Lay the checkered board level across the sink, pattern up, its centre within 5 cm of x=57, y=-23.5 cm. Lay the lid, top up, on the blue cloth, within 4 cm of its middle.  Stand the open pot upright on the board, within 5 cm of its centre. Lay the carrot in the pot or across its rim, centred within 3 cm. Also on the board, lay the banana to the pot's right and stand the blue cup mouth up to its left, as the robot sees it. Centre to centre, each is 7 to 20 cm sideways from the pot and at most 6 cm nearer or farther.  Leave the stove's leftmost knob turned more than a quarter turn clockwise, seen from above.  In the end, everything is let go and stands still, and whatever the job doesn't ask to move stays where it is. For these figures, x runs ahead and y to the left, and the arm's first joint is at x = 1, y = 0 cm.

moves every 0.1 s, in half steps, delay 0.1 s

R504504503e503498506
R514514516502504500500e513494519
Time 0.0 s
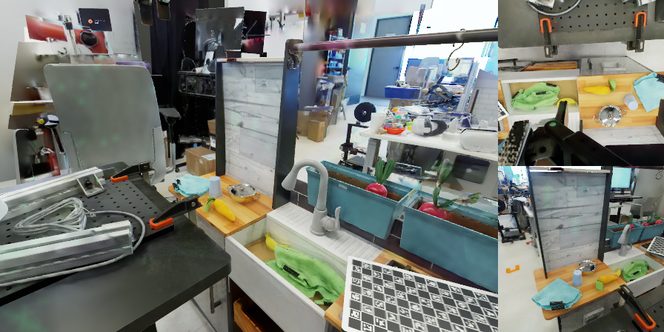C522 R453486394498600496438502578085e365398320

R531530534506510501500e529486539
R552550558510518503500e551480564
R570574576515528504500e574476587
R590598589517536506500e603478608
R609618597519542508500e631484620
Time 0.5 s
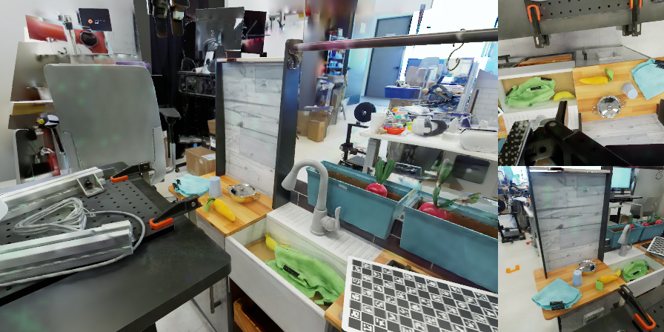C522 R460495402498600504446496584085e373396328

R624640597523550509500e657496625
R635660591526556511500e681514622
R639680579528564513500e700534611
R641696560528572514500e712558595
R636706541526578515500e718580576
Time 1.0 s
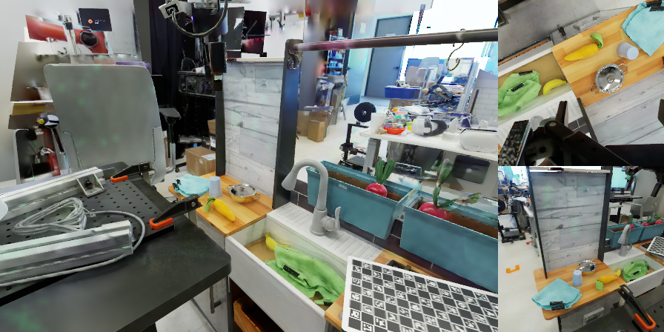C522 R482524415498598521479479595085e400399345

R628712520526582515500e716602550
R613714501524586515500e709620525
R597710483522590513500e694632505
R576700468518590514500e674640487
R557686458516586512500e650642472
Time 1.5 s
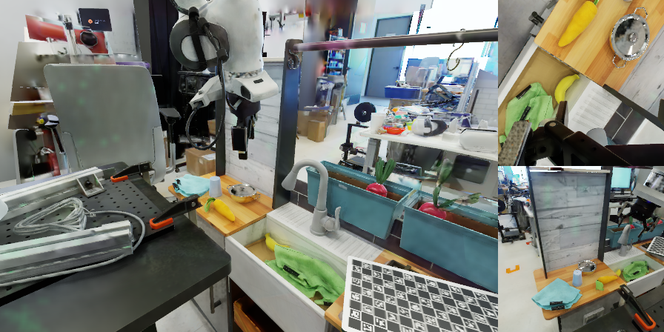C522 R500564410506595532531468589085e434416352

R540668452511582511500e627638465
R526644452509574511500e602628460
R514618456505564509500e578612462
R510588466505552507500e556588468
R510556481504536503500e535562477
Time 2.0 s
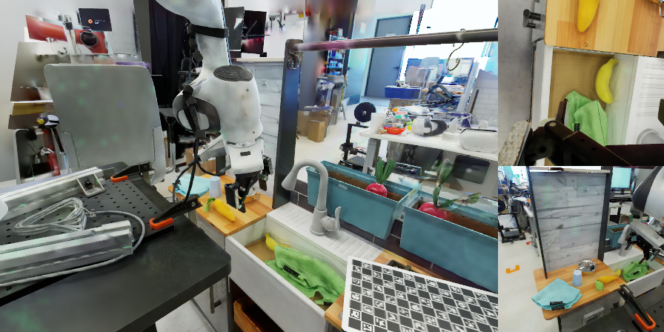C522 R502592398513594530568470567085e453437346

R512526496504522501500e521536487
R513506504504514499500
R513496508502508500500
R511494509
R511496505
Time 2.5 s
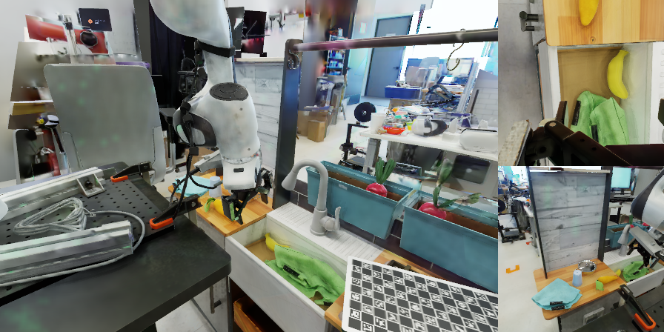C522 R503596397514594530574470559085e456443344

R508496503
R504496503
R503498504
hold
hold
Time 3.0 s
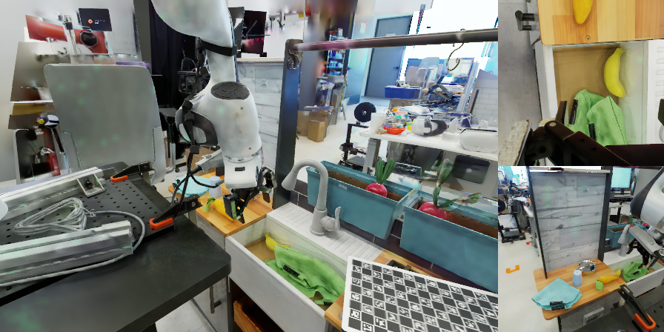C522 R504595398515594530575469559085e456443344

hold
hold
hold
R513526504500498498460
R526552513501496496460
R537578519501494494460
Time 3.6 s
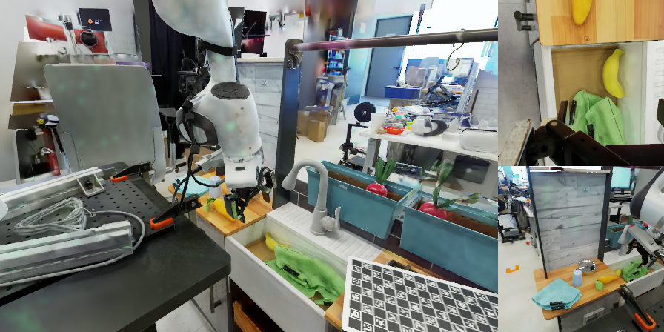C522 R504596399515594531574469559074e457446345

R545598522501492494465
R549606524501492492474
R550608526501492490482
R551610532504494485491
R553612533508496481500
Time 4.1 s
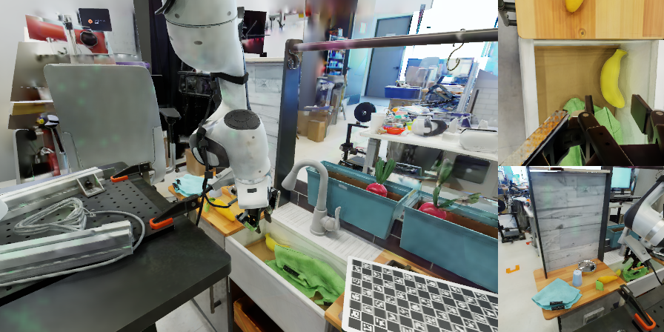C522 R511612403516593533570466562039e461462345

R551614536511498478500
R549614538517500476500
R545598533516502480500
R542580527510504487500
R537558521507506491500
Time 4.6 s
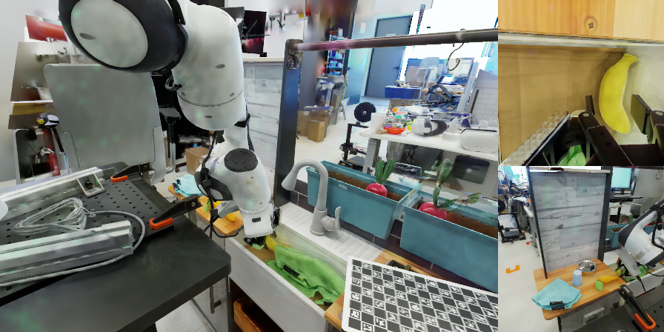C522 R515630408524589539565456562039e463484343

R535536524505504491500
R527518523503502494500
R518514516
R509512511
R505510505
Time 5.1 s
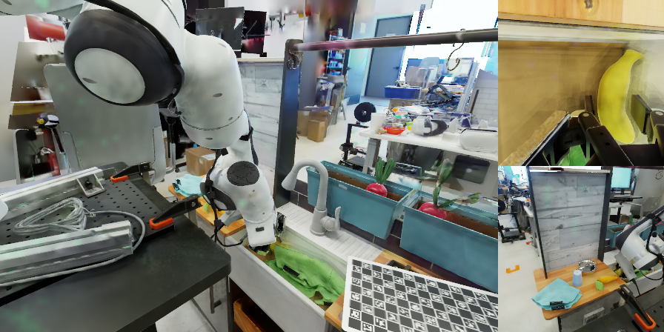C522 R519634411527588539565454560039e462491343

R503510504
R503510504
R504510503502500498462
R504510503502500498462
R503510504502500498464
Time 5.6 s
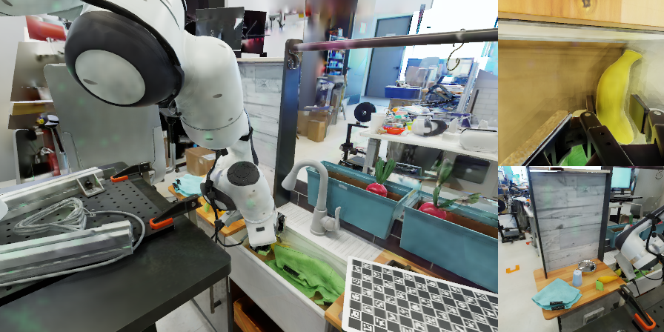C522 R520634411527588539564453561028e462492344

R501506504502502500473
R500506502502502500474
R500506502502502500475
R500506502502502500475
R501506504
R501506504
R501506504
R500506502
R501506504
R501506504
R501506504
R501506504
R496492497
R491480489
R479446477497502506490
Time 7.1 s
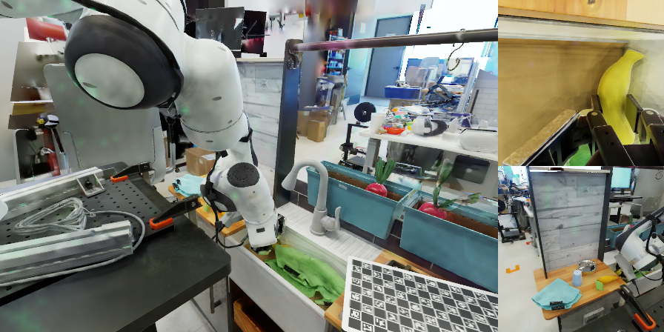C522 R520634411527588539564453561026e462490344

R469412464492502513490
R455376451486502520490
R446348442481502525490
R431330436479502527490
R418320428479502525490
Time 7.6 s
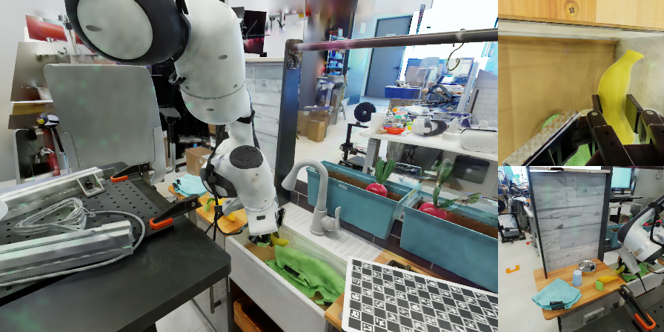C522 R516618407519592534567462564026e461469347

R404314426481500523490
R393312423481496521490
R384310430484488516490
R379306441485482510490
R368326479487462506490
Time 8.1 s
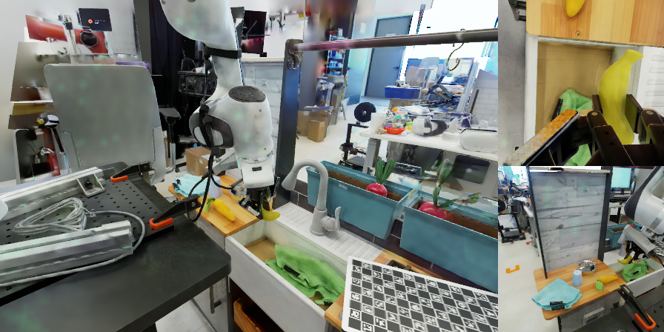C522 R506592402511595528564471572026e452440355

R358352508484444502490
R388418555484428500490
R425476588484420498490
R469538599488430500490
R505584598490440499490
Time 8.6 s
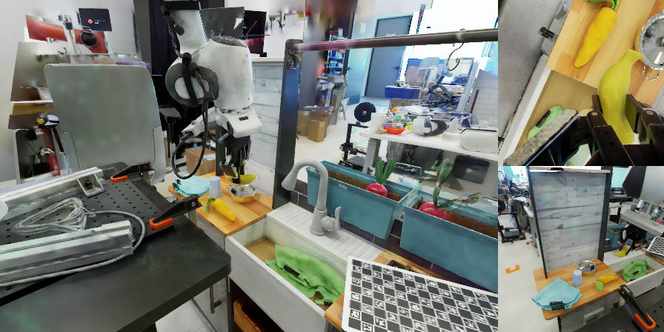C522 R490577417501597524527476593026e439425364

R526618573494456501490
R535638552496468501490
R529642522496482501490
R523636505496490501490
R518608498
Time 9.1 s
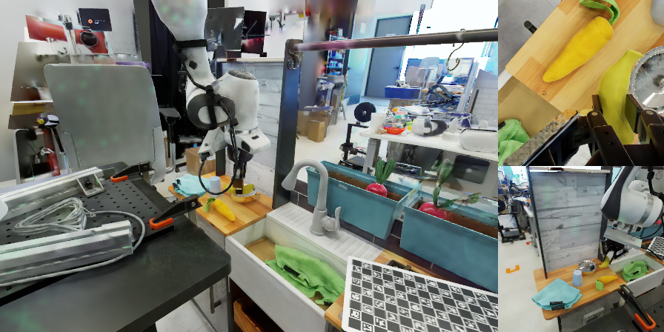C522 R492599429495598521507479598026e445442374

R516580498
R514552498
R514534496
R511516494
R509504493
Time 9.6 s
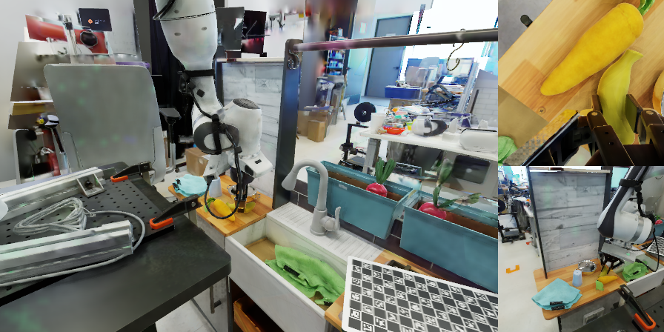C522 R493610430495598521506479598026e449453377

R505504491
R503504490
R502504488
R500504488
R500504488500500498523
R500502488500500498523
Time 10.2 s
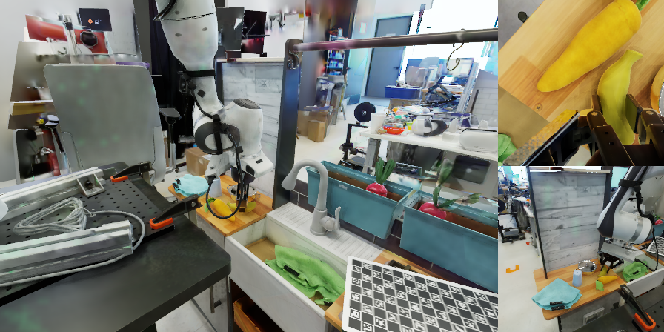C522 R494610430495598521506479598026e449454377

R500504488500500498523
R497500490500500500516
R498492498500500502508
R498488502
R499486504
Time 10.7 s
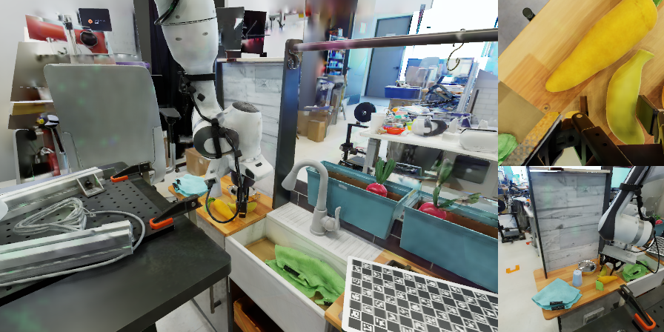C522 R494612428496598520506480598049e449455377

R497486504
R496486503
R494490503
R492492501
R492496499
R494498497
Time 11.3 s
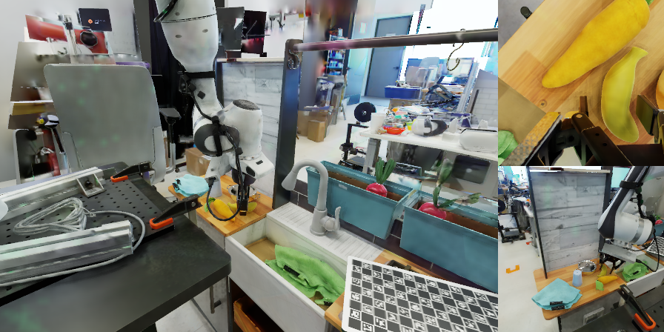C522 R495611429496598521506479598049e449454377

R496500499
hold
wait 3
R500482498
R498464498
R496422497
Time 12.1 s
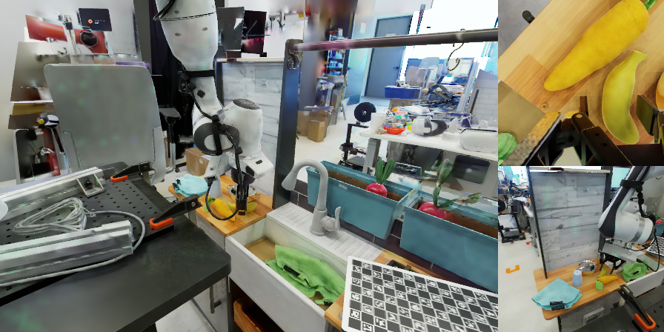C522 R494610428496598521506479598049e448451376

R495386495500502500500
R491370475496532499500
R486366451494562497500
R478378422487598494500
R474390407483622490500
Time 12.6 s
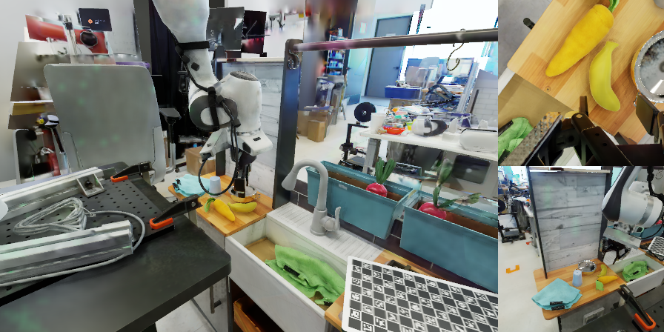C522 R494590424500598519528481594049e440436376

R483402399482632486500
R495408398486634482500
R532432387493618479500
R568452374499602478500
R603474360503588477500
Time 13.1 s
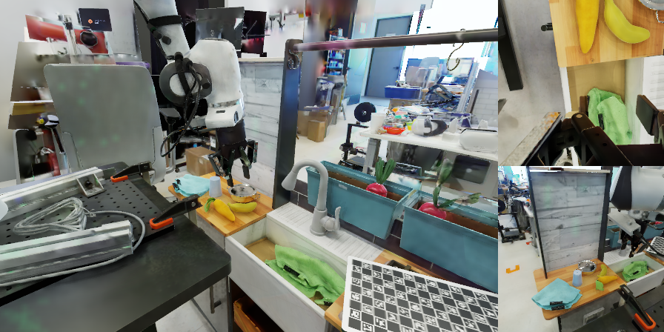C522 R494576404516599503586485549049e423423382

R623486349505580475500
R634494349505576475500
R636500355505574475500
R641506363505572473500
R646508368503572473500
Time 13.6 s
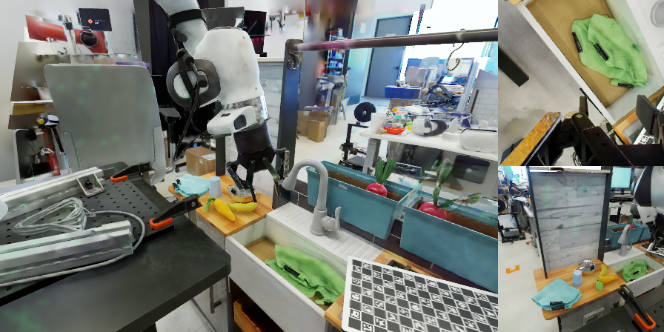C522 R514573373526597496597474501049e429425377

R648510368503572473514
R650510367501572474514
R614512413501550480511
R579514459500528486500
R548514498499512490500
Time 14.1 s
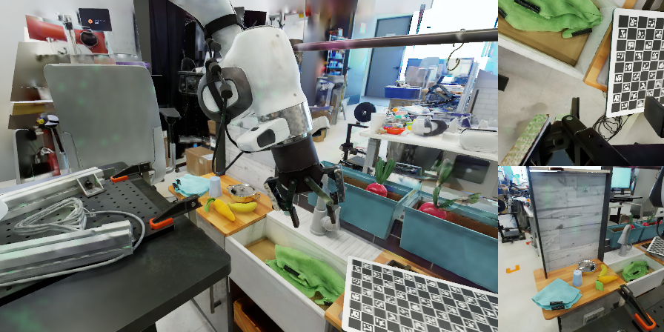C522 R533573349532594486587465465063e437432376

R534510514499506492500
R528504516499504492500
R526502513499502492500
R523500507497500494500
R516502500
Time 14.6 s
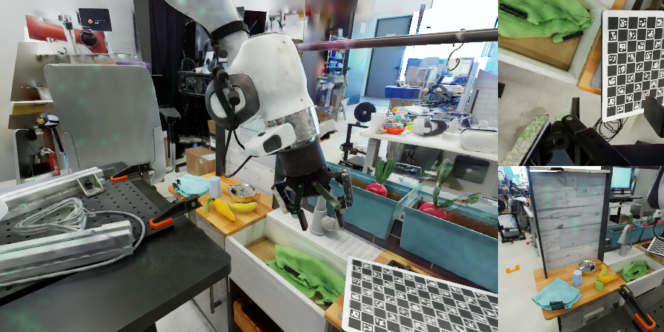C522 R536574352534593486585463463063e439435377

R510502497
R503502496
hold
R500496498
R498494498
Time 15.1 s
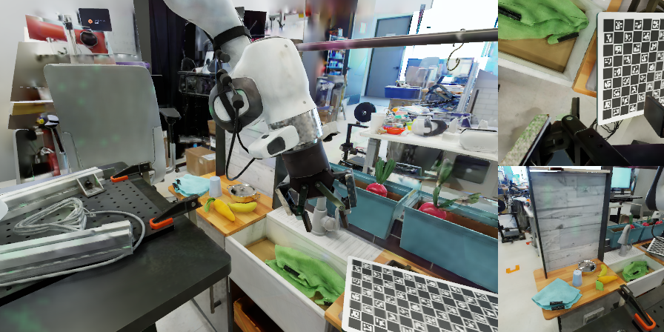C522 R537575351535592484585462463063e439437379

R498496500
R496496501
R496498503
R496498503
R496498501
R496498501
R496498501
R508506499497500496500e506510501
R538526497490502483500e520550514
R569560501480502468500e536608530
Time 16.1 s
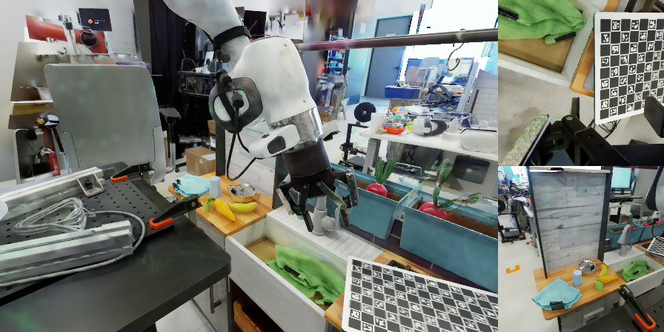C522 R538573351538591483584459464063e440441380

R590600508476502455500e550670540
R591634516477502449500e552714540
R575648520481500450500e544726531
R555628517489498461500e530692516
R542590513495496474500e521632503
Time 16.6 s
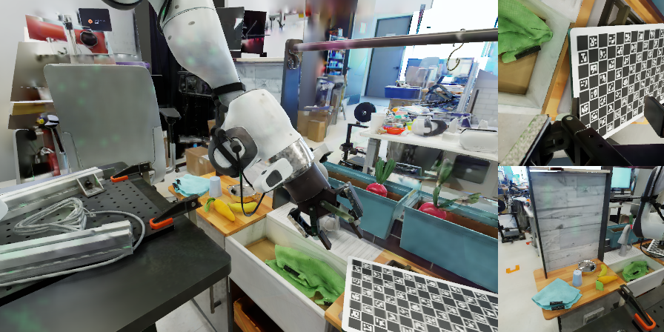C522 R548589354560574471569433471063e445461385

R535548507500498486500
R533518508503498492500
R529502508505498495500
R523502505
R516506502
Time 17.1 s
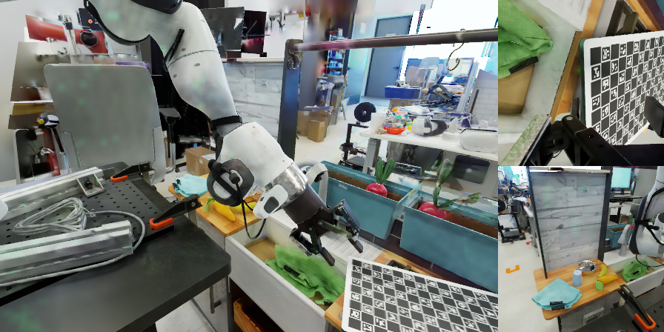C522 R552594354566570471564428473063e446473386

R508510501
R503510504
R499510504
R499506504
R498504502
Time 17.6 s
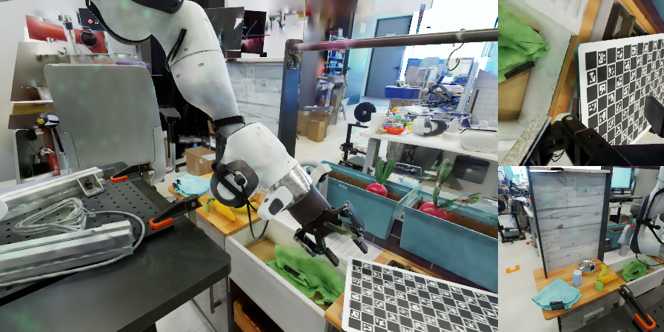C522 R553595354565570472565429472063e447474384

hold
hold
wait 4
R519526491
R538554485
R544566482
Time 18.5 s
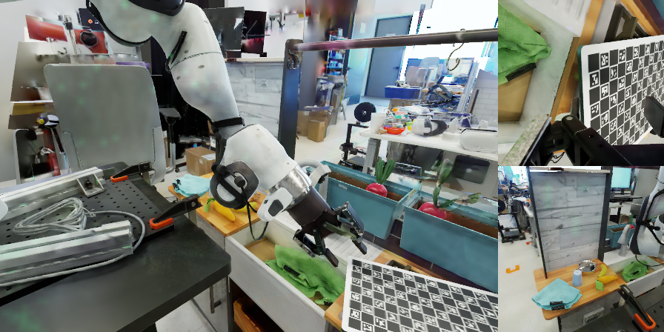C522 R554597354566570473564429472063e448477384

R544568480
R534556485
R528544494
R520526499e489542506
R512514502
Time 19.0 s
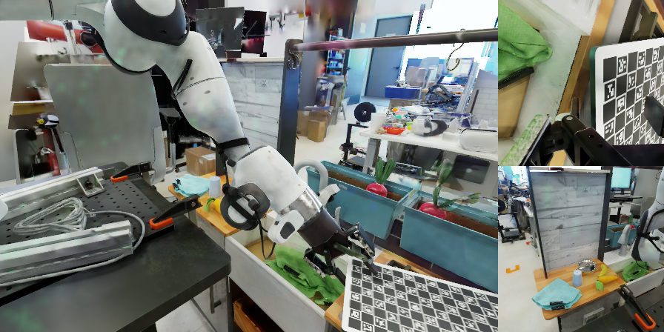C522 R559607351566570472564428473063e448488382

R509504505
R503502506
R501500506
R501500506
R501500504499502504460
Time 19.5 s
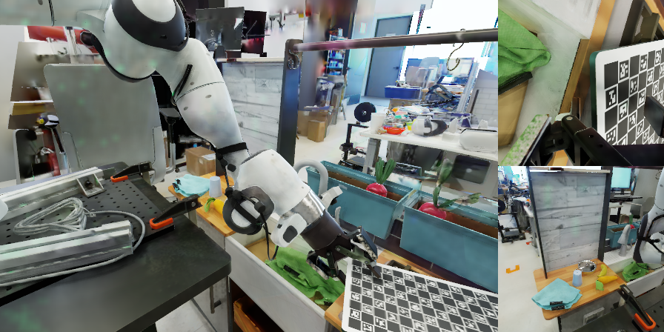C522 R561607351566570472564428472063e447490382

R500502500499502504460
R498502498500502502460e498502500
R497502496500502500460
R497502494500502500460
R495506495500500502462
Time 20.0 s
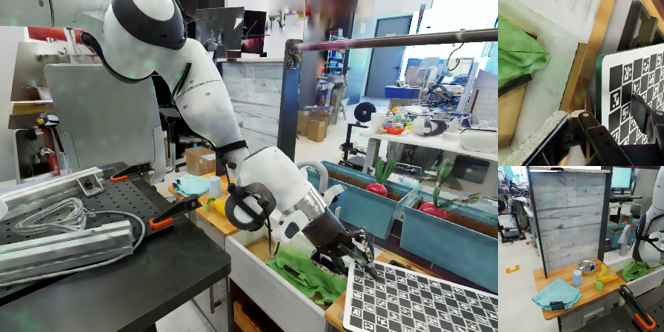C522 R561606352566570472564428472038e446490384

R493510495500500502463
R494510497500500502463
R494510497
R496508499
R496508499
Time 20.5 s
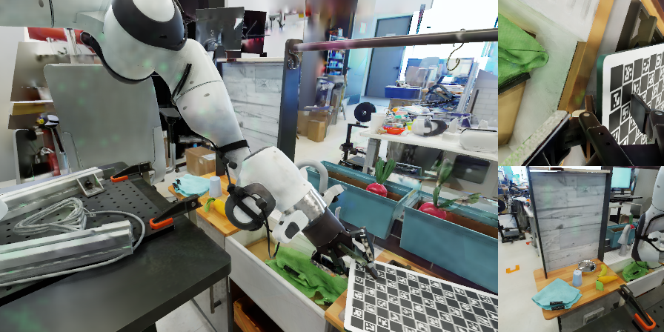C522 R561606351566570472564428473038e446491384

R496508499
R496508499
R496506499
R496506499
R496506501
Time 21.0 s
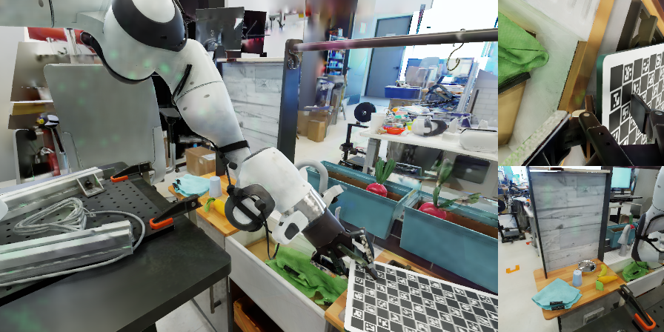C522 R561606351566569472564428473038e447490383

R496492499
R496478499
R497448496
R499420496
R503394494
R505376495501500504464
R502398500499498504467
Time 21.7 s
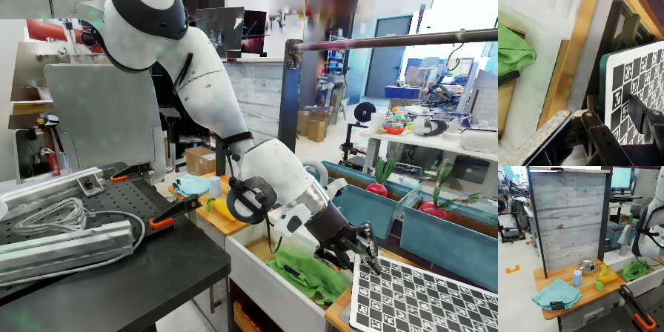C522 R563598350566569471563428471031e448484382

R494426503499498504470
R470454490499498506473
R448474474499496506475
R451480476499496506475
R459482481499498506475
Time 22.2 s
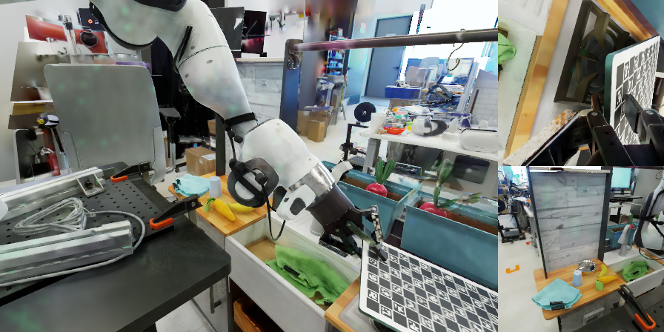C522 R561591348566569472563428471026e450474381

R471482492501498506490
R476482501501498506490
R478484503e493466505
R478486503
R480488503
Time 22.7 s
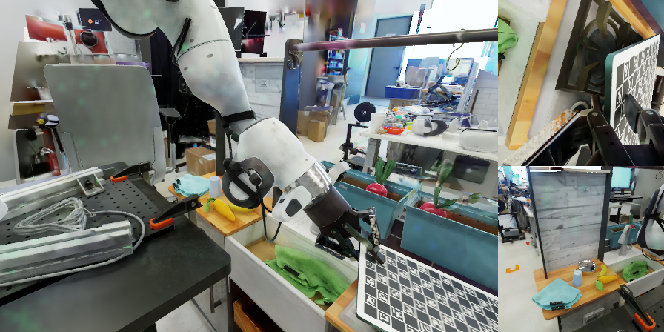C522 R559590347565570472564429471025e451470378

R484492502
R488496500
R492498499
R497502496
R501504496
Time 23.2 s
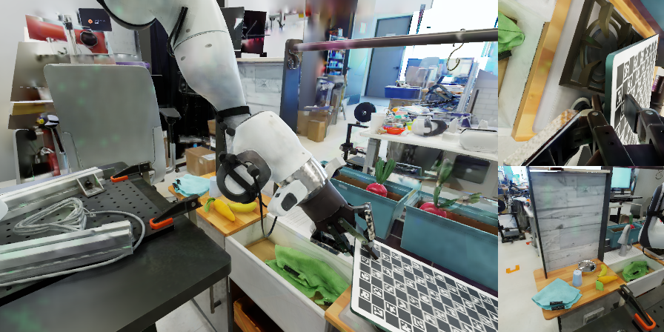C522 R557588347565571473565430471025e450467379

R503504496
R505504495
R505504495
R505504495
R505504495
R505504495
R505504495
R504506497
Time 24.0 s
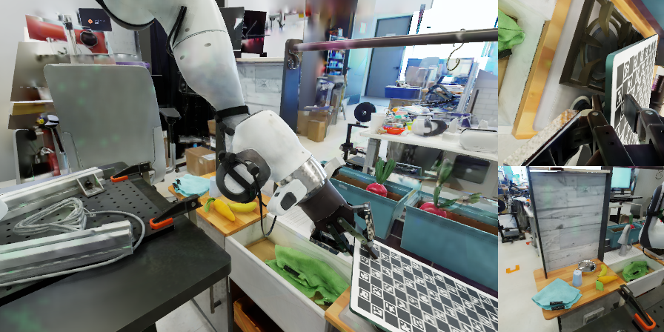C522 R557588347564571472566430472025e450467380

R504506497
R504506499
R504506499
R502506500
R502504502
R500504502
R504478501
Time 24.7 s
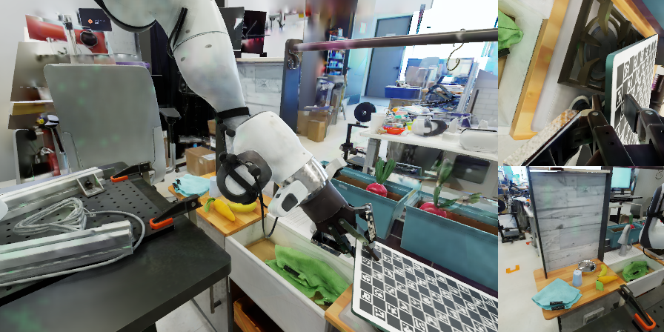C522 R558589346564571472565430472025e450466379

R508454499500500498490
R523420493500500502490
R535386487501500504490
R548362484503500506490
R553350485503498508479
R556354483503496510481
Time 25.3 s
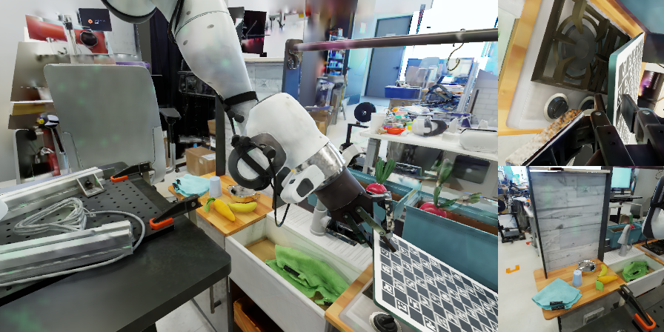C522 R565576343562573472566432470018e450461378

R560362482503496510483
R550376479503496506485
R540384479503494504487
R510398481500494502490
R488406483500492500492
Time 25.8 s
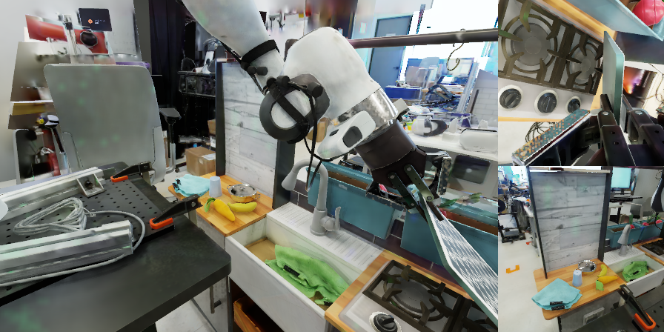C522 R575556337559576473569435468007e448448374

R462410489501474510494
R447402495500458516494
R436392500503440526494
R428378507508430529494
R423372514508422531494
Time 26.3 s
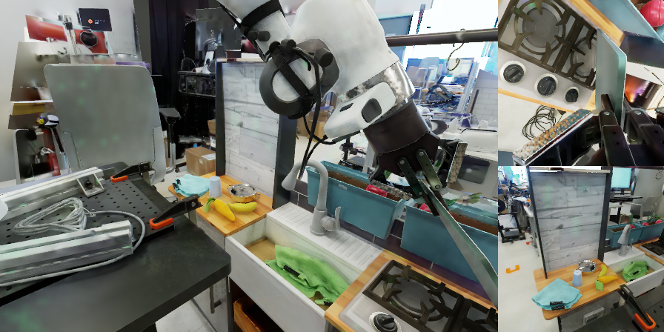C522 R569550332551584484583446484007e446434361

R416374521508416531494
R416384523505414524494
R418398521502414516494
R417420517499414506494
R419436513498412498494
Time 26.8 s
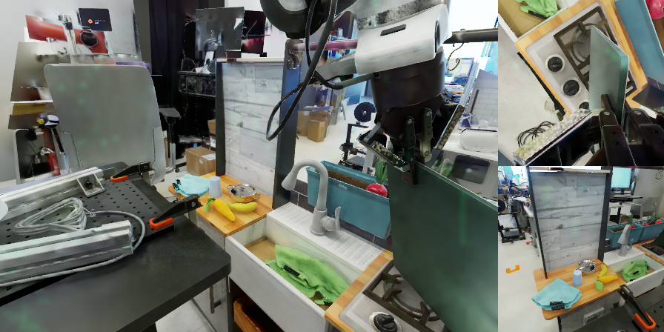C522 R555538334531594512590466527007e438417340

R419448511499412492494
R419454511502412488494
R425454510504414485494
R429454509506414483494
R439456510508416483494
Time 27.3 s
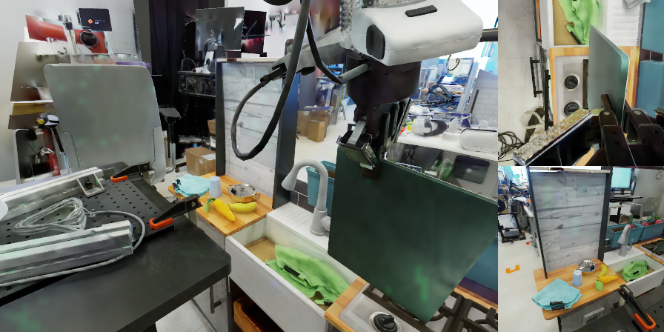C522 R540538334518594529563466570007e432411331

R447458511508416483494
R457462510510416483494
R465464511510416483494
R479468511512416484494
R489474509512416486494
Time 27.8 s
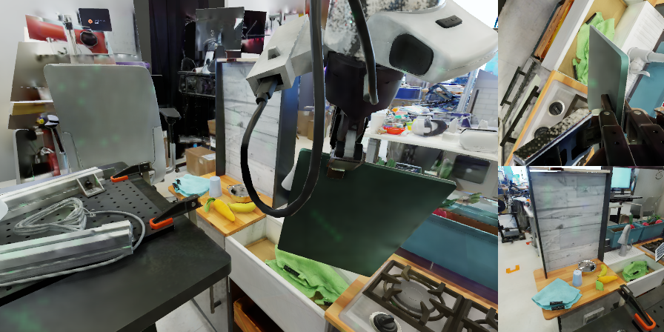C522 R528537336501590543518458589007e431411326

R503488510515416488494
R516500512517416492494
R526510515519416493494
R535516518522418495494
R536522528522426495494
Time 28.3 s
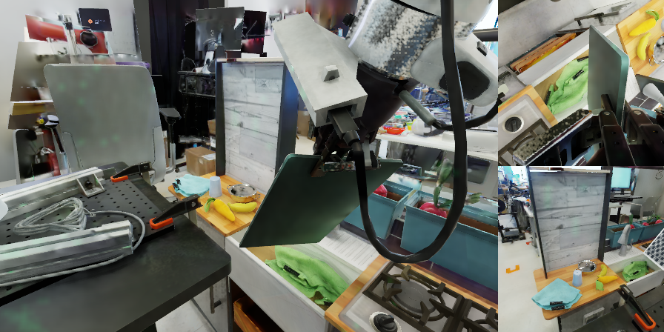C522 R523539338476585547473447581007e438418323

R535524538522432497494
R528530563520450497494
R521536584520462499494
R512540605518478500494
R501542619516486502494
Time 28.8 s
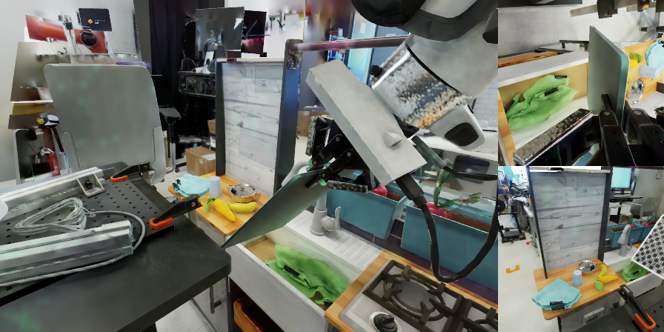C522 R522549349458577548455436562007e449431321

R505524588512492498494
R515502556509496495494
R528484529507500491494
R532474514505502489494
R530472514505502489494
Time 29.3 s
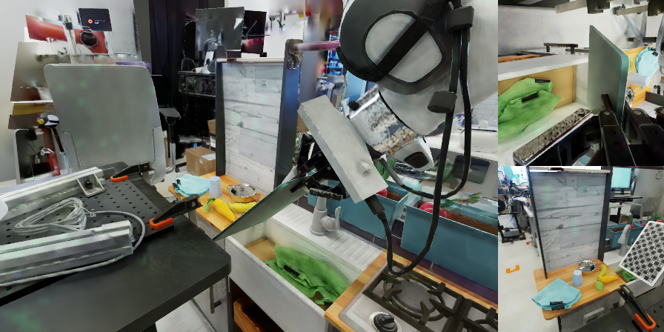C522 R520555358453573548454432558007e453437323

R526474515505502489494
R520478516505502491494
R512482513503502494494
R505490507
R501496504
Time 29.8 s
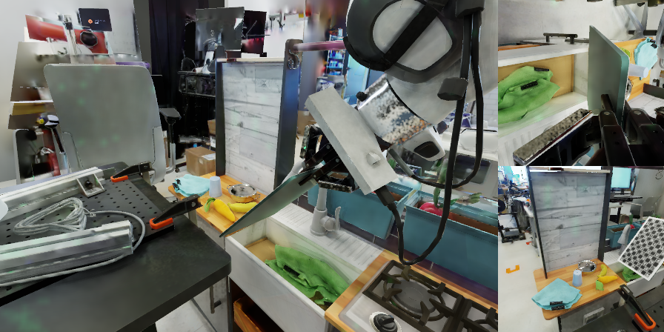C522 R524551360456574551453433557007e453436324

R496502501
R492504501
R492504499
R494502499
R496500499
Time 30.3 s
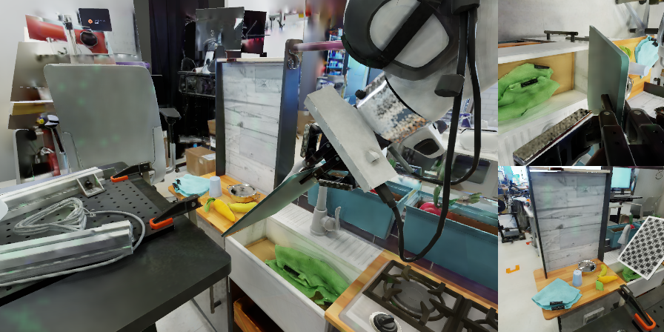C522 R523552360456574551452433557007e452435324

hold
hold
hold
hold
hold
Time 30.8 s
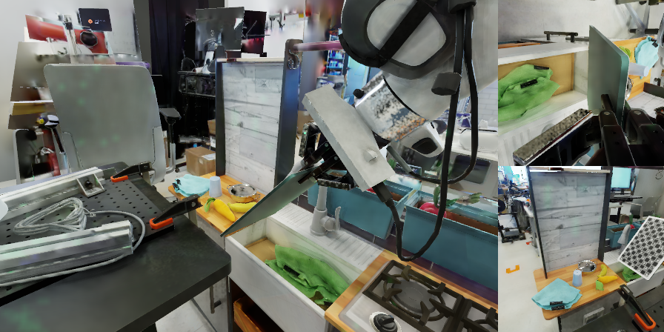C522 R523551360456574551452433557007e452435324

hold
R491520511507502493494
R483538526514506484494
R481548525514508484494
R482546518510506487494
R491536507505504491494
R504528501501502494494
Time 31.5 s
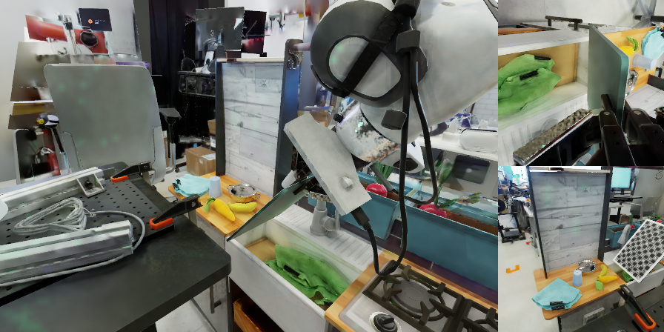C522 R521560363465575556449434556007e451434323

R512524500
R518526500499500496494
R516524502
R512520502
R512520502
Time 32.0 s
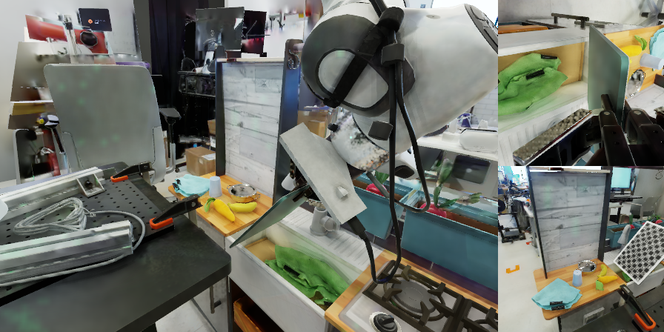C522 R522562362467576556448436556007e452435323

R512520502
R516524498497494504494
R519530493493490509494
R530544482489490506494
R537558471484492500494
R546584454484496500494
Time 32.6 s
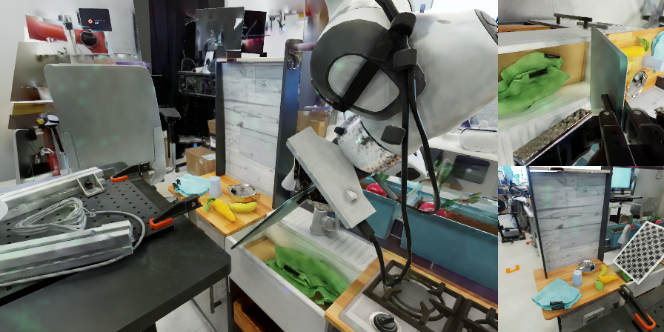C522 R524564361466577554446437556007e454439323

R557606442484498498494
R566630437484498498493
R572652432484498498492
R568664437484498498490
R563668443484498498487
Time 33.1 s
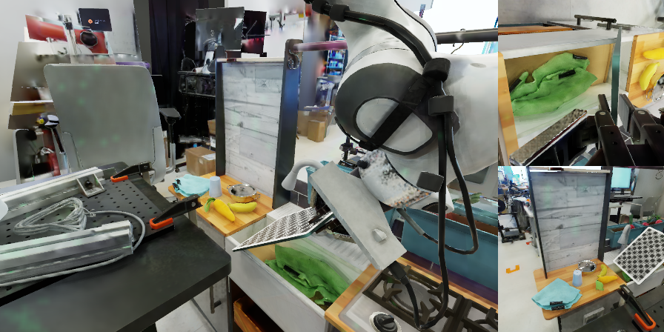C522 R533578352468579551445440558016e459452322

R553662455484496498485
R544656464484496498482
R535638475484494498481
R528620480486494500479
R520590483486494500477
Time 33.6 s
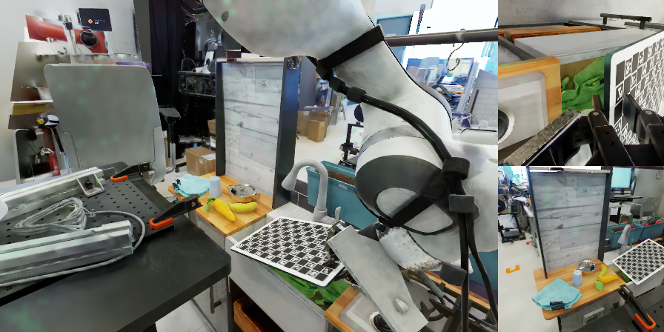C522 R540598347469581550444442560025e463472321

R514566484486496500476
R508548485486496502476
R504536485486496502490
R502532484486496502490
R502532484488498502490
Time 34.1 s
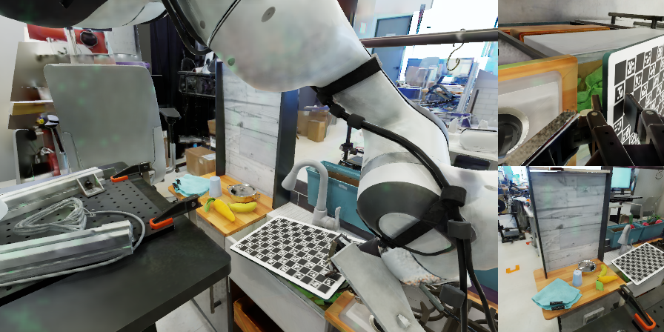C522 R541603347469582549444443560026e463480322

R500530484490498501490
R500524486492498501490
R503512490
R505500493
R506492497
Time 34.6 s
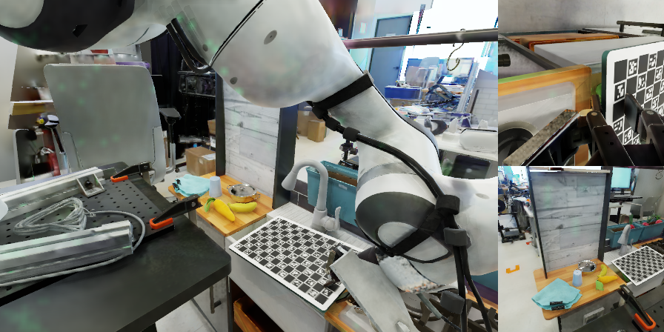C522 R541608345468584544443446561026e463484323

R504488497
R502488498
R500490500
R498490502
R496492503
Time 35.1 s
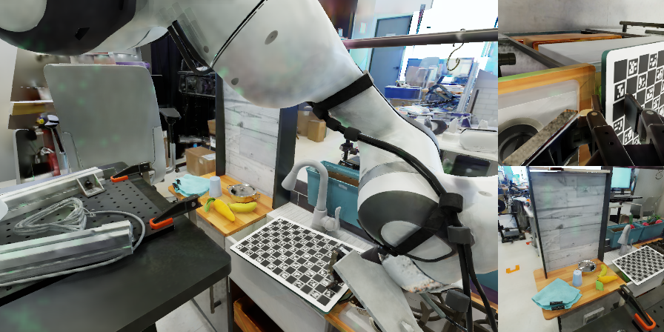C522 R542607344468584543443446562026e463484323

R496492503
R496492503
R497492504
R497494504
R497494504
R497496504
R497498504
R497498504
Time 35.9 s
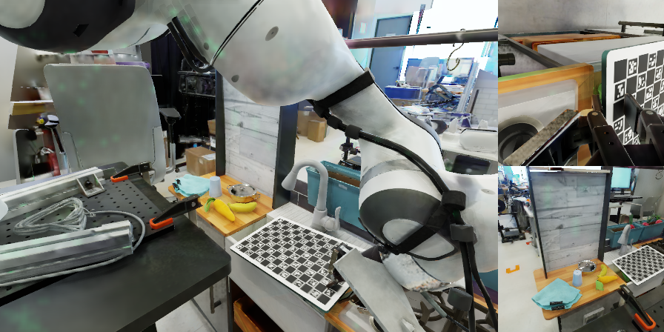C522 R542606344468584544443446562025e463484323

R499500504
R499500504
R501502506
R501502506
R501502506
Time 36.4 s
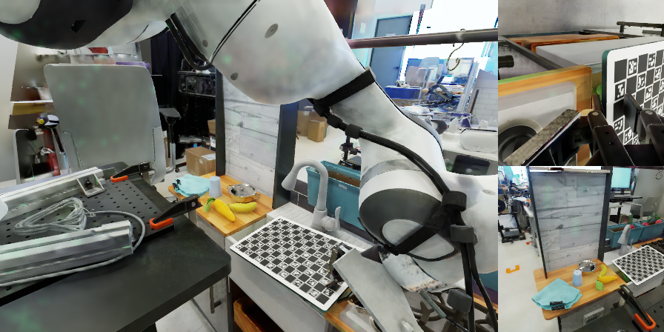C522 R541606344468584544444445562025e463483323

R503502506
R503502504
hold
hold
hold
R504502499500498498515
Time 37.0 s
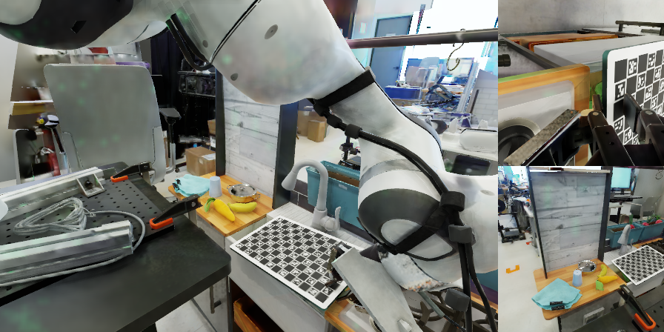C522 R541606345468583545444445562024e463483323

R504502497500498498515
R504502497500498498527
R504502497500498498525
R500500498500498500522
R500500498500498500514
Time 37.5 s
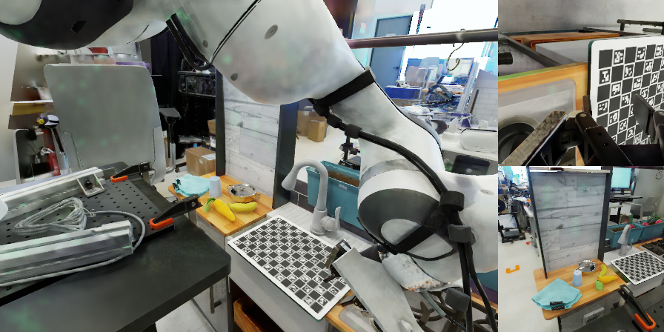C522 R542606345468584544443446562051e463483323

R501476496500500500505
R501450496
R498424500487500490500
R490428499485500490500
R476414505471500482500
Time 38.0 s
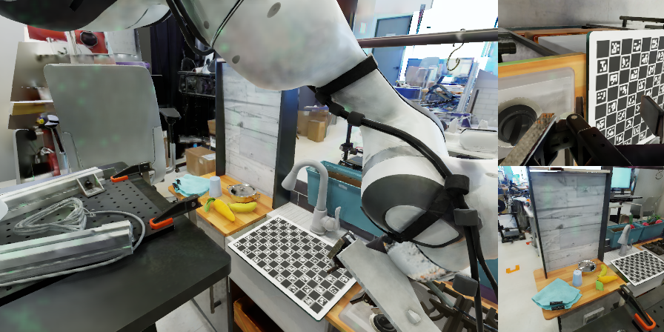C522 R545600345473586542441450563056e463475325

R497430478453518478490
R518448451436536476490
R553478414428560477477
R584508390424576478485
R565518411446558485486
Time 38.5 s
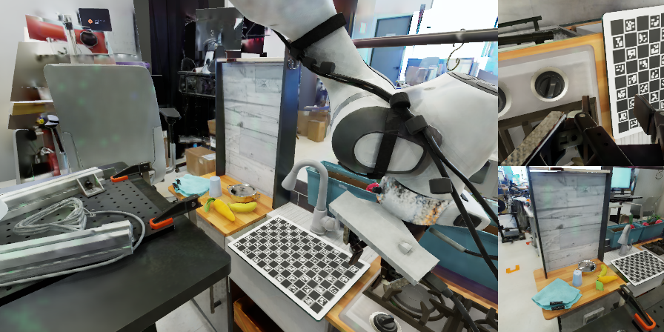C522 R556591335497599510458489590033e462458334

R539522444467534492500
R521522473483516496500
R514520482490508499500
R512516484492504499500
R511514489494502501500
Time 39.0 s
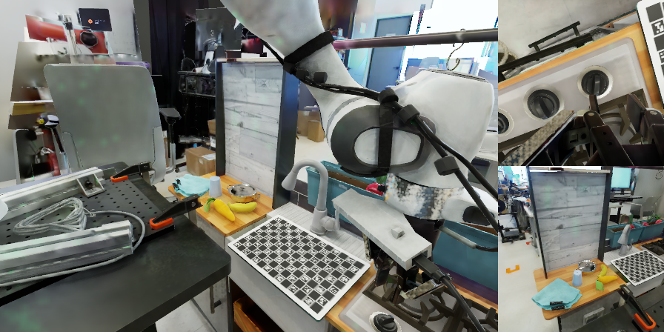C522 R559593331500600502468498595031e462460340

R507512495
R506510497
R502506500
hold
hold
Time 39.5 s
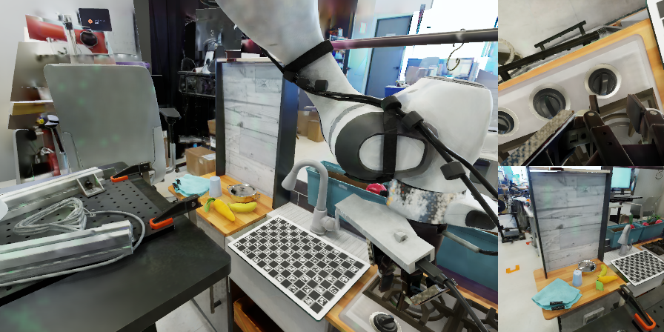C522 R561595330500600500468500595031e463462340

R496496501
R494496499
R494496499
R496496501
R496496501
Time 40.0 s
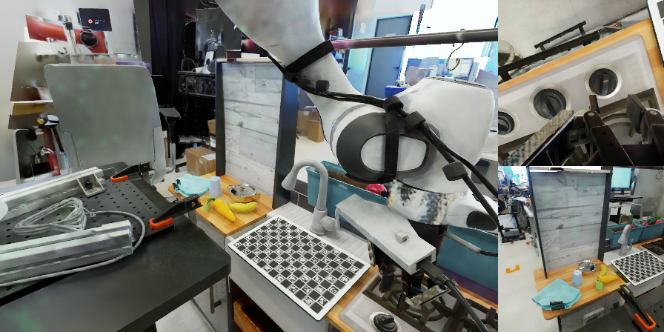C522 R560595330500600500468500595031e463463340

R496496503
R498496502
R496522503500508500500
R496546503500516500500
R496562503500516498500
R500572502500510498500
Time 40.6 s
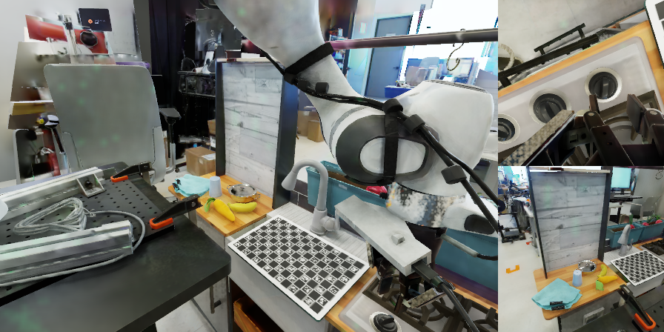C522 R559598330498600500473500596031e463465340

R508564503499506496500
R516552502501504494500
R521536503501504492500
R520522501501504492500
R519514504501504494500
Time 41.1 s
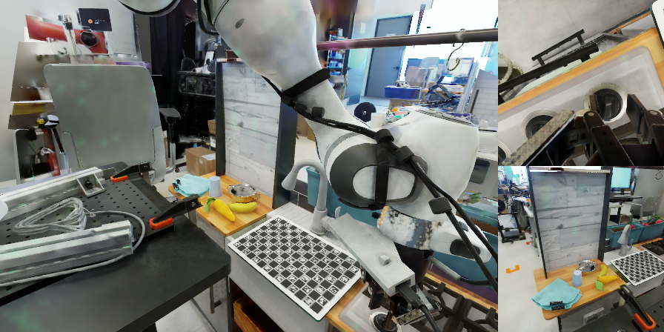C522 R558605330497600499474500597031e464470340

R517510504501502494500
R514510502501502494500
R512512502501502494500
R510512503501502496470
R506510503501502496470
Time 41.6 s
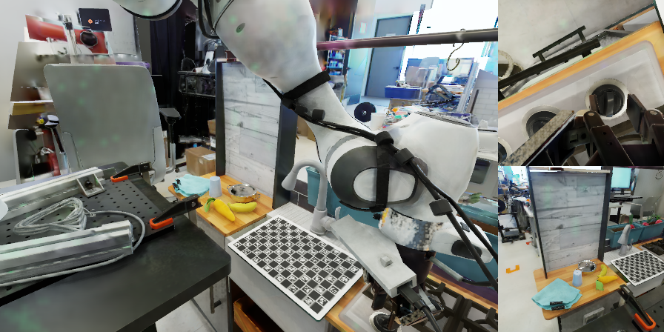C522 R559606330499600499474501597028e464472339

R504506503502502498472
R504502501502502498481
R503500504502500500490
R503500504502500500490
R503500504502500500490
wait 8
R503498504502530500490
R503498504502558500490
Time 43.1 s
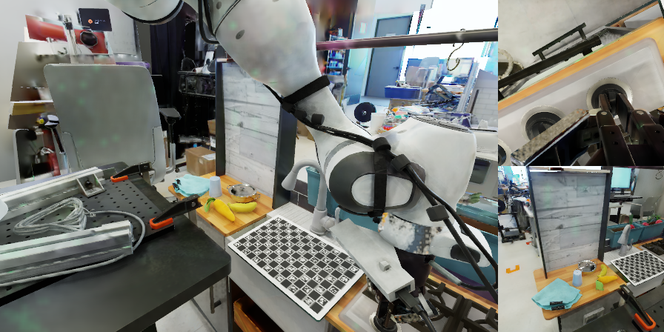C522 R560607330500600500483500598011e464473340

R503498504500592500490
R502498502498616500490
R502498502498630500490
R502498500496638501490
R502498500496640503490
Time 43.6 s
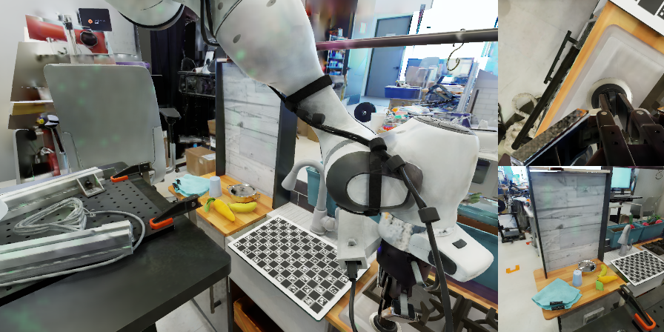C522 R560607330500600502549498587011e464473343

R502498498496642503490
R500498498498642502490
R499498496498642502490
R499498496499636504490
R497498494499632504490
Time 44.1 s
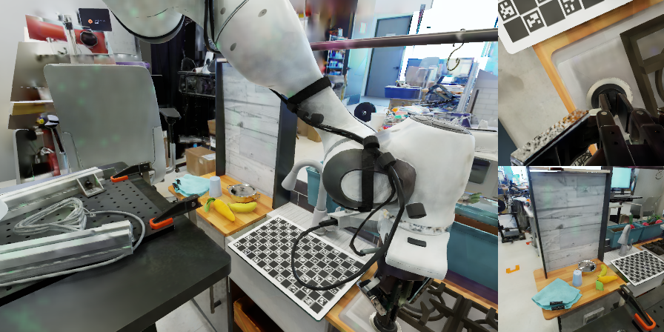C522 R560607331502600501599498513011e463475349

R495498495499592504490
R495498495499552504490
R495498495499524504490
R493498495499510504490
R493498495499504504490
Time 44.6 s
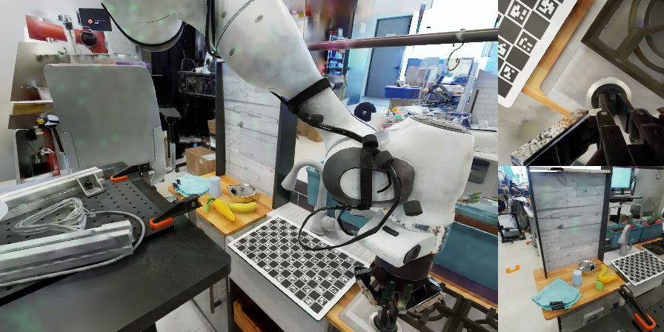C522 R560607331502600501597499474011e462477351

R493498495
R493498495499502504522
R493498495499500504522
R493498495498500502521
R498496498500500500513
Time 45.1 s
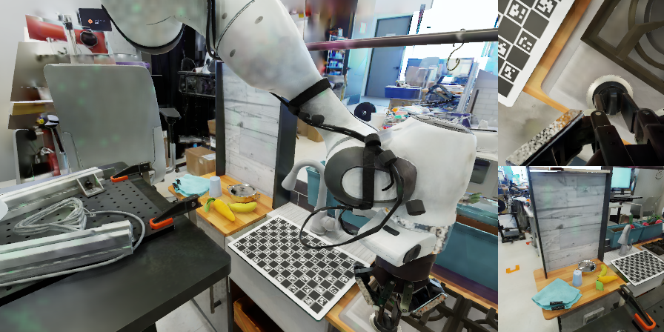C522 R560607329500600500596500473028e462477351

R499496504
R499496506
R499496504
R499496504
hold
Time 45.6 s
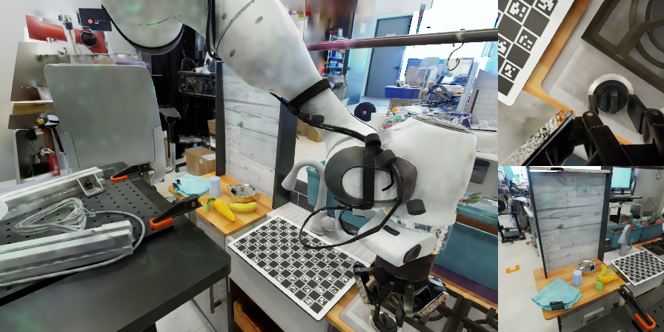C522 R560607330500600500596500473033e462477352

hold
hold
hold
hold
hold
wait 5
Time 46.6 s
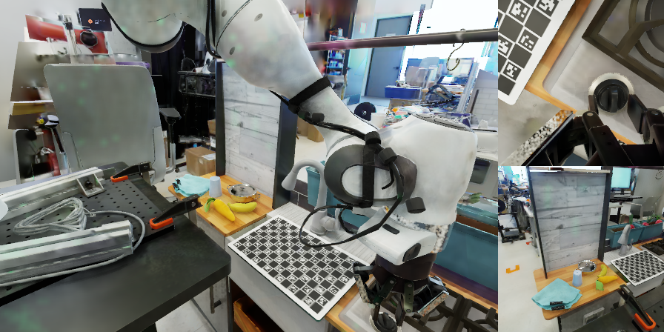C522 R560606330500600500596500473033e462476352

hold
hold
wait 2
R499486496
R497470496
R495432495
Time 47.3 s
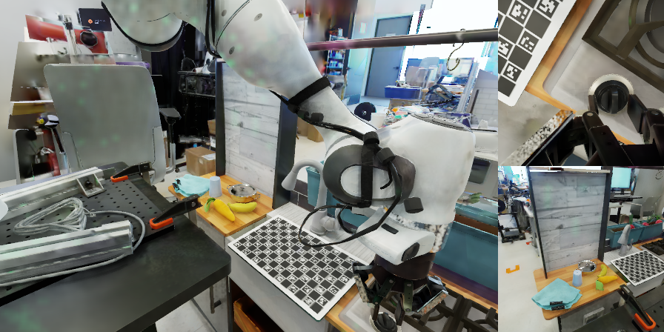C522 R560605330501600500596499472033e462474352

R494398497
R472402506499472504500
R450418517497448508500
R413458529494412515500
R390490539492388517500
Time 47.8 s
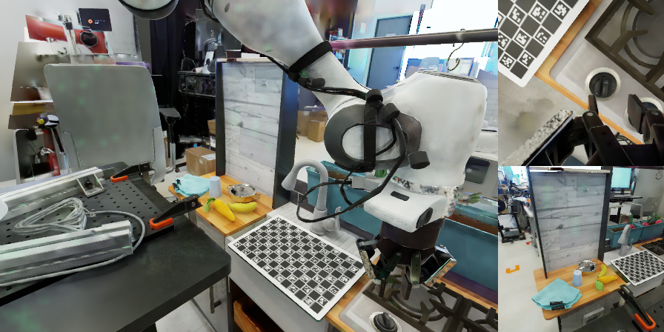C522 R557591333500600501600500493033e460462355

R383510544494376517540
R384516541496372515540
R388514539498370516540
R392510534498368516540
R395506534500366518534
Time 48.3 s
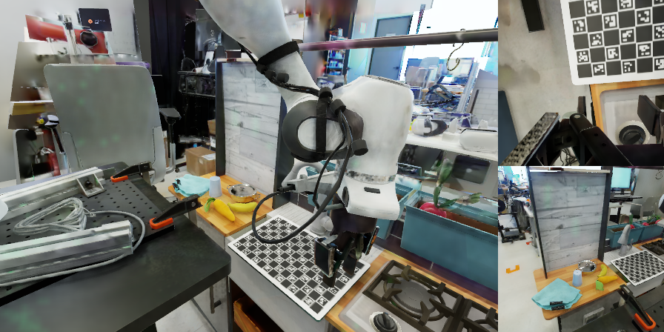C522 R537596344491600496573509568060e456452359

R397504534502366518525
R401504533505368520517
R403506531507370519509
R407506528509370521500
R407508528511368521500
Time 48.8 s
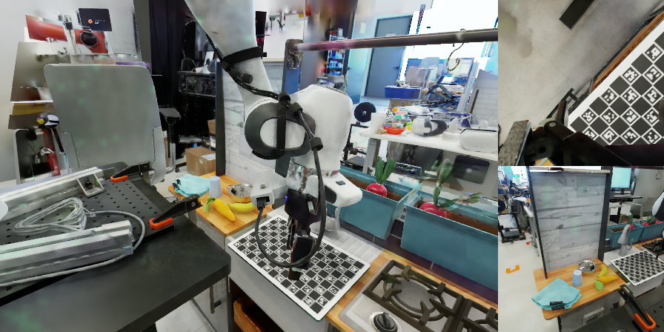C522 R516599354484598490494509599086e453445361

R420518523511382521500
R432528517511394519500
R462550501508430513500
R488572487503460506500
R509582479500482502500
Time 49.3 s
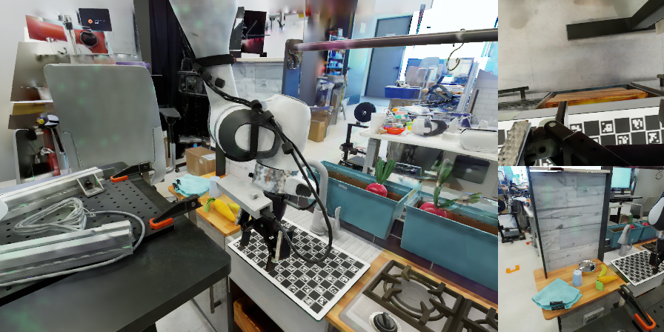C522 R501605362480597486438498579086e453444361

R521590475498490498500
R527592478
R532590482
R534570483
R534550483
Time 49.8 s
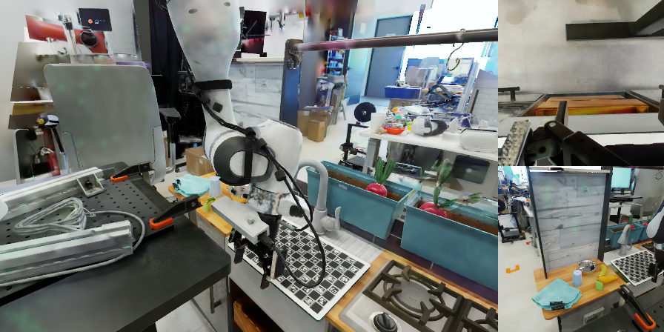C522 R499617361480597485435498576086e456452361

R534532483
R534522483
R542518482
R548518480
R550518481
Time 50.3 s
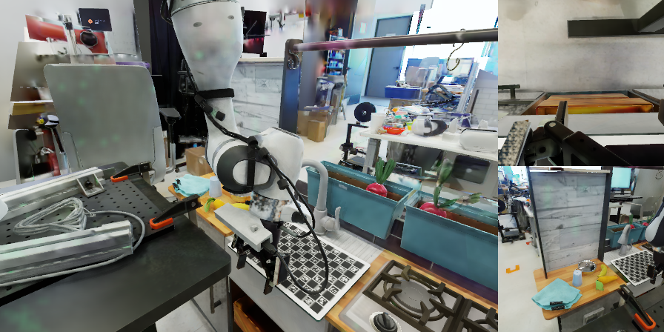C522 R502619360481597485435499576086e457455361

R548516484
R537514487
R527512488
R521512489
R517512490
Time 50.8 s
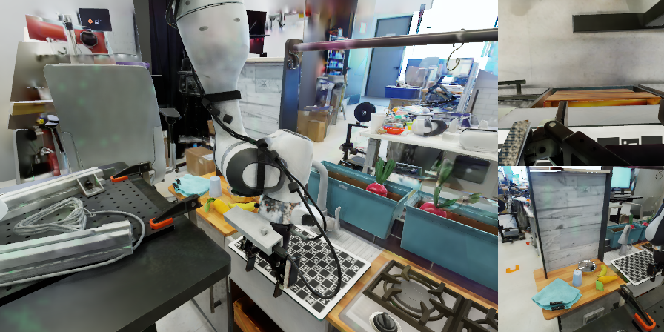C522 R506620359482597485435499576086e458458360

R515510492
R511508494
R499498490
R486488488
R484462488
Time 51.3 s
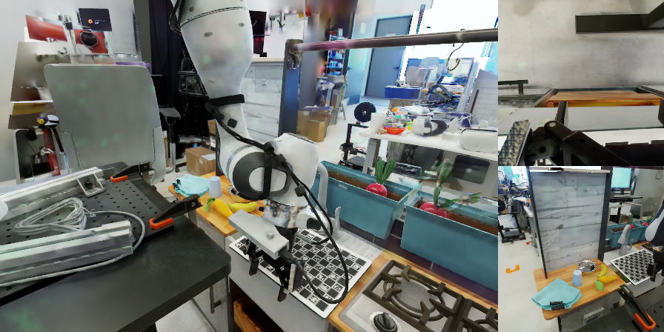C522 R508621358481597485435499576086e459459359

R482438488
R480438488
R479446491
R474458489
R472470489
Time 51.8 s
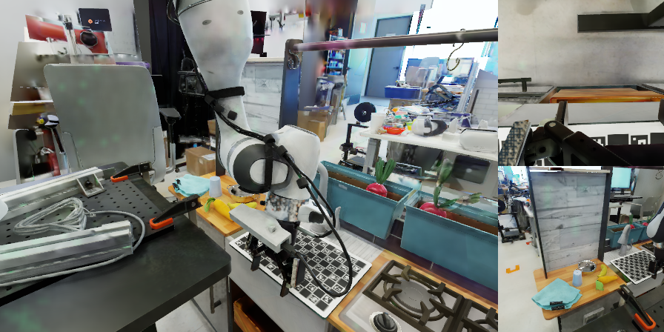C522 R509617358482597485435500576086e458456358

R472476489
R474478489
R479478491
R483484494
R487490496
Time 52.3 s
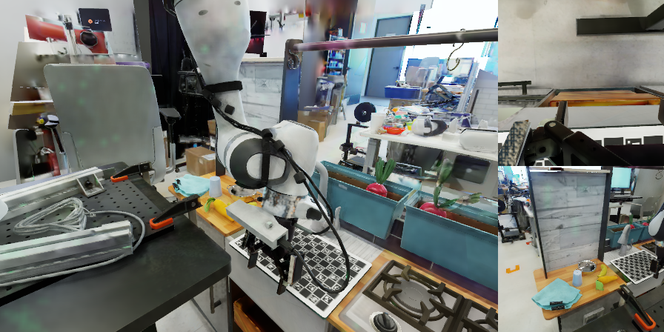C522 R507614357481597485435499576086e457453358

R494498499
hold
R502506502
R504506501
R506506501
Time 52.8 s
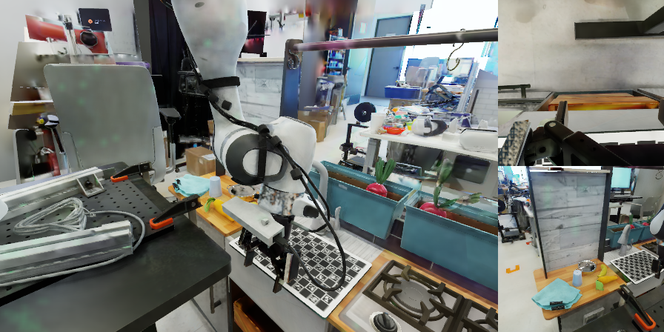C522 R505613356480597484435499576086e457451358

R506506501
R506506501
R504506499
R504506499
R504506499
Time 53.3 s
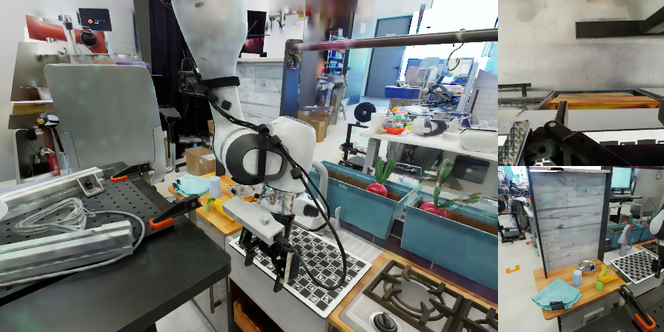C522 R505613356481597484435500576086e456451358

R502506500
R502506502
R502506502
R504504501
R504502501
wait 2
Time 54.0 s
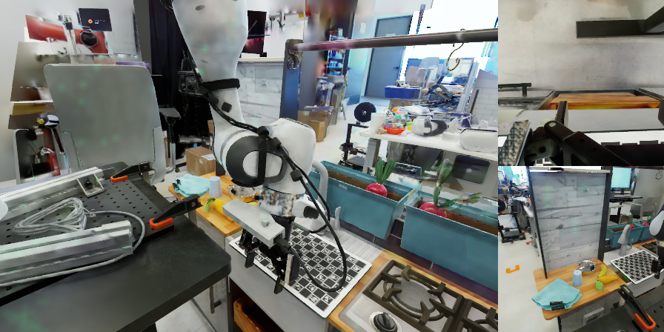C522 R506614356481597484435500576086e457451358

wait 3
R496484499
R494470497
R494430497
R492390497
R480382529502512498500
R466388561503522494500
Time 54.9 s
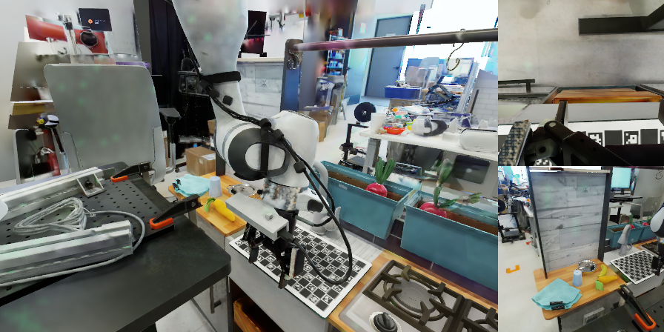C522 R509606357483597485436501576086e454447359

R450420609506536487500
R439452647510548483500
R437476670513556478461
R442488671515558476461
R447490664515560478464
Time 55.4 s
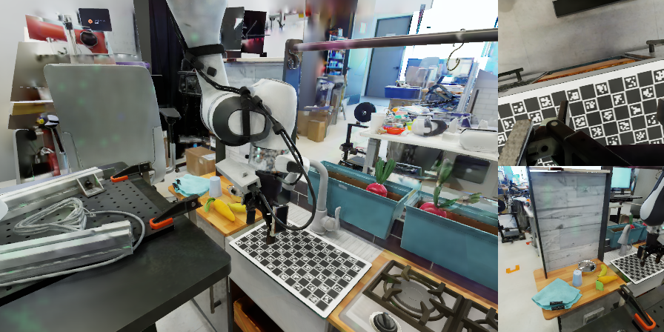C522 R503598383493600494458503590074e447438367

R452488660517562478473
R459488653518560480482
R463492646520558481491
R463496650520560483500
R466500654522562483500
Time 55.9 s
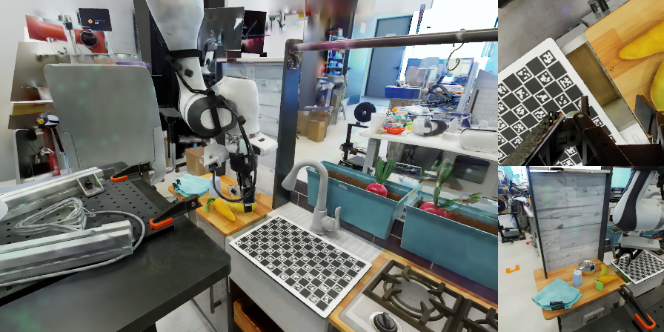C522 R496597415507600506492495600047e439439381

R478504610517544488500
R488506562509528493500
R502506516506516497500
R513502492502512500500
R513500488502508500500
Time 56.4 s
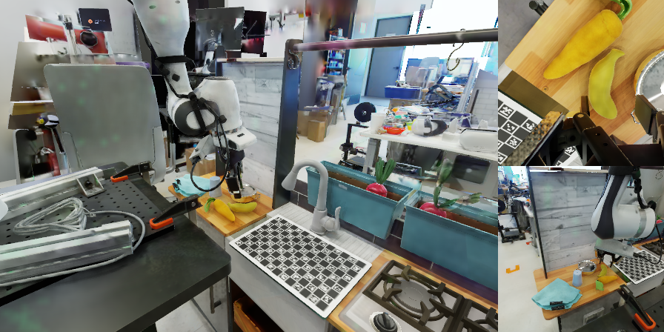C522 R492597429513599510507489599047e433442389

R507498493502508500500
hold
R496500503
R495500505
R495500505
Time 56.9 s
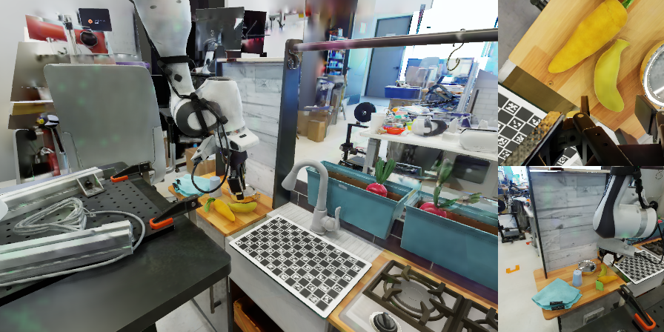C522 R494597428514599510511488599047e434442388

R497500504
hold
hold
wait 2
R503536506500496500500
R508572511498494500500
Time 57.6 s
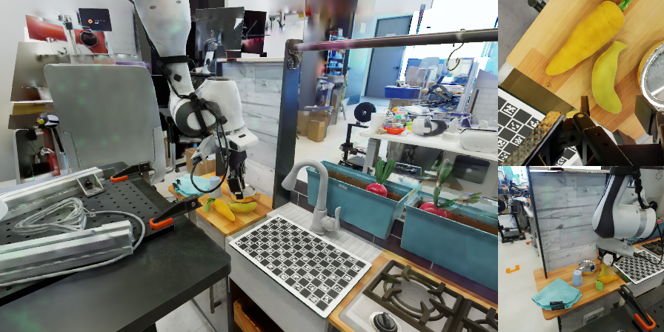C522 R493597429514598511511488599047e434444389

R510586513
R516586512
R517568510
R517548510
R515526510
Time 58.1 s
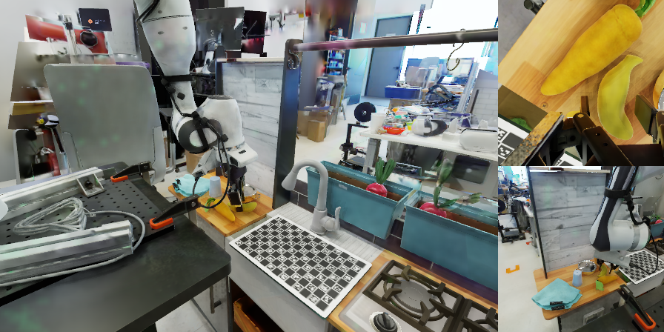C522 R493611430513599510510489599047e437453391

R513512508
R511504507
R508500503
R506500501
hold
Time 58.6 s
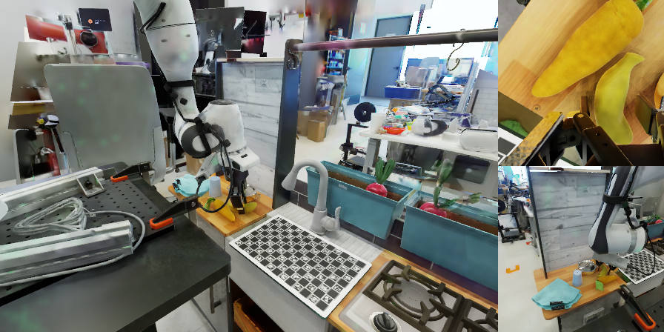C522 R495612431514598510510488599047e438456391

R500502498500498502460
R498504498500498502460
R498502498500498502460
R498502500500498500466
R498502498500500500472
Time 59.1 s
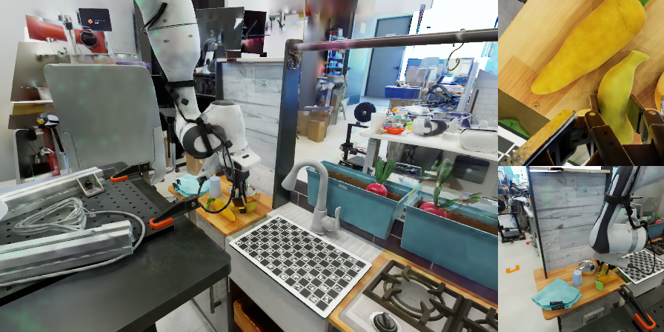C522 R495612431513598511509488599028e438455390

R498502498500500500473
R498502498500500500473
R498502498500500500473
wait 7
R496482497
R494464497
R493420495
R493378493
R510354454498494500490
R521346413498488502490
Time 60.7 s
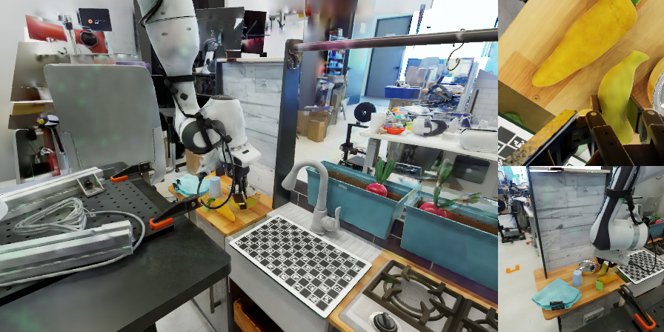C522 R496604431515598512508487599027e439449386

R532374361497480504490
R538402326497476506490
R536446314497474506490
R532478316499472506490
R538496330499472504490
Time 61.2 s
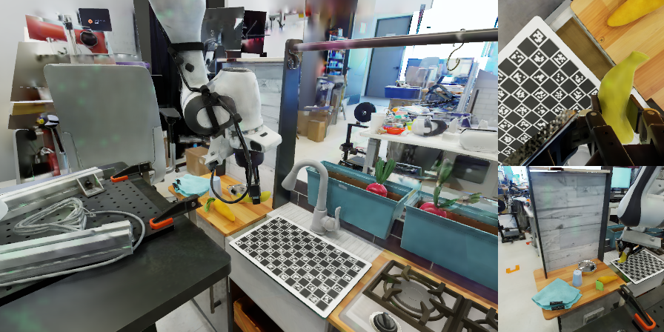C522 R506591402512599512494488599027e445436367

R548500342500472502490
R574486359500470500490
R592474373500470502490
R617466392500470502490
R633462406502472502490
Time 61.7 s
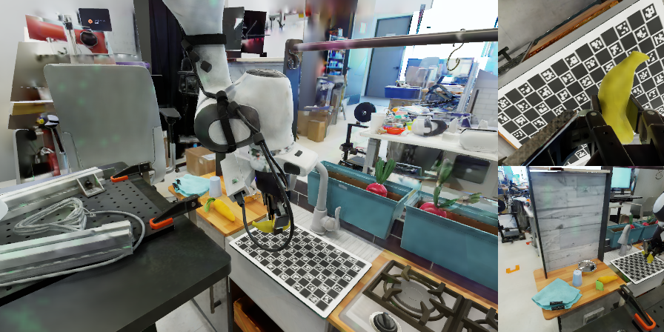C522 R519591372509599514476489596027e453436344

R650482428502474502490
R660506445502474502490
R651544468500478500490
R641574484500482500490
R598602497500488500490
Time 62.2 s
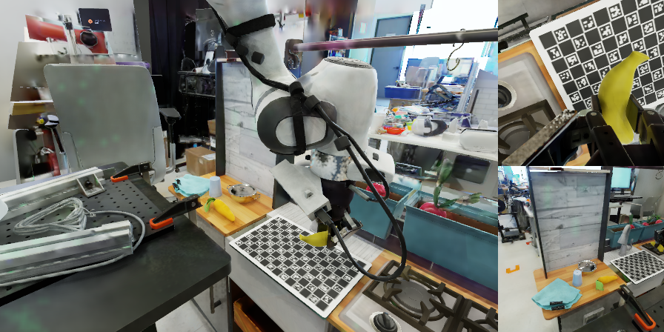C522 R544590360507598516462488592027e458446333

R565616504500492500490
R539602505
R529580504
R527550505
R527528505
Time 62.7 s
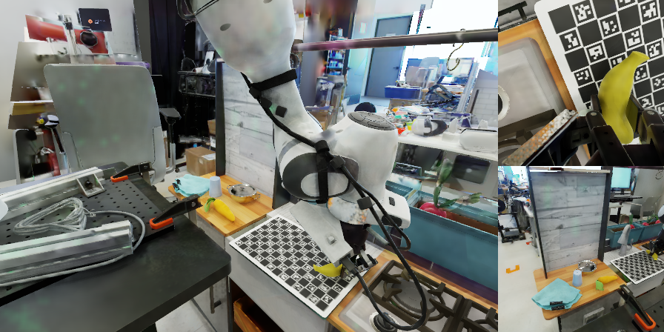C522 R549609360505598518460486590027e463464333

R525510503
R523498503
R516498502
R512498502
R510498501
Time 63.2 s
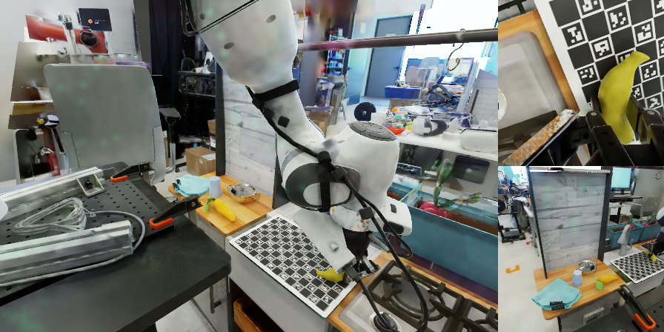C522 R551611360506598518460486591027e464468333

R510498501
R508498501496498503522
R504498497496500503522
R503498496496500501522
R501498496498502500514
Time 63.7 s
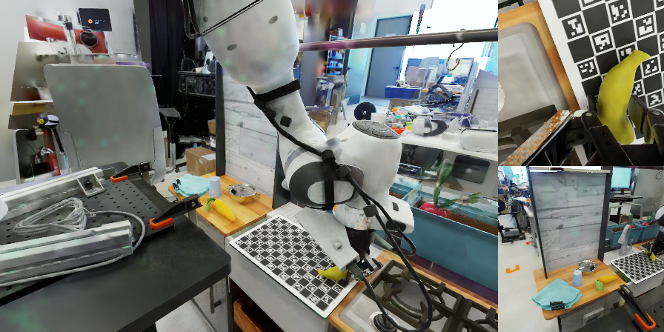C522 R552611361506598517458487590043e464469334

R499498496498502500506
R498498498
R498498498
R498496500
R498496500
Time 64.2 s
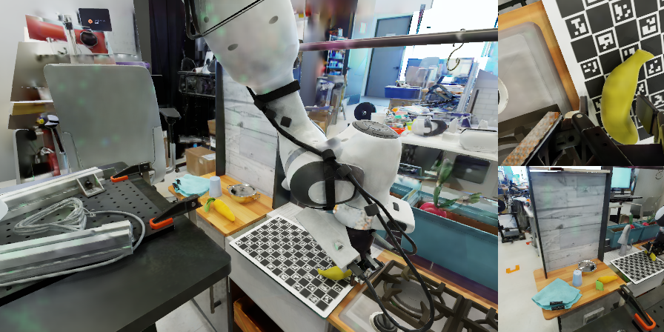C522 R553611360506598516459488590049e464469335

R498496500
R498496500
R498496500
R498496500
R498496500
R498496500
R496478499
R494458497
R491418495
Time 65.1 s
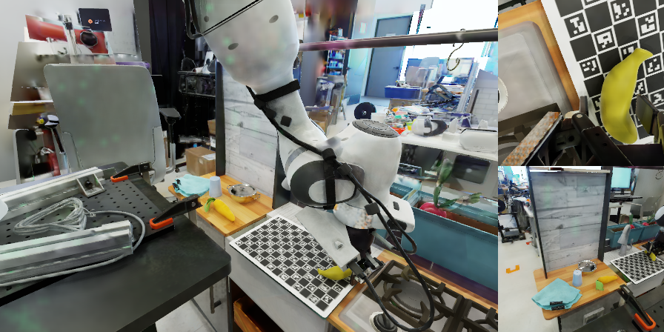C522 R553609360507598516459488590049e463466335

R485384496
R437384512501506504500
R389396527501512506500
R340422553501518506494
R316442576501522504494
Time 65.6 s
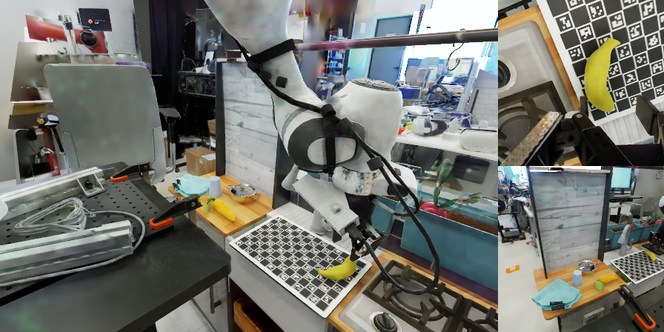C522 R546593363506599515463489592047e459451337

R315456601500524502500
R325462612500526500500
R344464619498528500500
R357466626498528498500
R368470630498530498500
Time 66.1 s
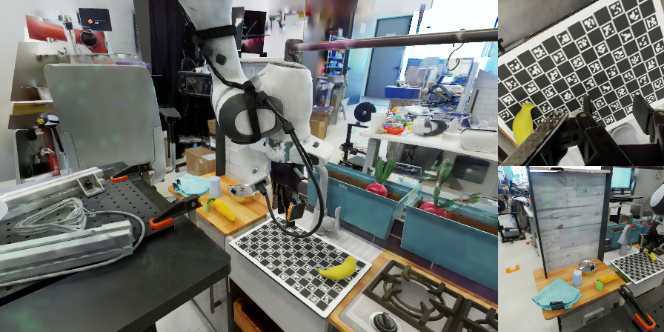C522 R516588387506599513477489597043e450435351

R374474631500530498500
R378480631499530496500
R384484630499530496500
R404492633499528496500
R423496637499526496500
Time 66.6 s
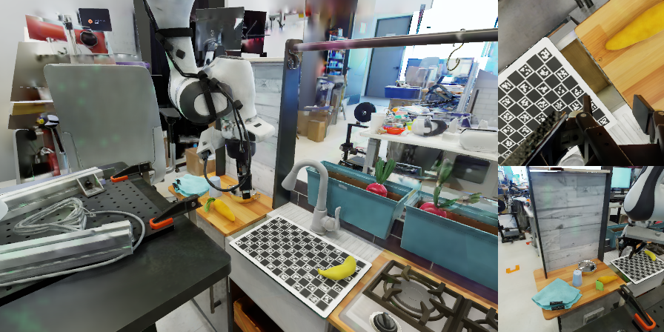C522 R493586415508599510494490599043e437430372

R464506644499524496500
R497514650500522498500
R531530657500520500500
R551544663500518500500
R548546617500514500500
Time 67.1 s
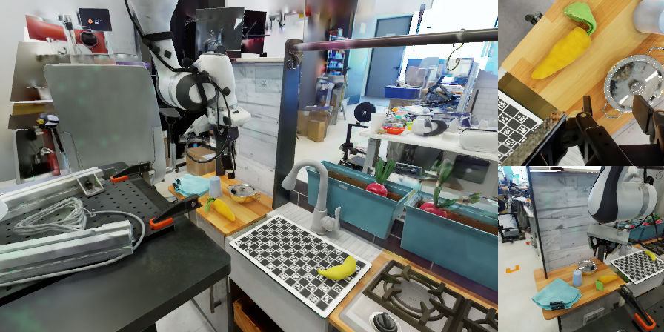C522 R488584443510599509507491599043e426433388

R535544570500508500500
R522540529
R515530510
R509522505
R503516506
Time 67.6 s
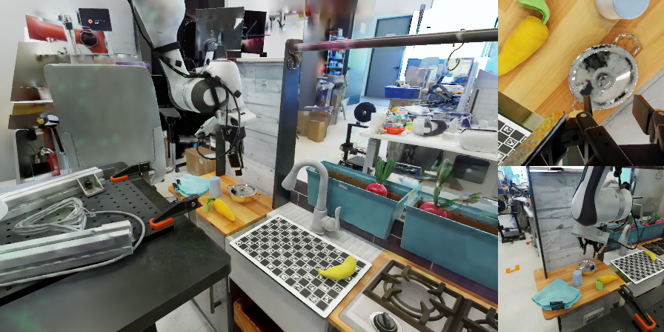C522 R492588451512599508510491599043e425441395

R501514506
R499510504
R499508504
R498504502
hold
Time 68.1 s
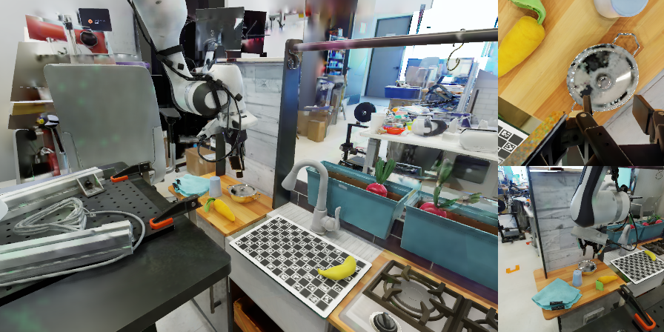C522 R493590451511599508511491599043e426443395

R496498501
R496498501
hold
hold
hold
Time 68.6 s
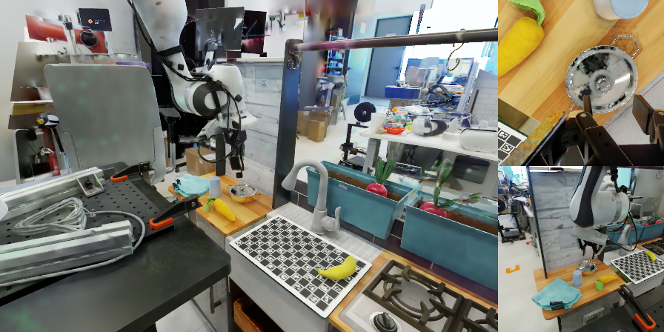C522 R492591452510599508510491599043e427445396

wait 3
R502532502
R505566505
R509580507
R513584510
R518570514
R520554516
R518534516505502495500
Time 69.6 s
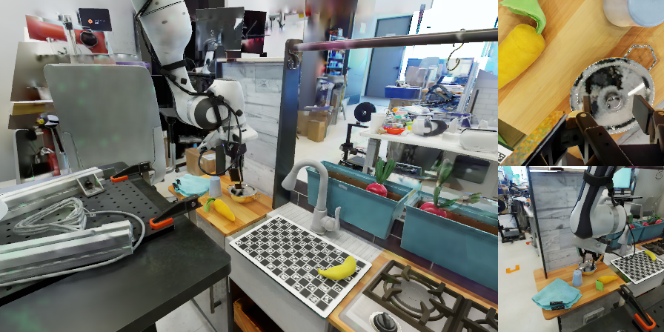C522 R491602451509599507511492599043e429451397

R516520516505502495500
R514510512
R511506511
R509506509
R509508507
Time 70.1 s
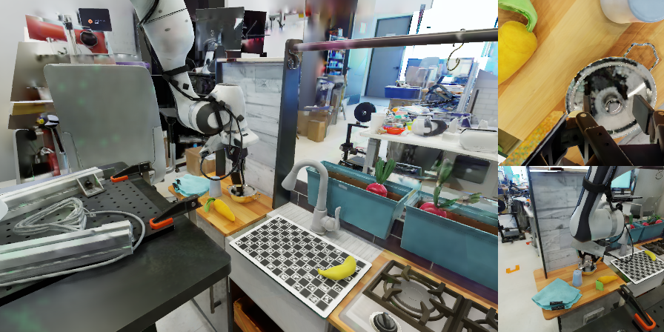C522 R493603452509599508511491599043e430454398

R507508505502500498460
R504508503502500498460
R503506504500500500461
R502502502500500500470
R500500502500500500479
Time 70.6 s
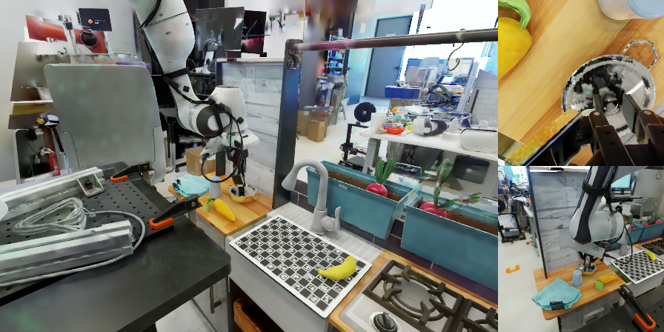C522 R494605453511599509511490599018e430455398

R500498500500500500483
R498500498500500500483
R498500498500500500483
R497480496
R495462495
R493418495
R491378491
R447362469
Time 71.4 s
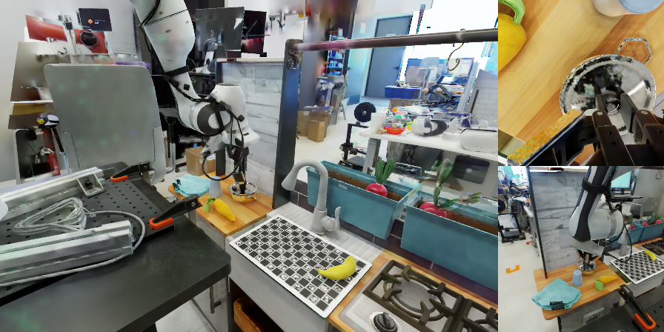C522 R495597455512599511511487599018e427449396

R400364442494500503490
R350380417493498505490
R322392402492500503490
R319402411494502503490
R326408422
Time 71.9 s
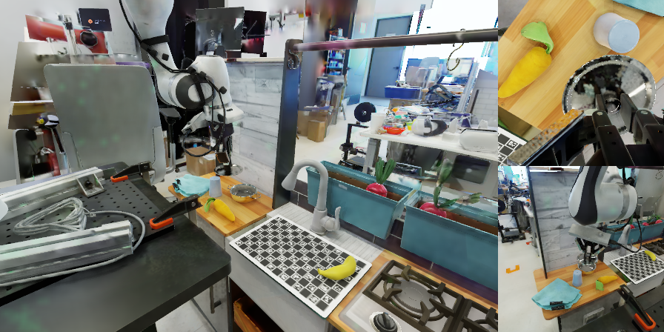C522 R475582449510599510509489599018e418432393

R342418482
R358430537500506500490
R369466580500506498490
R378502599
R421552593496506501490
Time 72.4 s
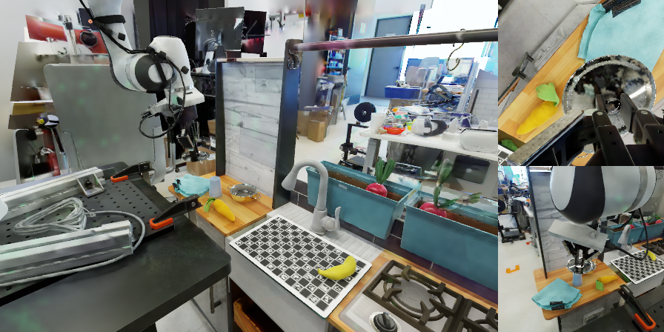C522 R448573457510599511509488599018e403424393

R469592587496506499490
R512626573496506499490
R531646565496506499490
R529646549496506501490
R521638536
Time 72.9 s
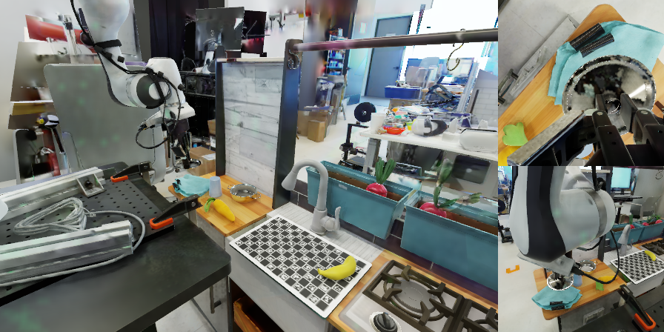C522 R444591470510599509509490599018e400437404

R513610524
R509584519
R504554518
R502536516
R502518514
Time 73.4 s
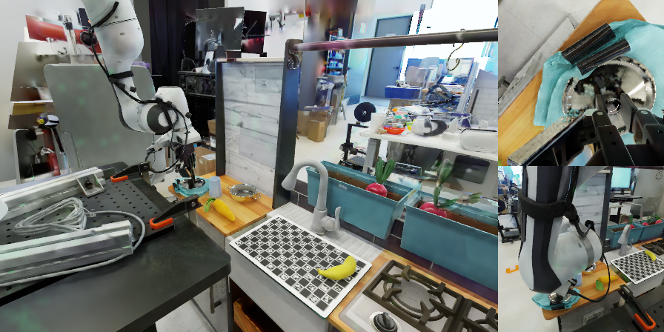C522 R445608472510599508509491599018e403453410

R501506510
R503500508
R503496506
R501496504
hold
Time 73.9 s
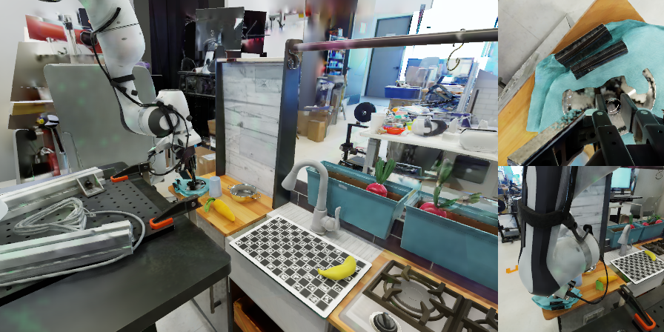C522 R445609473510599509510490599018e403455411

R498498500502504500525
R500496500502502500525
R500498500500500500525
R499498496500500500517
R499498496500500500509
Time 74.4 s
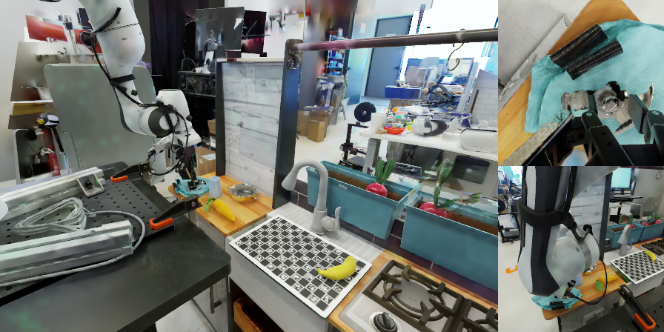C522 R445609473510599510511489599042e403455411

hold
hold
R497498496
R497498496
R497498496
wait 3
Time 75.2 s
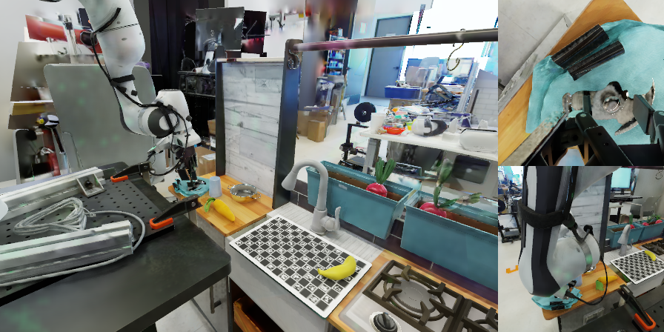C522 R445609473510599510511489599043e403454410

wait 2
R498478498
R496460497
R496418497
R495382495
R523356479496500503500
R549344459493502505500
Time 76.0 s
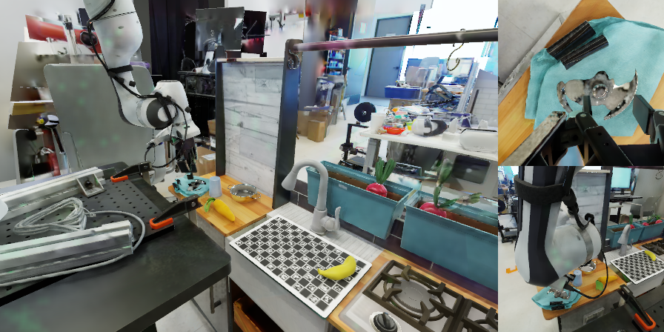C522 R446597475511599512512487598043e404446407

R586364432489504508490
R612390415487504510490
R634440396485506512492
R645482388485506512500
R643526389487506512500
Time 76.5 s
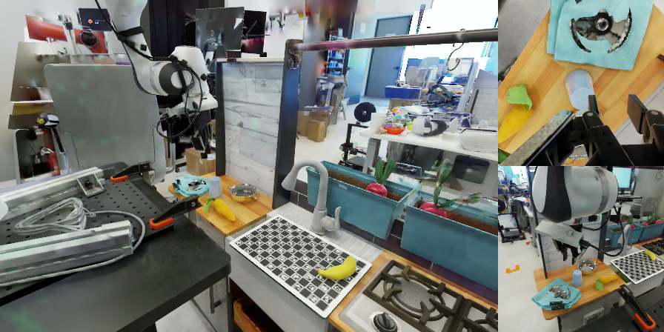C522 R467577461506600507520492598033e411432397

R636554398487506512500
R614590415489504511500
R600622429491504511500
R564604463493500507500
R535576491495498505500
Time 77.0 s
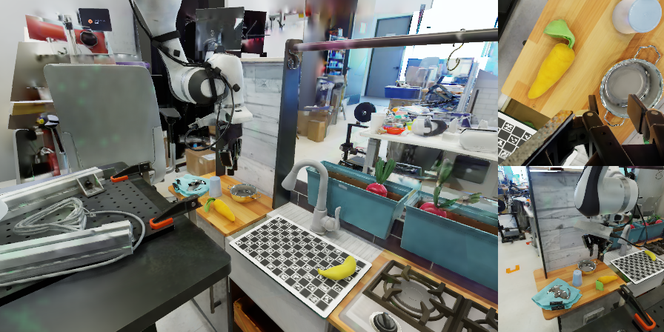C522 R488589440501600501527499596033e425436392

R516542516498496502500
R507518525500494502500
R507508523
R510508515
R507510507
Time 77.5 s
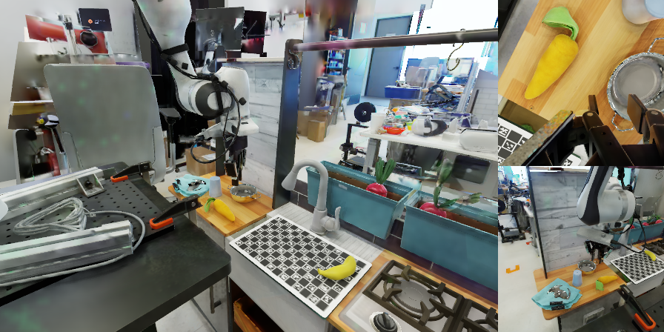C522 R490593442500600501526499596033e428442393

R506512501
R504510497
R503506496
R503500496
R502496498
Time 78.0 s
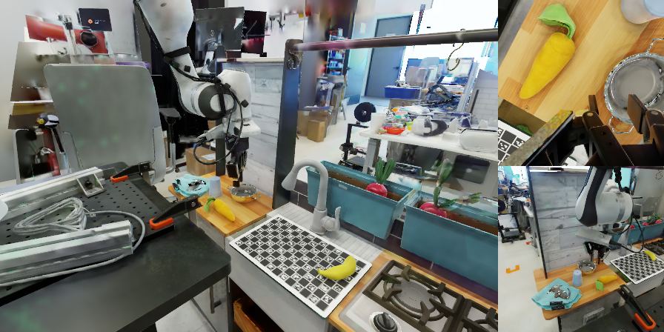C522 R490595442500600500525500597033e429444394

R500494500
R498496500
R498496500
R496496499
R496496499
R496496499
R496496499
R496496499
R500532502
R505568505
R507584505
R509590509
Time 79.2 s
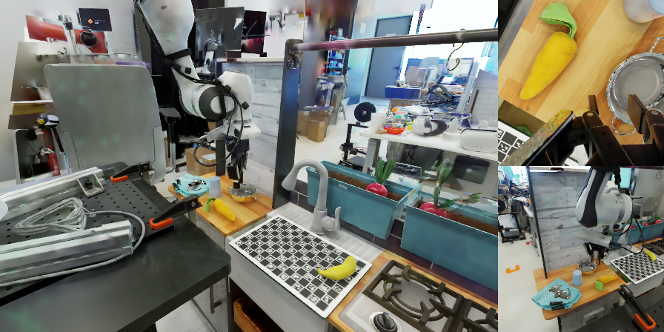C522 R490599441499600499525501597033e429447395

R512578513
R514562514
R516540516
R516526516506502497500
R516516514506502497500
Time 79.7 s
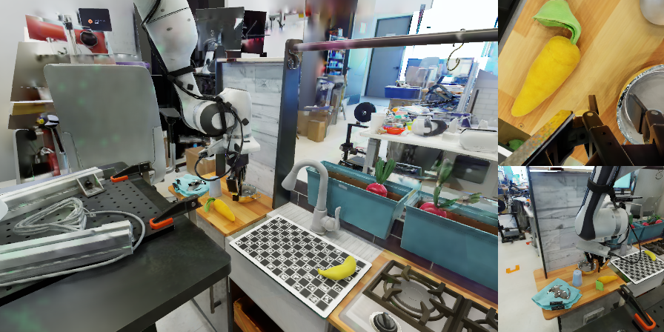C522 R490608441498600498525503597033e431454397

R514514512
R509514511
R509514509
R509514509504500497468
R507512505502500498468
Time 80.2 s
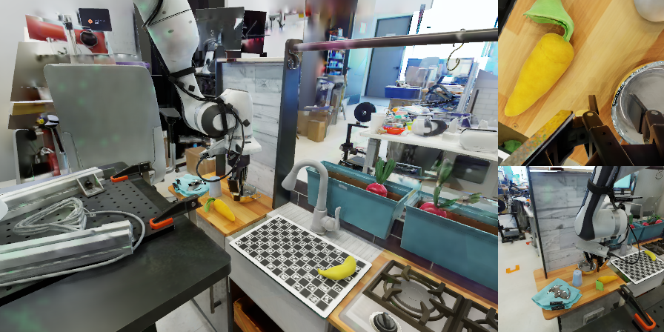C522 R491608442499600499525501597030e432456397

R504508503502500498471
R502504502500500498480
R500500502500500500488
R498498500500500500493
R498498498498500500493
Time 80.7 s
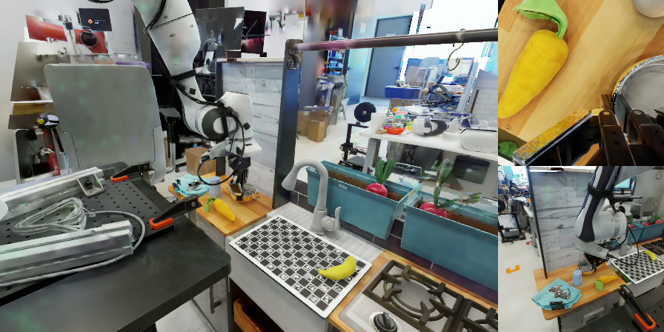C522 R492610443500600500525500597008e432456397

R498498498498500500493
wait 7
R496480497
R495462493
R495418491
R494378487
R492360442
R487358399
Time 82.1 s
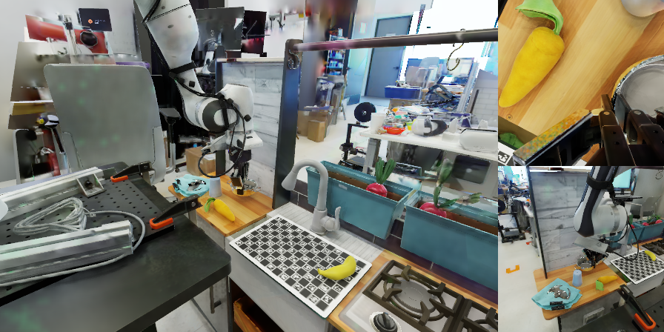C522 R493600444501600500525499597007e431450394

R482384345
R477410311
R480450299
R482480301
R487504310504496499494
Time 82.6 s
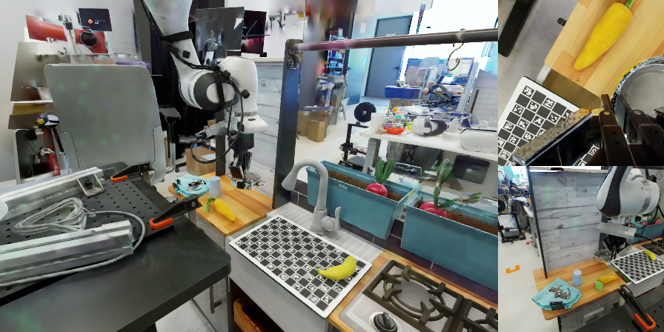C522 R494587414499600498527503596007e432433383

R491518322506496499494
R516520332508496497494
R542516339508496497494
R576508357506496497494
R601504374505498495494
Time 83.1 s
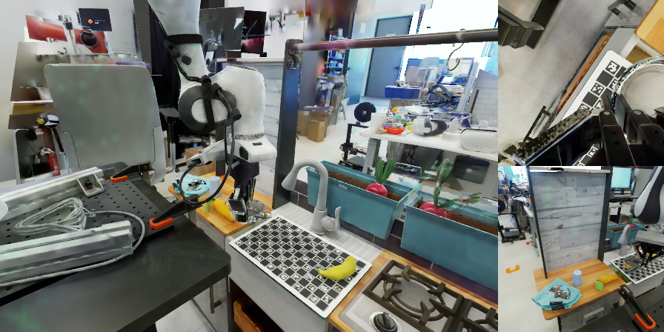C522 R500592377498600499527502596007e443432367

R630498412505496495494
R650494446504496497494
R649504481
R641516498
R598556505
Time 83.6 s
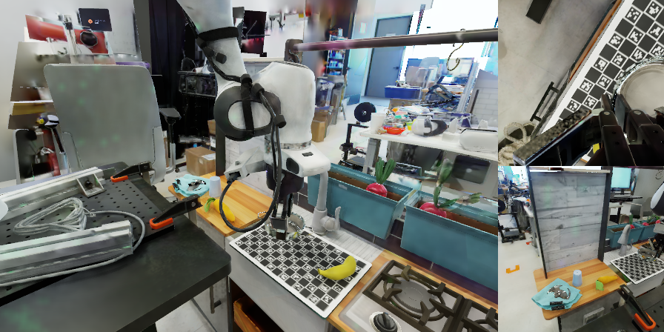C522 R522590367499600500528500596007e450437359

R559590502
R530598498
R518592498
R520566499
R522544501503498496494
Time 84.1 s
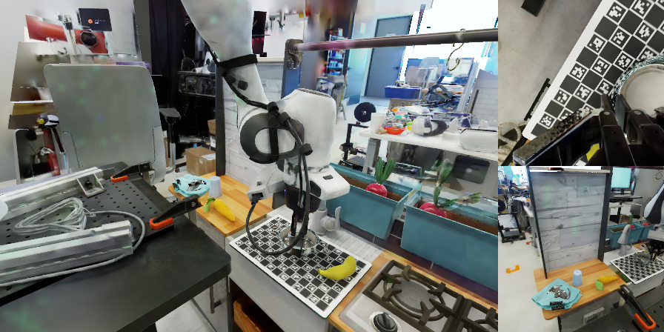C522 R526604367497600499526502596007e455449359

R522522501503498496494
R522510501505498493494
R518502502505498493494
R516502500503498496494
R514502500503498496494
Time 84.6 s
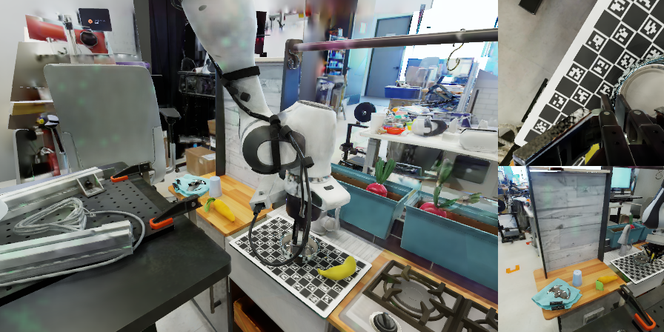C522 R527607367498600499527502596007e457453359

R512502500503498496494
R510502499503498496524
R506502497502498498524
R504500497502498500523
R502500500500500500514
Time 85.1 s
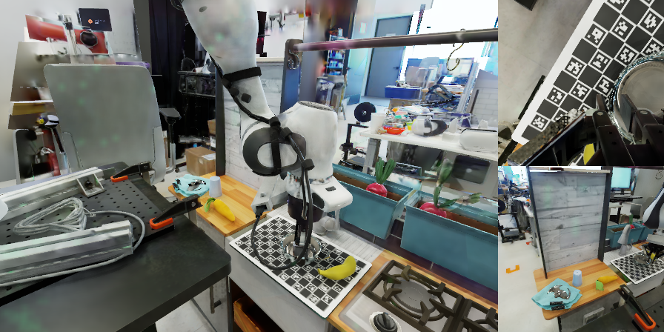C522 R529607367499600501526500597025e457453358

R500500502500500500506
hold
hold
hold
hold
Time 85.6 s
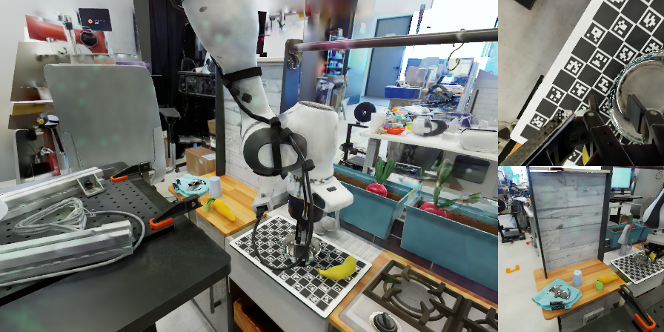C522 R529607367499600501525499597031e456451358

hold
R498484498
R496466497
R496426497
R493386495
R459364507498506502500
R418356519499514504500
R373372545497524506532
R343390563497534508532
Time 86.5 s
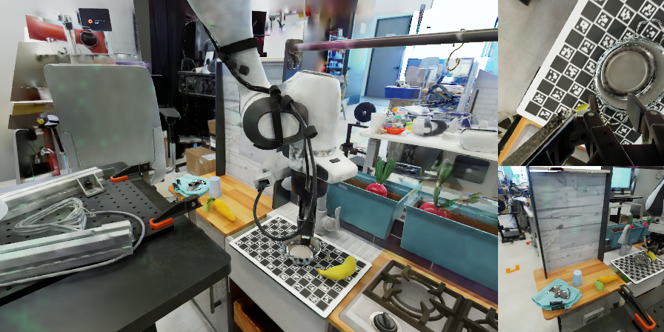C522 R528590371502600501529498596033e450440360

R334424586499540506529
R339450598499544504521
R349476607498548502512
R359494607498550502500
R365508606498550500500
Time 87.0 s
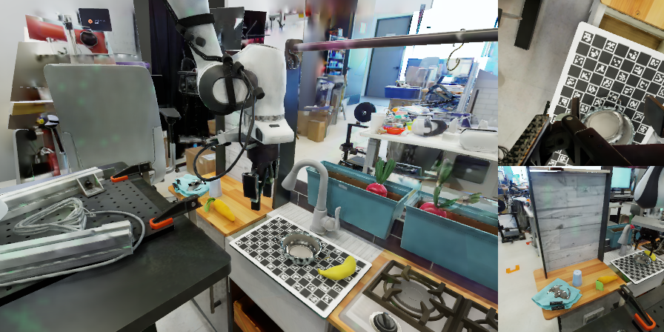C522 R499583396499600500553500585062e435427373

R370516604500550500500
R386526604500548498500
R401536604498548498500
R430556612498544498500
R455572619498542498500
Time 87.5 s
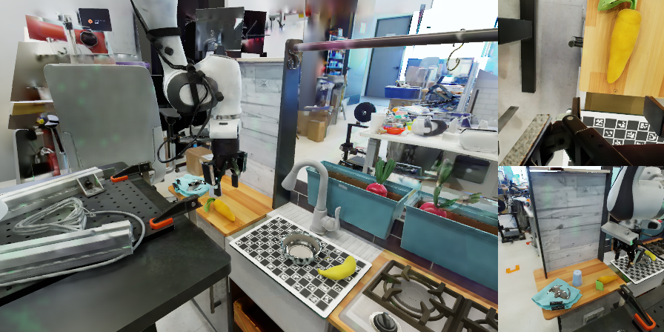C522 R479588416499600501571500570062e427429385

R485558583498532498500
R504542544498522498500
R513522510498514500500
R516506496500510500500
R511496494500508502500
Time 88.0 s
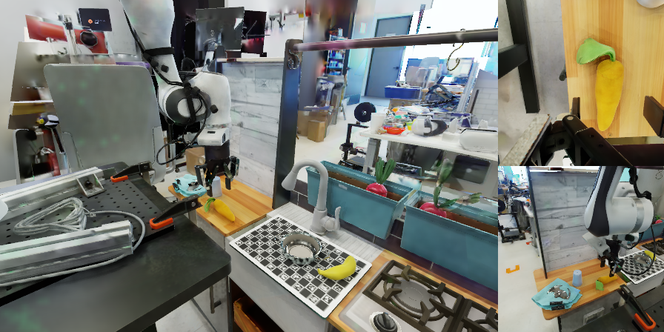C522 R477596427500600500578500563062e423437394

R504494497500508502500
R498496498500506502500
R494498499
R492498499
R494498499
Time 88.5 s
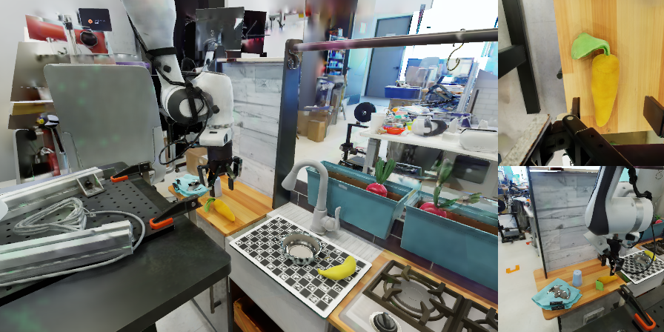C522 R478596427500600500580500560062e424437394

R496496501
R496496501
R498496500
R498496500
hold
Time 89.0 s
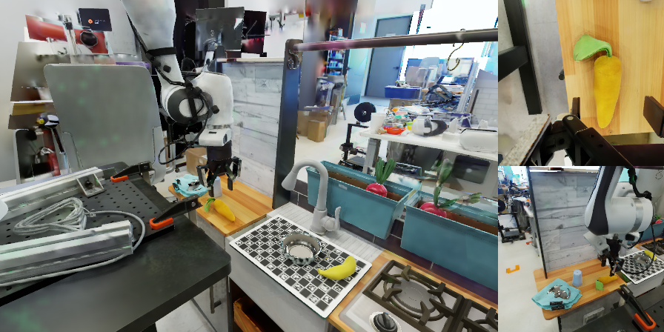C522 R478596427500600500580500560062e424438394

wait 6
R498536502
R501572508
R501588508
R506594511
R514582512
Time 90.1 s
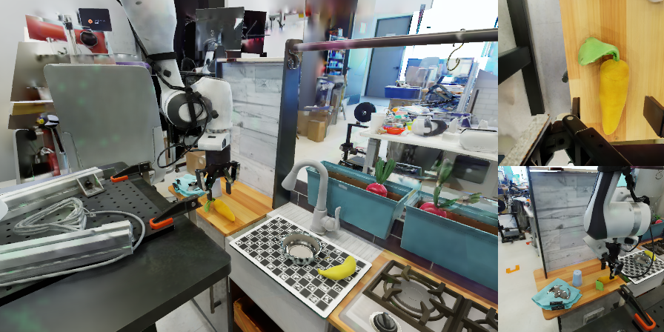C522 R476602426498600498580503560062e424441395

R518568514
R518548514506500497500
R518534514506500497500
R516524514506500497500
R514520512506500497500
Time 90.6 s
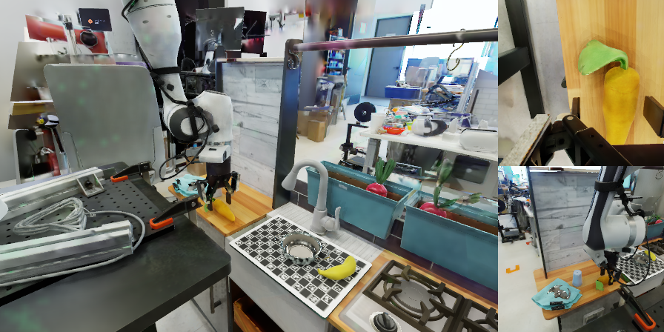C522 R476608426498600498580503560062e427447397

R512520513
R509520511
R509520509504498497460
R509516505502498498460
R506510501502498498460
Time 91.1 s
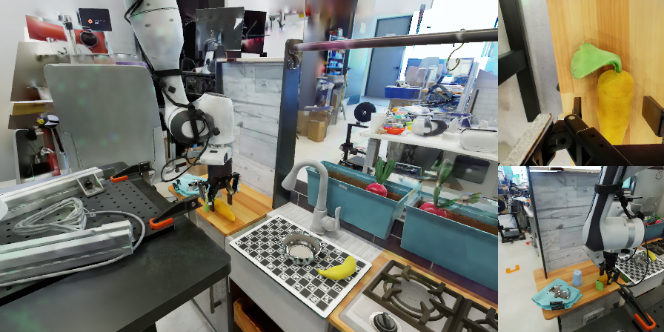C522 R477610428499600500581501559051e428449397

R502504502500498498460
R500498502500498500460
R498496500500498500468
R498496500500500500475
R498496498500500500475
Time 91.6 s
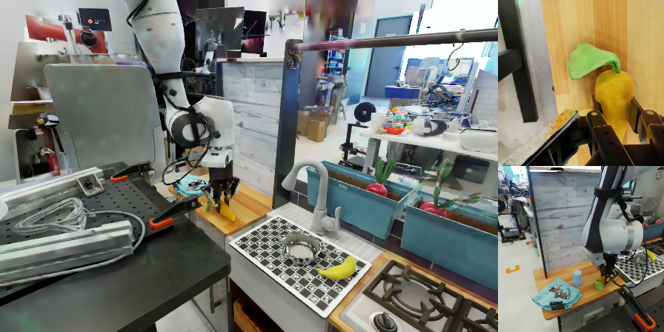C522 R478611428500600500580500560026e428449397

R498496498500500500475
R498496498
R498496498
R498496498
R498496498
R498496498
R498496498
R496480497
R493462495
R493422495
R493388493
R506382455497484496490
R517390417497470494490
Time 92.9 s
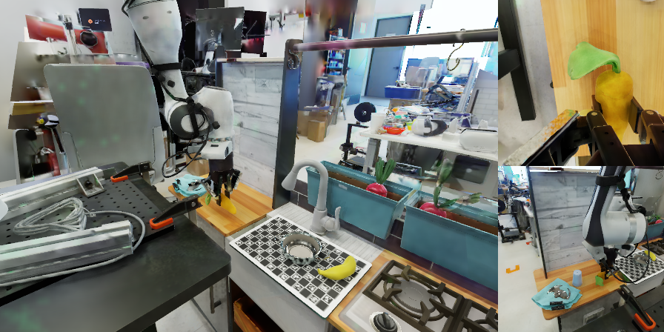C522 R480601429502600502579497561026e428442393

R536414370495450491490
R556434339494438485490
R571446329492432483490
R576450337494428483490
R586452358491426481490
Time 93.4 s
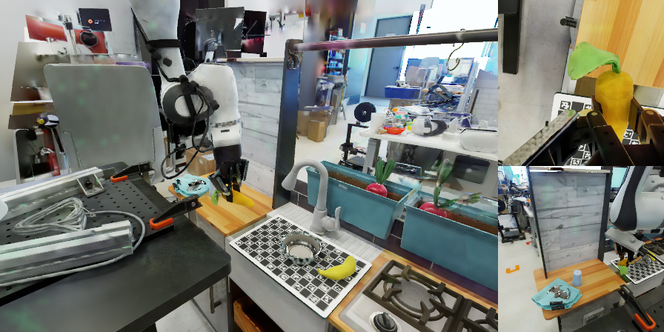C522 R492589402512599501552493585026e432430380

R596454372491426481490
R609464395491428481490
R620476412491430481490
R634500442490436483490
R649522464490442485490
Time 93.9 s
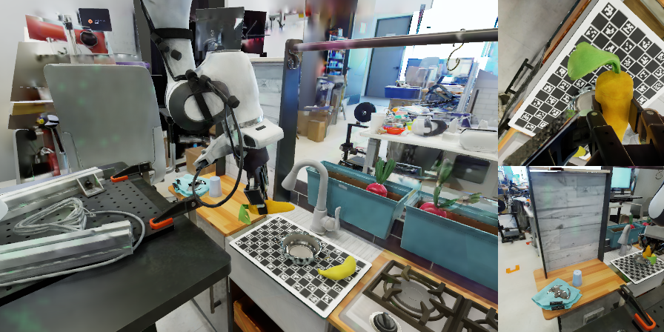C522 R513582380524597503509495599026e442429364

R640554492492454487490
R626584506493464491490
R584612511493476495490
R552628511496484499490
R530618512498490498490
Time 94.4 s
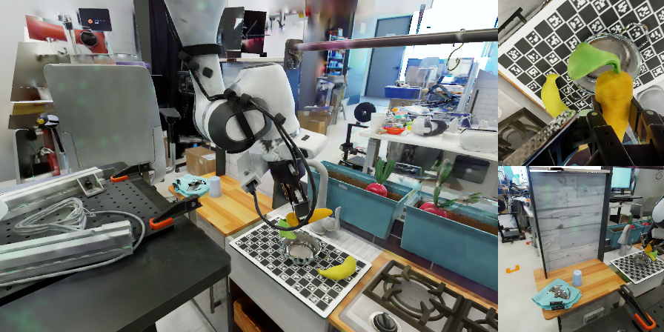C522 R531591377529596504488499599026e451440359

R523600509500494498490
R521576505
R521556503
R521536503
R518522502
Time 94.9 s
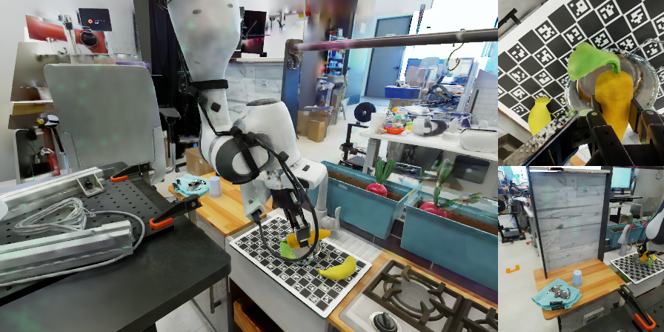C522 R532603378529596505487499599026e456451360

R514516502
R512514500
R510514501
R508514501
R506514499500498500523
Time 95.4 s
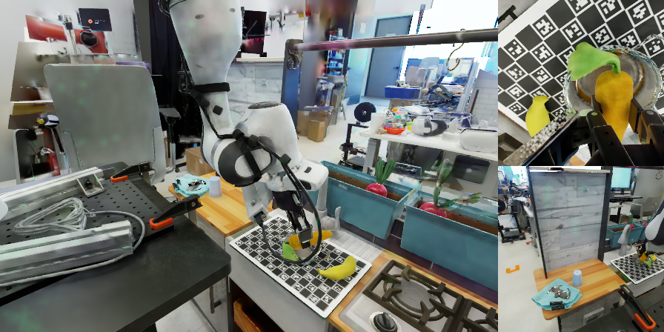C522 R533604379530595505486499599026e456453360

R504510499500500500523
R502506502500500500523
R501500504500502500515
R501498504500502500507
hold
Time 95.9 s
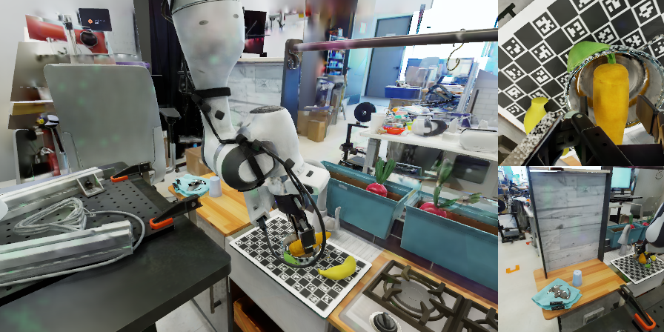C522 R534606379530595505485499599049e457455360

hold
hold
hold
hold
R498498498
R497498496
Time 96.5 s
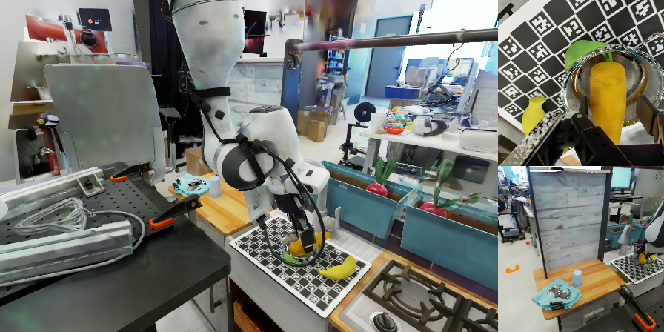C522 R534605379530595505486499599049e457455360

R497498494
R497498494
R497498494
R497498496
R498498498
hold
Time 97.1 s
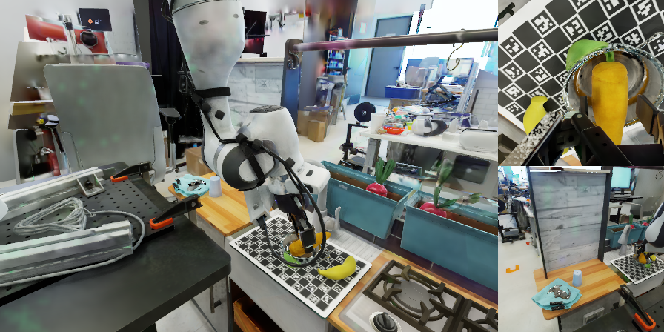C522 R534605379530595505486500599049e456453360

R496498501
R494480499
R494460497
R493418495
R491380495
R453360510511514509500
R413354526522526517500
R369370549536540528528
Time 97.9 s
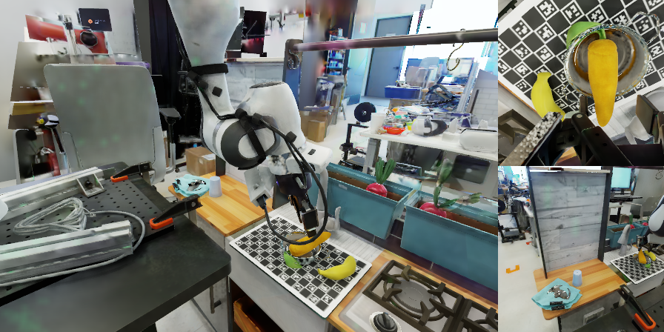C522 R533589381529595507491496600049e452441356

R343386561545552534528
R336422574550560540526
R339452581550564544517
R351484596549566550509
R365504610549570554500
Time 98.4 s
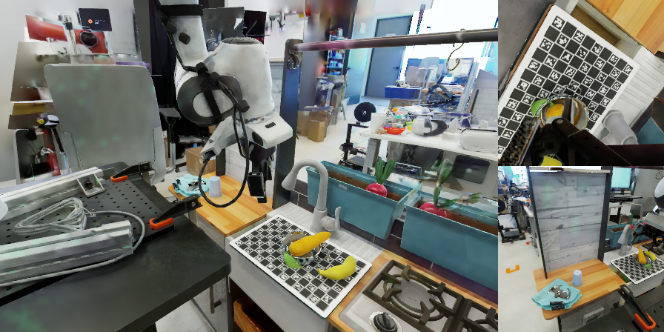C522 R503577396511595528532470590077e447427342

R390508633548570556500
R413510653548572560500
R437510670544570563500
R457510677543568565500
R468530672541564563500
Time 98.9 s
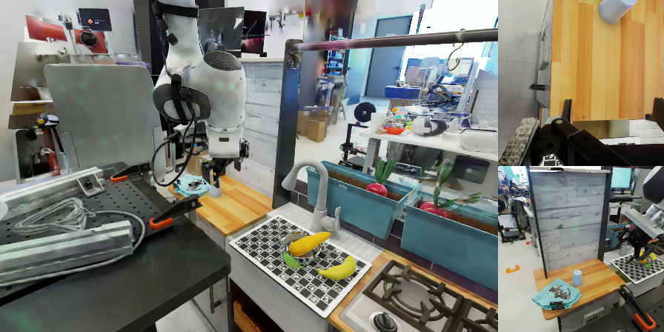C522 R480579422492586550576473559077e453436333

R471550663539562564500
R466586640534556562500
R464612624532552558500
R487590588526540541500
R512558561517530522500
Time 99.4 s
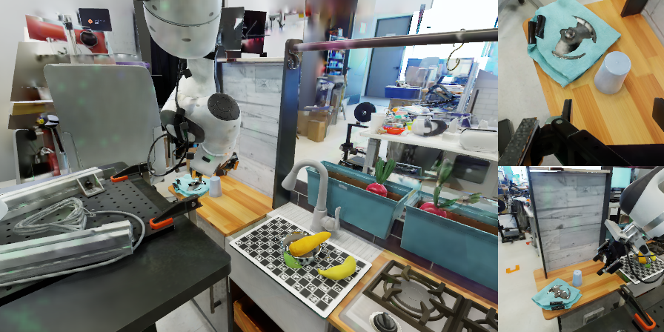C522 R466594445478571567595499531077e462460332

R535522538511522509500
R546496524508516501500
R546484516506512499500
R544482510506510497500
R531488506504508497500
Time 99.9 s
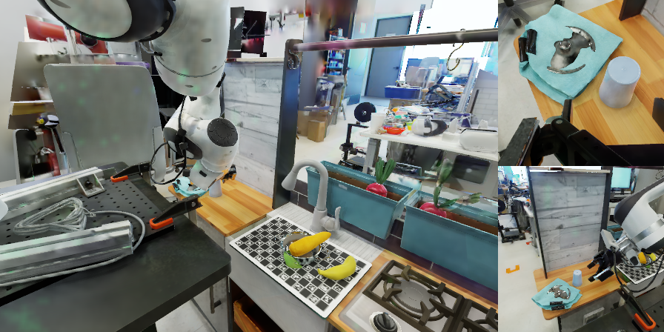C522 R469595448481568571597501525077e464471331

R516498502
R504504499
R498506500
R496506501
hold
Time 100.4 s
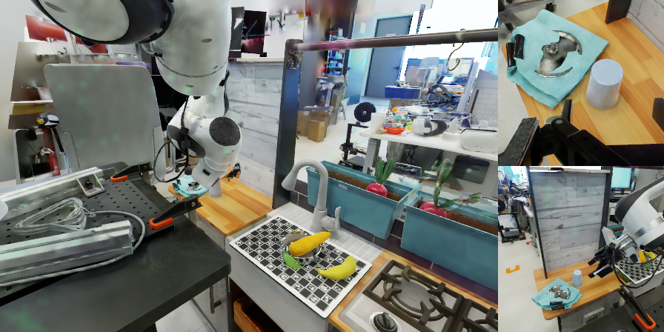C522 R471595449483567572597501523077e464472330

hold
hold
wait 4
R498514516
R494530533
R493546551
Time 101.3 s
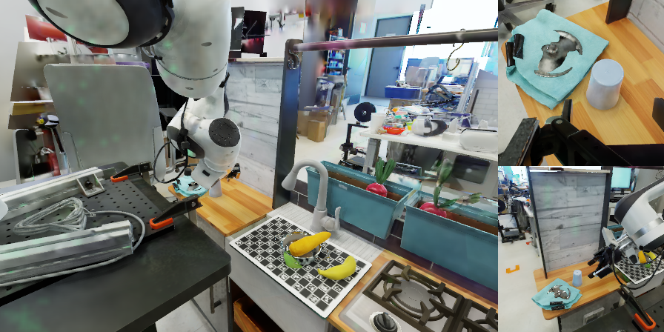C522 R471596450483567572597500523077e464474332

R490558564
R490562560
R493562553
R495552539
R500544528
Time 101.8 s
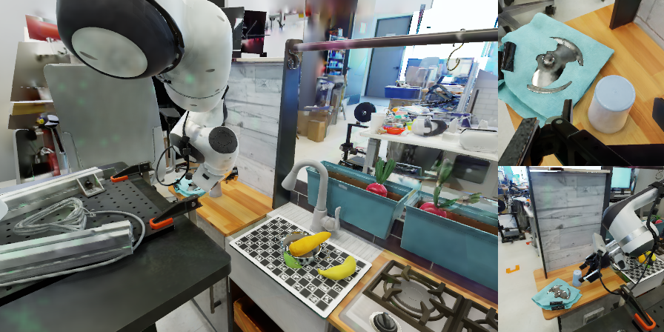C522 R468604460482566573597501523077e464481339

R502532516
R505522507
R504516501
R502514500
R500512500
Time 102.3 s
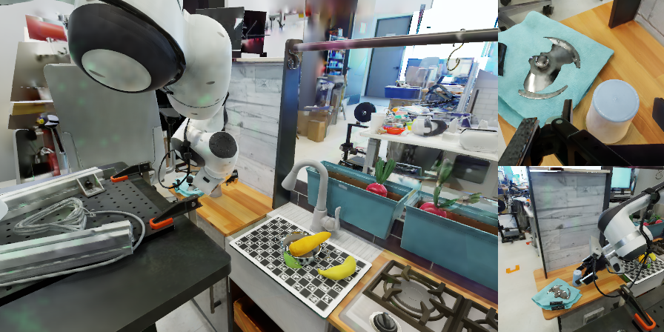C522 R469605462483566573598501522077e463484342

R498512500
R496512501498496498460
R496508503498498500460
R498504502498498500460
R500500502500498500460
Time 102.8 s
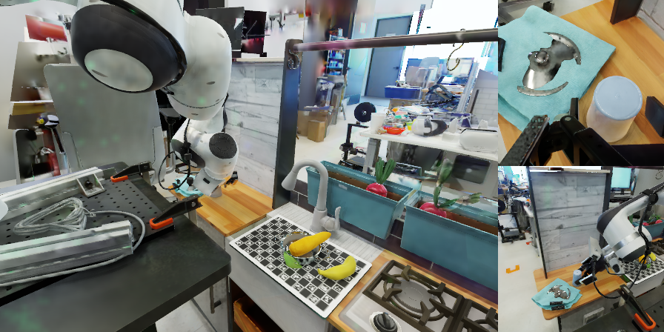C522 R468607462483567572597500523056e463485343

R500498500500500502460
R500498498500500502460
R500498498500502502460
R500498498500500502460
R498498498500500502460
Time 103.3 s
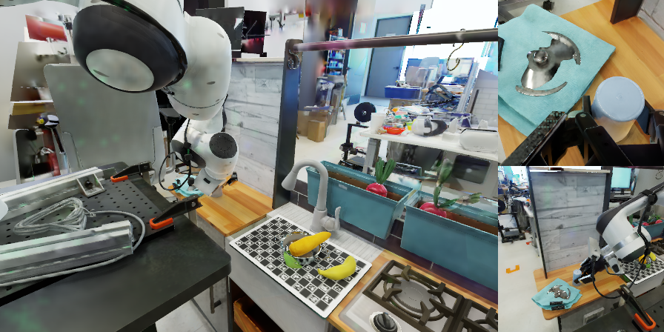C522 R469607462483568572597500523043e463485343

hold
hold
hold
hold
hold
hold
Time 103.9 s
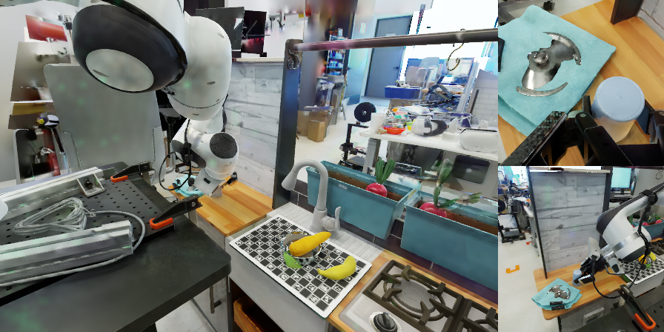C522 R468607462482567572597500523043e463484343

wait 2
R497476496
R497454494
R499418490494500497490
R500386486489500495490
R506384467468498484490
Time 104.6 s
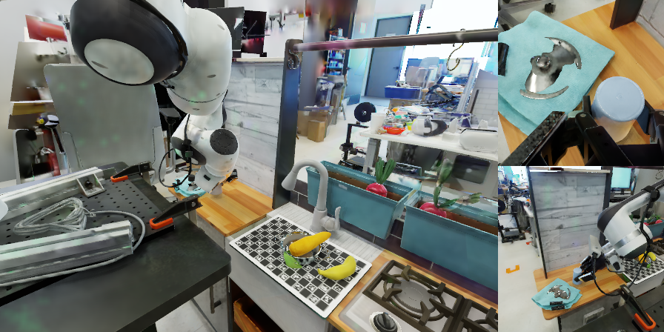C522 R469601462482567572597500524043e462476346

R509396446446496475490
R513422432429494467490
R517436431424494461490
R523434457443496467490
R520440465450498470490
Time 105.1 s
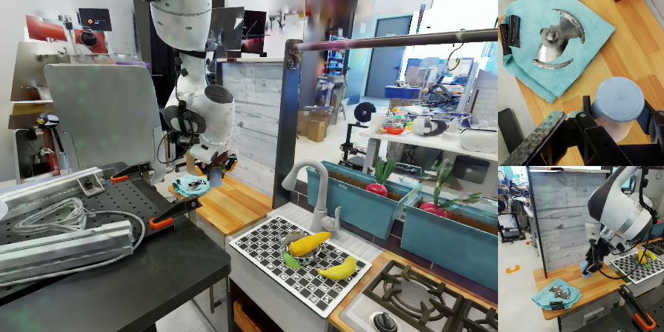C522 R471591452492590543596495529043e450447366

R510458466465500480490
R509486448459498481490
R504496455468498486490
R506502451455494482490
R503504449445492477490
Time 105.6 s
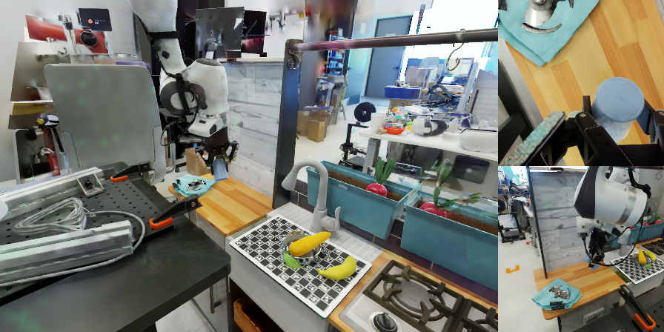C522 R475586445502598520595491531043e425433388

R507510443434490472490
R509512446429488469490
R516526452427488469490
R524540452429486469490
R536554451427484469490
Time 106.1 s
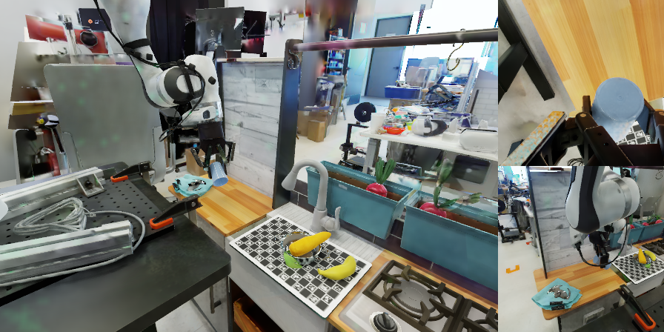C522 R475585432516596476592494538043e400438404

R542560448425484469490
R540568454428484473490
R537574461430484477490
R530596480449486482490
R524614495466486490490
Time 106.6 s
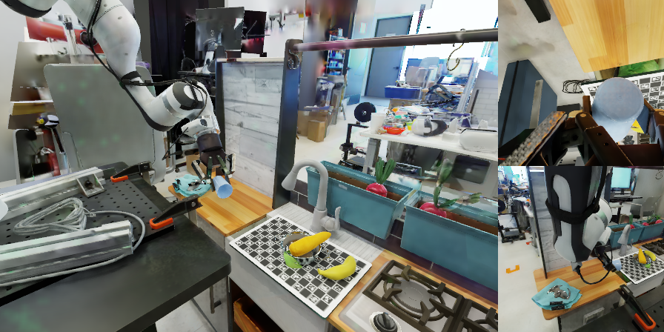C522 R480592421530574440590498543043e388459414

R517612504481488496490
R509602507488490502490
R501584510495494505490
R494572513497494506490
R488556514499496508490
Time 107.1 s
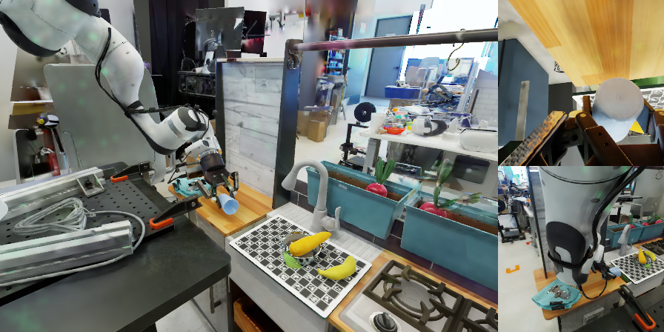C522 R484604420537566435589497546043e388476416

R483546512499496510490
R481540511499496510490
R481538507499496510490
R480538505499496510490
R480538505499496510490
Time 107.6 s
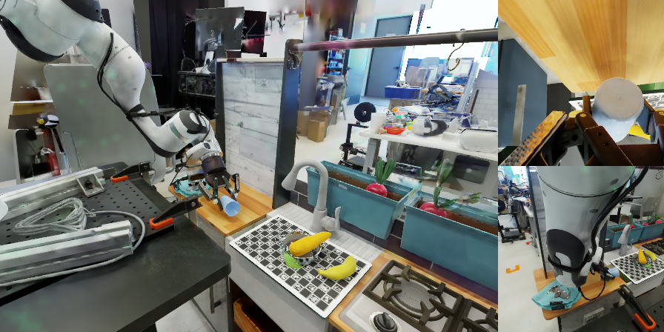C522 R484606421537566435589497546043e389478416

R484534504499496510490
R492524503501496508490
R498512502501498506540
R500502502501498504540
R500498502502500502540
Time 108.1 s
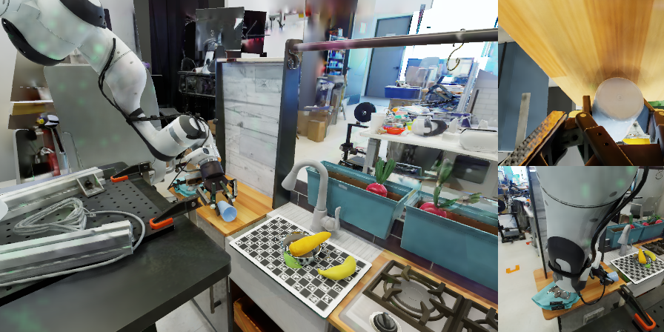C522 R482610421535567435588500548050e390480416

R498498502502500502535
R496498501502500500527
R496498501502502500519
R496498501502502500510
R498496500
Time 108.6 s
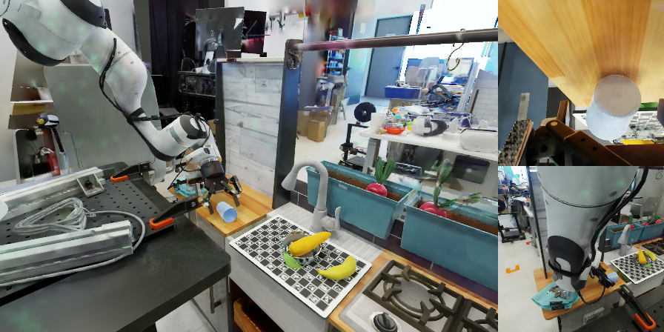C522 R482610421535568435588501548085e390480416

R498496500
R498496500
R500496500
R500496500
R500496500
R500496498
R500496498
R499498496
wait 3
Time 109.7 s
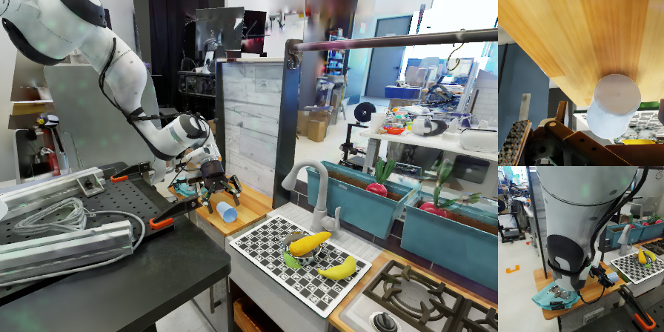C522 R482610421535568435588500547085e390480416

hold
hold
hold
R500484502506500503500
R500468502513500506500
R498448500529500518500
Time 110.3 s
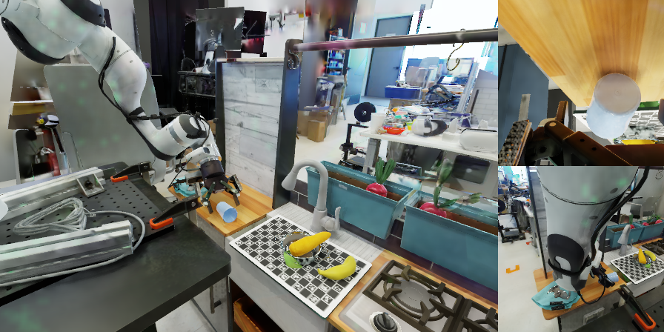C522 R482609422535569437588499548085e391476416

R494436501544500527500
R490434497559502537500
R481440496568502544500
R475454497573502549500
R476460503577502548500
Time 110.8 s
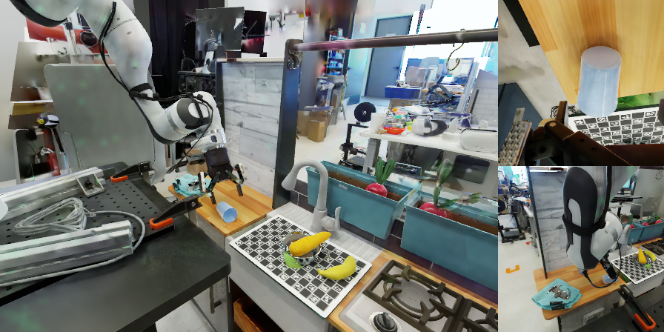C522 R483602422521591465587499548085e403456409

R481468509579502546500
R488470514578502544500
R492480513570500539500
R500482514556500529500
R504492516558500529500
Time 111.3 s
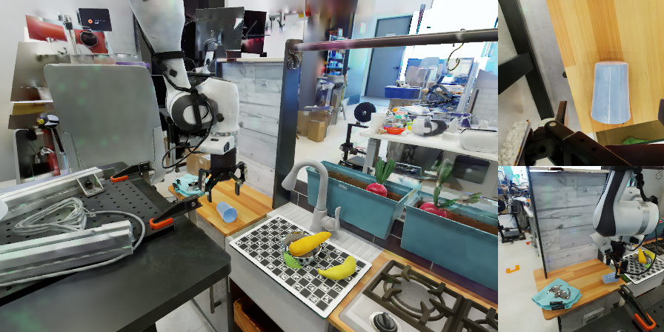C522 R480599421493599509588502548085e434439383

R502506518560500530500
R501516522567502534500
R509534519569504535500
R513548519567504536500
R519560526556506529500
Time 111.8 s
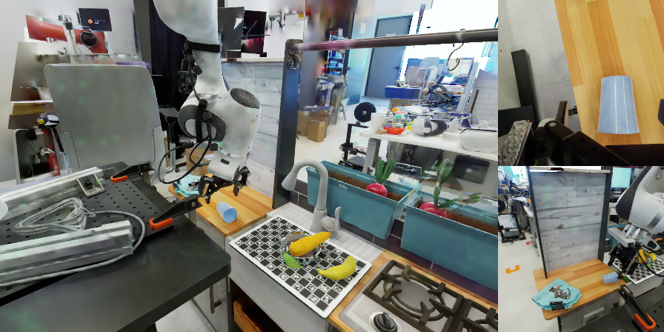C522 R477599420474587543586502550085e454445354

R523568533545508522500
R521562538530506514500
R521550540519506510500
R523532535511504507500
R524516527509504505500
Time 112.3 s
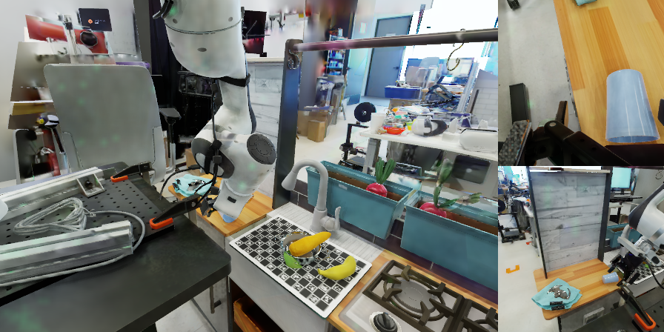C522 R477609422468576557587500549085e462459340

R525506519506504503500
R522504513504504503500
R520506512504504503460
R519506510504504503460
R517508508504504503460
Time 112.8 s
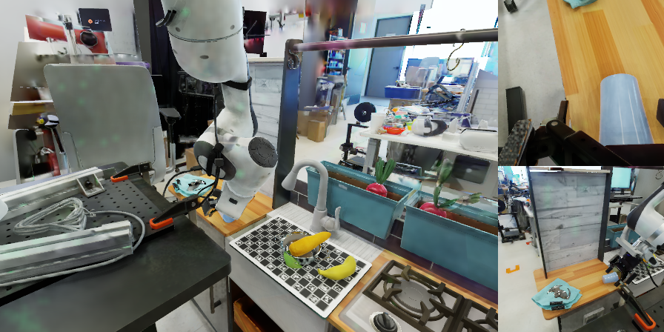C522 R479609424468575558587500549074e463462340

R511508507503504504460
R506506501501502504460
R502504500500502502460
R501500496500502502460
R499500496498500500460
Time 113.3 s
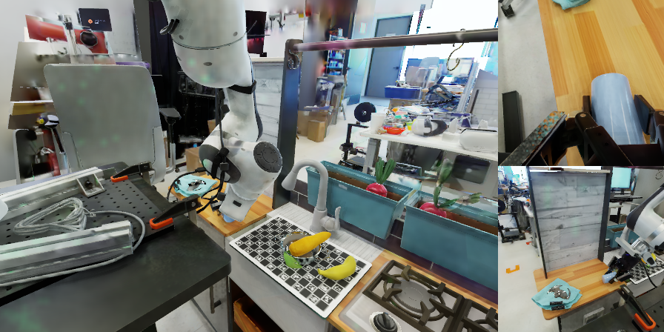C522 R480610425467573560588500548043e463464340

R497500496498500500460
R497500496498500500460
hold
hold
hold
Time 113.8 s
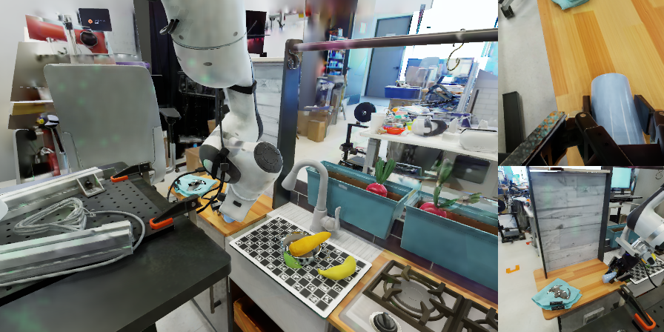C522 R480610425467573560588501547043e462461340

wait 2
R496478497
R493456495
R497420490496498497490
R500386488493498495490
R516396472473498479490
R528418454455496467490
R532446439440494457490
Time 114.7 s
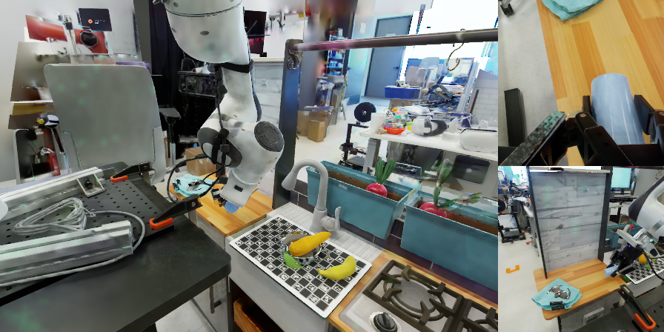C522 R484599422472579554588499547043e458452345

R532464435433490452490
R532470435431490451490
R536470435431490451490
R540470434433490450490
R544470436433490450490
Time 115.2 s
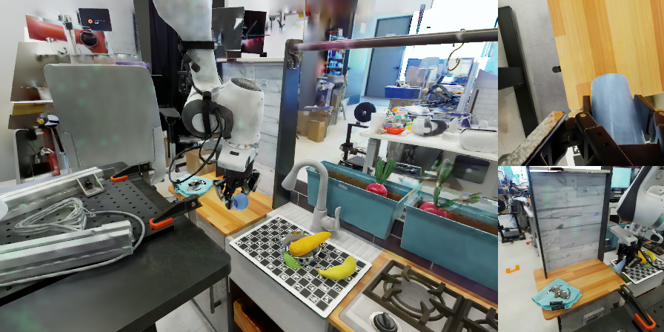C522 R491596409496599513585497553043e442438372

R547474439435490450490
R551480441435490452490
R555488442434490454490
R559498444432488456490
R570508450432488456490
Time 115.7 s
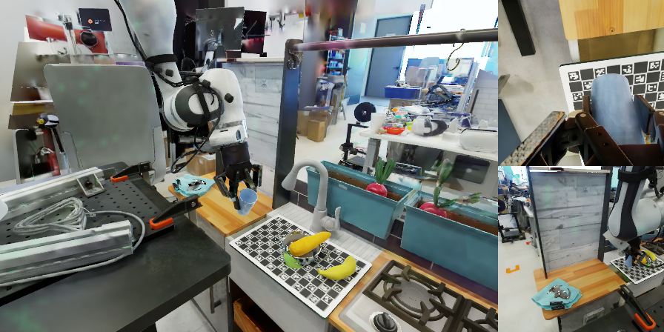C522 R498591398522593472582497557043e415443400

R581516457432488456490
R571548473447488467490
R558580482463490477490
R541590489478492487490
R529584490487494494490
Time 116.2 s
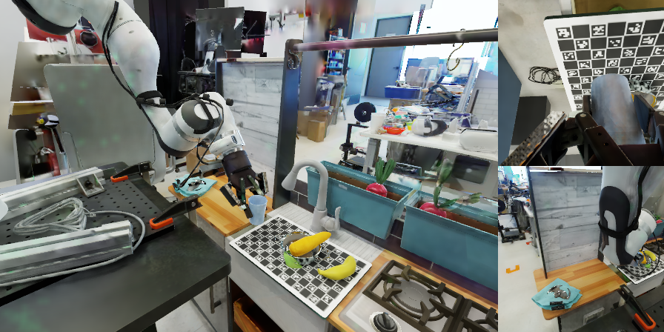C522 R506597393540576449580499561043e398465414

R520566495492496499490
R511552505
R503538508
R499528506499498506490
R495522505501498506490
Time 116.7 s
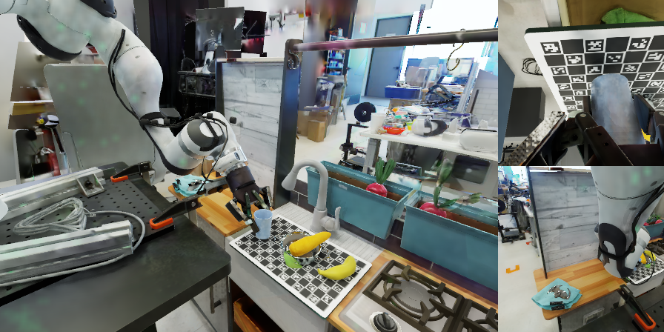C522 R510603392544573447578498562043e399476415

R494520503501500506490
R492520501499500506490
R492520501499500506490
R494518501499498506490
R498512500
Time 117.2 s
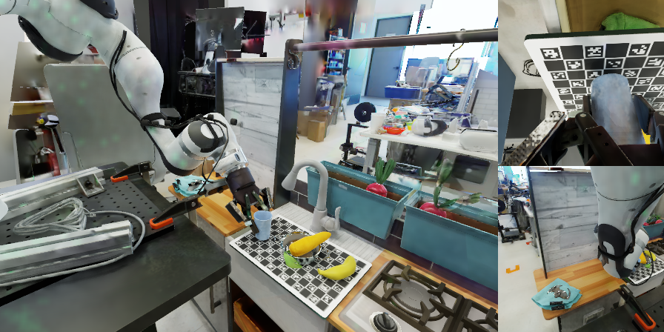C522 R509606392542574447579499561043e400477415

R500506500499498504528
R500500500498498502528
R500498500498498502528
R500496500500498502521
R498496500500498500513
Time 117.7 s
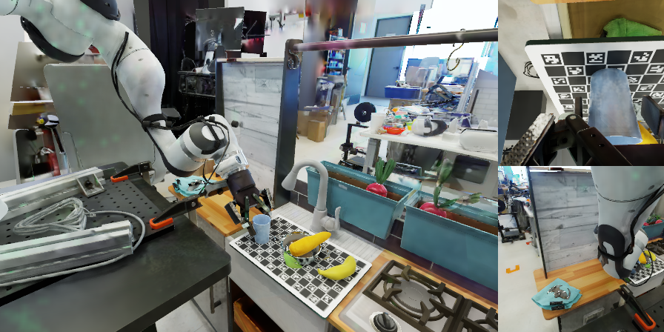C522 R509606392542574447578500562066e400477414

hold
hold
hold
hold
hold
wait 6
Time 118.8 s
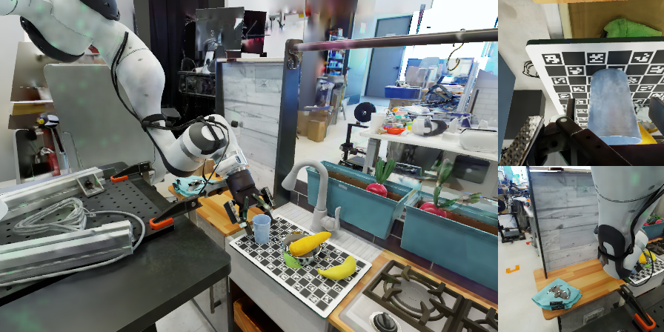C522 R509606392542574447578500563071e400477415

R495486507
R490476513
R474452534
R460430548
R449410555
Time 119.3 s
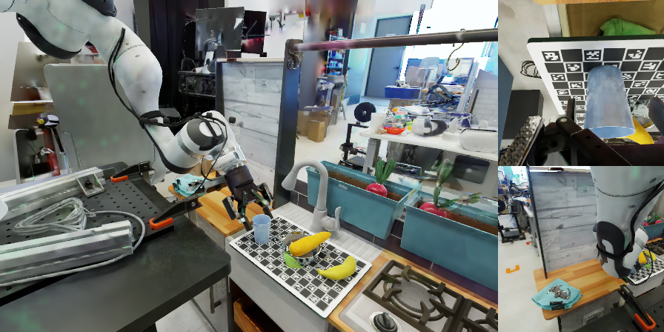C522 R507602396544574449577499564071e396473415

R443396556498504502500
R444380548499506504500
R447368541499506504500
R448362537499506504500
R448360535499506504500
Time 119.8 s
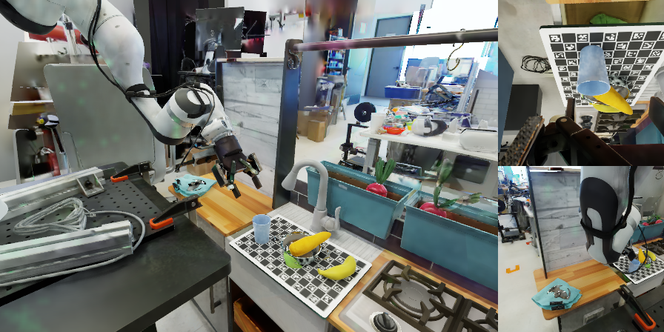C522 R499578408544573448577499564071e384458414

R461402523499506504500
R471444510499504504500
R486478500
R497494494
R501496496
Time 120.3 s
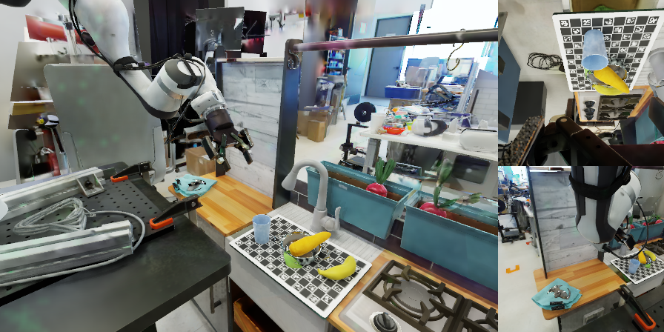C522 R494568410542574448578500563071e378448411

R504496501
R504496503
R505496505
R505496507
R505498507
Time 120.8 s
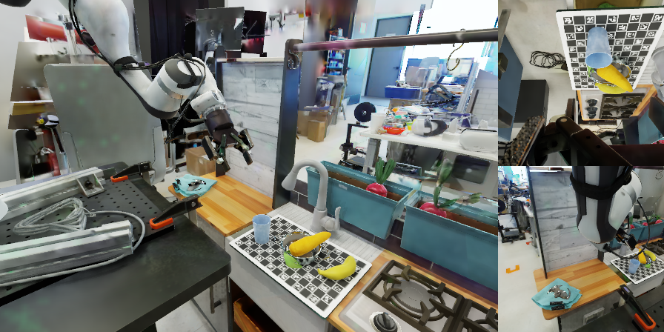C522 R494568410542574447578500562071e379448411

R503500506
hold
hold
R504502497
R504502497
R502502498
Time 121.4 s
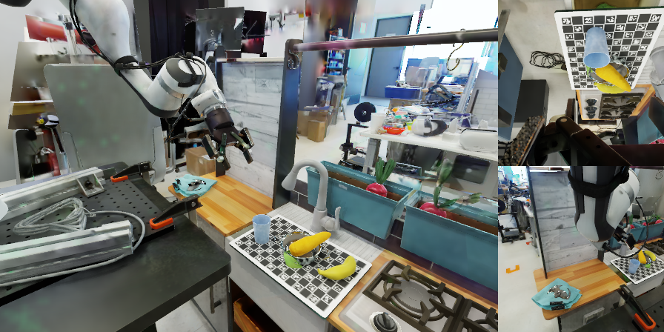C522 R494567411542574447578500562071e379448411

hold
hold
hold
hold
hold
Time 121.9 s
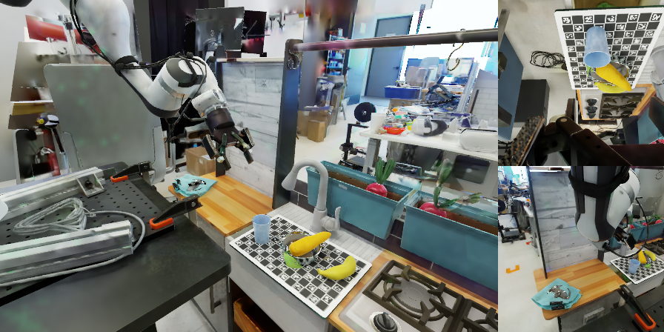C522 R494567410542574447578501562071e379448411

hold
hold
hold
hold
hold
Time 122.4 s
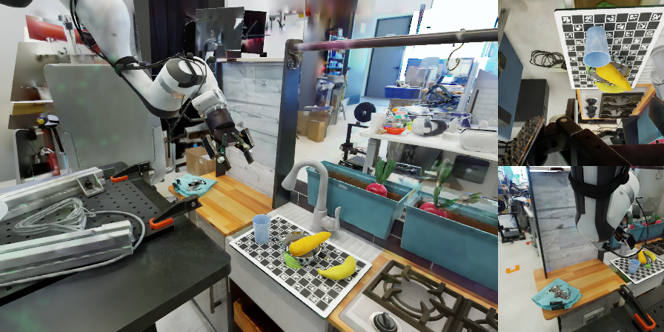C522 R494568410542573447578501562071e379449411

hold
hold
hold
hold
hold
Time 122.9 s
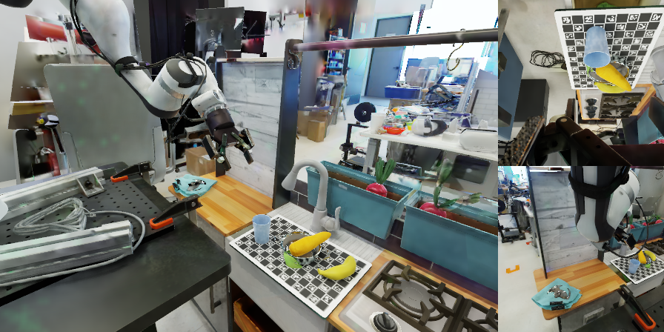C522 R494568410542573447578501562071e379449412

done
